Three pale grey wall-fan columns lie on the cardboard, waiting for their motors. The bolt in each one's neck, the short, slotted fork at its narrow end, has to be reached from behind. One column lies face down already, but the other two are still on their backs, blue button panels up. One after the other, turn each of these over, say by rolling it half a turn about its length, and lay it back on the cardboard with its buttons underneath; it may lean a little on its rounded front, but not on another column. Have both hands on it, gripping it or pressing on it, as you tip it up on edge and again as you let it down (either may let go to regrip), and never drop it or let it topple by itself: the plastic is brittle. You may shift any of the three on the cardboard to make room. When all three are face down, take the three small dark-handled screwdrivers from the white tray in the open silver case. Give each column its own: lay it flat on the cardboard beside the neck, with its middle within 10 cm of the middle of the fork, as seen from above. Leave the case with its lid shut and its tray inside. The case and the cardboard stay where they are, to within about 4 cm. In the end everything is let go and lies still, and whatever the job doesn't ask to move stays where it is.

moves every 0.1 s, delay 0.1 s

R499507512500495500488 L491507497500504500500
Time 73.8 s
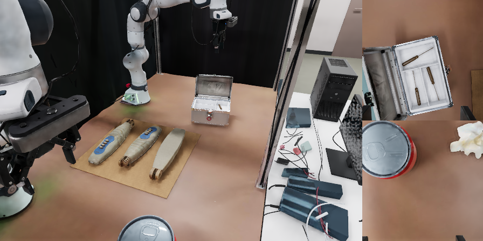C533 R436586329498600498454497411087e337542393 L557592574510599496457500410088e445544633

R499515525500491500488 L482513494501508500500
R498519533500490500491 L476517491501510500500
R497518531500490500500 L477516492501510500500
R497518527500489500500 L479516493501509500500
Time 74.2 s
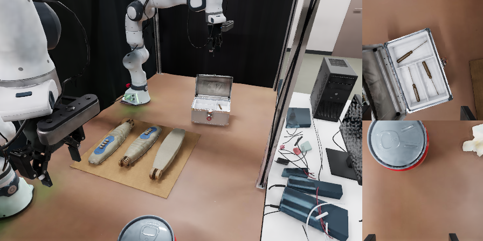C533 R435592340498600498467497406076e332541397 L549598571509600496446502416088e440542634

R498519529500489500500 L479517493500509500500
R498518530500490499500 L478516492500510500500
R497517530500490499500 L479516493500510500500
R497518529500490500500 L479516493501509500500
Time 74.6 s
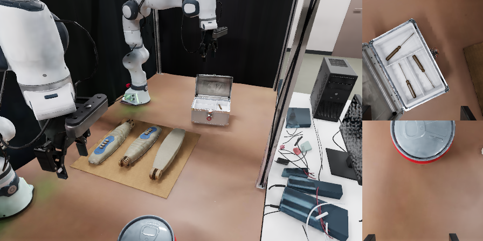C533 R435600353498600498483498402076e326540402 L540605569508600496434503425088e434541636

R498519530500489500500 L478516492501509500500
R499518529500489500500 L478516493500510500500
R497517529501490499500 L479516493500510500500
R497517529501490499500 L479516493500509500500
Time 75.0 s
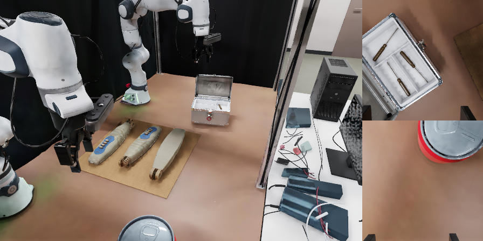C533 R434607365498600498499498400076e322539405 L531612566507600496424503435088e429540637

R498518529500490500500 L478516492501509500500
R498518530500490500500 L478516492500509500500
R499518530500489500500 L479516493500509500500
R497517529500489499500 L479516493500510501500
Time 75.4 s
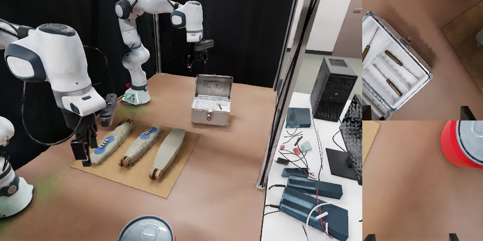C533 R434615378498600498515499401076e318539408 L522618563506600497416504446088e424539639

R497518529500490499500 L478516492501510501500
R498518530500490500500 L479515492500509500500
R498518529500490500500 L479515492500509500500
R499517529501489500500 L478516493500510500500
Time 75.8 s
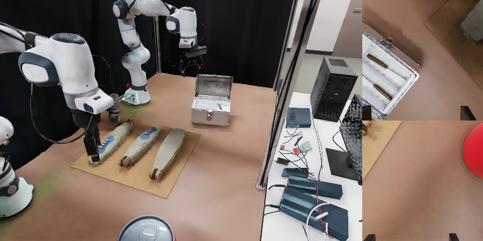C533 R433622390498600498530498405076e315539410 L513625560505600497409503459088e421539640

R498517529501489499500 L479516493500510500500
R498517529500490500500 L478516492500509500500
R498518530500490500500 L478515493500509501500
R498518530500490500500 L479515492500510501500
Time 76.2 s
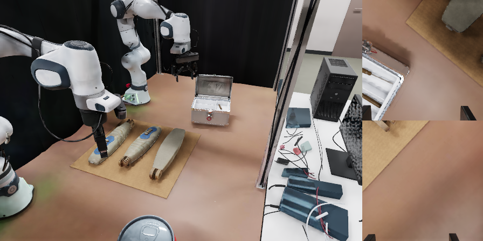C533 R432629402498600498545499411076e315539411 L504632557504600498404503473088e418539641

R499518528501490499500 L479516492500510500500
R499518529501489499500 L478516493500509500500
R499518530501489500500 L478516493500509500500
R499518530500490500500 L479515493500509501500
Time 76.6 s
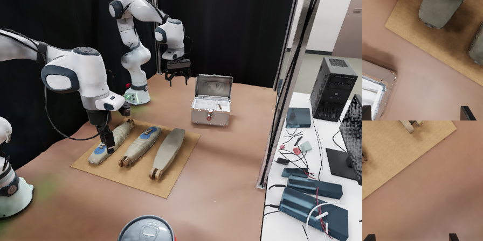C533 R431637415499600498559499419076e315539411 L495638554503600498401503487088e416539641

R499518529500490500500 L479516492500510501500
R499518529500490500500 L478516491500510500500
R499518529501490500500 L479516492500509500500
R500518530501489500500 L479516493500509500500
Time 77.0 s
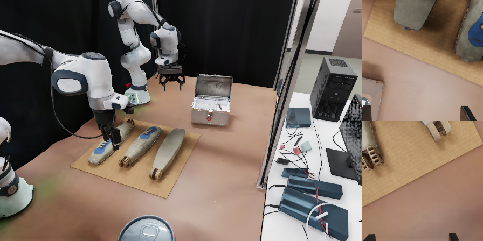C533 R431644427498600498570500429076e318539411 L487645550502600499400502501088e415539642

R499518529501489500500 L479515493500509501500
R499518530500490500500 L479516492499510501500
R499518530500490499500 L479516491499510501500
R499518529500489499500 L479517492500509500500
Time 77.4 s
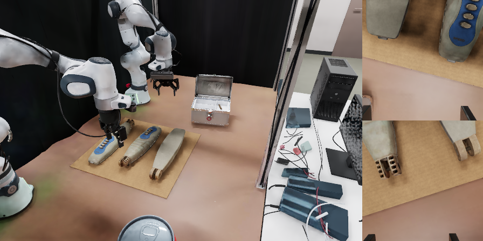C533 R430651440499600499581500441076e323540412 L478652548500600498401501516088e415540641

R499518528500489500500 L479516492500509500500
R499516525500491500500 L481515492500509501500
R501514522500493500500 L485513494500507501500
R500510517500494500500 L488510495500506501500
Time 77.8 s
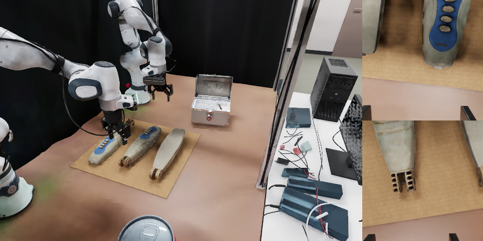C533 R430658450499600499588500453076e327540413 L470658545499600499404500528088e415540640

R501505510500496500500 L493505496500503500500
R501504508500497500500 L494504497500502500500
R501505508500497499500 L494505497499503500500
R500506510500496500500 L493506497499503500500
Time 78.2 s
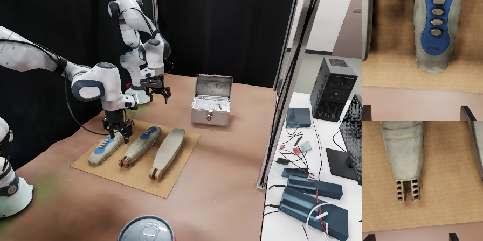C533 R430660455499600499591500458076e330540413 L467660544499600499406500533088e416540639

R500505508500497500500 L494505498500502500500
R501504506 L495503498500502500500
R501504506500498500500 L495503497500502500500
R500504507500497500500 L496503498500502500500
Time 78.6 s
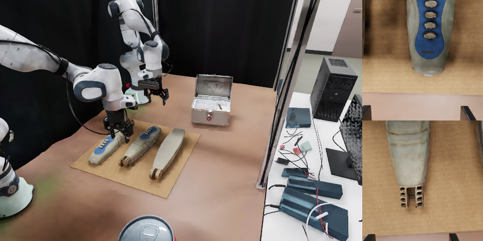C533 R429662457499600499592501461076e332541413 L465661543499600499407500536088e416540639

R501503506 L496504498500502500500
R501502504 L498502498
hold
hold
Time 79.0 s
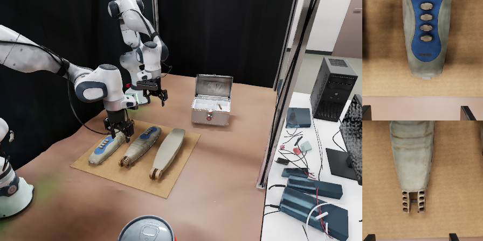C533 R429663459499600499593501462076e334541413 L464662543499600499407499537088e417540638

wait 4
R499512501498499500500 L499514501502500499500
R498524501496499501500 L498528502504500499500
R498533502495500502500 L497538501505500498500
R500531501495501502500 L500535500505500498500
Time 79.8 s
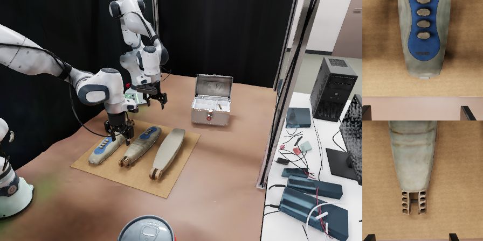C533 R428672459497600495593501463076e339543414 L463672543500600504407499538088e421540633

R500527501495500501500 L500531501506500497500
R499528502495500501500 L499532501505500498500
R498529501495500501500 L499533500505500498500
R500529500495500502500 L500534501505500498500
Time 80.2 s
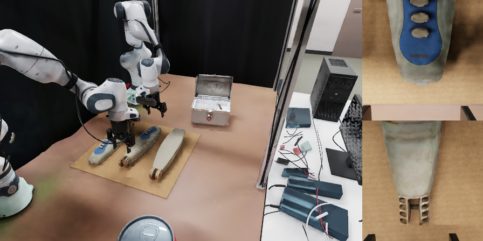C533 R427683460495599487593500463076e350546414 L462685544503599512407499538088e431543624

R500529501496500502500 L500533499504500498500
R500527501497500501500 L499531498
R501516500 L500519499
R501512499 L501514500
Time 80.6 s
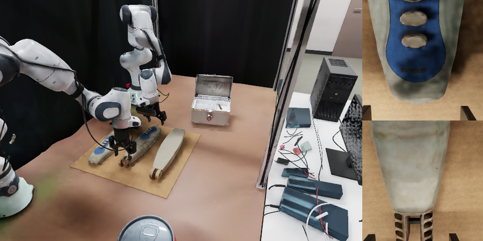C533 R427694460493598483593501463076e359551415 L462698544505599515407498538088e440547616

R501511499 L501513500
R500515500 L500517500
R500514500 L501515499
R501507499 L501508499
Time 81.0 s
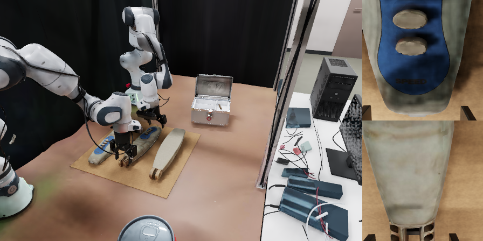C533 R427699460493598483593500463076e362553416 L462703544505599515407499538088e443549613

R501505499 L499506499
R501506499 L499507499
R501508500 L501508500
R501506500 L501506500
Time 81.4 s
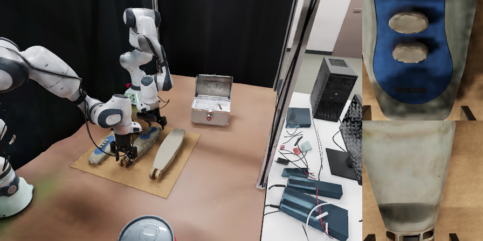C533 R427702460493598483593500463076e364554416 L462706544505599515407499538088e445551611

R501505500 L501505499
R501505499 L500505499
R500505499 L500505499
R500502499 L500502500
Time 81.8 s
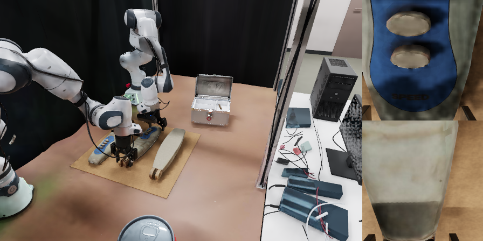C533 R427704460493598483593500463076e365555416 L462708544505599515407499538088e446552610

hold
hold
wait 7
R499500499500500500460 L500500501500500500460
R498499498500500500460 L499500502500500500460
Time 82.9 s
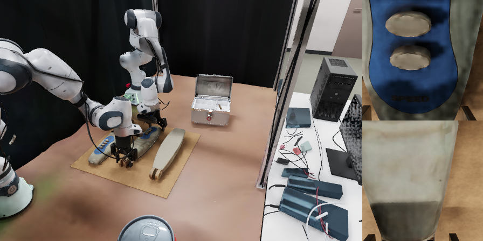C533 R427704460493598483593500463073e365555416 L462708544505599515407499538085e446552609

R498499498500500500460 L499500502500500500460
R499499500500500500460 L500499500500500500460
R499496501503500508460 L498494501503501507460
R498492501507501515460 L497489501506501514460
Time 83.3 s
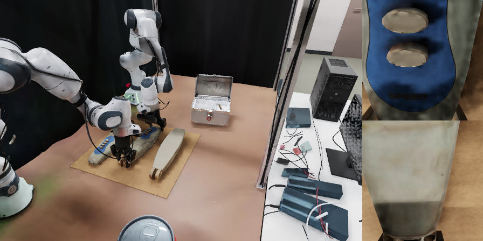C533 R426703460491598484593503463049e366556415 L461707545503599517407496538074e447552610

R500489500509500520460 L497486501508501519460
R501491500508500519460 L498488500508501518490
R497495501507500519490 L494491502508501518490
R498495501508500518490 L496491502508501518490
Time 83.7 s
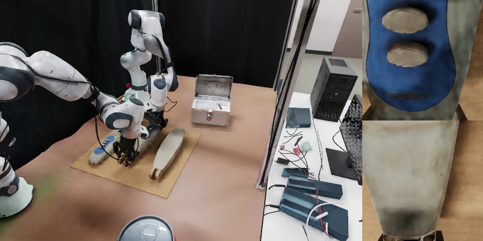C533 R425700460465593495588532464049e372560410 L460703546478593528412469536074e453555610

R500495500509500518490 L497491500508500519490
R500496500508500518490 L498493500508500518490
R500499501508500518490 L498495501508500518490
R499500501508500518490 L498496501508500518490
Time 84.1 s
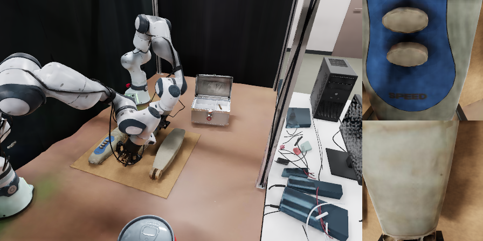C533 R424699461442581506577557470049e380569406 L458700547456581538423443531074e462562607

R501500500505500510490 L500497500505500511490
R502500499501500503490 L502500499501500503490
L500502500
hold
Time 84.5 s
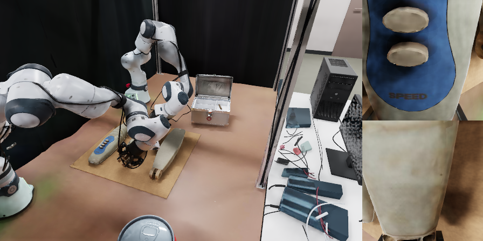C533 R424698461435576509571564472049e385575405 L458699547448575541429436528074e467567604

hold
hold
L502500498497501493514
L503499498494501485514
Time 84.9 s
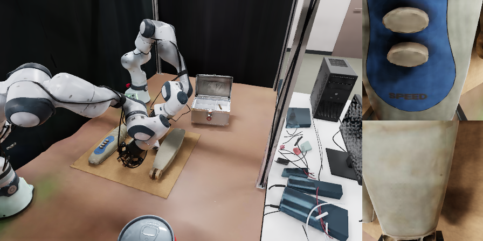C533 R424698461435576509571564472049e385575405 L458699547450576541428437529074e464564606

L502498498492501479514
L498497502492501481508
L501500502492500482500
L503501501492500482500
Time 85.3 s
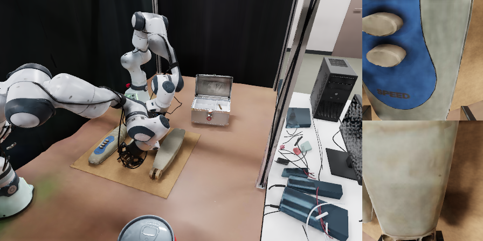C533 R424699460435576510571565472049e385575405 L459698546474591531414464536088e453555610

L501499501492501482500
L500499500493501482500
L501499501493500481500
L502500500492500481500
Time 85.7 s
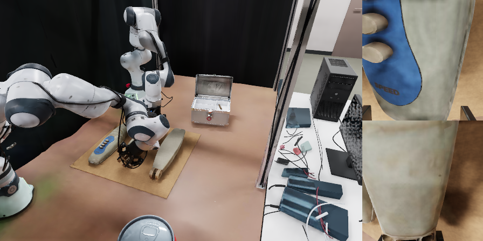C533 R424699461435576510571564472049e385575405 L460698545499598521408491539088e442549614

L501499498492501481500
L501499498492501482500
L502499497493500481500
L501500498492500481500
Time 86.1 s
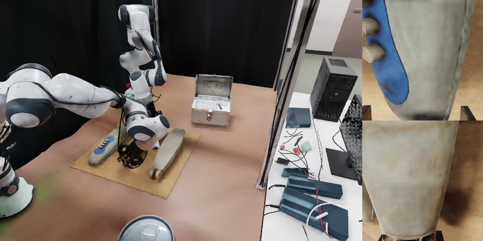C533 R424699461435576510571564472049e385575405 L460697544525596510410520539088e435546616

L501500497492501481500
L501499497492501482500
L503499497492500481500
L502499496492501481500
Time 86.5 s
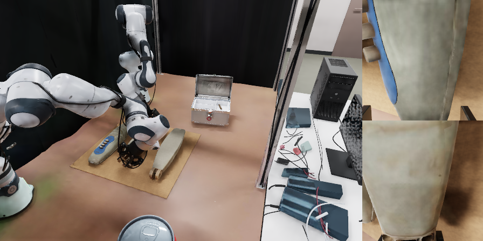C533 R424699461435576510571564472049e385575405 L460696543550586499419547535088e432546614

L501501496493501482500
L501500496493500482500
L502499495492500482500
L500499495492501481500
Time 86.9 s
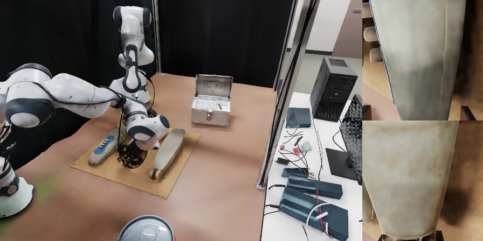C533 R424699461435576510571564472049e385575405 L461695541571570490435570529088e430549609

L500500498495501489500
L500501499499500497500
L503499499
L503499500
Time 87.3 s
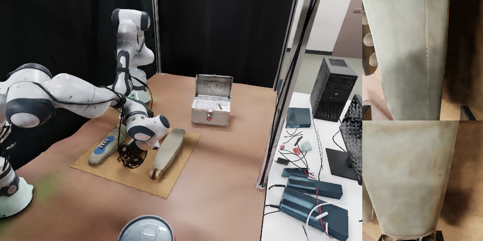C533 R424699461435576510571564472049e385575405 L461695540577562487443577527088e429551604

L498501501
L498500501
hold
hold
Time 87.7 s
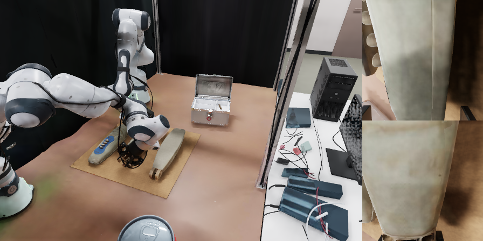C533 R424699461435576510571564472049e385575405 L461696540577562486442577527088e429551604

L500500501500500500460
L500500501500500500460
L500500501500500500460
L500500501500500500460
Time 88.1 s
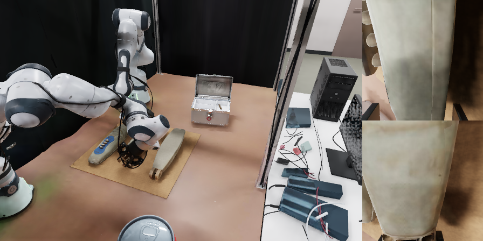C533 R424699461435576510571564472049e385575405 L461696540577562486442577527064e429551604

L500500501500500500460
L500500500500500500460
L500500500500500500460
L500499500500500500460
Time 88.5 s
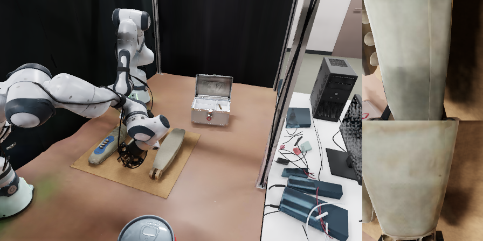C533 R424699461435576510571564472049e385575405 L461696540577562487442577527042e429551604

L500499500500500500460
R502499500497500492527 L500499500500500500460
R503497499494500485527
R503495499491501480527
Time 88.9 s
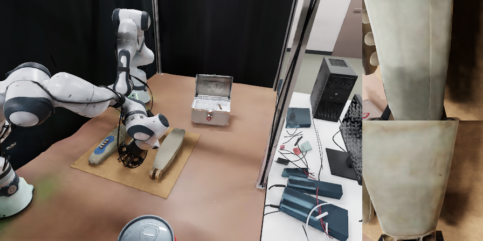C533 R426698460443582507577556470055e382571406 L461695541577562487443577527042e429551604

R499496499492501481521
R501502498492501481513
R501502497492501481500
R500498499492501481500
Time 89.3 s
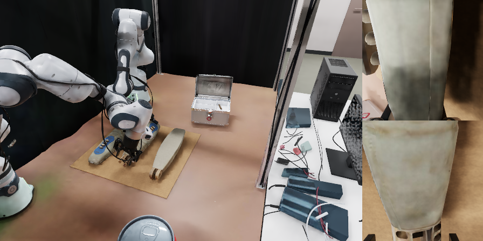C533 R426697460467594497588530464076e370558410 L461695540577562487443577527042e429551604

R500498499492501481500
R500500497492501481500
R500501499492501481500
R500501499492501481500
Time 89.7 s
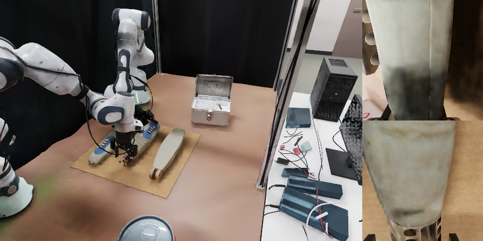C533 R427695460492599486592501461076e360552415 L461695540577562487442577527042e429551604

R500501499492500481500
R500502498493500481500
R501502498493501481500
R501502498493501481500
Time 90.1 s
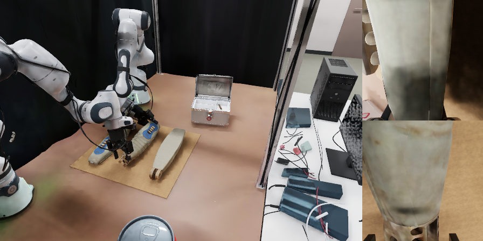C533 R427696460518595474589473462076e354549419 L461695540577562487442577527042e429551605

R501502500493501481500
R501503499493500481500
R502503499493500481500
R503505499493501481500
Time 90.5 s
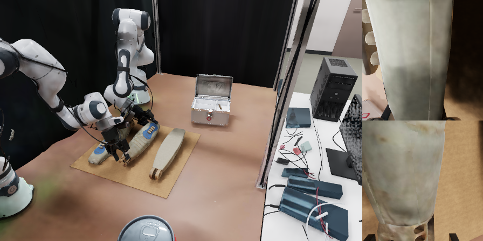C533 R428696459542583464578446467076e353550424 L461695540577562487442577527042e429551605

R503504499493501481500
R504504500493500481500
R504503499493500482500
R502503500496500489500
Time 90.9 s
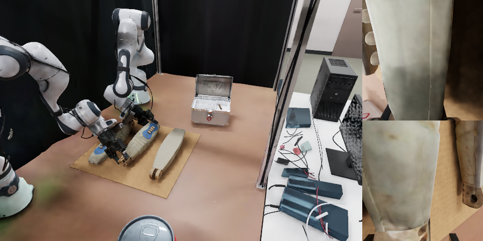C533 R429696458562564454560424474076e355552430 L461695540577562486442577527042e429551605

R501503501500500497500
hold
hold
R498502501
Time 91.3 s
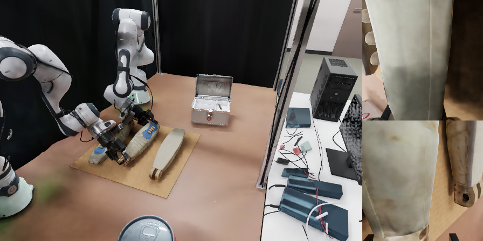C533 R430697458563562454557422474076e356554432 L461695540577562486442577527042e429551604

R498502501
R499501501
hold
hold
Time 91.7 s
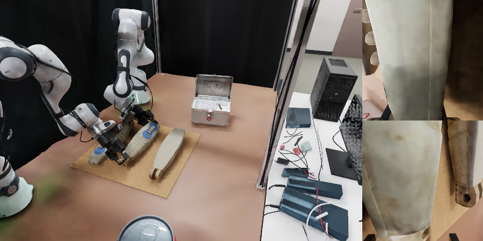C533 R430697458563562454558423474076e356554432 L461695540577562487442577527042e429551604

R500500500500500500460
R500499500500500500460 L500499500
R500499500500500500460
R500498500500500500460
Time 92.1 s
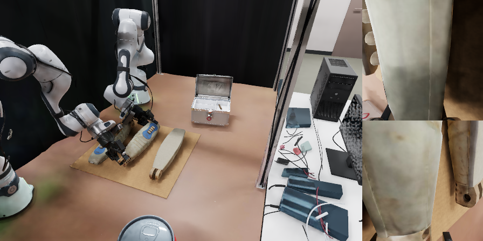C533 R429697458563563454558423474055e356553431 L460696541577563487442577527042e429550605

R500496500503500507460 L500496500503500507490
R500494500506500515460 L500494500505500515490
R500494500508499520460 L499494500507500520490
R501495500507500519460 L501494500506500519490
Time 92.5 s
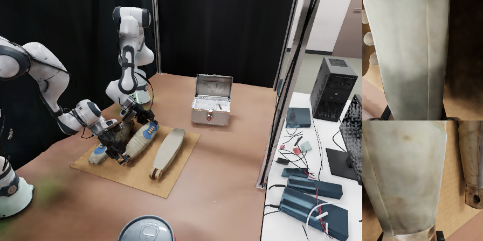C533 R429696458551576460570436469051e354551427 L460694540564576491429563532042e430548610

R499498501506500518490 L499497501507499517490
R500497501506500518490 L500496501507499518490
R501497501507500518490 L501496501507500518490
R499498501507500519490 L500498501507500518490
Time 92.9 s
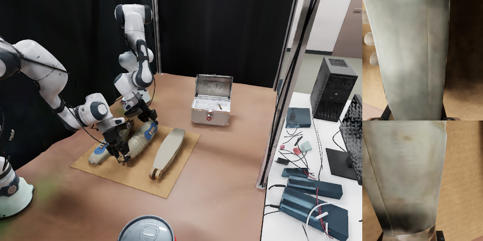C533 R428696458529590468584460464051e354549421 L459694541542591500416539537042e432546616

R499499501507500519490 L500499502507499518490
R499501501507500519490 L500499502508499518490
R499502502507500519490 L500499502508500518490
R499501502507500519490 L500500502508500518490
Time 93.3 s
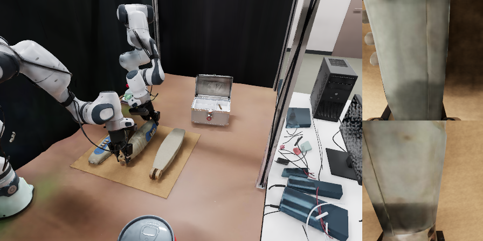C533 R427697459504598478591487462051e358551417 L459695541517598510409512539042e436546616

R499501501507500519490 L500500502508500518490
R500501501507500519490 L500500501508500519490
R500501501508500519490 L501500501508500519490
R499501502508500519490 L500500502508500519490
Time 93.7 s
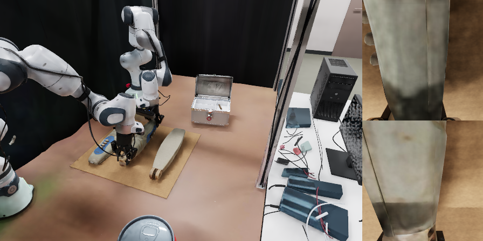C533 R426698459478597489591516462051e366556413 L459696541491597520410483539042e444550613

R500501501507500519490 L500499502508500518490
R500501502507500519490 L501499502508500518490
R500501502507500519490 L502500502508500518490
R500501501507500519490 L502500501508500518490
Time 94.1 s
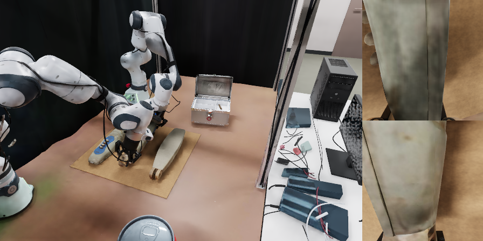C533 R425699460453588499583544464051e377565409 L458697541466589530418456536042e456558608

R499502501507500519490 L501501501508500518490
R499503502508500519490 L501502501508500519490
R499503502505500511490 L501501501505500511490
R501502501502500503490 L501501502502500503490
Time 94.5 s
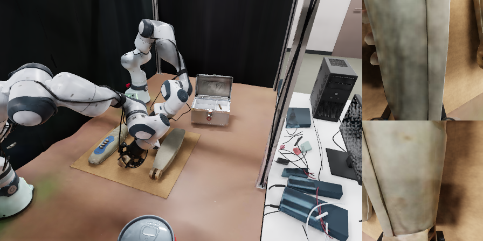C533 R425699460433573507569566469051e386575407 L459698541445574538432434531042e466567604

R500503501 L500500502
R500503501 L500500502
R500503501
R500502501
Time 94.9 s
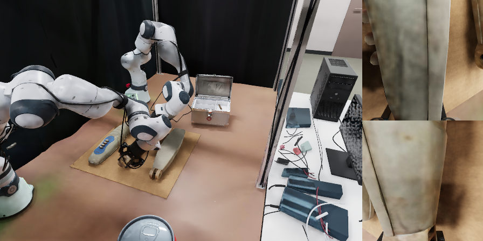C533 R425699460434575506570565469050e386576407 L458698541447576538431435531042e467568603

R500502501
R500502501
R500502501
R500502501
R500502501
R500502501
R500502501
R501501501497500493525
R503500501494500485525
R503498501492499480525
R499495501492499482520
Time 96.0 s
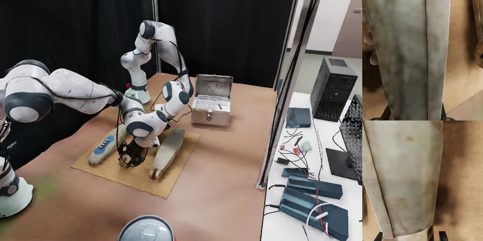C533 R426699461448585501580550466065e381569408 L459698542447575538431435531042e467568603

R499496498492500483511 L500498499
R500497498493500482500 L500498499
R498496498493500482500 L500498499
R499496498492500483500
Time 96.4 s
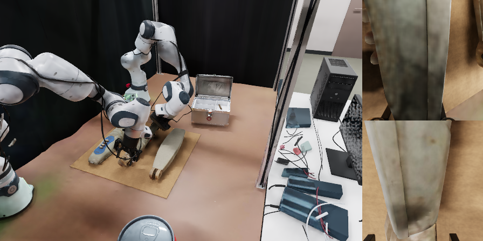C533 R427698460470595491589524462076e370559413 L459698542447576538431435531041e467568603

R499497498492500483500
R499498500492500482500
R498498499493500482500
R498498498492500482500
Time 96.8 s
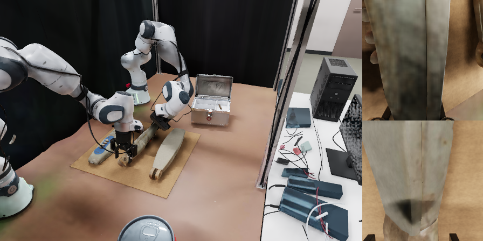C533 R426697461495598480592497462076e361553417 L459698541447576538430435531041e466568603

R500499497492500482500
R500500498492500482500
R500500498493500482500
R502499497493500482500
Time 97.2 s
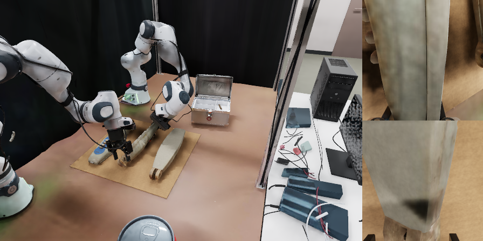C533 R426697461519593470588471464076e356550421 L459698541447576538430435531041e467568603

R502500497493500482500
R503500497492500482500
R503500498492500481500
R504501499492500481500
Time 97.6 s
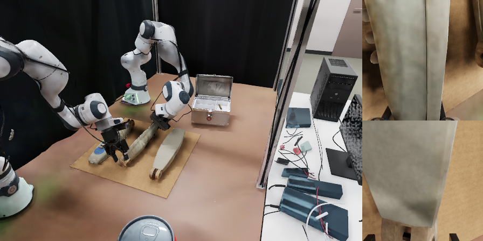C533 R426698460541582460578446469076e354551426 L459698541447576538430435531041e467568603

R505501498493500481500
R505500497493500482500
R505499498496500489500
R503498500498500496500
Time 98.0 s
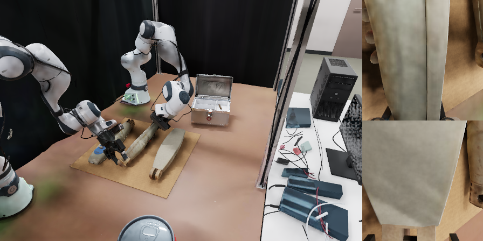C533 R426699459558567454564427476076e355553432 L459698541447576538430435531041e467568603

R505496500
R503497499
R502498499
R502498499
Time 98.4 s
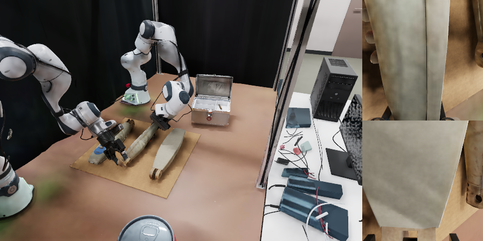C533 R427698459558567453564427476076e356554432 L459698541447576538430435531041e467568603

R502498499
R502498499
R502498499
R501498500
R501498500
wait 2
R500498500500500500460
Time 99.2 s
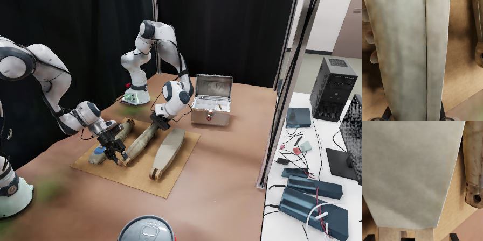C533 R427698459558567453564427476076e356554432 L459698541447576538430435531041e467568603

R500499500500500500460
R499500500500500500460
R499501500500501500460
R500500500500501500460
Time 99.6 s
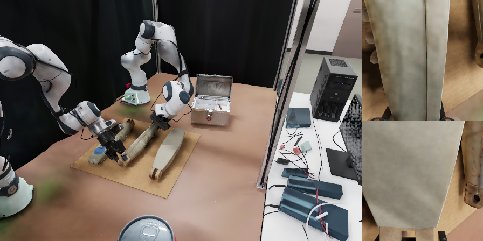C533 R427698459558567453564427476050e355554432 L459698541447576538430435531041e467568603

R501500499500501500460
R501500499500500500460
R501500499500500500460
hold
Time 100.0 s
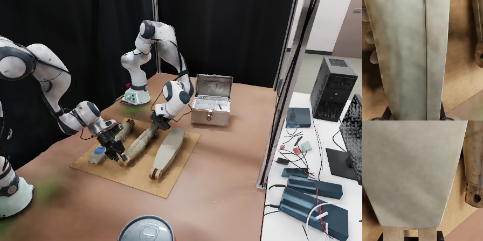C533 R427698459558567453564427476050e356554432 L459698541447576538430435531041e466567604

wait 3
L501500501497500492540
L502500502494500485540
L502499504492499480540
L500499505493498482539
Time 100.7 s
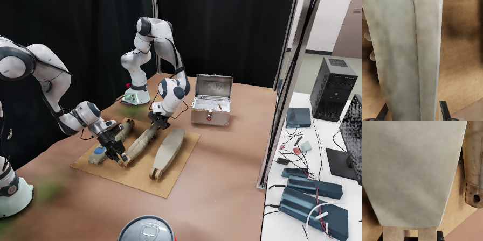C533 R428698459558567454564427476050e356554432 L459697542461586533421450536058e460561606

L503503503493498483529
L503503502492499483520
L502501503492499482510
L502500504492499482500
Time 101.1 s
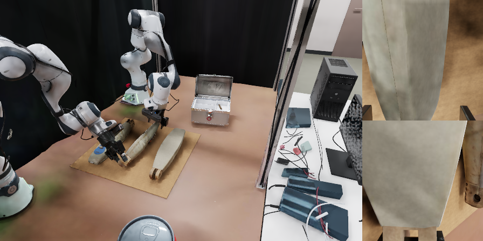C533 R427698459558567453564427476050e356554432 L460697543483596523412475539088e448552612

L503501503492498482500
L503501502492498482500
L503501503492499482500
L503501503492499482500
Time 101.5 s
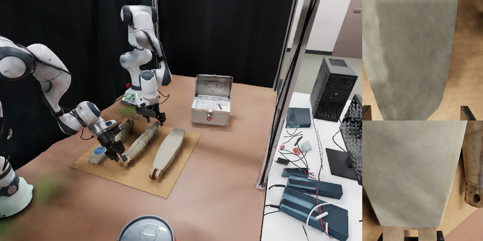C533 R427698459558567453564427476050e356554432 L460697544508599512409502540088e438547616

L504501502492498482500
L503501501492498482500
L502500499492499482500
L502500499492499482500
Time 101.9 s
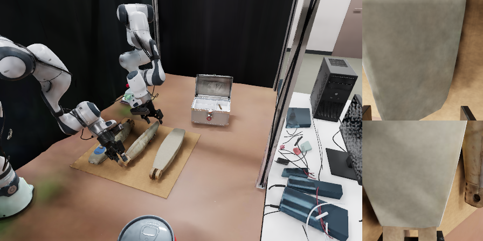C533 R427698459558567453564427476050e356554432 L460697545533594502412530538088e433545618

L502500499491499483500
L501500499491499483500
L501501499492498483500
L501501499492498483500
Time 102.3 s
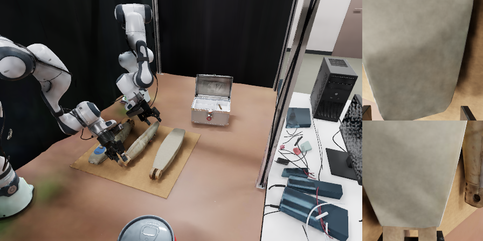C533 R427698459558567453564427476050e356554432 L461697546556583492423555533088e431546615

L500502498492499483500
L501502499492499483500
L500502499495499491500
L499502498
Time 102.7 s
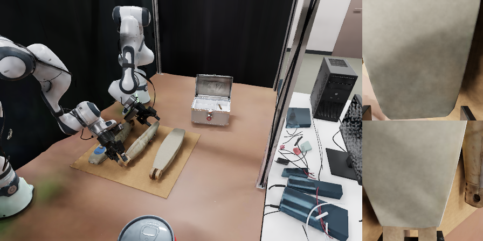C533 R427698459558567453564427476050e356554432 L461697545573567485438573526088e429548610

L503500499
L502500500
L499502500
L499501500
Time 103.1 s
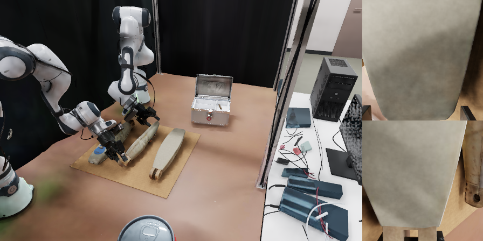C533 R427698459558567453564427476050e356554432 L461697545572568485437573526088e429548609

hold
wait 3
R500499500 L500501501500499500460
L500500500500500500460
R500498500 L500500500500500500460
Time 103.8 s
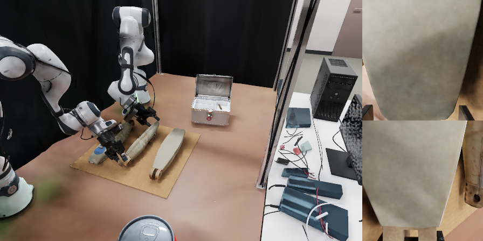C533 R427698459558567453564427476050e355553432 L461697545572568485436573526075e429548609

L500499500500500500460
R502498499503500507490 L501497499503500507460
R503498499507500515490 L502495499506500515460
R505497498509500519490 L504494498508500520460
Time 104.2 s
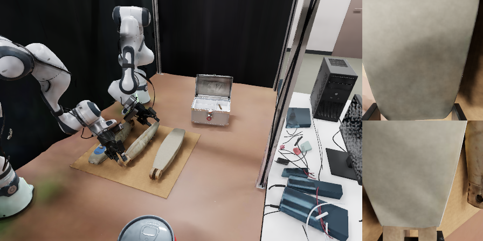C533 R427698459551574457571435473050e355552429 L461697545564576489429564529073e430547612

R506498498508500518490 L505494498508499518490
R502501499507500518490 L500497499508499517490
R502500498507500518490 L501497499508499518490
R504499498508500518490 L504496498507500518490
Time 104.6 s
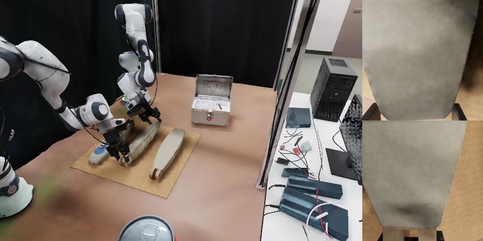C533 R429698459530590467585459467050e355550422 L462695545542591499415540534073e432545618

R504500498507500518490 L503497498507499518490
R503503499507500519490 L501499499508499518490
R502505499507500519490 L501500499508499518490
R502506498507500518490 L502502498508499517490
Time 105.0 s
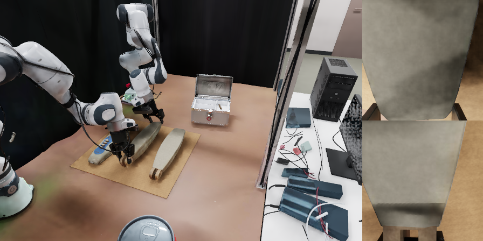C533 R430698458506597478593486465050e359552418 L463695544518598510408513536073e435546618

R502506498506500517490 L502504497507499516490
R501504499504501512490 L502503498505500512490
R501503499501501506490 L501502499502500505490
R499504500 L499503500
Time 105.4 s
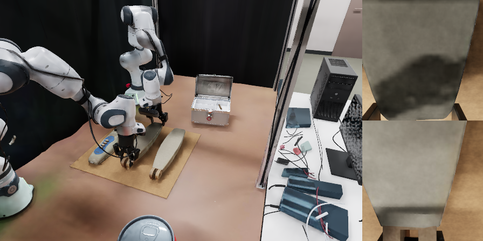C533 R431700458490598484594504465050e365555415 L465696544502599517407496536073e440548615

R498504500 L497503500
R498504500 L498503500
R499504500 L498503500
R499504500 L498503500
R499504500 L498503500
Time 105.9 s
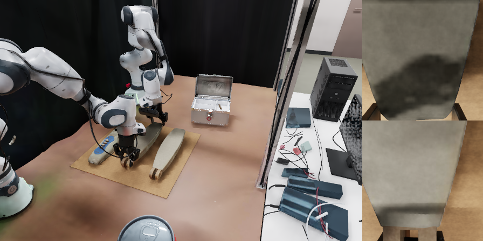C533 R431700458490598484594504465050e365555415 L465696544503599517407496536073e440548615

R499503500 L498504500
R499503500 L498504500
R499503500 L498504500
R499503500 L498504500
R499503500 L498504500
R499503500 L498504501
R500502500 L497504501
R500502500 L497504501
R500502500 L498504501
R500502500 L498504501
R500502500500500500538 L498504501500499501515
R500501500500500500538 L498504501500499501515
R500488500500500500538 L497491501500499501515
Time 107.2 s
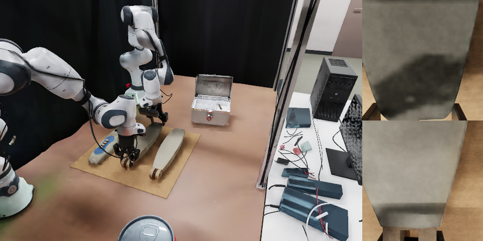C533 R430701458490598484594504465056e364554415 L464697544502599517407496536079e439547616

R501473500500500499531 L499476499499500500508
R497461499500500500523 L495465501
R491463499500500500514 L488469504
R482473500500500500505 L478482505
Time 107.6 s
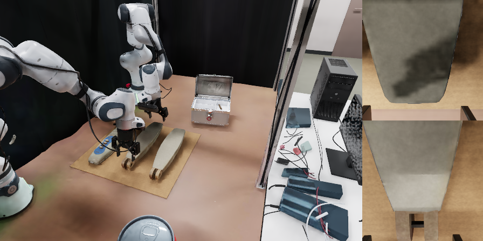C533 R429689459490598484593504465088e358550415 L462686544502599516407496536088e433544621

R477478501 L473489505
R469486503 L469494506500500499500
R468491503 L469496506
R467495503500500499500 L469496506
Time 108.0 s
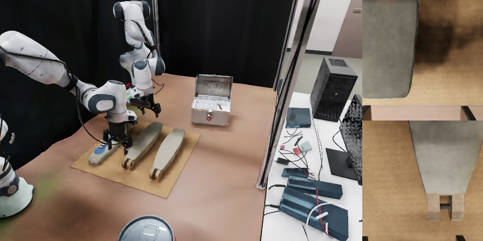C533 R418684460490598484594504465087e347545415 L450682546503599516407497536088e426542626

R469495504 L469497506
R468494504 L469496506
R468494504499500499500 L469496506500499499500
R469494503 L470496506
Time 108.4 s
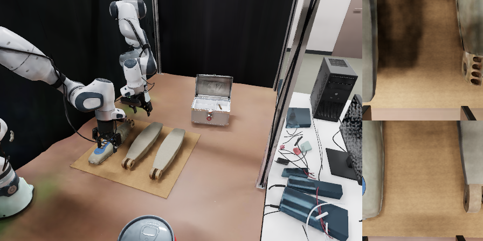C533 R405682463491598483594503465087e336542416 L437681548503599516407497536088e420541630

R468495504500500498500 L470497506500500499500
R471495503 L472497505
R475496502 L476498504
R481496502 L482498504499499499500
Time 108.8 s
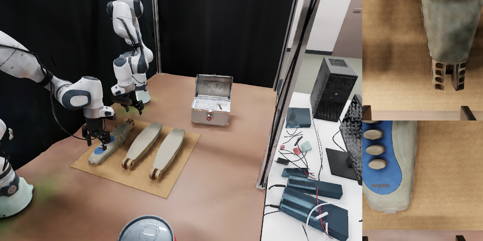C533 R393681465492598483594501465087e326540417 L426680550504599516407498536088e415540634

R490498500 L491499503
R492498499 L492499502
R492497499 L491499501
R489497500 L489499502
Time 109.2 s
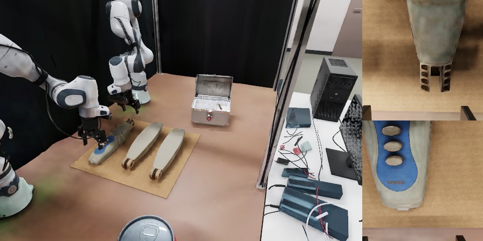C533 R389681466492598484594502465087e321540417 L422679551505599515407499536088e413540636

R491496500499500499500 L491499502
R493498499 L494499502
R493498499 L493499502
R492498499 L492499502
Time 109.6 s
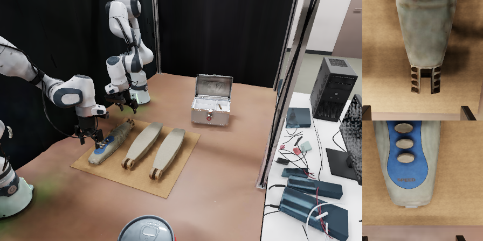C533 R386680466492598483594501465087e318540417 L418679551505599515407499536088e412540636

R493497500 L494499502
R497497499 L497500501
R500498498
R501499498
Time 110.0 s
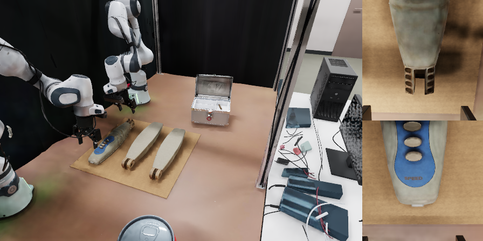C533 R384680467493598483594501465087e317540417 L417679552505599515407499536088e412540636

R500499498
R500499498
R500499498
R501498498
R501498498
R501499498
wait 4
R500511500 L501510501500501500489
R499524502 L501520501500501500489
R500534503500501499500 L502527500500501500491
R502533503 L503526498
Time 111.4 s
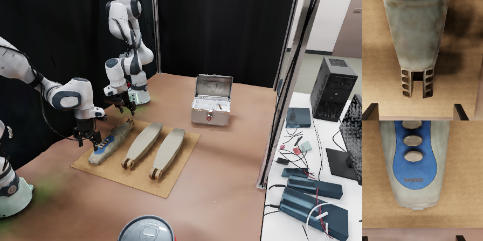C533 R383688467492598483593501464087e323541418 L417685552505599516407499537076e415541632

R503530502 L503524498
R501528502 L501523499
R501519502 L501515499
R502514501 L502512499
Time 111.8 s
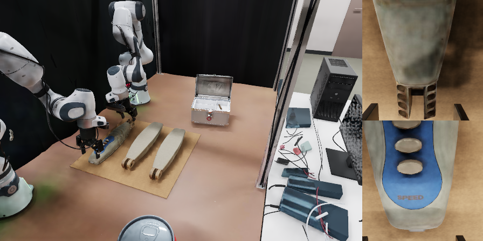C533 R383699467493598483593501464087e337543419 L417694552505599516407498537076e421542624

R502512501 L502511499
R500516501 L500514499
R501515501 L501512498
R502507501 L502505498
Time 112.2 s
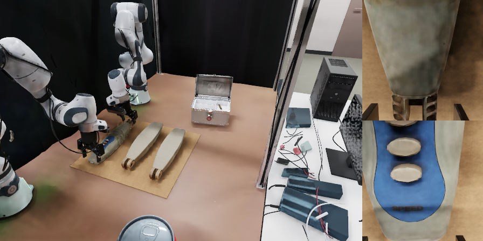C533 R383704467493598483593501464087e344545420 L417699552505599516407499537076e424544619

R501505502 L501504498
R501506502 L501506499
R501509501 L501509499
R501507501 L501507499
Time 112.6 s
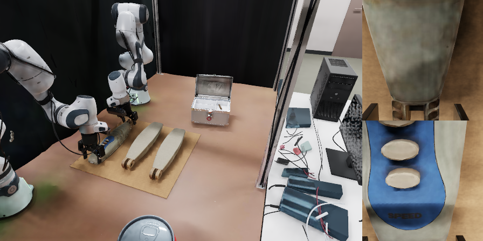C533 R383706467493598483593500464087e347546420 L417701553505599516407499537076e426545617

R501505501 L500505498
R501506502 L500505498
R500506501 L500505498
R501503501 L501503499
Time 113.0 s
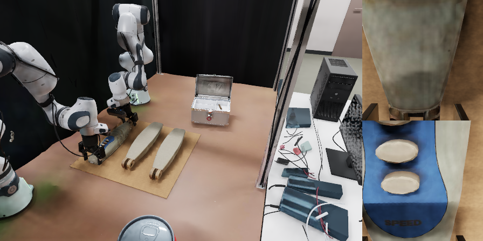C533 R383708467493598483593500464087e350547420 L417703552505599516407499537076e428545615

hold
hold
hold
hold
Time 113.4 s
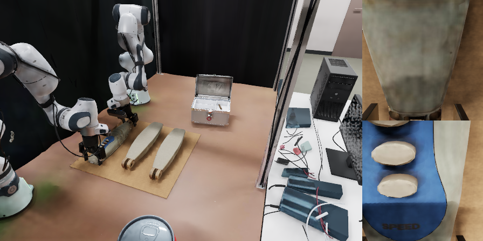C533 R384708467493598483593500464087e351548420 L417703552505599515407499537076e428546614

R500500500500500500460 L501500501500500499460
R500501500500499500460 L501501503500500499460
R500500500500499500460 L500500503500500500460
R500500500500500500460 L500500501500500500460
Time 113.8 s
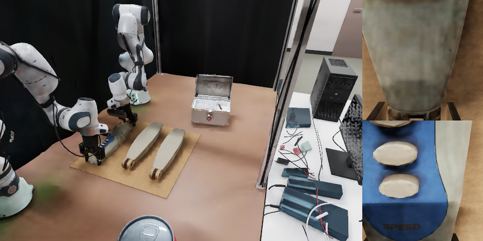C533 R384708467493598483593500464074e351548420 L417703553506599516407500537053e428546615

R497495501502500508460 L499495500502500508460
R495489501505500515460 L498491501505500515460
R496486501507500520460 L499489500506500520460
R496487501506500519490 L499489500507500519460
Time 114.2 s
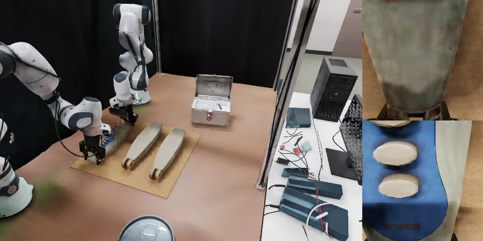C533 R383705468477597489592518465074e352548417 L417701553489597520409482536048e430546615

R492491503505500518490 L496493502506500518490
R494493503505500517490 L497495502506500516490
R497495501504500512490 L498497501504499512490
R495495500505500513490 L498497500505500513490
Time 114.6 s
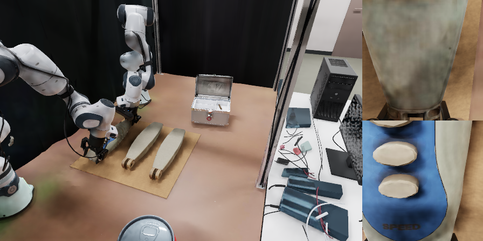C533 R381702469456590496586540467074e359551413 L416699554468591528415460534048e438548613

R494494501505501516490 L497497500506500516490
R495495502506501520490 L499499500507500519490
R498497501506500519490 L501502500507500519490
R497499501504500511490 L500501500504500511490
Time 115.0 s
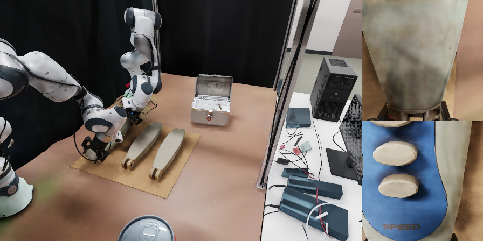C533 R379700469436577503573562471074e366555409 L415698554448578536428438530048e447552609

R498499500501500503490 L499500500501500503490
R497501500
R497501500
hold
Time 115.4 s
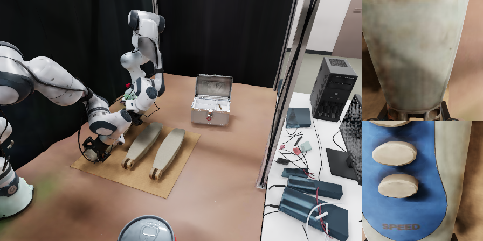C533 R378700470434575504571564471074e370558407 L415698554446576536429436530048e451555608

hold
R501500499498500493514
R502499499495500485514
R502499499492499479514
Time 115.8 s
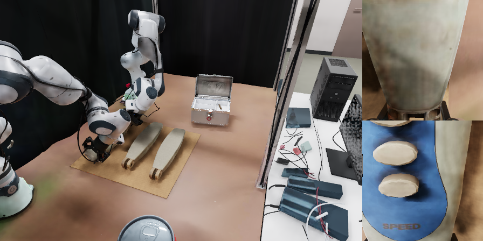C533 R379700469441581502577556469079e365555409 L415698554446576536429436530048e451555608

R499498500492499480508
R502500499493500482500
R504500497493500481500
R502499498493499481500
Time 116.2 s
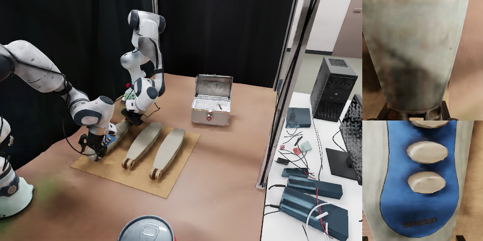C533 R380699469465593491589530465087e350547415 L415698554446576536430435530048e451555608

R501499500493499481500
R502499499493500481500
R504500500493500481500
R504499502493500481500
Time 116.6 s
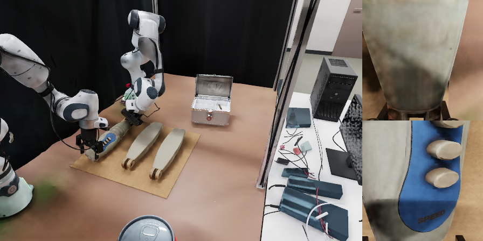C533 R380698469491598480593501465087e340543419 L415698554446576536430435530048e451555608

R504499502493500481500
R505499502494499481500
R504499502493499481500
R504499502493500481500
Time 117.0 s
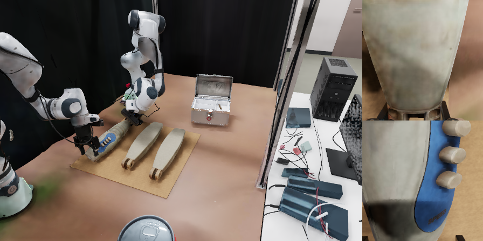C533 R382697469518594470590473467087e337543422 L415698554446576536429436530048e451555608

R504500504493500481500
R504500504494499481500
R505500504494499481500
R504499505494500481500
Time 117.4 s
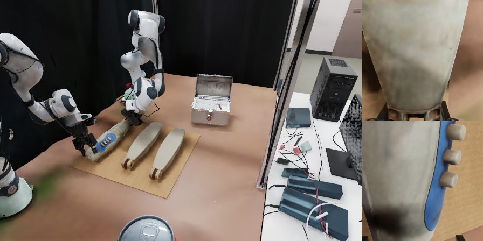C533 R383697470542582461579446472087e341546427 L415698554446576536429436530048e451555608

R504500505493500481500
R504500505493500482500
R505500504494500482500
R504500503497500489500
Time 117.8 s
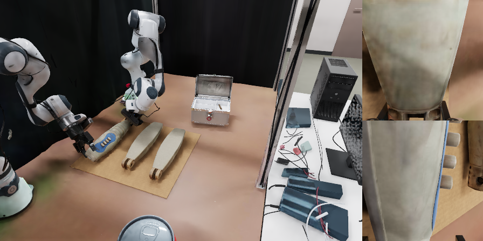C533 R385696471562564454562424479087e347551435 L415698554446576536429436530048e451555608

R502501503499499496500
R502500501
hold
hold
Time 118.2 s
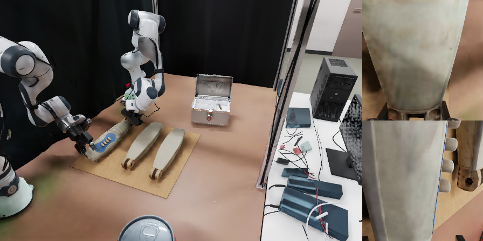C533 R385696471564561453559422480087e349553438 L415698554446576536429436530048e451555608

hold
R500501501501500501460
R500500500500500500460
R501500500500500500460
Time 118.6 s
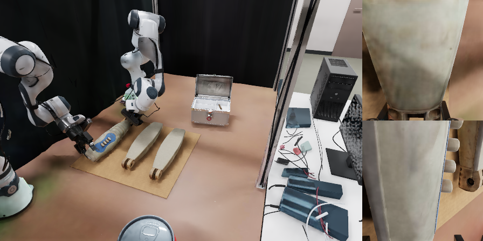C533 R385696472564561454560422480075e349553438 L415698554446576536429436530048e451555608

R500500500500500500460
R500500501500500500460
R500500500500500500460
R500500500500500500460
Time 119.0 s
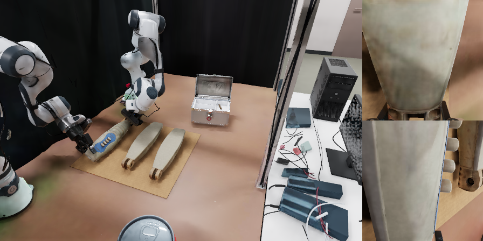C533 R385696471564561453560422480041e349553438 L415698554446576536429436530048e451555608

R500500500500500500460
R500500500500500500460
R500500500500500500460 L502498499498499493528
L503497498495499485528
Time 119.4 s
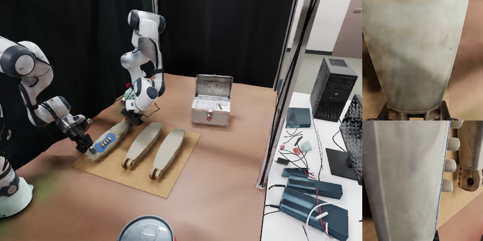C533 R385696471564561453560422480041e349553438 L415698554447577535428437530048e447553609

L503495499493499479528
L500495502493500480521
L502498501493500482512
L503499500493500482500
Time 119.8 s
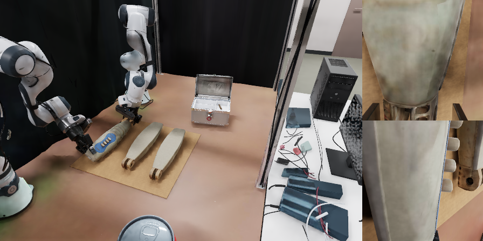C533 R385696471564561453560422480041e349553438 L416696553472592526413464535076e434546616

L501498501493500481500
L501498501493499481500
L501499501493499481500
L502500500493500482500
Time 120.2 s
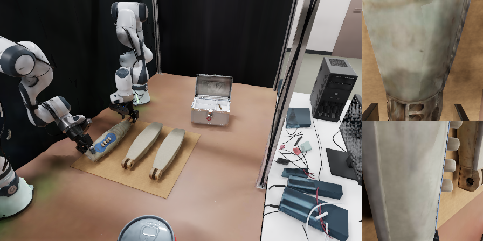C533 R385696471564561453560422480041e349553438 L417695552497599515407492536076e423543622

L501500501493500481500
L502500501493499481500
L502501500493499481500
L501502500493499481500
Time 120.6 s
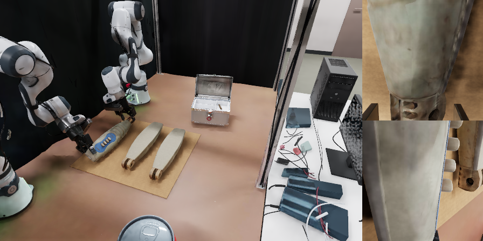C533 R385696471564561453560422480041e349553438 L417695553524597505409520535076e419542624

L502502500493500481500
L501502498493500481500
L502502498493499481500
L502503498493499482500
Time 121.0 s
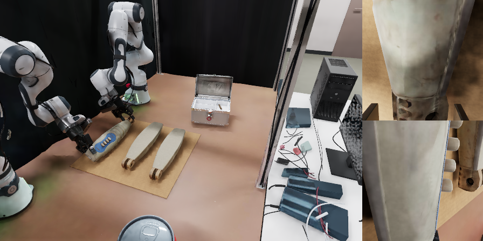C533 R385696471564561453560422480041e349553438 L418695553549587496418548531076e420544618

L502503498493500482500
L504503498493500481500
L504503497493499481500
L504503497493499482500
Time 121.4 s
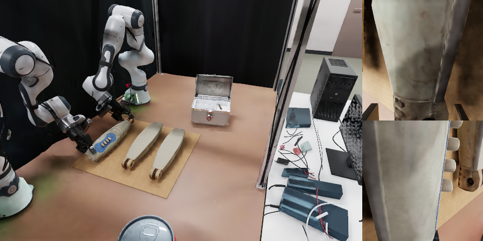C533 R385696472564561453560422480041e349553438 L419696553570570488434571524076e421549607

L503502497496500490500
L501501498499500497500
L502499498
L501499499
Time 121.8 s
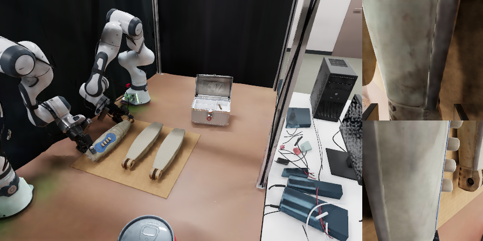C533 R385696472564561454560422480041e349553438 L420696552577563486440578521076e420554599

hold
hold
R500500500 L500500500500500500460
R500499500 L500499500500500500460
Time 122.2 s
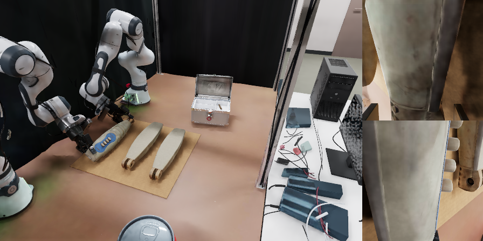C533 R385696472564561454560422480041e349553438 L420697552576563486440577521074e420554599

L500498500500500500460
R500498500 L500498500500500500460
R500496501503500508490 L500497500503500508460
R499494501506501515490 L500495500506501515460
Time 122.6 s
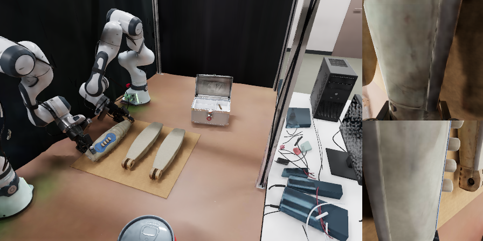C533 R385696472562563454562424480041e347551435 L419696552575565487438576522049e420552603

R500494500509501519490 L501495499508501520460
R500495500508500517490 L501495499507501518460
R499496500507500517490 L498497499507500518490
R499496500507500518490 L499497499507500518490
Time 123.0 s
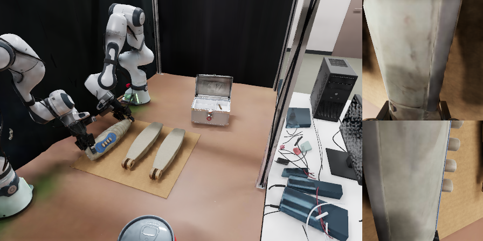C533 R384695472541583463580448471041e340545426 L419696553554584496420552530049e421545615

R501497499508500518490 L500498499506500518490
R499499500508501518490 L499499499506500518490
R499500501508501518490 L500500500507501518490
R499499500507501518490 L500500499507500518490
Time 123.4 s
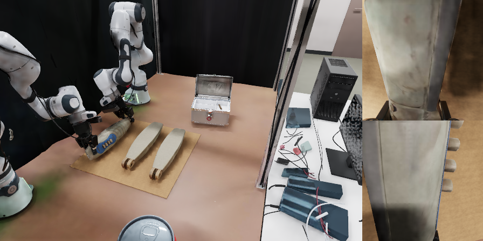C533 R383695473517595473590474466041e335543421 L418696553530595505410526535049e421543621

R499499499507500518490 L499500499507500518490
R499499499507500518490 L498500499507500518490
R499501500507500518490 L499501500507500518490
R499502500507500519490 L499502500508500519490
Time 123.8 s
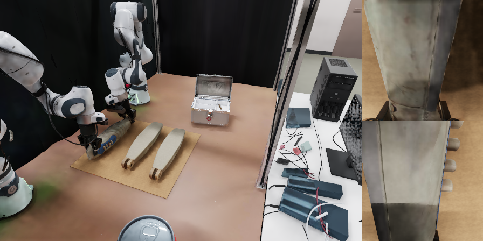C533 R383696473492598484594502465041e339543419 L418697553504599516407498536049e425543621

R499502500507500519490 L499502499508500519490
R499501499507500519490 L499501499508500519490
R499500500507500518490 L499502499507500519490
R499501500507500519490 L498502500507500519490
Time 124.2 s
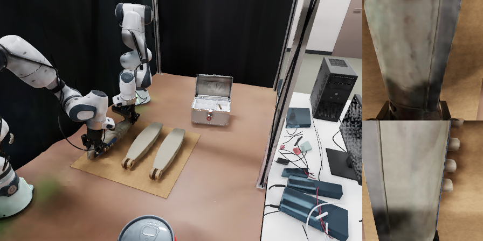C533 R383697473466594495589530467041e350547416 L417698554478594527411469534049e436547615

R499501499507500519490 L499502499508500519490
R499502499507499519490 L499501499508500518490
R500502499506499519490 L500502499508500518490
R500501500506499519490 L499503500507499518490
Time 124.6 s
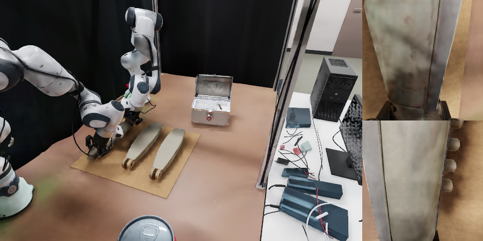C533 R383698473443582505578556472040e363553411 L416699554454581537423443529049e450554610

R498501500504500512490 L499502500504500511490
R498501500501500504490 L500502499501500503490
R496500501
R497500501 L499502499
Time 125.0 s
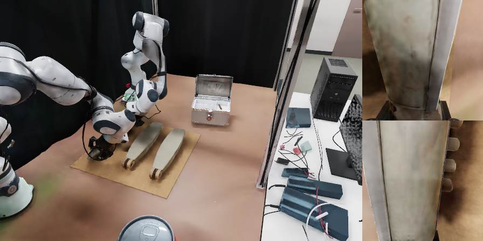C533 R383698473435575507572565474040e371559408 L416699554447575540429435526049e457559607

L500502499
L501502499
L501502499
L501502499
L501502499
L500502499
L500502499
L500502499
L500502499
L501501498497500492527
L502499497494500485527
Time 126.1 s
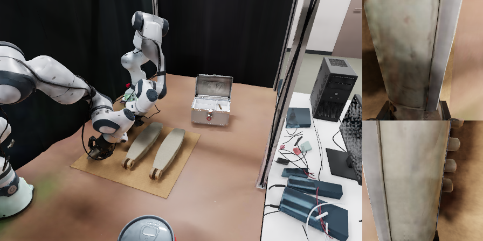C533 R382698473435575507572565474040e370558409 L416699554448576540428436527049e453556608

L503498497492500479527
L500495501493501481520
L501496502494501483510
L501497501494500482500
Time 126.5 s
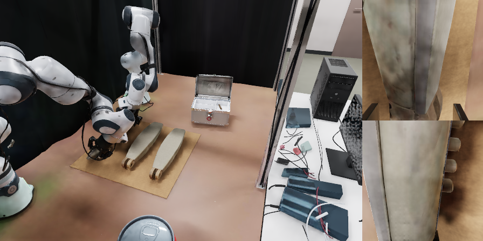C533 R382699473434575507572565474040e371559409 L417698552472591530414462533076e440549613

L501497502494500482500
L500497502494501482500
L500497502494500482500
L500498502494500482500
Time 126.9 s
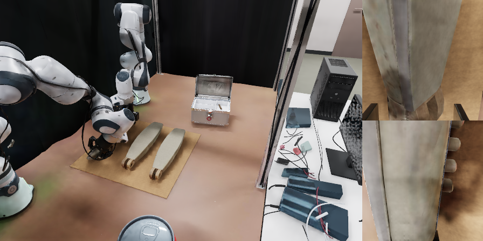C533 R382699473435575507572565474040e370558409 L416697552496598521407489536076e428544618

L500499502494501481500
L502499502493500481500
L502500501493500482500
L502500501493500482500
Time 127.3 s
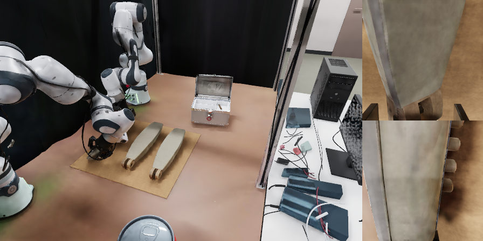C533 R382698473435575507572565474040e370558409 L416696553521597510408516536076e422543620

L503501501494500481500
L502501500494500481500
L503501499494500482500
L504501498493500482500
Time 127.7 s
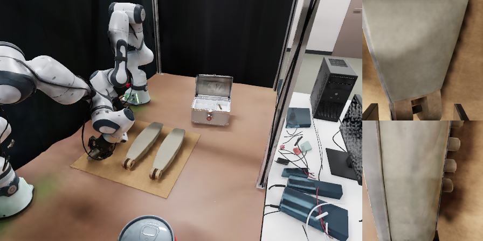C533 R382698473435575507572565474040e370558409 L416697553545589502416542534076e421545616

L504501498493500481500
L503501498493500481500
L504501497493500481500
L505501497493501481500
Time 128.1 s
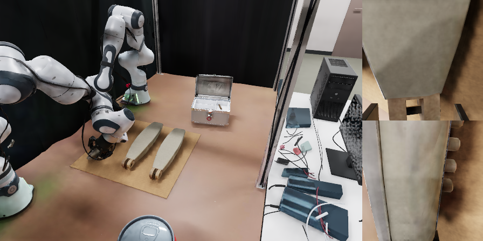C533 R383698473435575507572565474040e370558409 L417697554567574493430565529076e421550607

L504500497496500489500
L501499497498500497500
L505495496
L504497499
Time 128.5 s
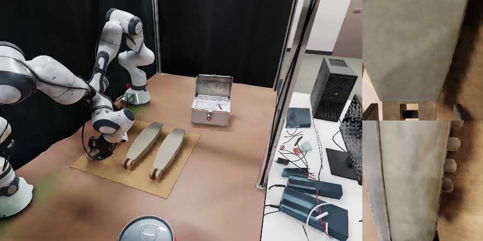C533 R382698473435575507572565474040e370558409 L418698553573568490436572526076e419553600

hold
L501498499
L502497499
L502497499
L502497499
L502497499
L502497499
hold
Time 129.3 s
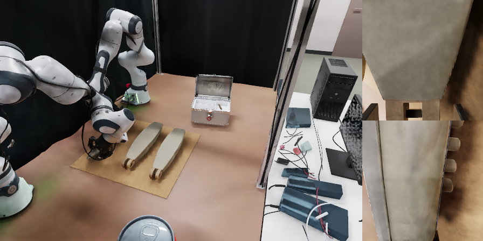C533 R382698473435575507572565474040e370558409 L418698553573568490436572526076e419553601

hold
L500500500500500499460
L500499500500500500460
L499500500500500500460
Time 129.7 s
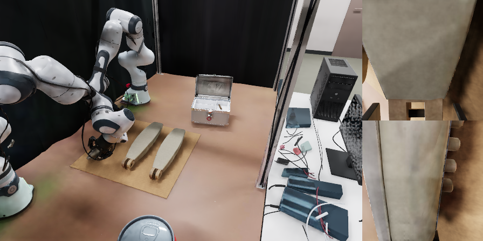C533 R382698473435575507572565474040e370558409 L418697553573567490437573527063e419553601

L499501500500500500460
L500501500500499500460
L500501500500499500460
L500501500500500500460
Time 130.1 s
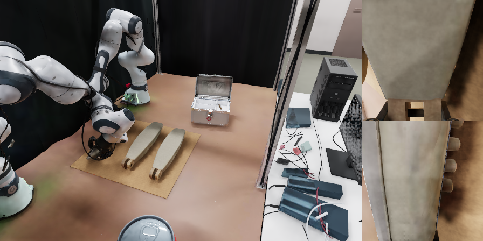C533 R382698473435575507572565474040e370558409 L418697553573567490437573526049e419553601

L501500500500500500460
hold
R500499499497501492540
R500499498495501485540
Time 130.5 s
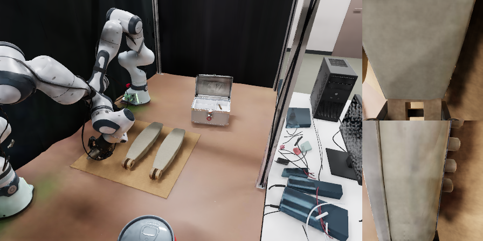C533 R383698473436577507573563473040e367556410 L418697553573567490437573526049e419553601

R498499497493500480540
R495500497493500482540
R499503497493501482532
R500502496493501482523
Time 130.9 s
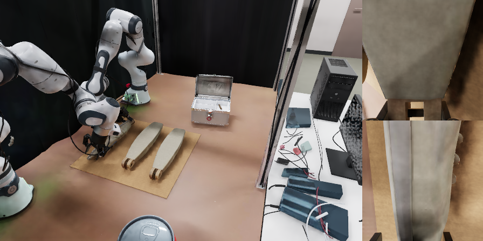C533 R382698471460591497587538468073e353548415 L418697553573567490437573526049e419553601

R499501497494501482514
R499500498494501482506
R499501496494501482500
R498501497493501482500
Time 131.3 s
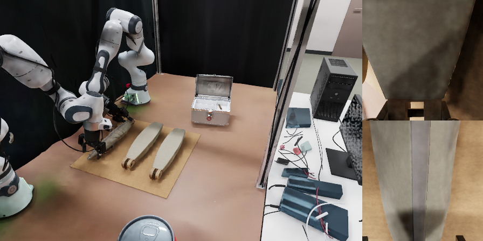C533 R382698470484598488593511465087e341544418 L418697553573567490437573526049e419553601

R499501497493501482500
R500501498494500482500
R500501499494500482500
R500501498494501481500
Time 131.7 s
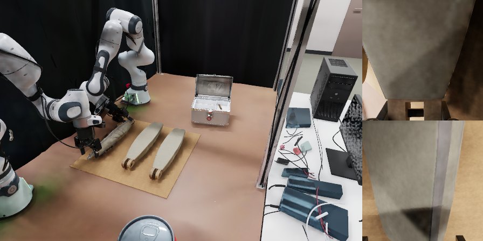C533 R382698468509597478592484465087e334542420 L418697553573567490437573526049e419553601

R500500500494501481500
R500500501494501482500
R500501502494501483500
R501501503494501482500
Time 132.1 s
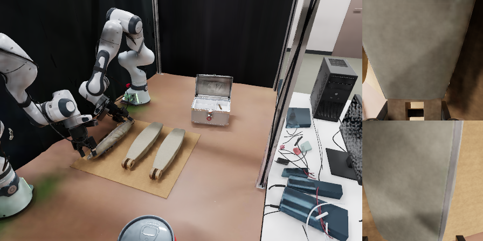C533 R382697468534589469584457468087e335543423 L418697553573567490437573526049e419553601

R501502503494501482500
R499502503494500482500
R500502503494500483500
R500501502494501483500
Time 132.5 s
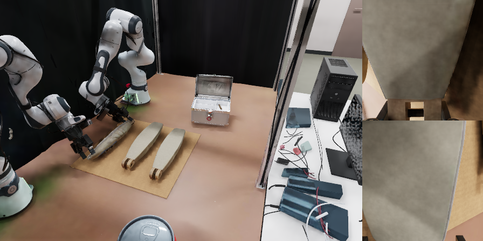C533 R382697468555573461570433473087e341546429 L418697553573567490437573526049e419553601

R500502502497501490500
R500503502
R502501500
hold
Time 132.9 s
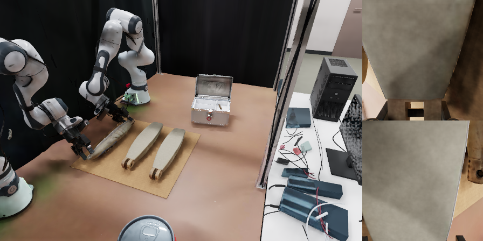C533 R383697468561567458563426475087e346550433 L418697553573567490437573526049e419553601

R498501501
R498501501
R498501501
R498501501
R498501501
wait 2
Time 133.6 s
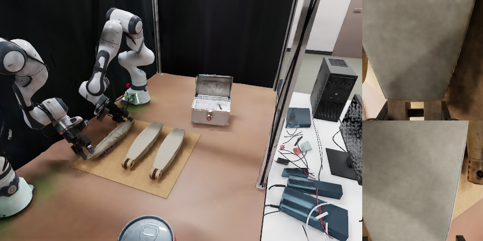C533 R382697468561567458563427475087e346549433 L418697553573567490437573526049e419553601

R500500500500500501460
R500500500500500500460 L499499500
R501499499500500500460
R501498499500500500460
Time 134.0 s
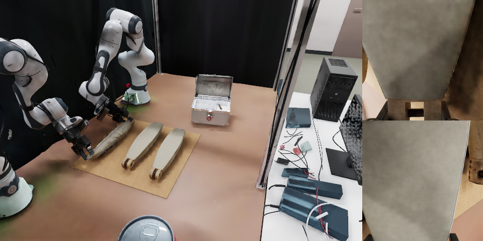C533 R382698468561568458564427475073e345549432 L418697553573567490437573526049e420552602

R501497499502500508460 L499498500503500508490
R502495499505500515460 L499497500506500515490
R504494498507500520460 L501497500507500520490
R504494498507499518490 L501498499506500519490
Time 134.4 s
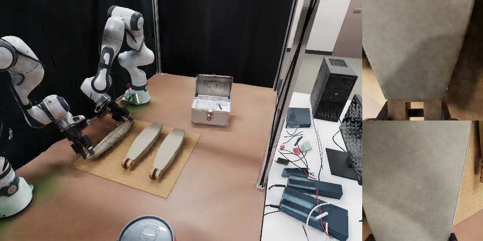C533 R383697468548580463575441470073e339545427 L418697553560579495425559530049e421548609

R501496499506500518490 L498500501506500518490
R502496499506500518490 L499498500506500518490
R503496499506500518490 L500499500506500518490
R502498499506500518490 L499499500507500519490
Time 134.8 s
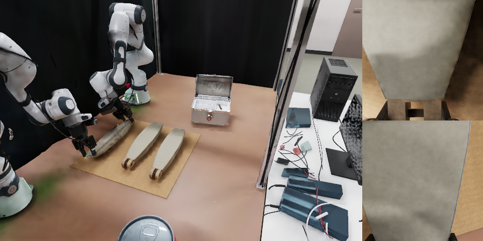C533 R383696468525593471588466466073e332542421 L417697553537593503413534535049e422544618

R502499499506500518490 L499501500507500519490
R503500499506500519490 L499502501507499519490
R503501499507499519490 L500504500506500518490
R502504500507500519490 L499506501506500518490
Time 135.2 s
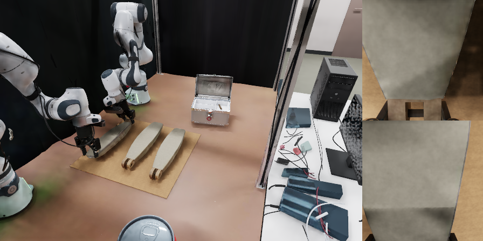C533 R383696468500598481593493465073e333542420 L417698553512598513407506536049e425544619

R500506500504500511490 L499506500504500511490
R501505499500500504490 L500504499501500504490
R499505500 L498502500
R499505500 L498501499
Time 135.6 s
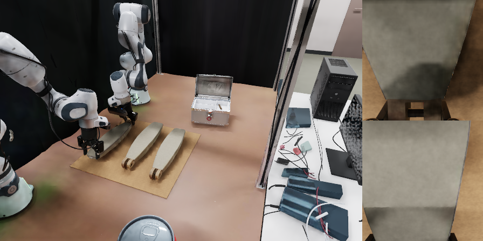C533 R384697468491598483593503465073e337543419 L417700553503599516407496536049e428544618

R499505500 L499501499
R499505500 L499501499
R499505500 L499501499
R499505500 L499501499
R499505500 L499501499
R499505500 L499501499
R499505500 L499501499
R499505500 L499501499
R499505500 L499501499
R499505500 L499501499
R499505500 L499501499
R499504500501500500515 L499501499500500500528
R499504500501500500515 L499501499500500500528
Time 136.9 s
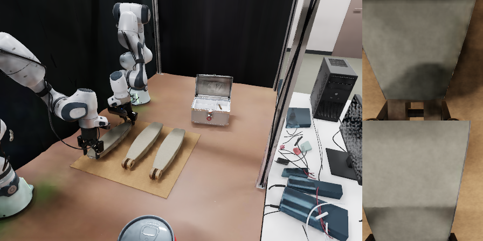C533 R384697468491598483593503465073e336542419 L417700553503599516407496536049e427544619

R499490500501500500515 L499487499500500500528
R500474499500500501510 L500472499500500500520
R502462495 L505462501500500500511
R502464491500501500500 L506464504
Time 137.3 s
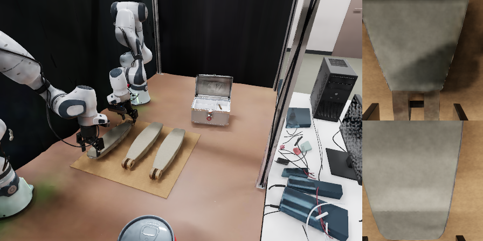C533 R384688467491598484593503464087e328541418 L418691553503599516407497537076e420542625

R506474482501504500500 L516475507499494499500
R509479474501506499500 L523479508499488497500
R510485470500507499500 L529487511499487496500
R511487470500507498500 L530491510499487497500
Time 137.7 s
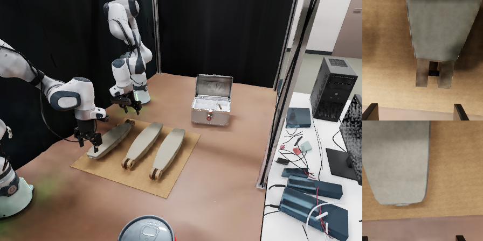C533 R388679458491599485590502457087e313540416 L426682556504599515403501524076e409541636

R512488469500506499500 L533495511499487497500
R512487469501506499500 L532494510499487497500
R511487469501507499500 L531493510498487496500
R511487470501507499500 L531493511498487496500
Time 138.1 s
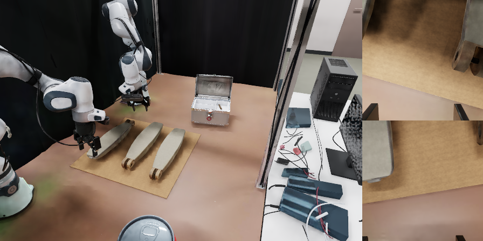C533 R393673446492599487585500447087e306541415 L439680560506599514400505504076e405541640

R511488469500506499500 L532494512498488496500
R512488469500506499500 L532494510498488497500
R512487468500506499500 L533494510498487496500
R512487469500506499500 L533494511499487496500
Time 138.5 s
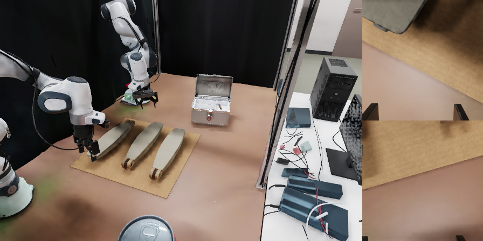C533 R398668433492599489579499439087e302541414 L452677565508599513402510485076e403541642

R512487469500507499500 L532494511499488496500
R511488468500507499500 L533493510498488496500
R509490466501503499500 L534493510498487496500
R508491466 L533494511498487496500
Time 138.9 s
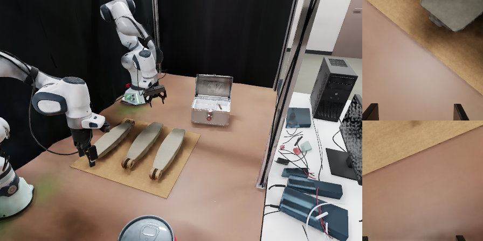C533 R402664420494599490574498433087e300542414 L466675569510599512407514466076e402541641

R506494465502495499500 L532494511498488497500
R505496465502491500500 L533493510498488497500
R504497464502491499500 L533493511498487496500
R503498464502491499500 L533494510498487496500
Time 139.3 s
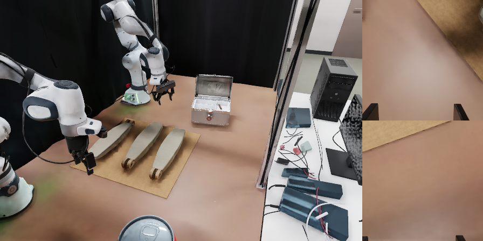C533 R404661406495600493580500440087e299542412 L479672573513599511416517449076e404541640

R502498464502495499500 L532495510498488497500
R501499463 L533494510498488497500
R502499464501504499500 L534494510498487497500
R502499465501508499500 L533494510498487497500
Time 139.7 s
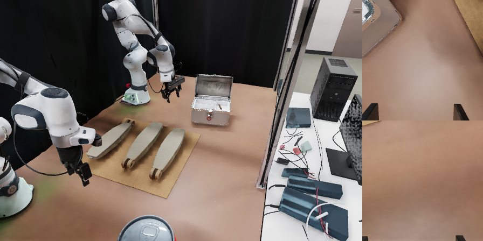C533 R405661392497600496581500441087e299541411 L492670578515598510428518433076e407541637

R501499463501509499500 L533494509498488497500
R501499464501509499500 L533494509497488497500
R501499464501509499500 L532494510497487497500
R501499464501509499500 L533494511497487497500
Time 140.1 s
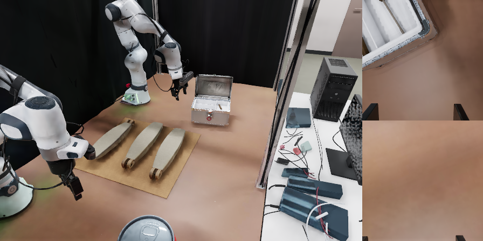C533 R405660377499600498571500430087e302541410 L505668582517598509442517420076e412540635

R501499464501510500500 L533494510498488497500
R500499464501510500500 L533494510498488497500
R500500478500505500500 L520497506499493498500
R500500493 L518497505499494498500
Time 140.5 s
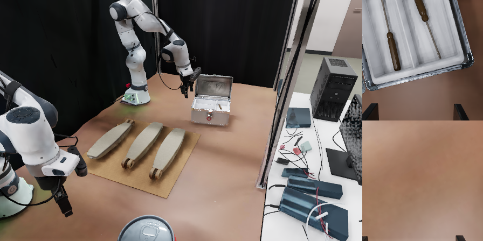C533 R405660364499600500562500421087e306540409 L517665586519598509456516412076e418540634

R500500502 L517496504498492498500
L522495507498492498500
L514499504499496499500
L510499502500497499500
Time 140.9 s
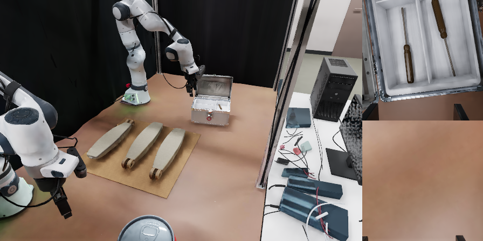C533 R405660365499600500562500422087e306540409 L523664587520598508465515408076e422540634

L510497503499496499500
L512497504499496499500
L510499504499496499500
L508499501500497499500
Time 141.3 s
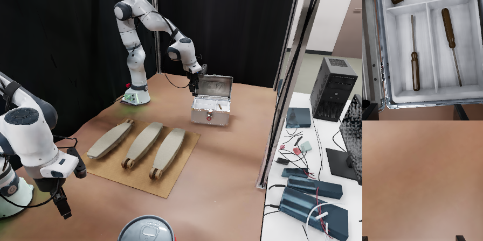C533 R405660365499600499562500422087e306540409 L526664588521598507470514406076e424540634

L508498502500497499500
L508498503500497500500
L508498503499497500500
L505499501
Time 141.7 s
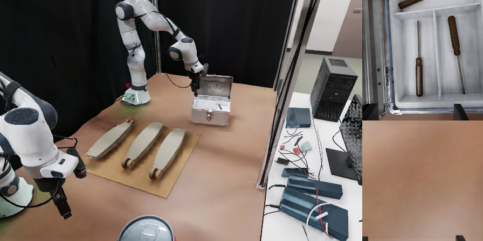C533 R405660365499600499562500422087e306540409 L529663589521597508474513404076e425540634

L502499500
hold
hold
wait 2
L504507500500500499460
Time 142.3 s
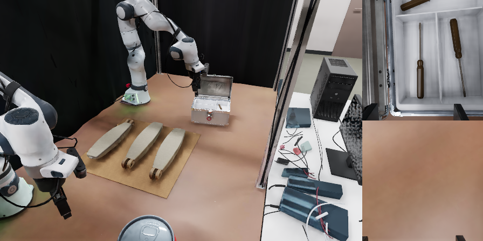C533 R405660365499600499562500422087e306540409 L530663589521597507475513404076e427540634

L507515501500500499460
L509522502500500500460
L509522502500500500463
L509518501501500500473
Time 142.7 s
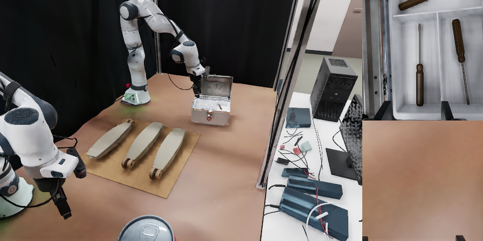C533 R405660365499600499562500422087e306540409 L532670590521597507475513404043e434541635

L508518500501500500484
L508519501500500500494
L507520502
L504512502
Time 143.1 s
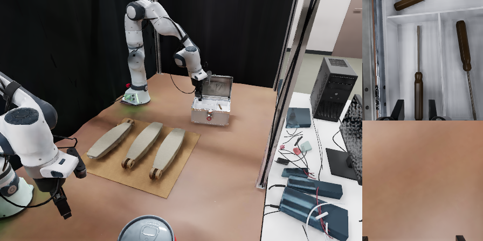C533 R405660365499600499562500422087e306540409 L535678590521597508475513404027e442542636

L503510501
L504509501
L504513501
L504509500
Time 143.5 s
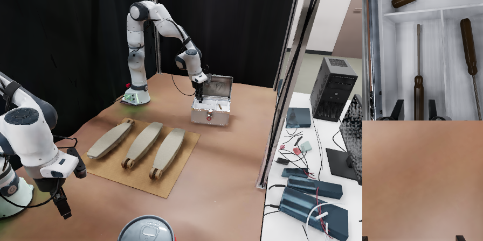C533 R405660365499600499562500422087e306540409 L535682590521597507475513404027e446544636

L503505501
L502505501
L502508501
L502507500
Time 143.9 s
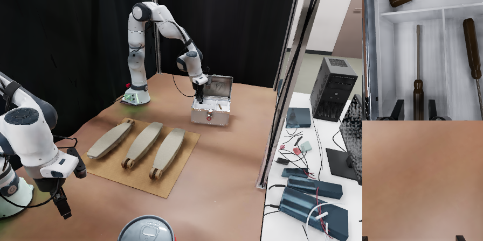C533 R405660365499600499562500422087e306540409 L536685591521597508475513404027e449545637

L502506500
L502506501
L502505500
L502502500
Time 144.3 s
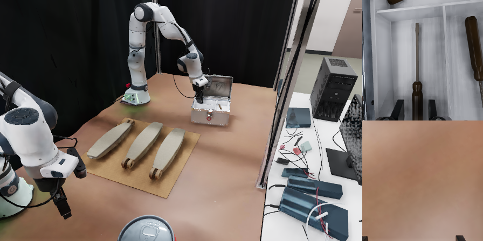C533 R405660365499600499562500422087e306540409 L536687591521597508475513404027e451545637

hold
hold
hold
hold
L500500501500500500473
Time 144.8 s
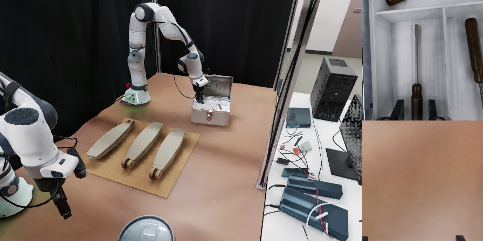C533 R405660365499600499562500422087e306540409 L537687591521597507475513404027e452546637

L500500500500500500473
L500500500500500500477
L500500500500500500487
L499479497500500500489
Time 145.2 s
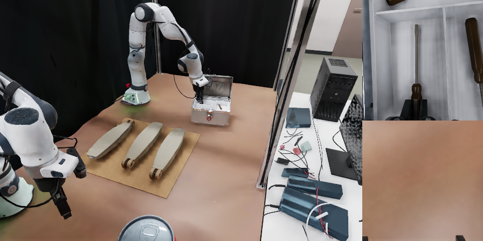C533 R405660365499600499562500422087e306540409 L537687591521597507475513404011e449545636

L498458493500500500490
L490450481500501500490
L483460471499503502490
L481485466497504503490
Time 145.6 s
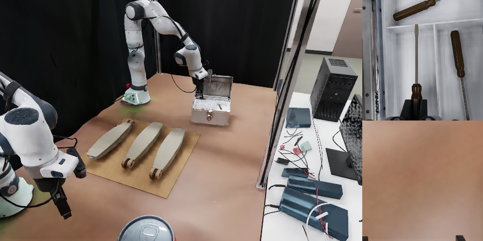C533 R405660365499600499562500422087e306540409 L533670583522597507473513405011e439542635

L485495469496504503490
L485502471497504502490
L484501468497504502490
L484500468497504502490
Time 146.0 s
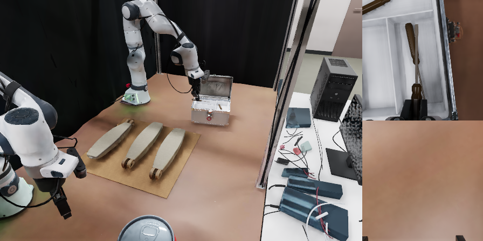C533 R405660365499600499562500422087e306540409 L527669571519598501467508406011e436542633

L483501469497504503490
L484502470497504503490
L484502469496504502490
L484502469496504502490
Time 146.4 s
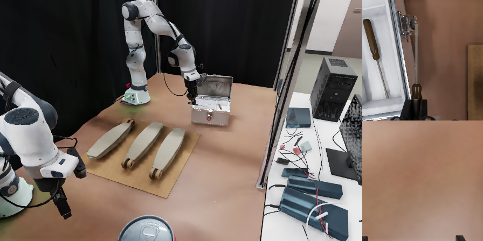C533 R405660365499600499562500422087e306540409 L519669558516599496461503408011e437542631

L483502469497506501490
L484503468498507501490
L486503471498506501490
L486503472498511501490
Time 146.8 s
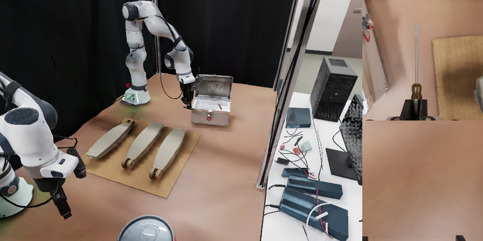C533 R405660365499600499562500422087e306540409 L512670546514599491453499412011e439543629

L486502471499517500490
L490502480500511500490
L490503480500511500490
L488503476500516499490
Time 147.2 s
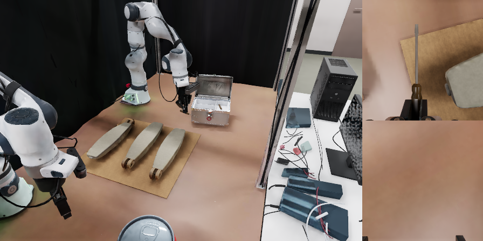C533 R405660365499600499562500422087e306540409 L507671537512599489437499423011e443544628

L488503478499511500490
L489503479500511499490
L490503477500516499490
L488503478499511500490
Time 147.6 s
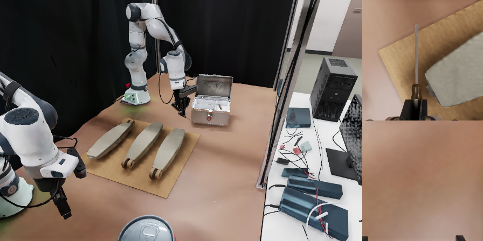C533 R405660365499600499562500422087e306540409 L501672527511598486421500438011e446546626

L489503479499511500490
L489503477500515498490
L488503478499511499490
L489503479499511499490
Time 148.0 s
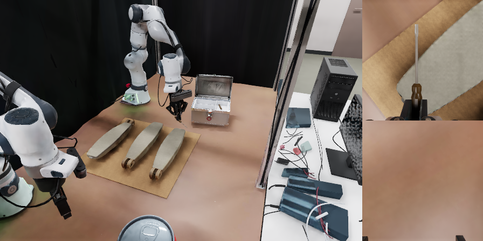C533 R405660365499600499562500422087e306540409 L495673518509598483412500452011e450548623

L490503478499515498490
L488503478499511499490
L489504478500511499490
L491502477500516498490
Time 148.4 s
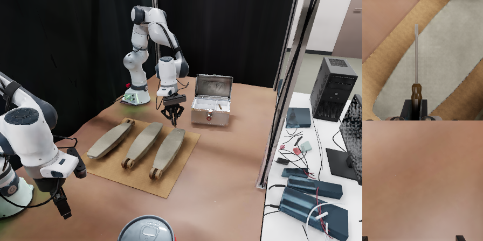C533 R405660365499600499562500422087e306540409 L491674511508598481405502469011e454551620

L488503479500511499490
L488504478499508500490
L490502476499510498490
L488503477499508500490
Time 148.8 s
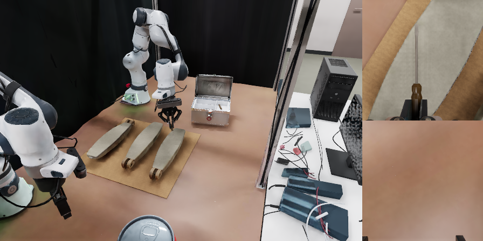C533 R405660365499600499562500422087e306540409 L485675501507597479401504486011e457554616

L488504477499497501490
L490503475497489503490
L482504467497489503490
L482506467498489503490
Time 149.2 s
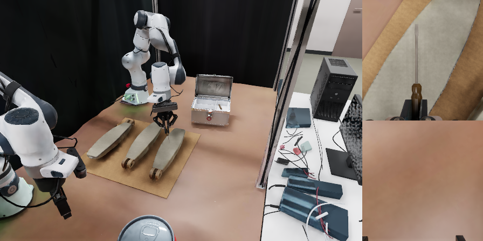C533 R405660365499600499562500422087e306540409 L478677491505597476403499477011e459558609

L487504469498487503490
L485504470498488504490
L484505469498489504490
L485504469497488504490
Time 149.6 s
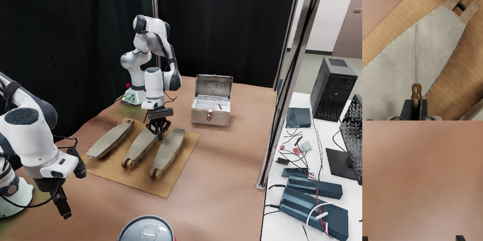C533 R405660365499600499562500422087e306540409 L471679478504597474409493460011e458564601

L485504469497488503490
L484504469498488503490
L485504468498488504490
L485505468498488504490
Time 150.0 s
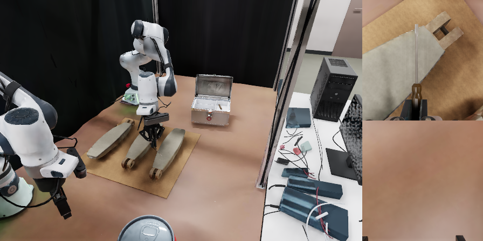C533 R405660365499600499562500422087e306540409 L464680466504596472418487445011e455570592

L485505469498488504490
L484504469498488504490
L484504469498488505490
L485505469498488505490
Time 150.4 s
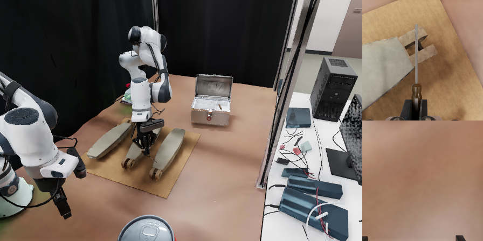C533 R405660365499600499562500422087e306540409 L456682454503595469430480431011e452578584

L485506468498488505490
L485505469499489504490
L486514473499490504490
L489522476499490504490
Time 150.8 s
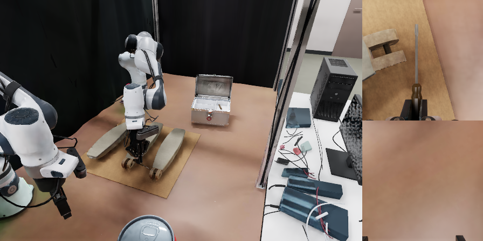C533 R405660365499600499562500422087e306540409 L449685442502595468444474422011e447587577

L493522482499493503490
L498521490499497501490
L501519497
L502522499
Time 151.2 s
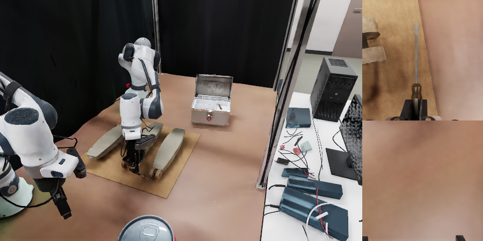C533 R405660365499600499562500422087e306540409 L447694438502595467449473418011e445596572

L501520498
L501513497
L501508498
L501508498
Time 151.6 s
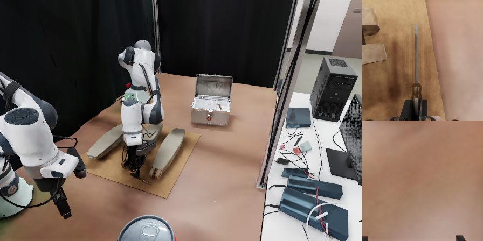C533 R405660365499600499562500422087e306540409 L447700438501594467449472418011e445600571

L501509499
L501508499
L502505499
L501505498
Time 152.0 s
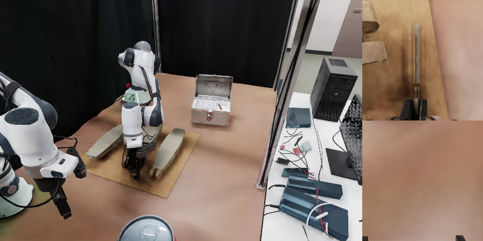C533 R405660365499600499562500422087e306540409 L447704438501594467449472418011e444602570

L501507498
L501506499
L502502499
L502499499
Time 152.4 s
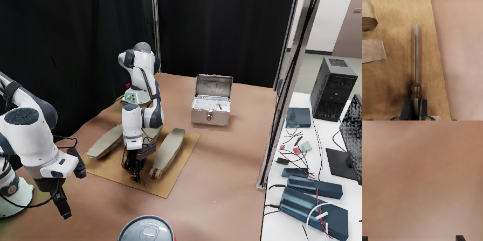C533 R405660365499600499562500422087e306540409 L447705437502594467449472418011e444603570

hold
hold
hold
L501500500500500500516
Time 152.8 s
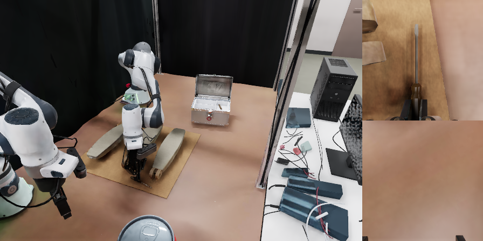C533 R405660365499600499562500422087e306540409 L447705437502594467449472418011e444603570

L501500500500500500516
L501478500500500500516
L501456501500500500507
L508446513501502500500
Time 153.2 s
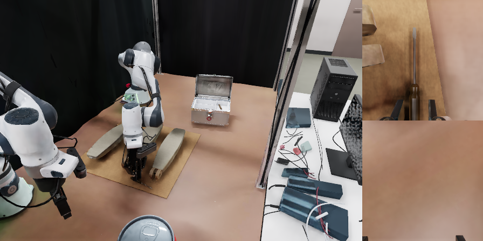C533 R405660365499600499562500422087e306540409 L447697436502594466449472419027e445598572

L515456524502503500500
L521480529502504500500
L521492529502505500500
L517496527501506499500
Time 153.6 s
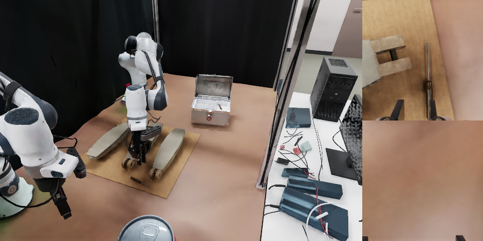C533 R405660365499600499562500422087e306540409 L455684447502595469444476421027e449584579

L519495527501506499500
L521494529501505499500
L520495528502504500500
L520496528501505500500
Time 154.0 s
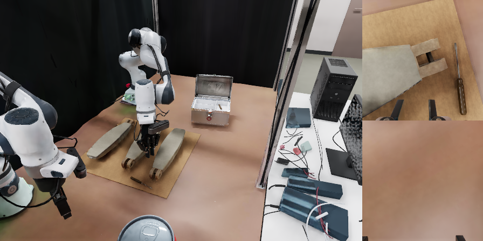C533 R405660365499600499562500422087e306540409 L465682458502596471438479424027e454576586

L520496528501505500500
L520496528501505500500
L519495528502505499500
L519495528502505499500
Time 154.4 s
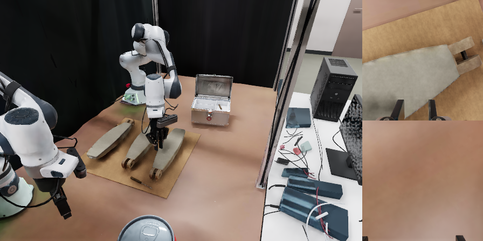C533 R405660365499600499562500422087e306540409 L474681469502596474432482429027e458570593

L519495528502505500500
L520495528501505500500
L520495528501505500500
L518495528501505499500
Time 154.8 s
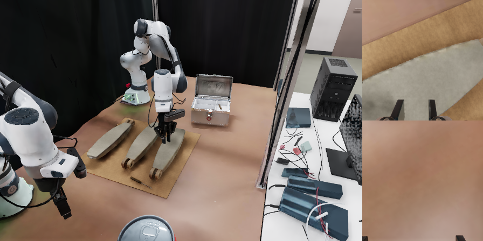C533 R405660365499600499562500422087e306540409 L483679480501597476427485433027e460565601

L519495528501505500500
L520496528501505500500
L520496527501505500500
L520495527502505499500
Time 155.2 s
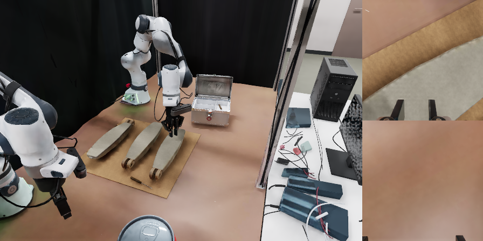C533 R405660365499600499562500422087e306540409 L493677492501598478423487438027e461561608

L519495528502505499500
L519495528502505500500
L520496528501505500500
L520495527501505500500
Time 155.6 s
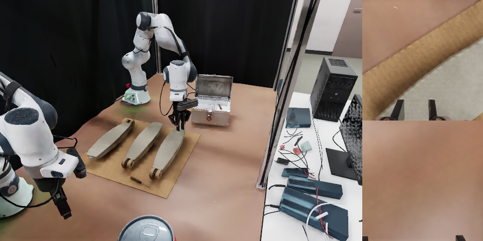C533 R405660365499600499562500422087e306540409 L502676503501598481418490444027e461557614

L519495527501505500500
L519495528502505500500
L520495528502505500500
L520495527501505500500
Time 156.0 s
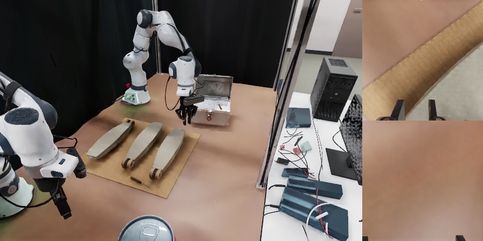C533 R405660365499600499562500422087e306540409 L511674514501599483414492449027e461555619

L519495527501505500500
L520496528502505500500
L519496526502505500500
L520495526501505500500
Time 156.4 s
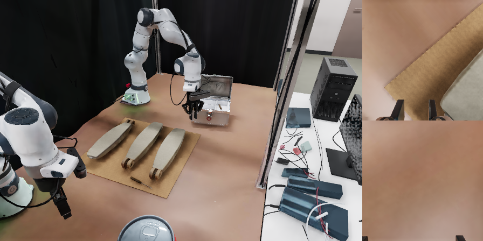C533 R405660365499600499562500422087e306540409 L520672526501599486411494455027e461553624

L520495527501505500500
L520495528501505500500
L519495526501505500500
L519496526501505500500
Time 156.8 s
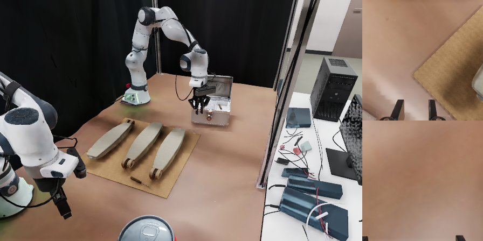C533 R405660365499600499562500422087e306540409 L530670537501599488408496462027e461552628

L520496527502505500500
L520495527502505500500
L521495527502505500500
L521495527501505500500
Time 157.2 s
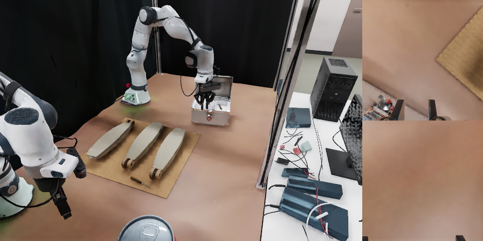C533 R405660365499600499562500422087e306540409 L539668548500600491405498468027e462551631

L521495527501505500500
L521495526501505500500
L520495526502505500500
L521496526502505500500
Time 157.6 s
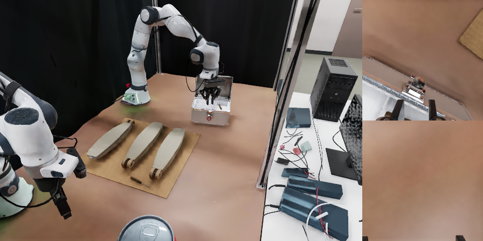C533 R405660365499600499562500422087e306540409 L548667559500600493403499475027e463551634

L522496527502505500500
L522496526501505500500
L522496526501505500500
L521496526502505501500
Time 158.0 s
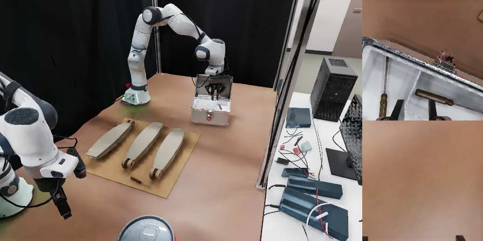C533 R405660365499600499562500422087e306540409 L557665571501600495402500482027e465552637

L520497524502505501500
L514498514501503500500
L510498511500502500500
L508498511501503500500
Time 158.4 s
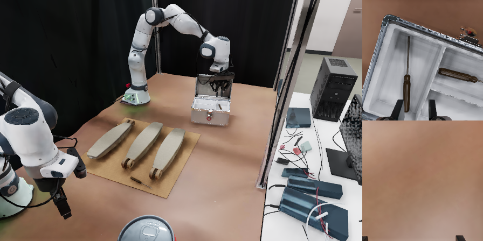C533 R405660365499600499562500422087e306540409 L563664578500600497401500487027e467554639

L511498514
L509499510500502500500
L506500506
L505499506500502500500
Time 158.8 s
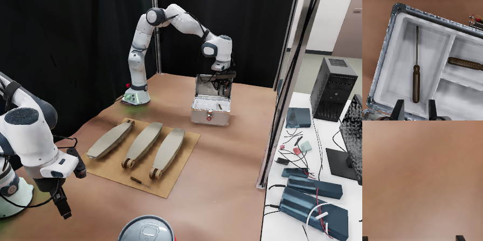C533 R405660365499600499562500422087e306540409 L567663582500600498401500489027e468554640

L505499506
L505499506
L505500505501501501500
L505500505
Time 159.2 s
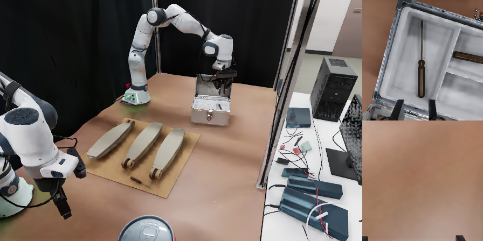C533 R405660365499600499562500422087e306540409 L569663585500600498400500491027e469554641

L504500502
hold
hold
hold
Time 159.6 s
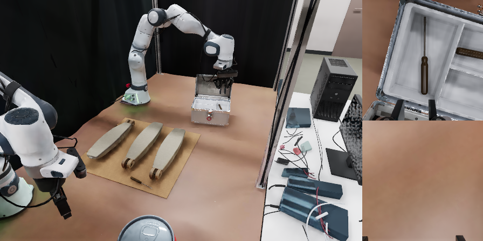C533 R405660365499600499562500422087e306540409 L570663586499600499400499491027e470556641

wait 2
L498513496
L497527492
L497537489
L500534492
L501518497
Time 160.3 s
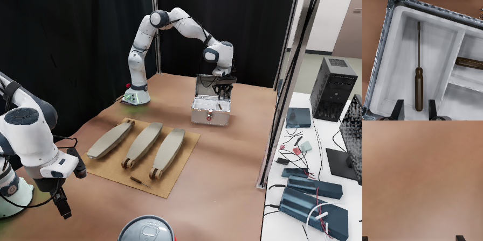C533 R405660365499600499562500422087e306540409 L568675582499600499400499492027e474558640

L501514499
L500515499
L500518499
L501515499
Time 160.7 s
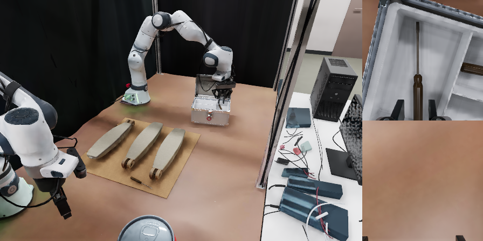C533 R405660365499600499562500422087e306540409 L568682582499600499400499492027e476561639

L501508500
L500507499
L500508499
L501509500
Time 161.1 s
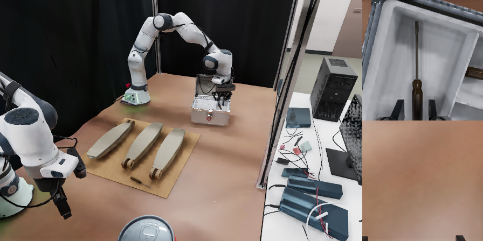C533 R405660365499600499562500422087e306540409 L568685582499600499400499492027e478562639

L501506500
L500505499
L500506499
L500505500
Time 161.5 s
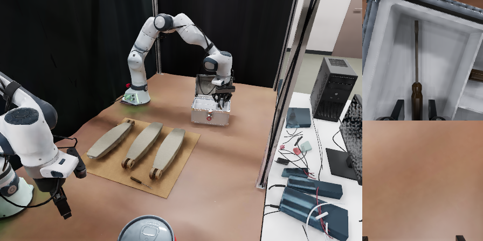C533 R405660365499600499562500422087e306540409 L568687582499600499400499492027e479563639

L501503500
hold
hold
hold
L500500500500501499474
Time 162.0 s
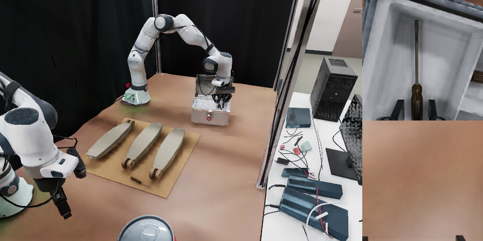C533 R405660365499600499562500422087e306540409 L568688582499600499400499492027e479563639

L499500500500501499474
L499500500500500500477
L499499500500500500487
L499478500500500500489
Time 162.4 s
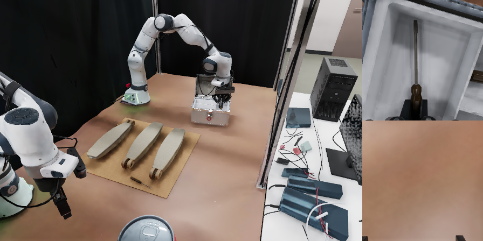C533 R405660365499600499562500422087e306540409 L568687582500600499400500492011e477562639

L498457499500500500489
L486449491500498501489
L475460483499496501490
L469486477499495501490
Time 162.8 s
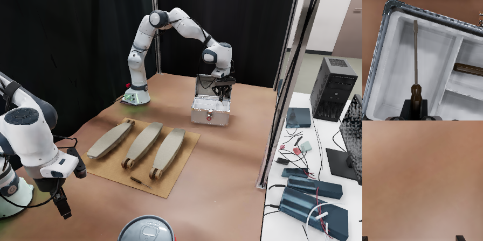C533 R405660365499600499562500422087e306540409 L564670578500600499401500489011e471556638

L471498479500494500490
L474503479500495500490
L473502478499495500490
L472500479499495500490
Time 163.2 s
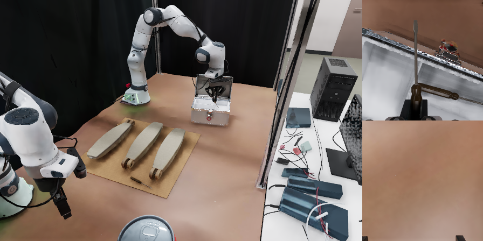C533 R405660365499600499562500422087e306540409 L552670569500600499402499482011e465552635

L472501480500495500490
L472502479500495500490
L473502478499495500490
L474502480499495500490
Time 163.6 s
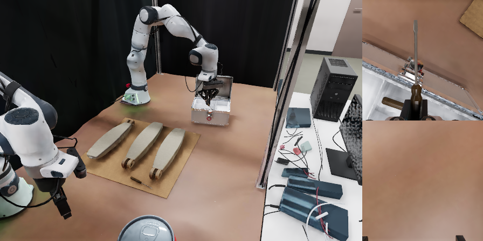C533 R405660365499600499562500422087e306540409 L541670560500600499403499475011e460550632

L473502480500495500490
L472502479500494500490
L472502479500495500490
L473502480500495500490
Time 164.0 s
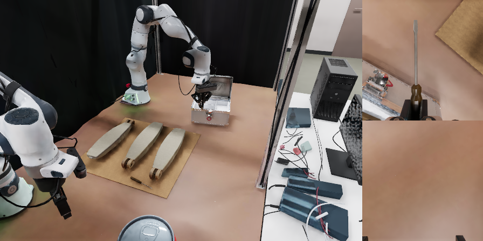C533 R405660365499600499562500422087e306540409 L529671552500600499405500468011e456549630

L473502479499495500490
L473502479499495500490
L472502480500497500490
L473502480
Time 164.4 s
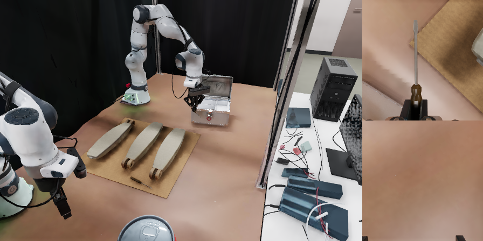C533 R405660365499600499562500422087e306540409 L518672543500600499408499462011e453548627

L474503479
L473503480
L473504479
L474504480500501500490
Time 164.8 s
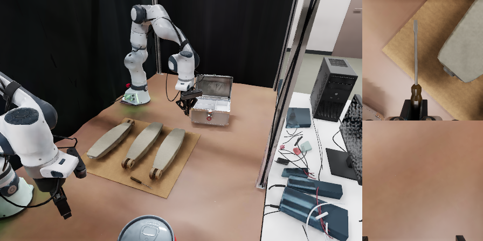C533 R405660365499600499562500422087e306540409 L506673534500600499408500462011e452548624

L474504479500502500490
L474504479
L474503479499502500490
L474504479
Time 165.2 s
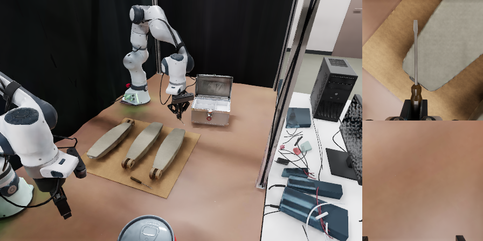C533 R405660365499600499562500422087e306540409 L494674526500600499406499465011e451549621

L474504479500502500490
L474504478
L474503478500501500490
L475503480500502500490
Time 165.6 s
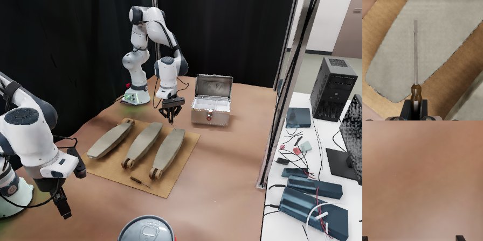C533 R405660365499600499562500422087e306540409 L483675517500600498406499467011e451551617

L474504480
L473504478500501500490
L474503479501502500490
L474503480
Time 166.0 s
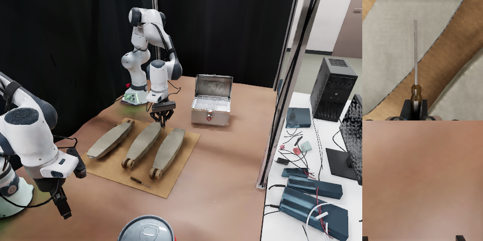C533 R405660365499600499562500422087e306540409 L472677509500600498405499470011e451553612

L474503479500501500490
L474504478500502500490
L475505479
L475504479500498500490
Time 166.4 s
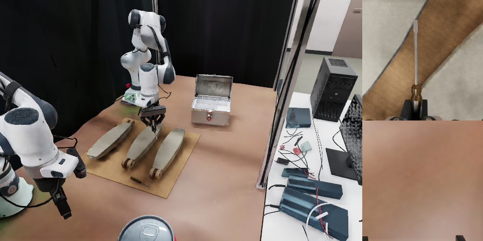C533 R405660365499600499562500422087e306540409 L460678500500600499404499472011e451556607

L475504479500496500490
L474503479500495500490
L474504478501494500490
L475504478500494500490
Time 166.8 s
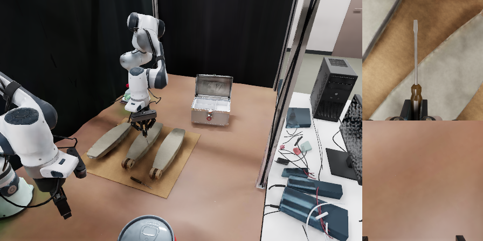C533 R405660365499600499562500422087e306540409 L449679492500600498406499465011e450560600

L475504479500494499490
L474504479500494499490
L474503479501493500490
L475504478501494500490
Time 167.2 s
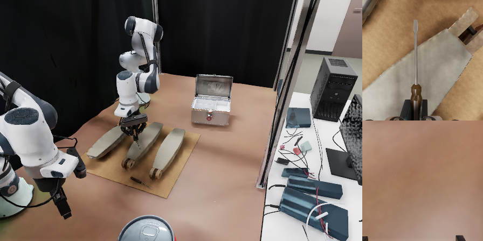C533 R405660365499600499562500422087e306540409 L437681483500600498410499457011e447565593

L476504478500494500490
L474504478500493500490
L474503479500494500490
L475504478501494500490
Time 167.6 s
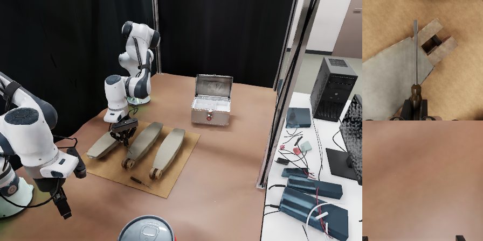C533 R405660365499600499562500422087e306540409 L426682475500600498414499449011e443571585

L474505478500493500490
L475505478500494500490
L478514481500495499490
L482522484501495499490
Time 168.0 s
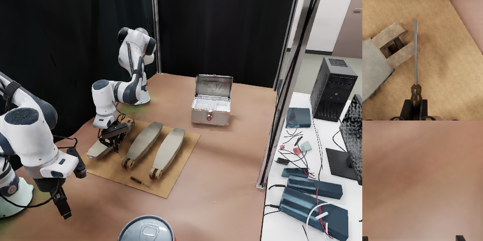C533 R405660365499600499562500422087e306540409 L415685467500600498419499441011e438579578

L484526486501496500490
L491525491
L500521496
L502521499
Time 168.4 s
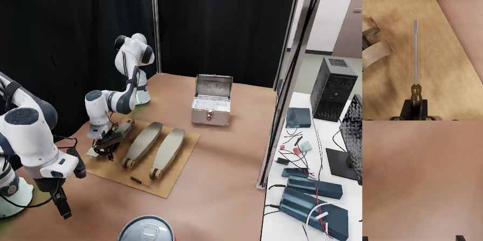C533 R405660365499600499562500422087e306540409 L411696463501600500421500439011e434587573

L500518498
L499514499
L500509499
L500508499
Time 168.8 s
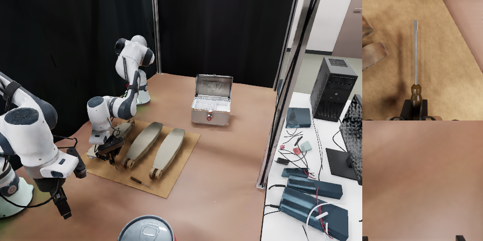C533 R405660365499600499562500422087e306540409 L410702463501600499421500439011e434590571

L500508499
L500508499
L500505498
L500505498
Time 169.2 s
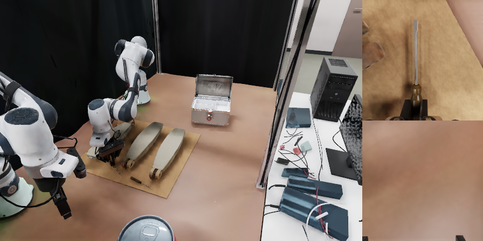C533 R405660365499600499562500422087e306540409 L410705463501600499421500439011e434592571

L500506499
L500506500
L501503499
hold
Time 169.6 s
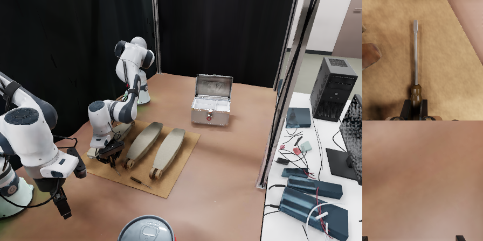C533 R405660365499600499562500422087e306540409 L410706463501600499421500439011e434593570

hold
hold
hold
L500500500499500500515
L500499500499500500515
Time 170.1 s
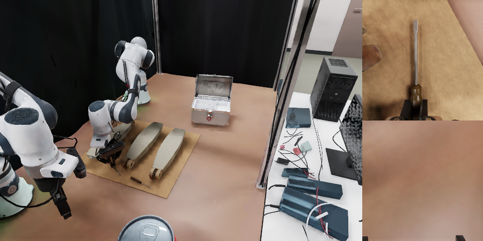C533 R405660365499600499562500422087e306540409 L411706463501600499421500439011e434592571

L500486501500500500515
L500471501500500500506
L501462503
L502464506
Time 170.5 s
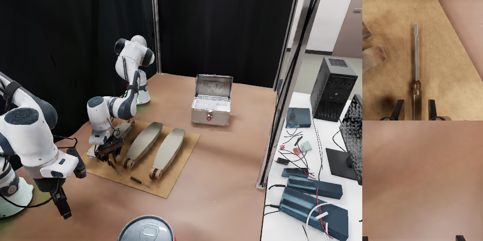C533 R405660365499600499562500422087e306540409 L411696462501600498421500439026e434588573

L508472510501499501500
L513474514501498501500
L519480520501496501500
L522485523501496501500
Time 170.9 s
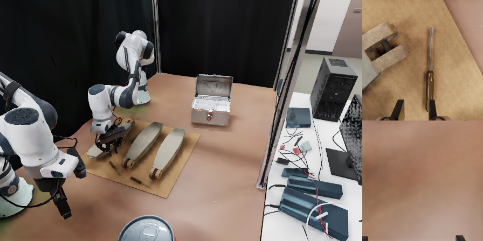C533 R405660365499600499562500422087e306540409 L416685467501600499423500436026e437579578

L523493524500496501500
L524495523500496501500
L523496524500496500500
L524495524500495500500
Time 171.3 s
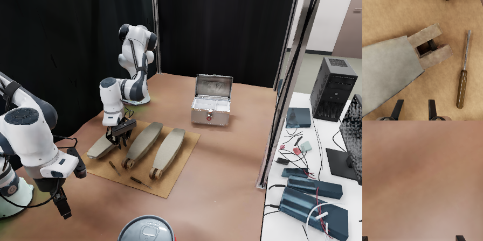C533 R405660365499600499562500422087e306540409 L427683476501600499427500431026e441570585

L523495524500495500500
L524496524500496501500
L524496523499496501500
L523496524499496501500
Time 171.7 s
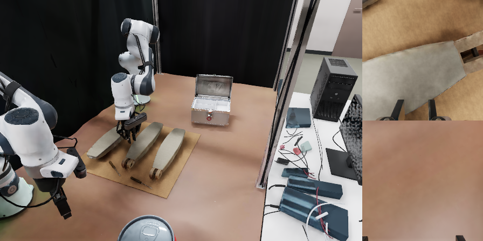C533 R405660365499600499562500422087e306540409 L438681484501600499432500426026e443563592

L523495525500496500500
L523495524500496501500
L524495522500496501500
L525496523500496501500
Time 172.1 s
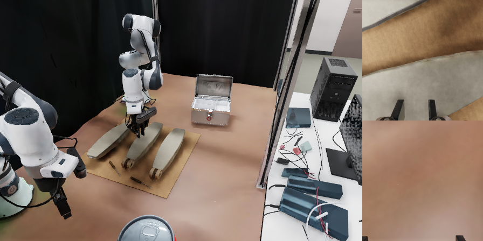C533 R405660365499600499562500422087e306540409 L449679493501600499437500422026e445558600

L523495523500496500500
L522495523500496500500
L524495524500496500500
L525496524500496501500
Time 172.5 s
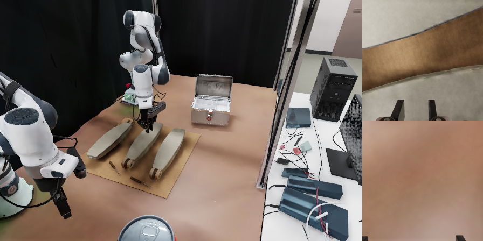C533 R405660365499600499562500422087e306540409 L459677502502600499442500418026e445554606

L524496523500496501500
L523496523500496500500
L524495523499496500500
L524496523499496500500
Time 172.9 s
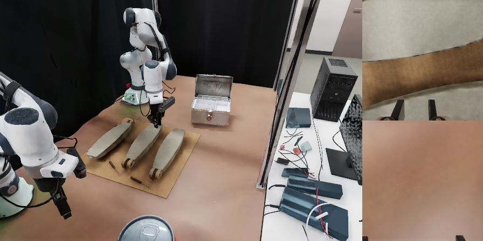C533 R405660365499600499562500422087e306540409 L470675511502600499448500415026e444550612

L525496524500496501500
L523496523500496501500
L523495522500496501500
L524495523500496500500
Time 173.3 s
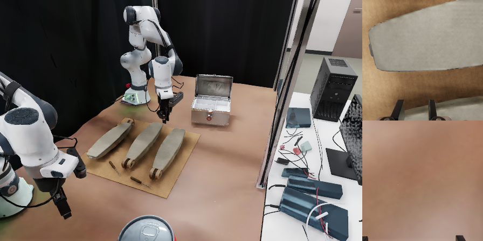C533 R405660365499600499562500422087e306540409 L481673520501600499453499412026e444548617

L524496523500496500500
L524496523500496500500
L524496523500496500500
L523496522500496500500
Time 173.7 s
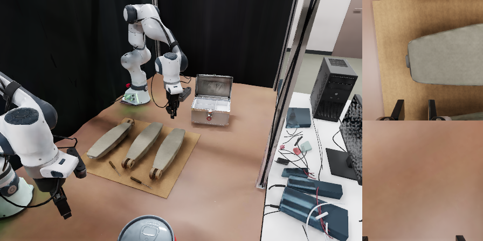C533 R405660365499600499562500422087e306540409 L492671529502600499459500409026e443546621

L523496523500496501500
L524495523500496501500
L524495523500496501500
L523496523500496500500
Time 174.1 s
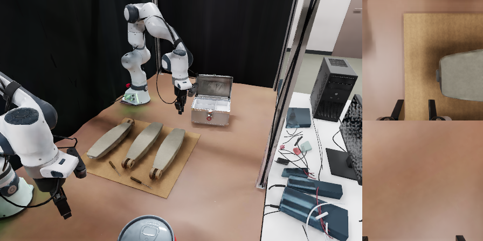C533 R405660365499600499562500422087e306540409 L503669538501600499465500406026e443545624

L523496523500496500500
L523495523500496500500
L523495522500496501500
L524495522500496501500
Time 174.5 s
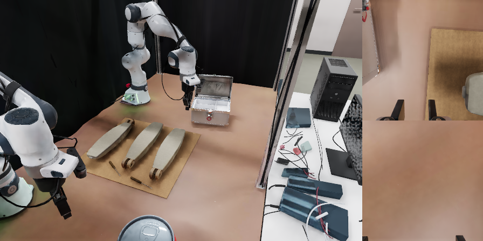C533 R405660365499600499562500422087e306540409 L514668547502600499471500404026e444545626

L524495522500496501500
L524496522500496501500
L523496521500496501500
L524496521500496500500
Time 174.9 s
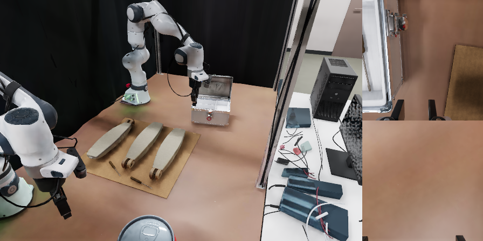C533 R405660365499600499562500422087e306540409 L525666556502600499477500403026e445545628

L524496521500496500500
L525496522500496501500
L514498513
L512499510500498501500
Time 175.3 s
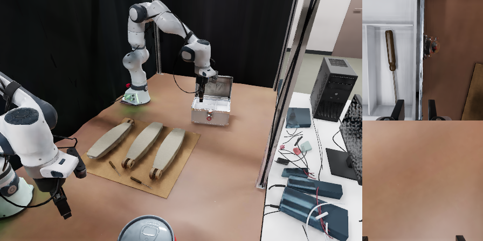C533 R405660365499600499562500422087e306540409 L535664565501600499482500402026e448545630

L511498509500498500500
L516497514500497500500
L509499510
L505500505
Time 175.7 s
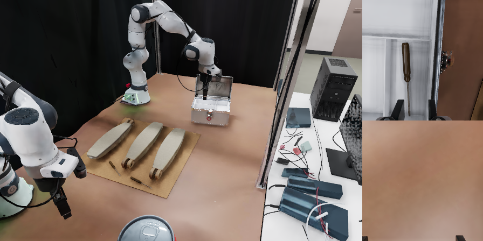C533 R405660365499600499562500422087e306540409 L539663569502600499486499401026e449546630

L506499505500499500500
L508498508
L506499507500499501500
L504500504
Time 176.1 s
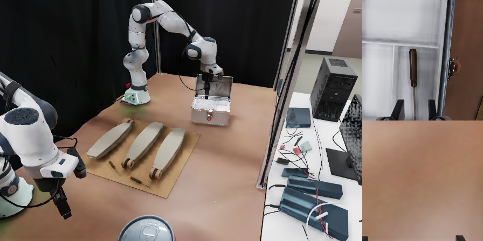C533 R405660365499600499562500422087e306540409 L542663571502600499487499401026e450546631

L505500504500499501500
L505500505
L504499505
L502499502
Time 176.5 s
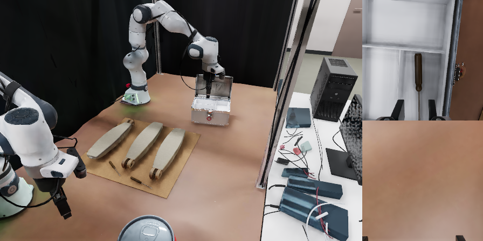C533 R405660365499600499562500422087e306540409 L544662572502600499488499401026e451546631

hold
hold
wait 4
L503514500500499500500
L508528500
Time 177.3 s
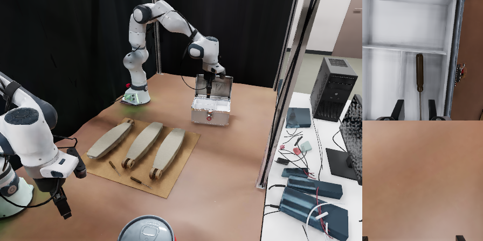C533 R405660365499600499562500422087e306540409 L544663572501600499488499401026e454547630

L511538500
L509533500
L505516500
L502513500
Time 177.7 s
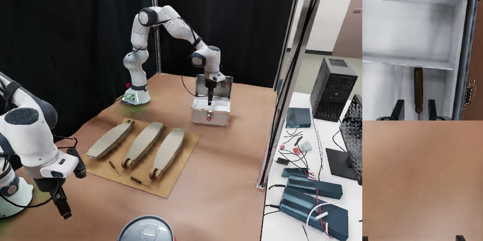C533 R405660365499600499562500422087e306540409 L547677572501600499488499401026e460551628

L502515501
L502519501
L502515500
L501507501
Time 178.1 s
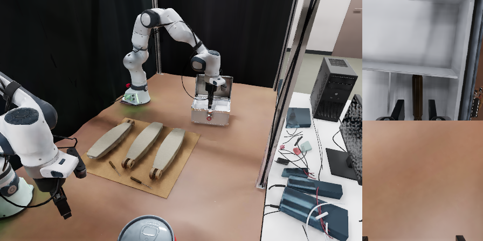C533 R405660365499600499562500422087e306540409 L548683572501600499488499401026e463553627

L500505500
L500507501
L500509501
L501506501
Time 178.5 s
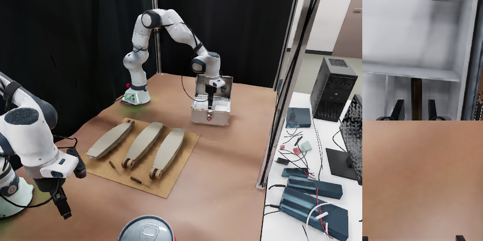C533 R405660365499600499562500422087e306540409 L548685572501600499488499401026e464554627

L501505501
L501506501
L501505500
L501502500
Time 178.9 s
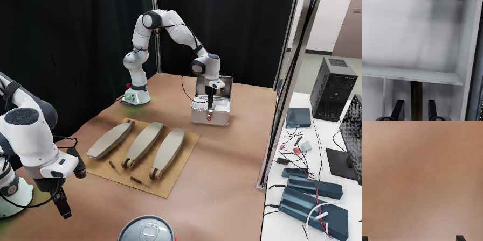C533 R405660365499600499562500422087e306540409 L548688572501600499488499401026e465555627

hold
hold
hold
hold
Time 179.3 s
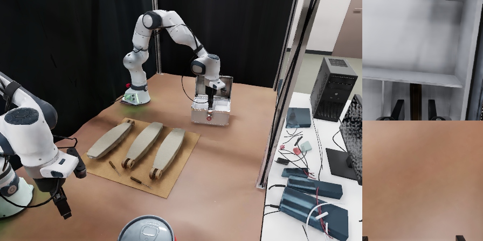C533 R405660365499600499562500422087e306540409 L548687572501600499489499401026e465555626

hold
L499500501500500500474
L500501501500500500474
L500500500500500500477
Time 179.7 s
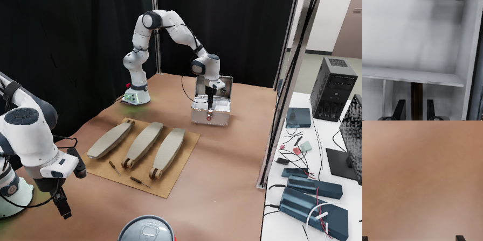C533 R405660365499600499562500422087e306540409 L548687572501600499489499401013e465555627

L501500500500500500487
L500486499500500500489
L500472500500500500489
L497462499500500500489
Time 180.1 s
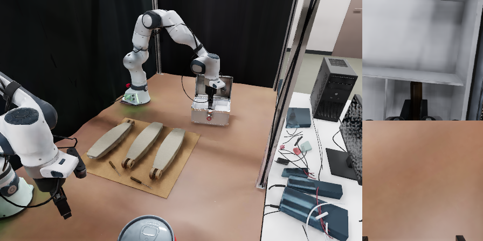C533 R405660365499600499562500422087e306540409 L548682573502600500489500401011e463553627

L493465498
L485475496500504500490
L477480496501507500490
L469488495501509499490
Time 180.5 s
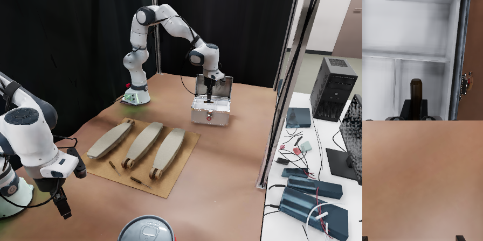C533 R405660365499600499562500422087e306540409 L543670572502600501484501401011e454548629

L467494494502510499490
L466501494502510499490
L468502493502510499490
L468502494501508499490
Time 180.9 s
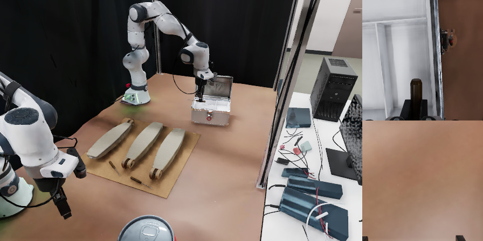C533 R405660365499600499562500422087e306540409 L529669569503600504469504405011e445544631

L468503495501507499490
L467504494501506500490
L467505493500505500490
L468505493500504500490
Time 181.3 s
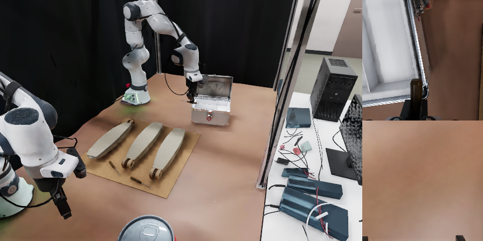C533 R405660365499600499562500422087e306540409 L515670567504600505460506408011e437542632

L468505494500504499490
L467505493500505500490
L467505492500505500490
L467506493500505500490
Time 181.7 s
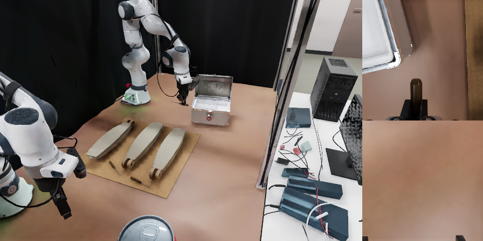C533 R405660365499600499562500422087e306540409 L501672565505600506454507412011e430541633

L468505493500504500490
L467505494500504500490
L468505494500505500490
L467506493500505500490
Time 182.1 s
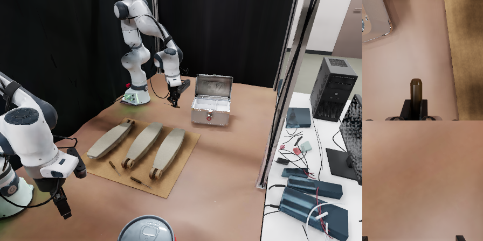C533 R405660365499600499562500422087e306540409 L488675562505600506448508415011e424540634

L467506493500504500490
L467505493501504500490
L467505493501505500490
L467506493
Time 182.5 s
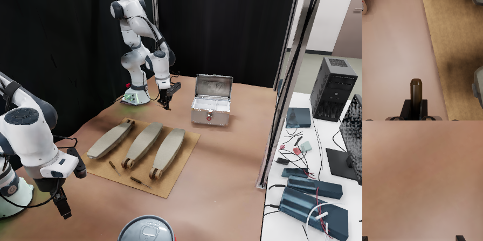C533 R405660365499600499562500422087e306540409 L474677560506600507442510419011e420540635

L468506493500499499490
L468507493
L467506493501498499490
L468507493
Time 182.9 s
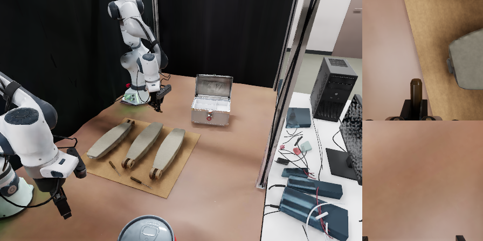C533 R405660365499600499562500422087e306540409 L460680557507599508443511418011e416540635

L468506493501498499490
L467508493501497500490
L467510493501497500490
L472517493
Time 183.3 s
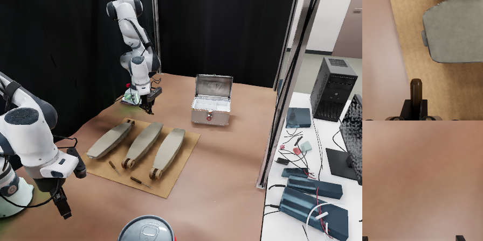C533 R405660365499600499562500422087e306540409 L447683555508599511446513417011e416540633

L476522493500498499490
L485530495
L493531497
L499521497
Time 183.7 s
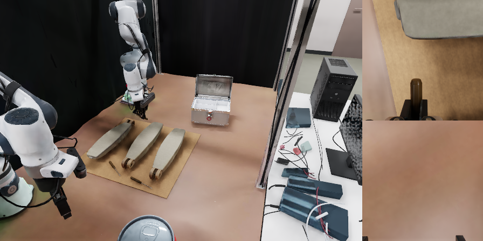C533 R405660365499600499562500422087e306540409 L440693554508599511448514416011e422542627

L500516497
L500513497
L499517498
L500515498
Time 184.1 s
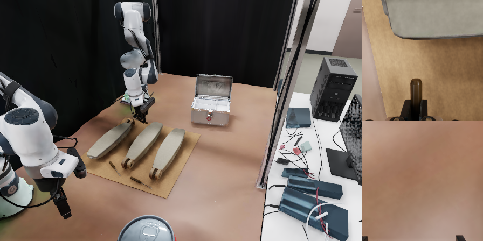C533 R405660365499600499562500422087e306540409 L439700554508599511448514416011e430544621

L501509498
L500506498
L500507498
L500508498
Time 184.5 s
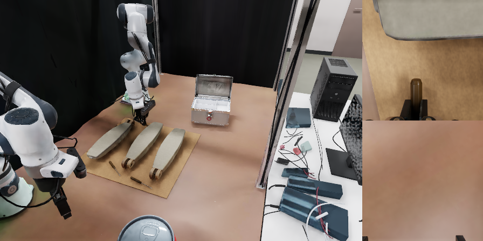C533 R405660365499600499562500422087e306540409 L440703554509599511448514416011e435545618

L499506498
L499505498
L500506498
L500506498
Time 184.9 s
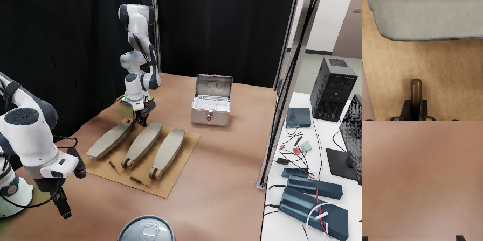C533 R405660365499600499562500422087e306540409 L440705554509599511448514416011e437546616

L500503497
L500499497
L499499498
hold
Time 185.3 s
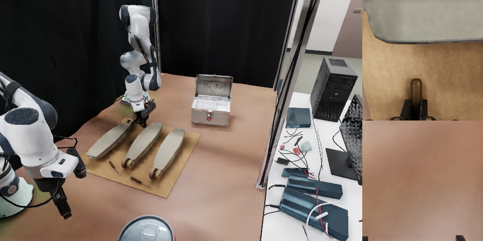C533 R405660365499600499562500422087e306540409 L440706553508599511448514416011e438547615

hold
L499500500500500500515
L500499500500500500515
L500485500500500500515
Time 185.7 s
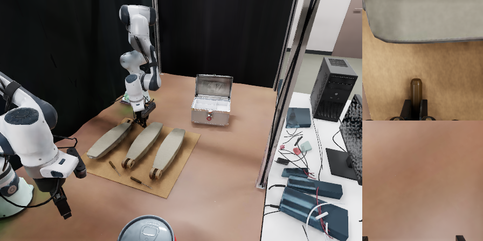C533 R405660365499600499562500422087e306540409 L440706553508599511448514416020e436546617

L500471500500500500506
L501461502
L500463503
L505467505
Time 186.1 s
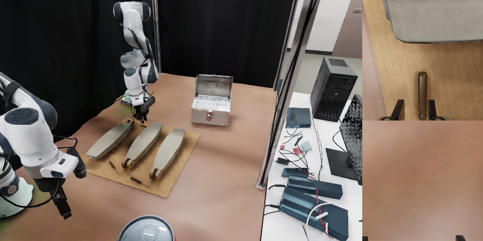C533 R405660365499600499562500422087e306540409 L440693554509599511448514416026e424542626

L511469507500501502500
L517472511499502502500
L519476513498502501500
L522480516498502501500
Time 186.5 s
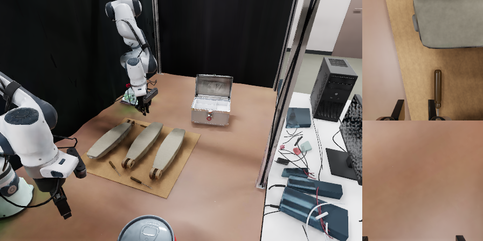C533 R405660365499600499562500422087e306540409 L447681557508599509446512417026e411540637

L523482516
L525483516499502502500
L525483515499503501500
L525483516498502501500
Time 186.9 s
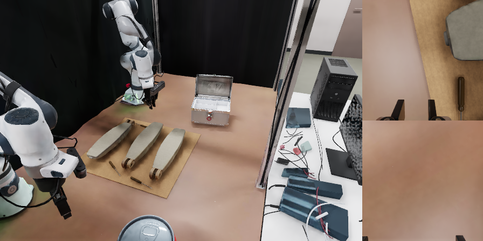C533 R405660365499600499562500422087e306540409 L458674564507599507444510418026e405541644

L525483516499502501500
L525483516499502501500
L526483516499502501500
L526482516499502501500
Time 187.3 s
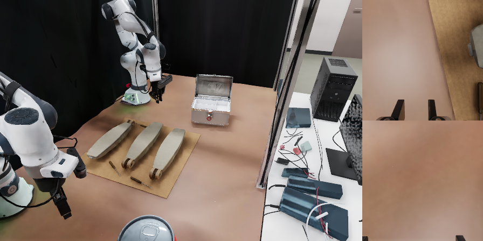C533 R405660365499600499562500422087e306540409 L468667570507600505442508419026e402542649

L526482517499502501500
L527483516499503501500
L526483516
L526483516499502501500
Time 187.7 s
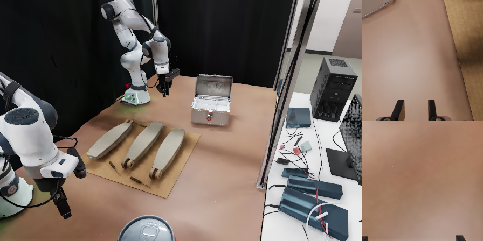C533 R405660365499600499562500422087e306540409 L479659577506600503439506421026e400542652

L526482515498502501500
L527482516498502501500
L527482517499502500500
L526482516499502500500
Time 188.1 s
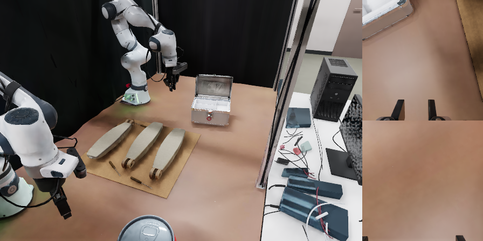C533 R405660365499600499562500422087e306540409 L490652583505600501437504422026e401542654

L525483516499503501500
L526483517
L527483516499502501500
L527483515
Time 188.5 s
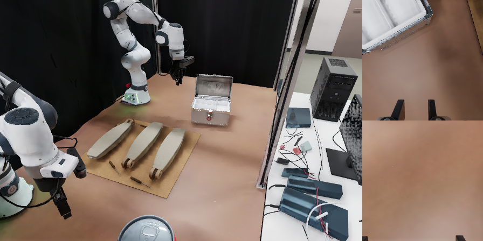C533 R405660365499600499562500422087e306540409 L501645589504600499435502424026e402542654

L527484516499502501500
L527484516498496501500
L527484516497489502500
L526485516496487502500
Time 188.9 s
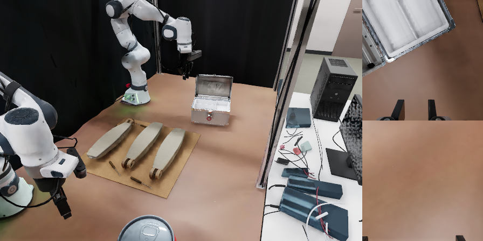C533 R405660365499600499562500422087e306540409 L512638596503600496441498420026e406541652

L526485515496487502500
L527486516496486503500
L528487517496486503500
L529490517496488503500
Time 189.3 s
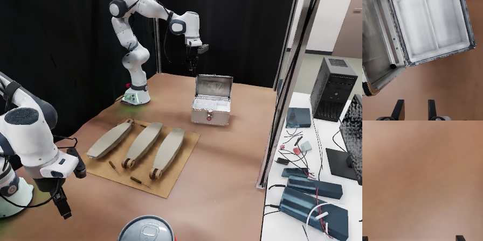C533 R405660365499600499562500422087e306540409 L523632603501600490459492409026e412540650

L528493518496489503500
L516497510497494502500
L514498509497496502500
L514500509497496502500
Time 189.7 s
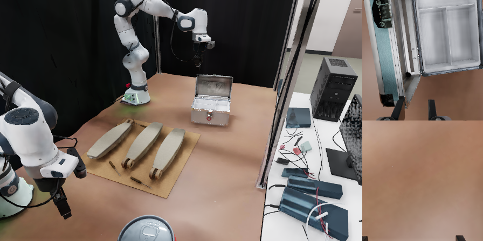C533 R405660365499600499562500422087e306540409 L530631608500599486469486406026e418539649

L519500514497495502500
L512500507498498501500
L507500503498499501500
L507500505498498501500
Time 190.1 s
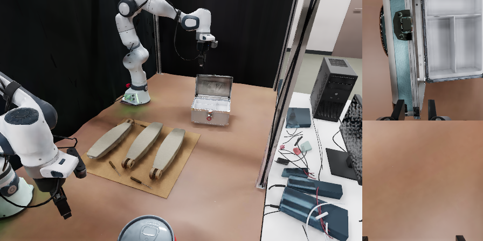C533 R405660365499600499562500422087e306540409 L536631612499599483474483405026e422539648

L510501508498497501500
L509501505
L507500503499499501500
L507500504499499501500
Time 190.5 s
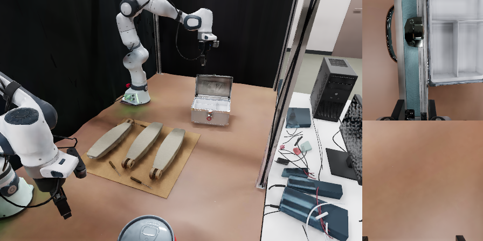C533 R405660365499600499562500422087e306540409 L539631615498598481478481404026e425539648

L507500505498498501500
L506500504
L504500502
L502500500
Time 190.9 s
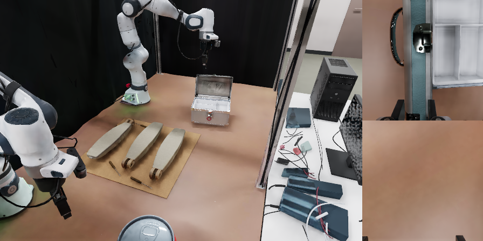C533 R405660365499600499562500422087e306540409 L541631616498598480480480404026e426539647

hold
hold
hold
L503503499500500501540
L506506499500500501540
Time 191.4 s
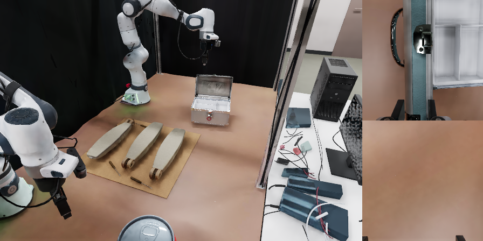C533 R405660365499600499562500422087e306540409 L541631616497598480480479404029e427539647

L506513498500500500540
L503517497500500499532
L499522495500500499522
L499524495499500500513
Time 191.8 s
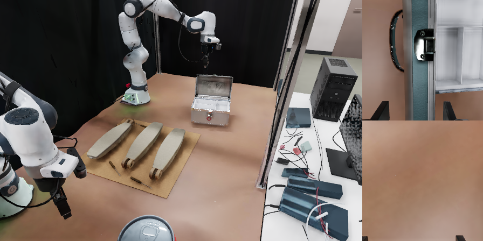C533 R405660365499600499562500422087e306540409 L542638615497598480480480404067e430540646

L500522491500500500500
L499519487502500499500
L497508481505500498500
L496500480508500498500
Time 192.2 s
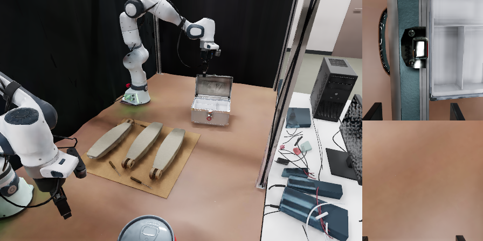C533 R405660365499600499562500422087e306540409 L541645609497598482479482404070e432540644

L497496480511500498500
L496497477514500497500
L496501475516499497500
L495504473516499497500
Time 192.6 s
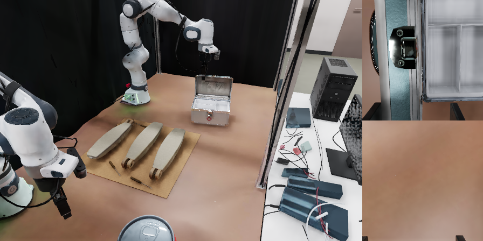C533 R405660365499600499562500422087e306540409 L539644600502600501479501402070e432540641

L496507474516500497500
L497508474516500497500
L497510475516499497500
L497512476515499497500
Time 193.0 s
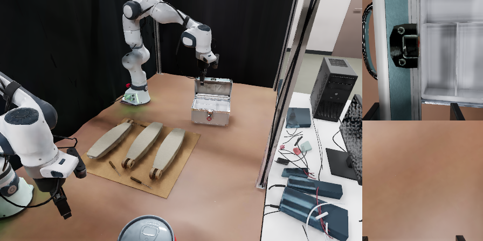C533 R405660365499600499562500422087e306540409 L536647590506597524480524405070e438542635

L498515478514500497500
L498516479514500497500
L499518481514500497500
L499519481514500497500
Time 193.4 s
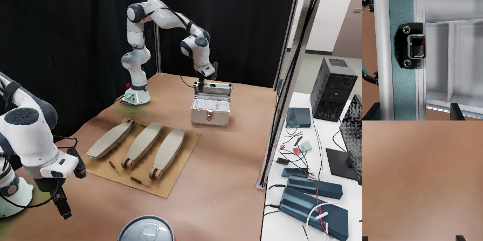C533 R405660365499600499562500422087e306540409 L535654581510590543481544412070e447546626

L499522485514499497500
L500521486513500497500
L500520488513500497500
L500521490513500497500
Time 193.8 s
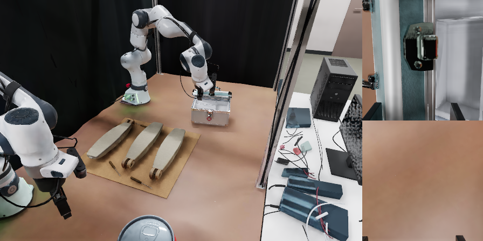C533 R405660365499600499562500422087e306540409 L533663575514580559483561422070e455554615

L501518493510500497500
L502514494507500498500
L502504499504500499500
L502501500
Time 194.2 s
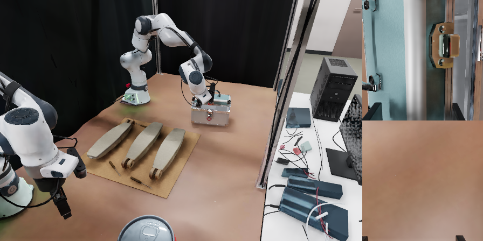C533 R405660365499600499562500422087e306540409 L533669573516572568485569430070e460560608

L501501496
L500501493
L499500489
L498500489
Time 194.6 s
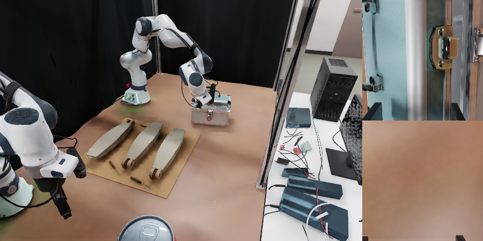C533 R405660365499600499562500422087e306540409 L533669570516572568485570430070e461561606

L498503490
L498507491
L499512494
L500514496
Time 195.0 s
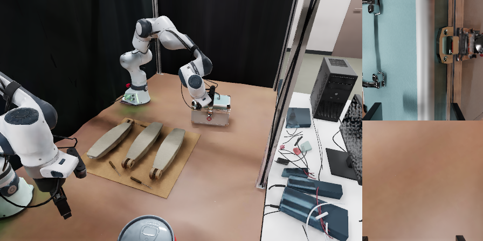C533 R405660365499600499562500422087e306540409 L532672567516571568485570430070e461564604

L501513498
L502511499
L502506500
L502502500
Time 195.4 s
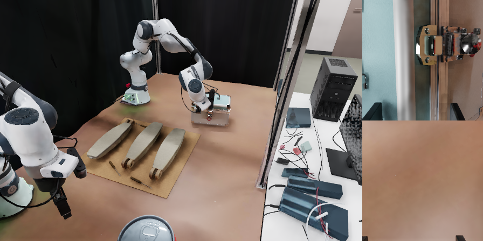C533 R405660365499600499562500422087e306540409 L532676567516571568485570430070e462565603

L500488493499500500500
L499475487497500500500
L497464486495500501500
L497464491495500501500
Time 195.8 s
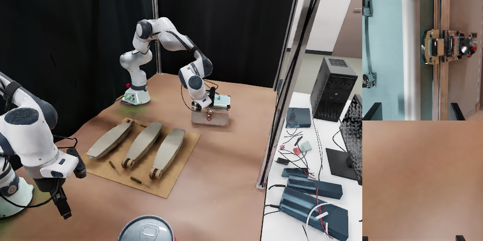C533 R405660365499600499562500422087e306540409 L531667562516574565485567427070e461563604

L499468498492500502500
L499468501488500503500
L500466505486500503500
L500466507487500503500
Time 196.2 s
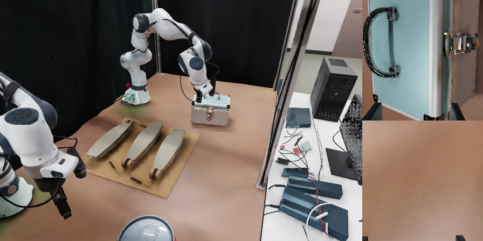C533 R405660365499600499562500422087e306540409 L531652562513584553483555418070e456555611

L499484502493500502500
L499498500
L499507498
L501503499
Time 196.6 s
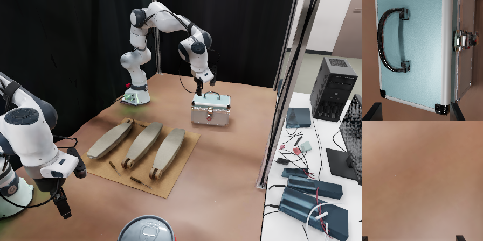C533 R405660365499600499562500422087e306540409 L531649563511587548482549415070e452551617

L502498500
hold
hold
hold
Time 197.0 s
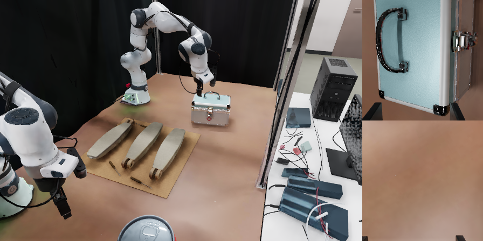C533 R405660365499600499562500422087e306540409 L531648563511587548482549415070e452551617

hold
hold
hold
hold
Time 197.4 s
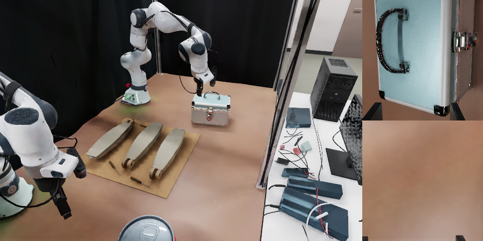C533 R405660365499600499562500422087e306540409 L531648563511587548482549415070e452551617

hold
hold
hold
hold
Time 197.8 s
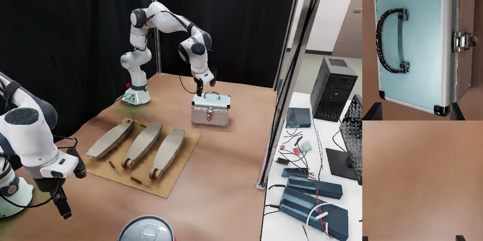C533 R405660365499600499562500422087e306540409 L531648563511587548482549415070e452551617

hold
hold
hold
hold
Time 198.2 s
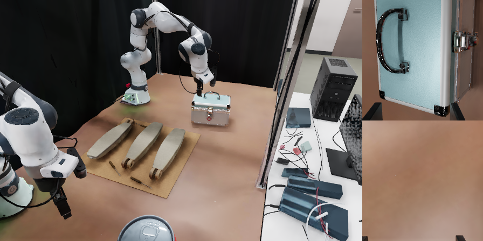C533 R405660365499600499562500422087e306540409 L531648563511587548482549415070e452551617

done
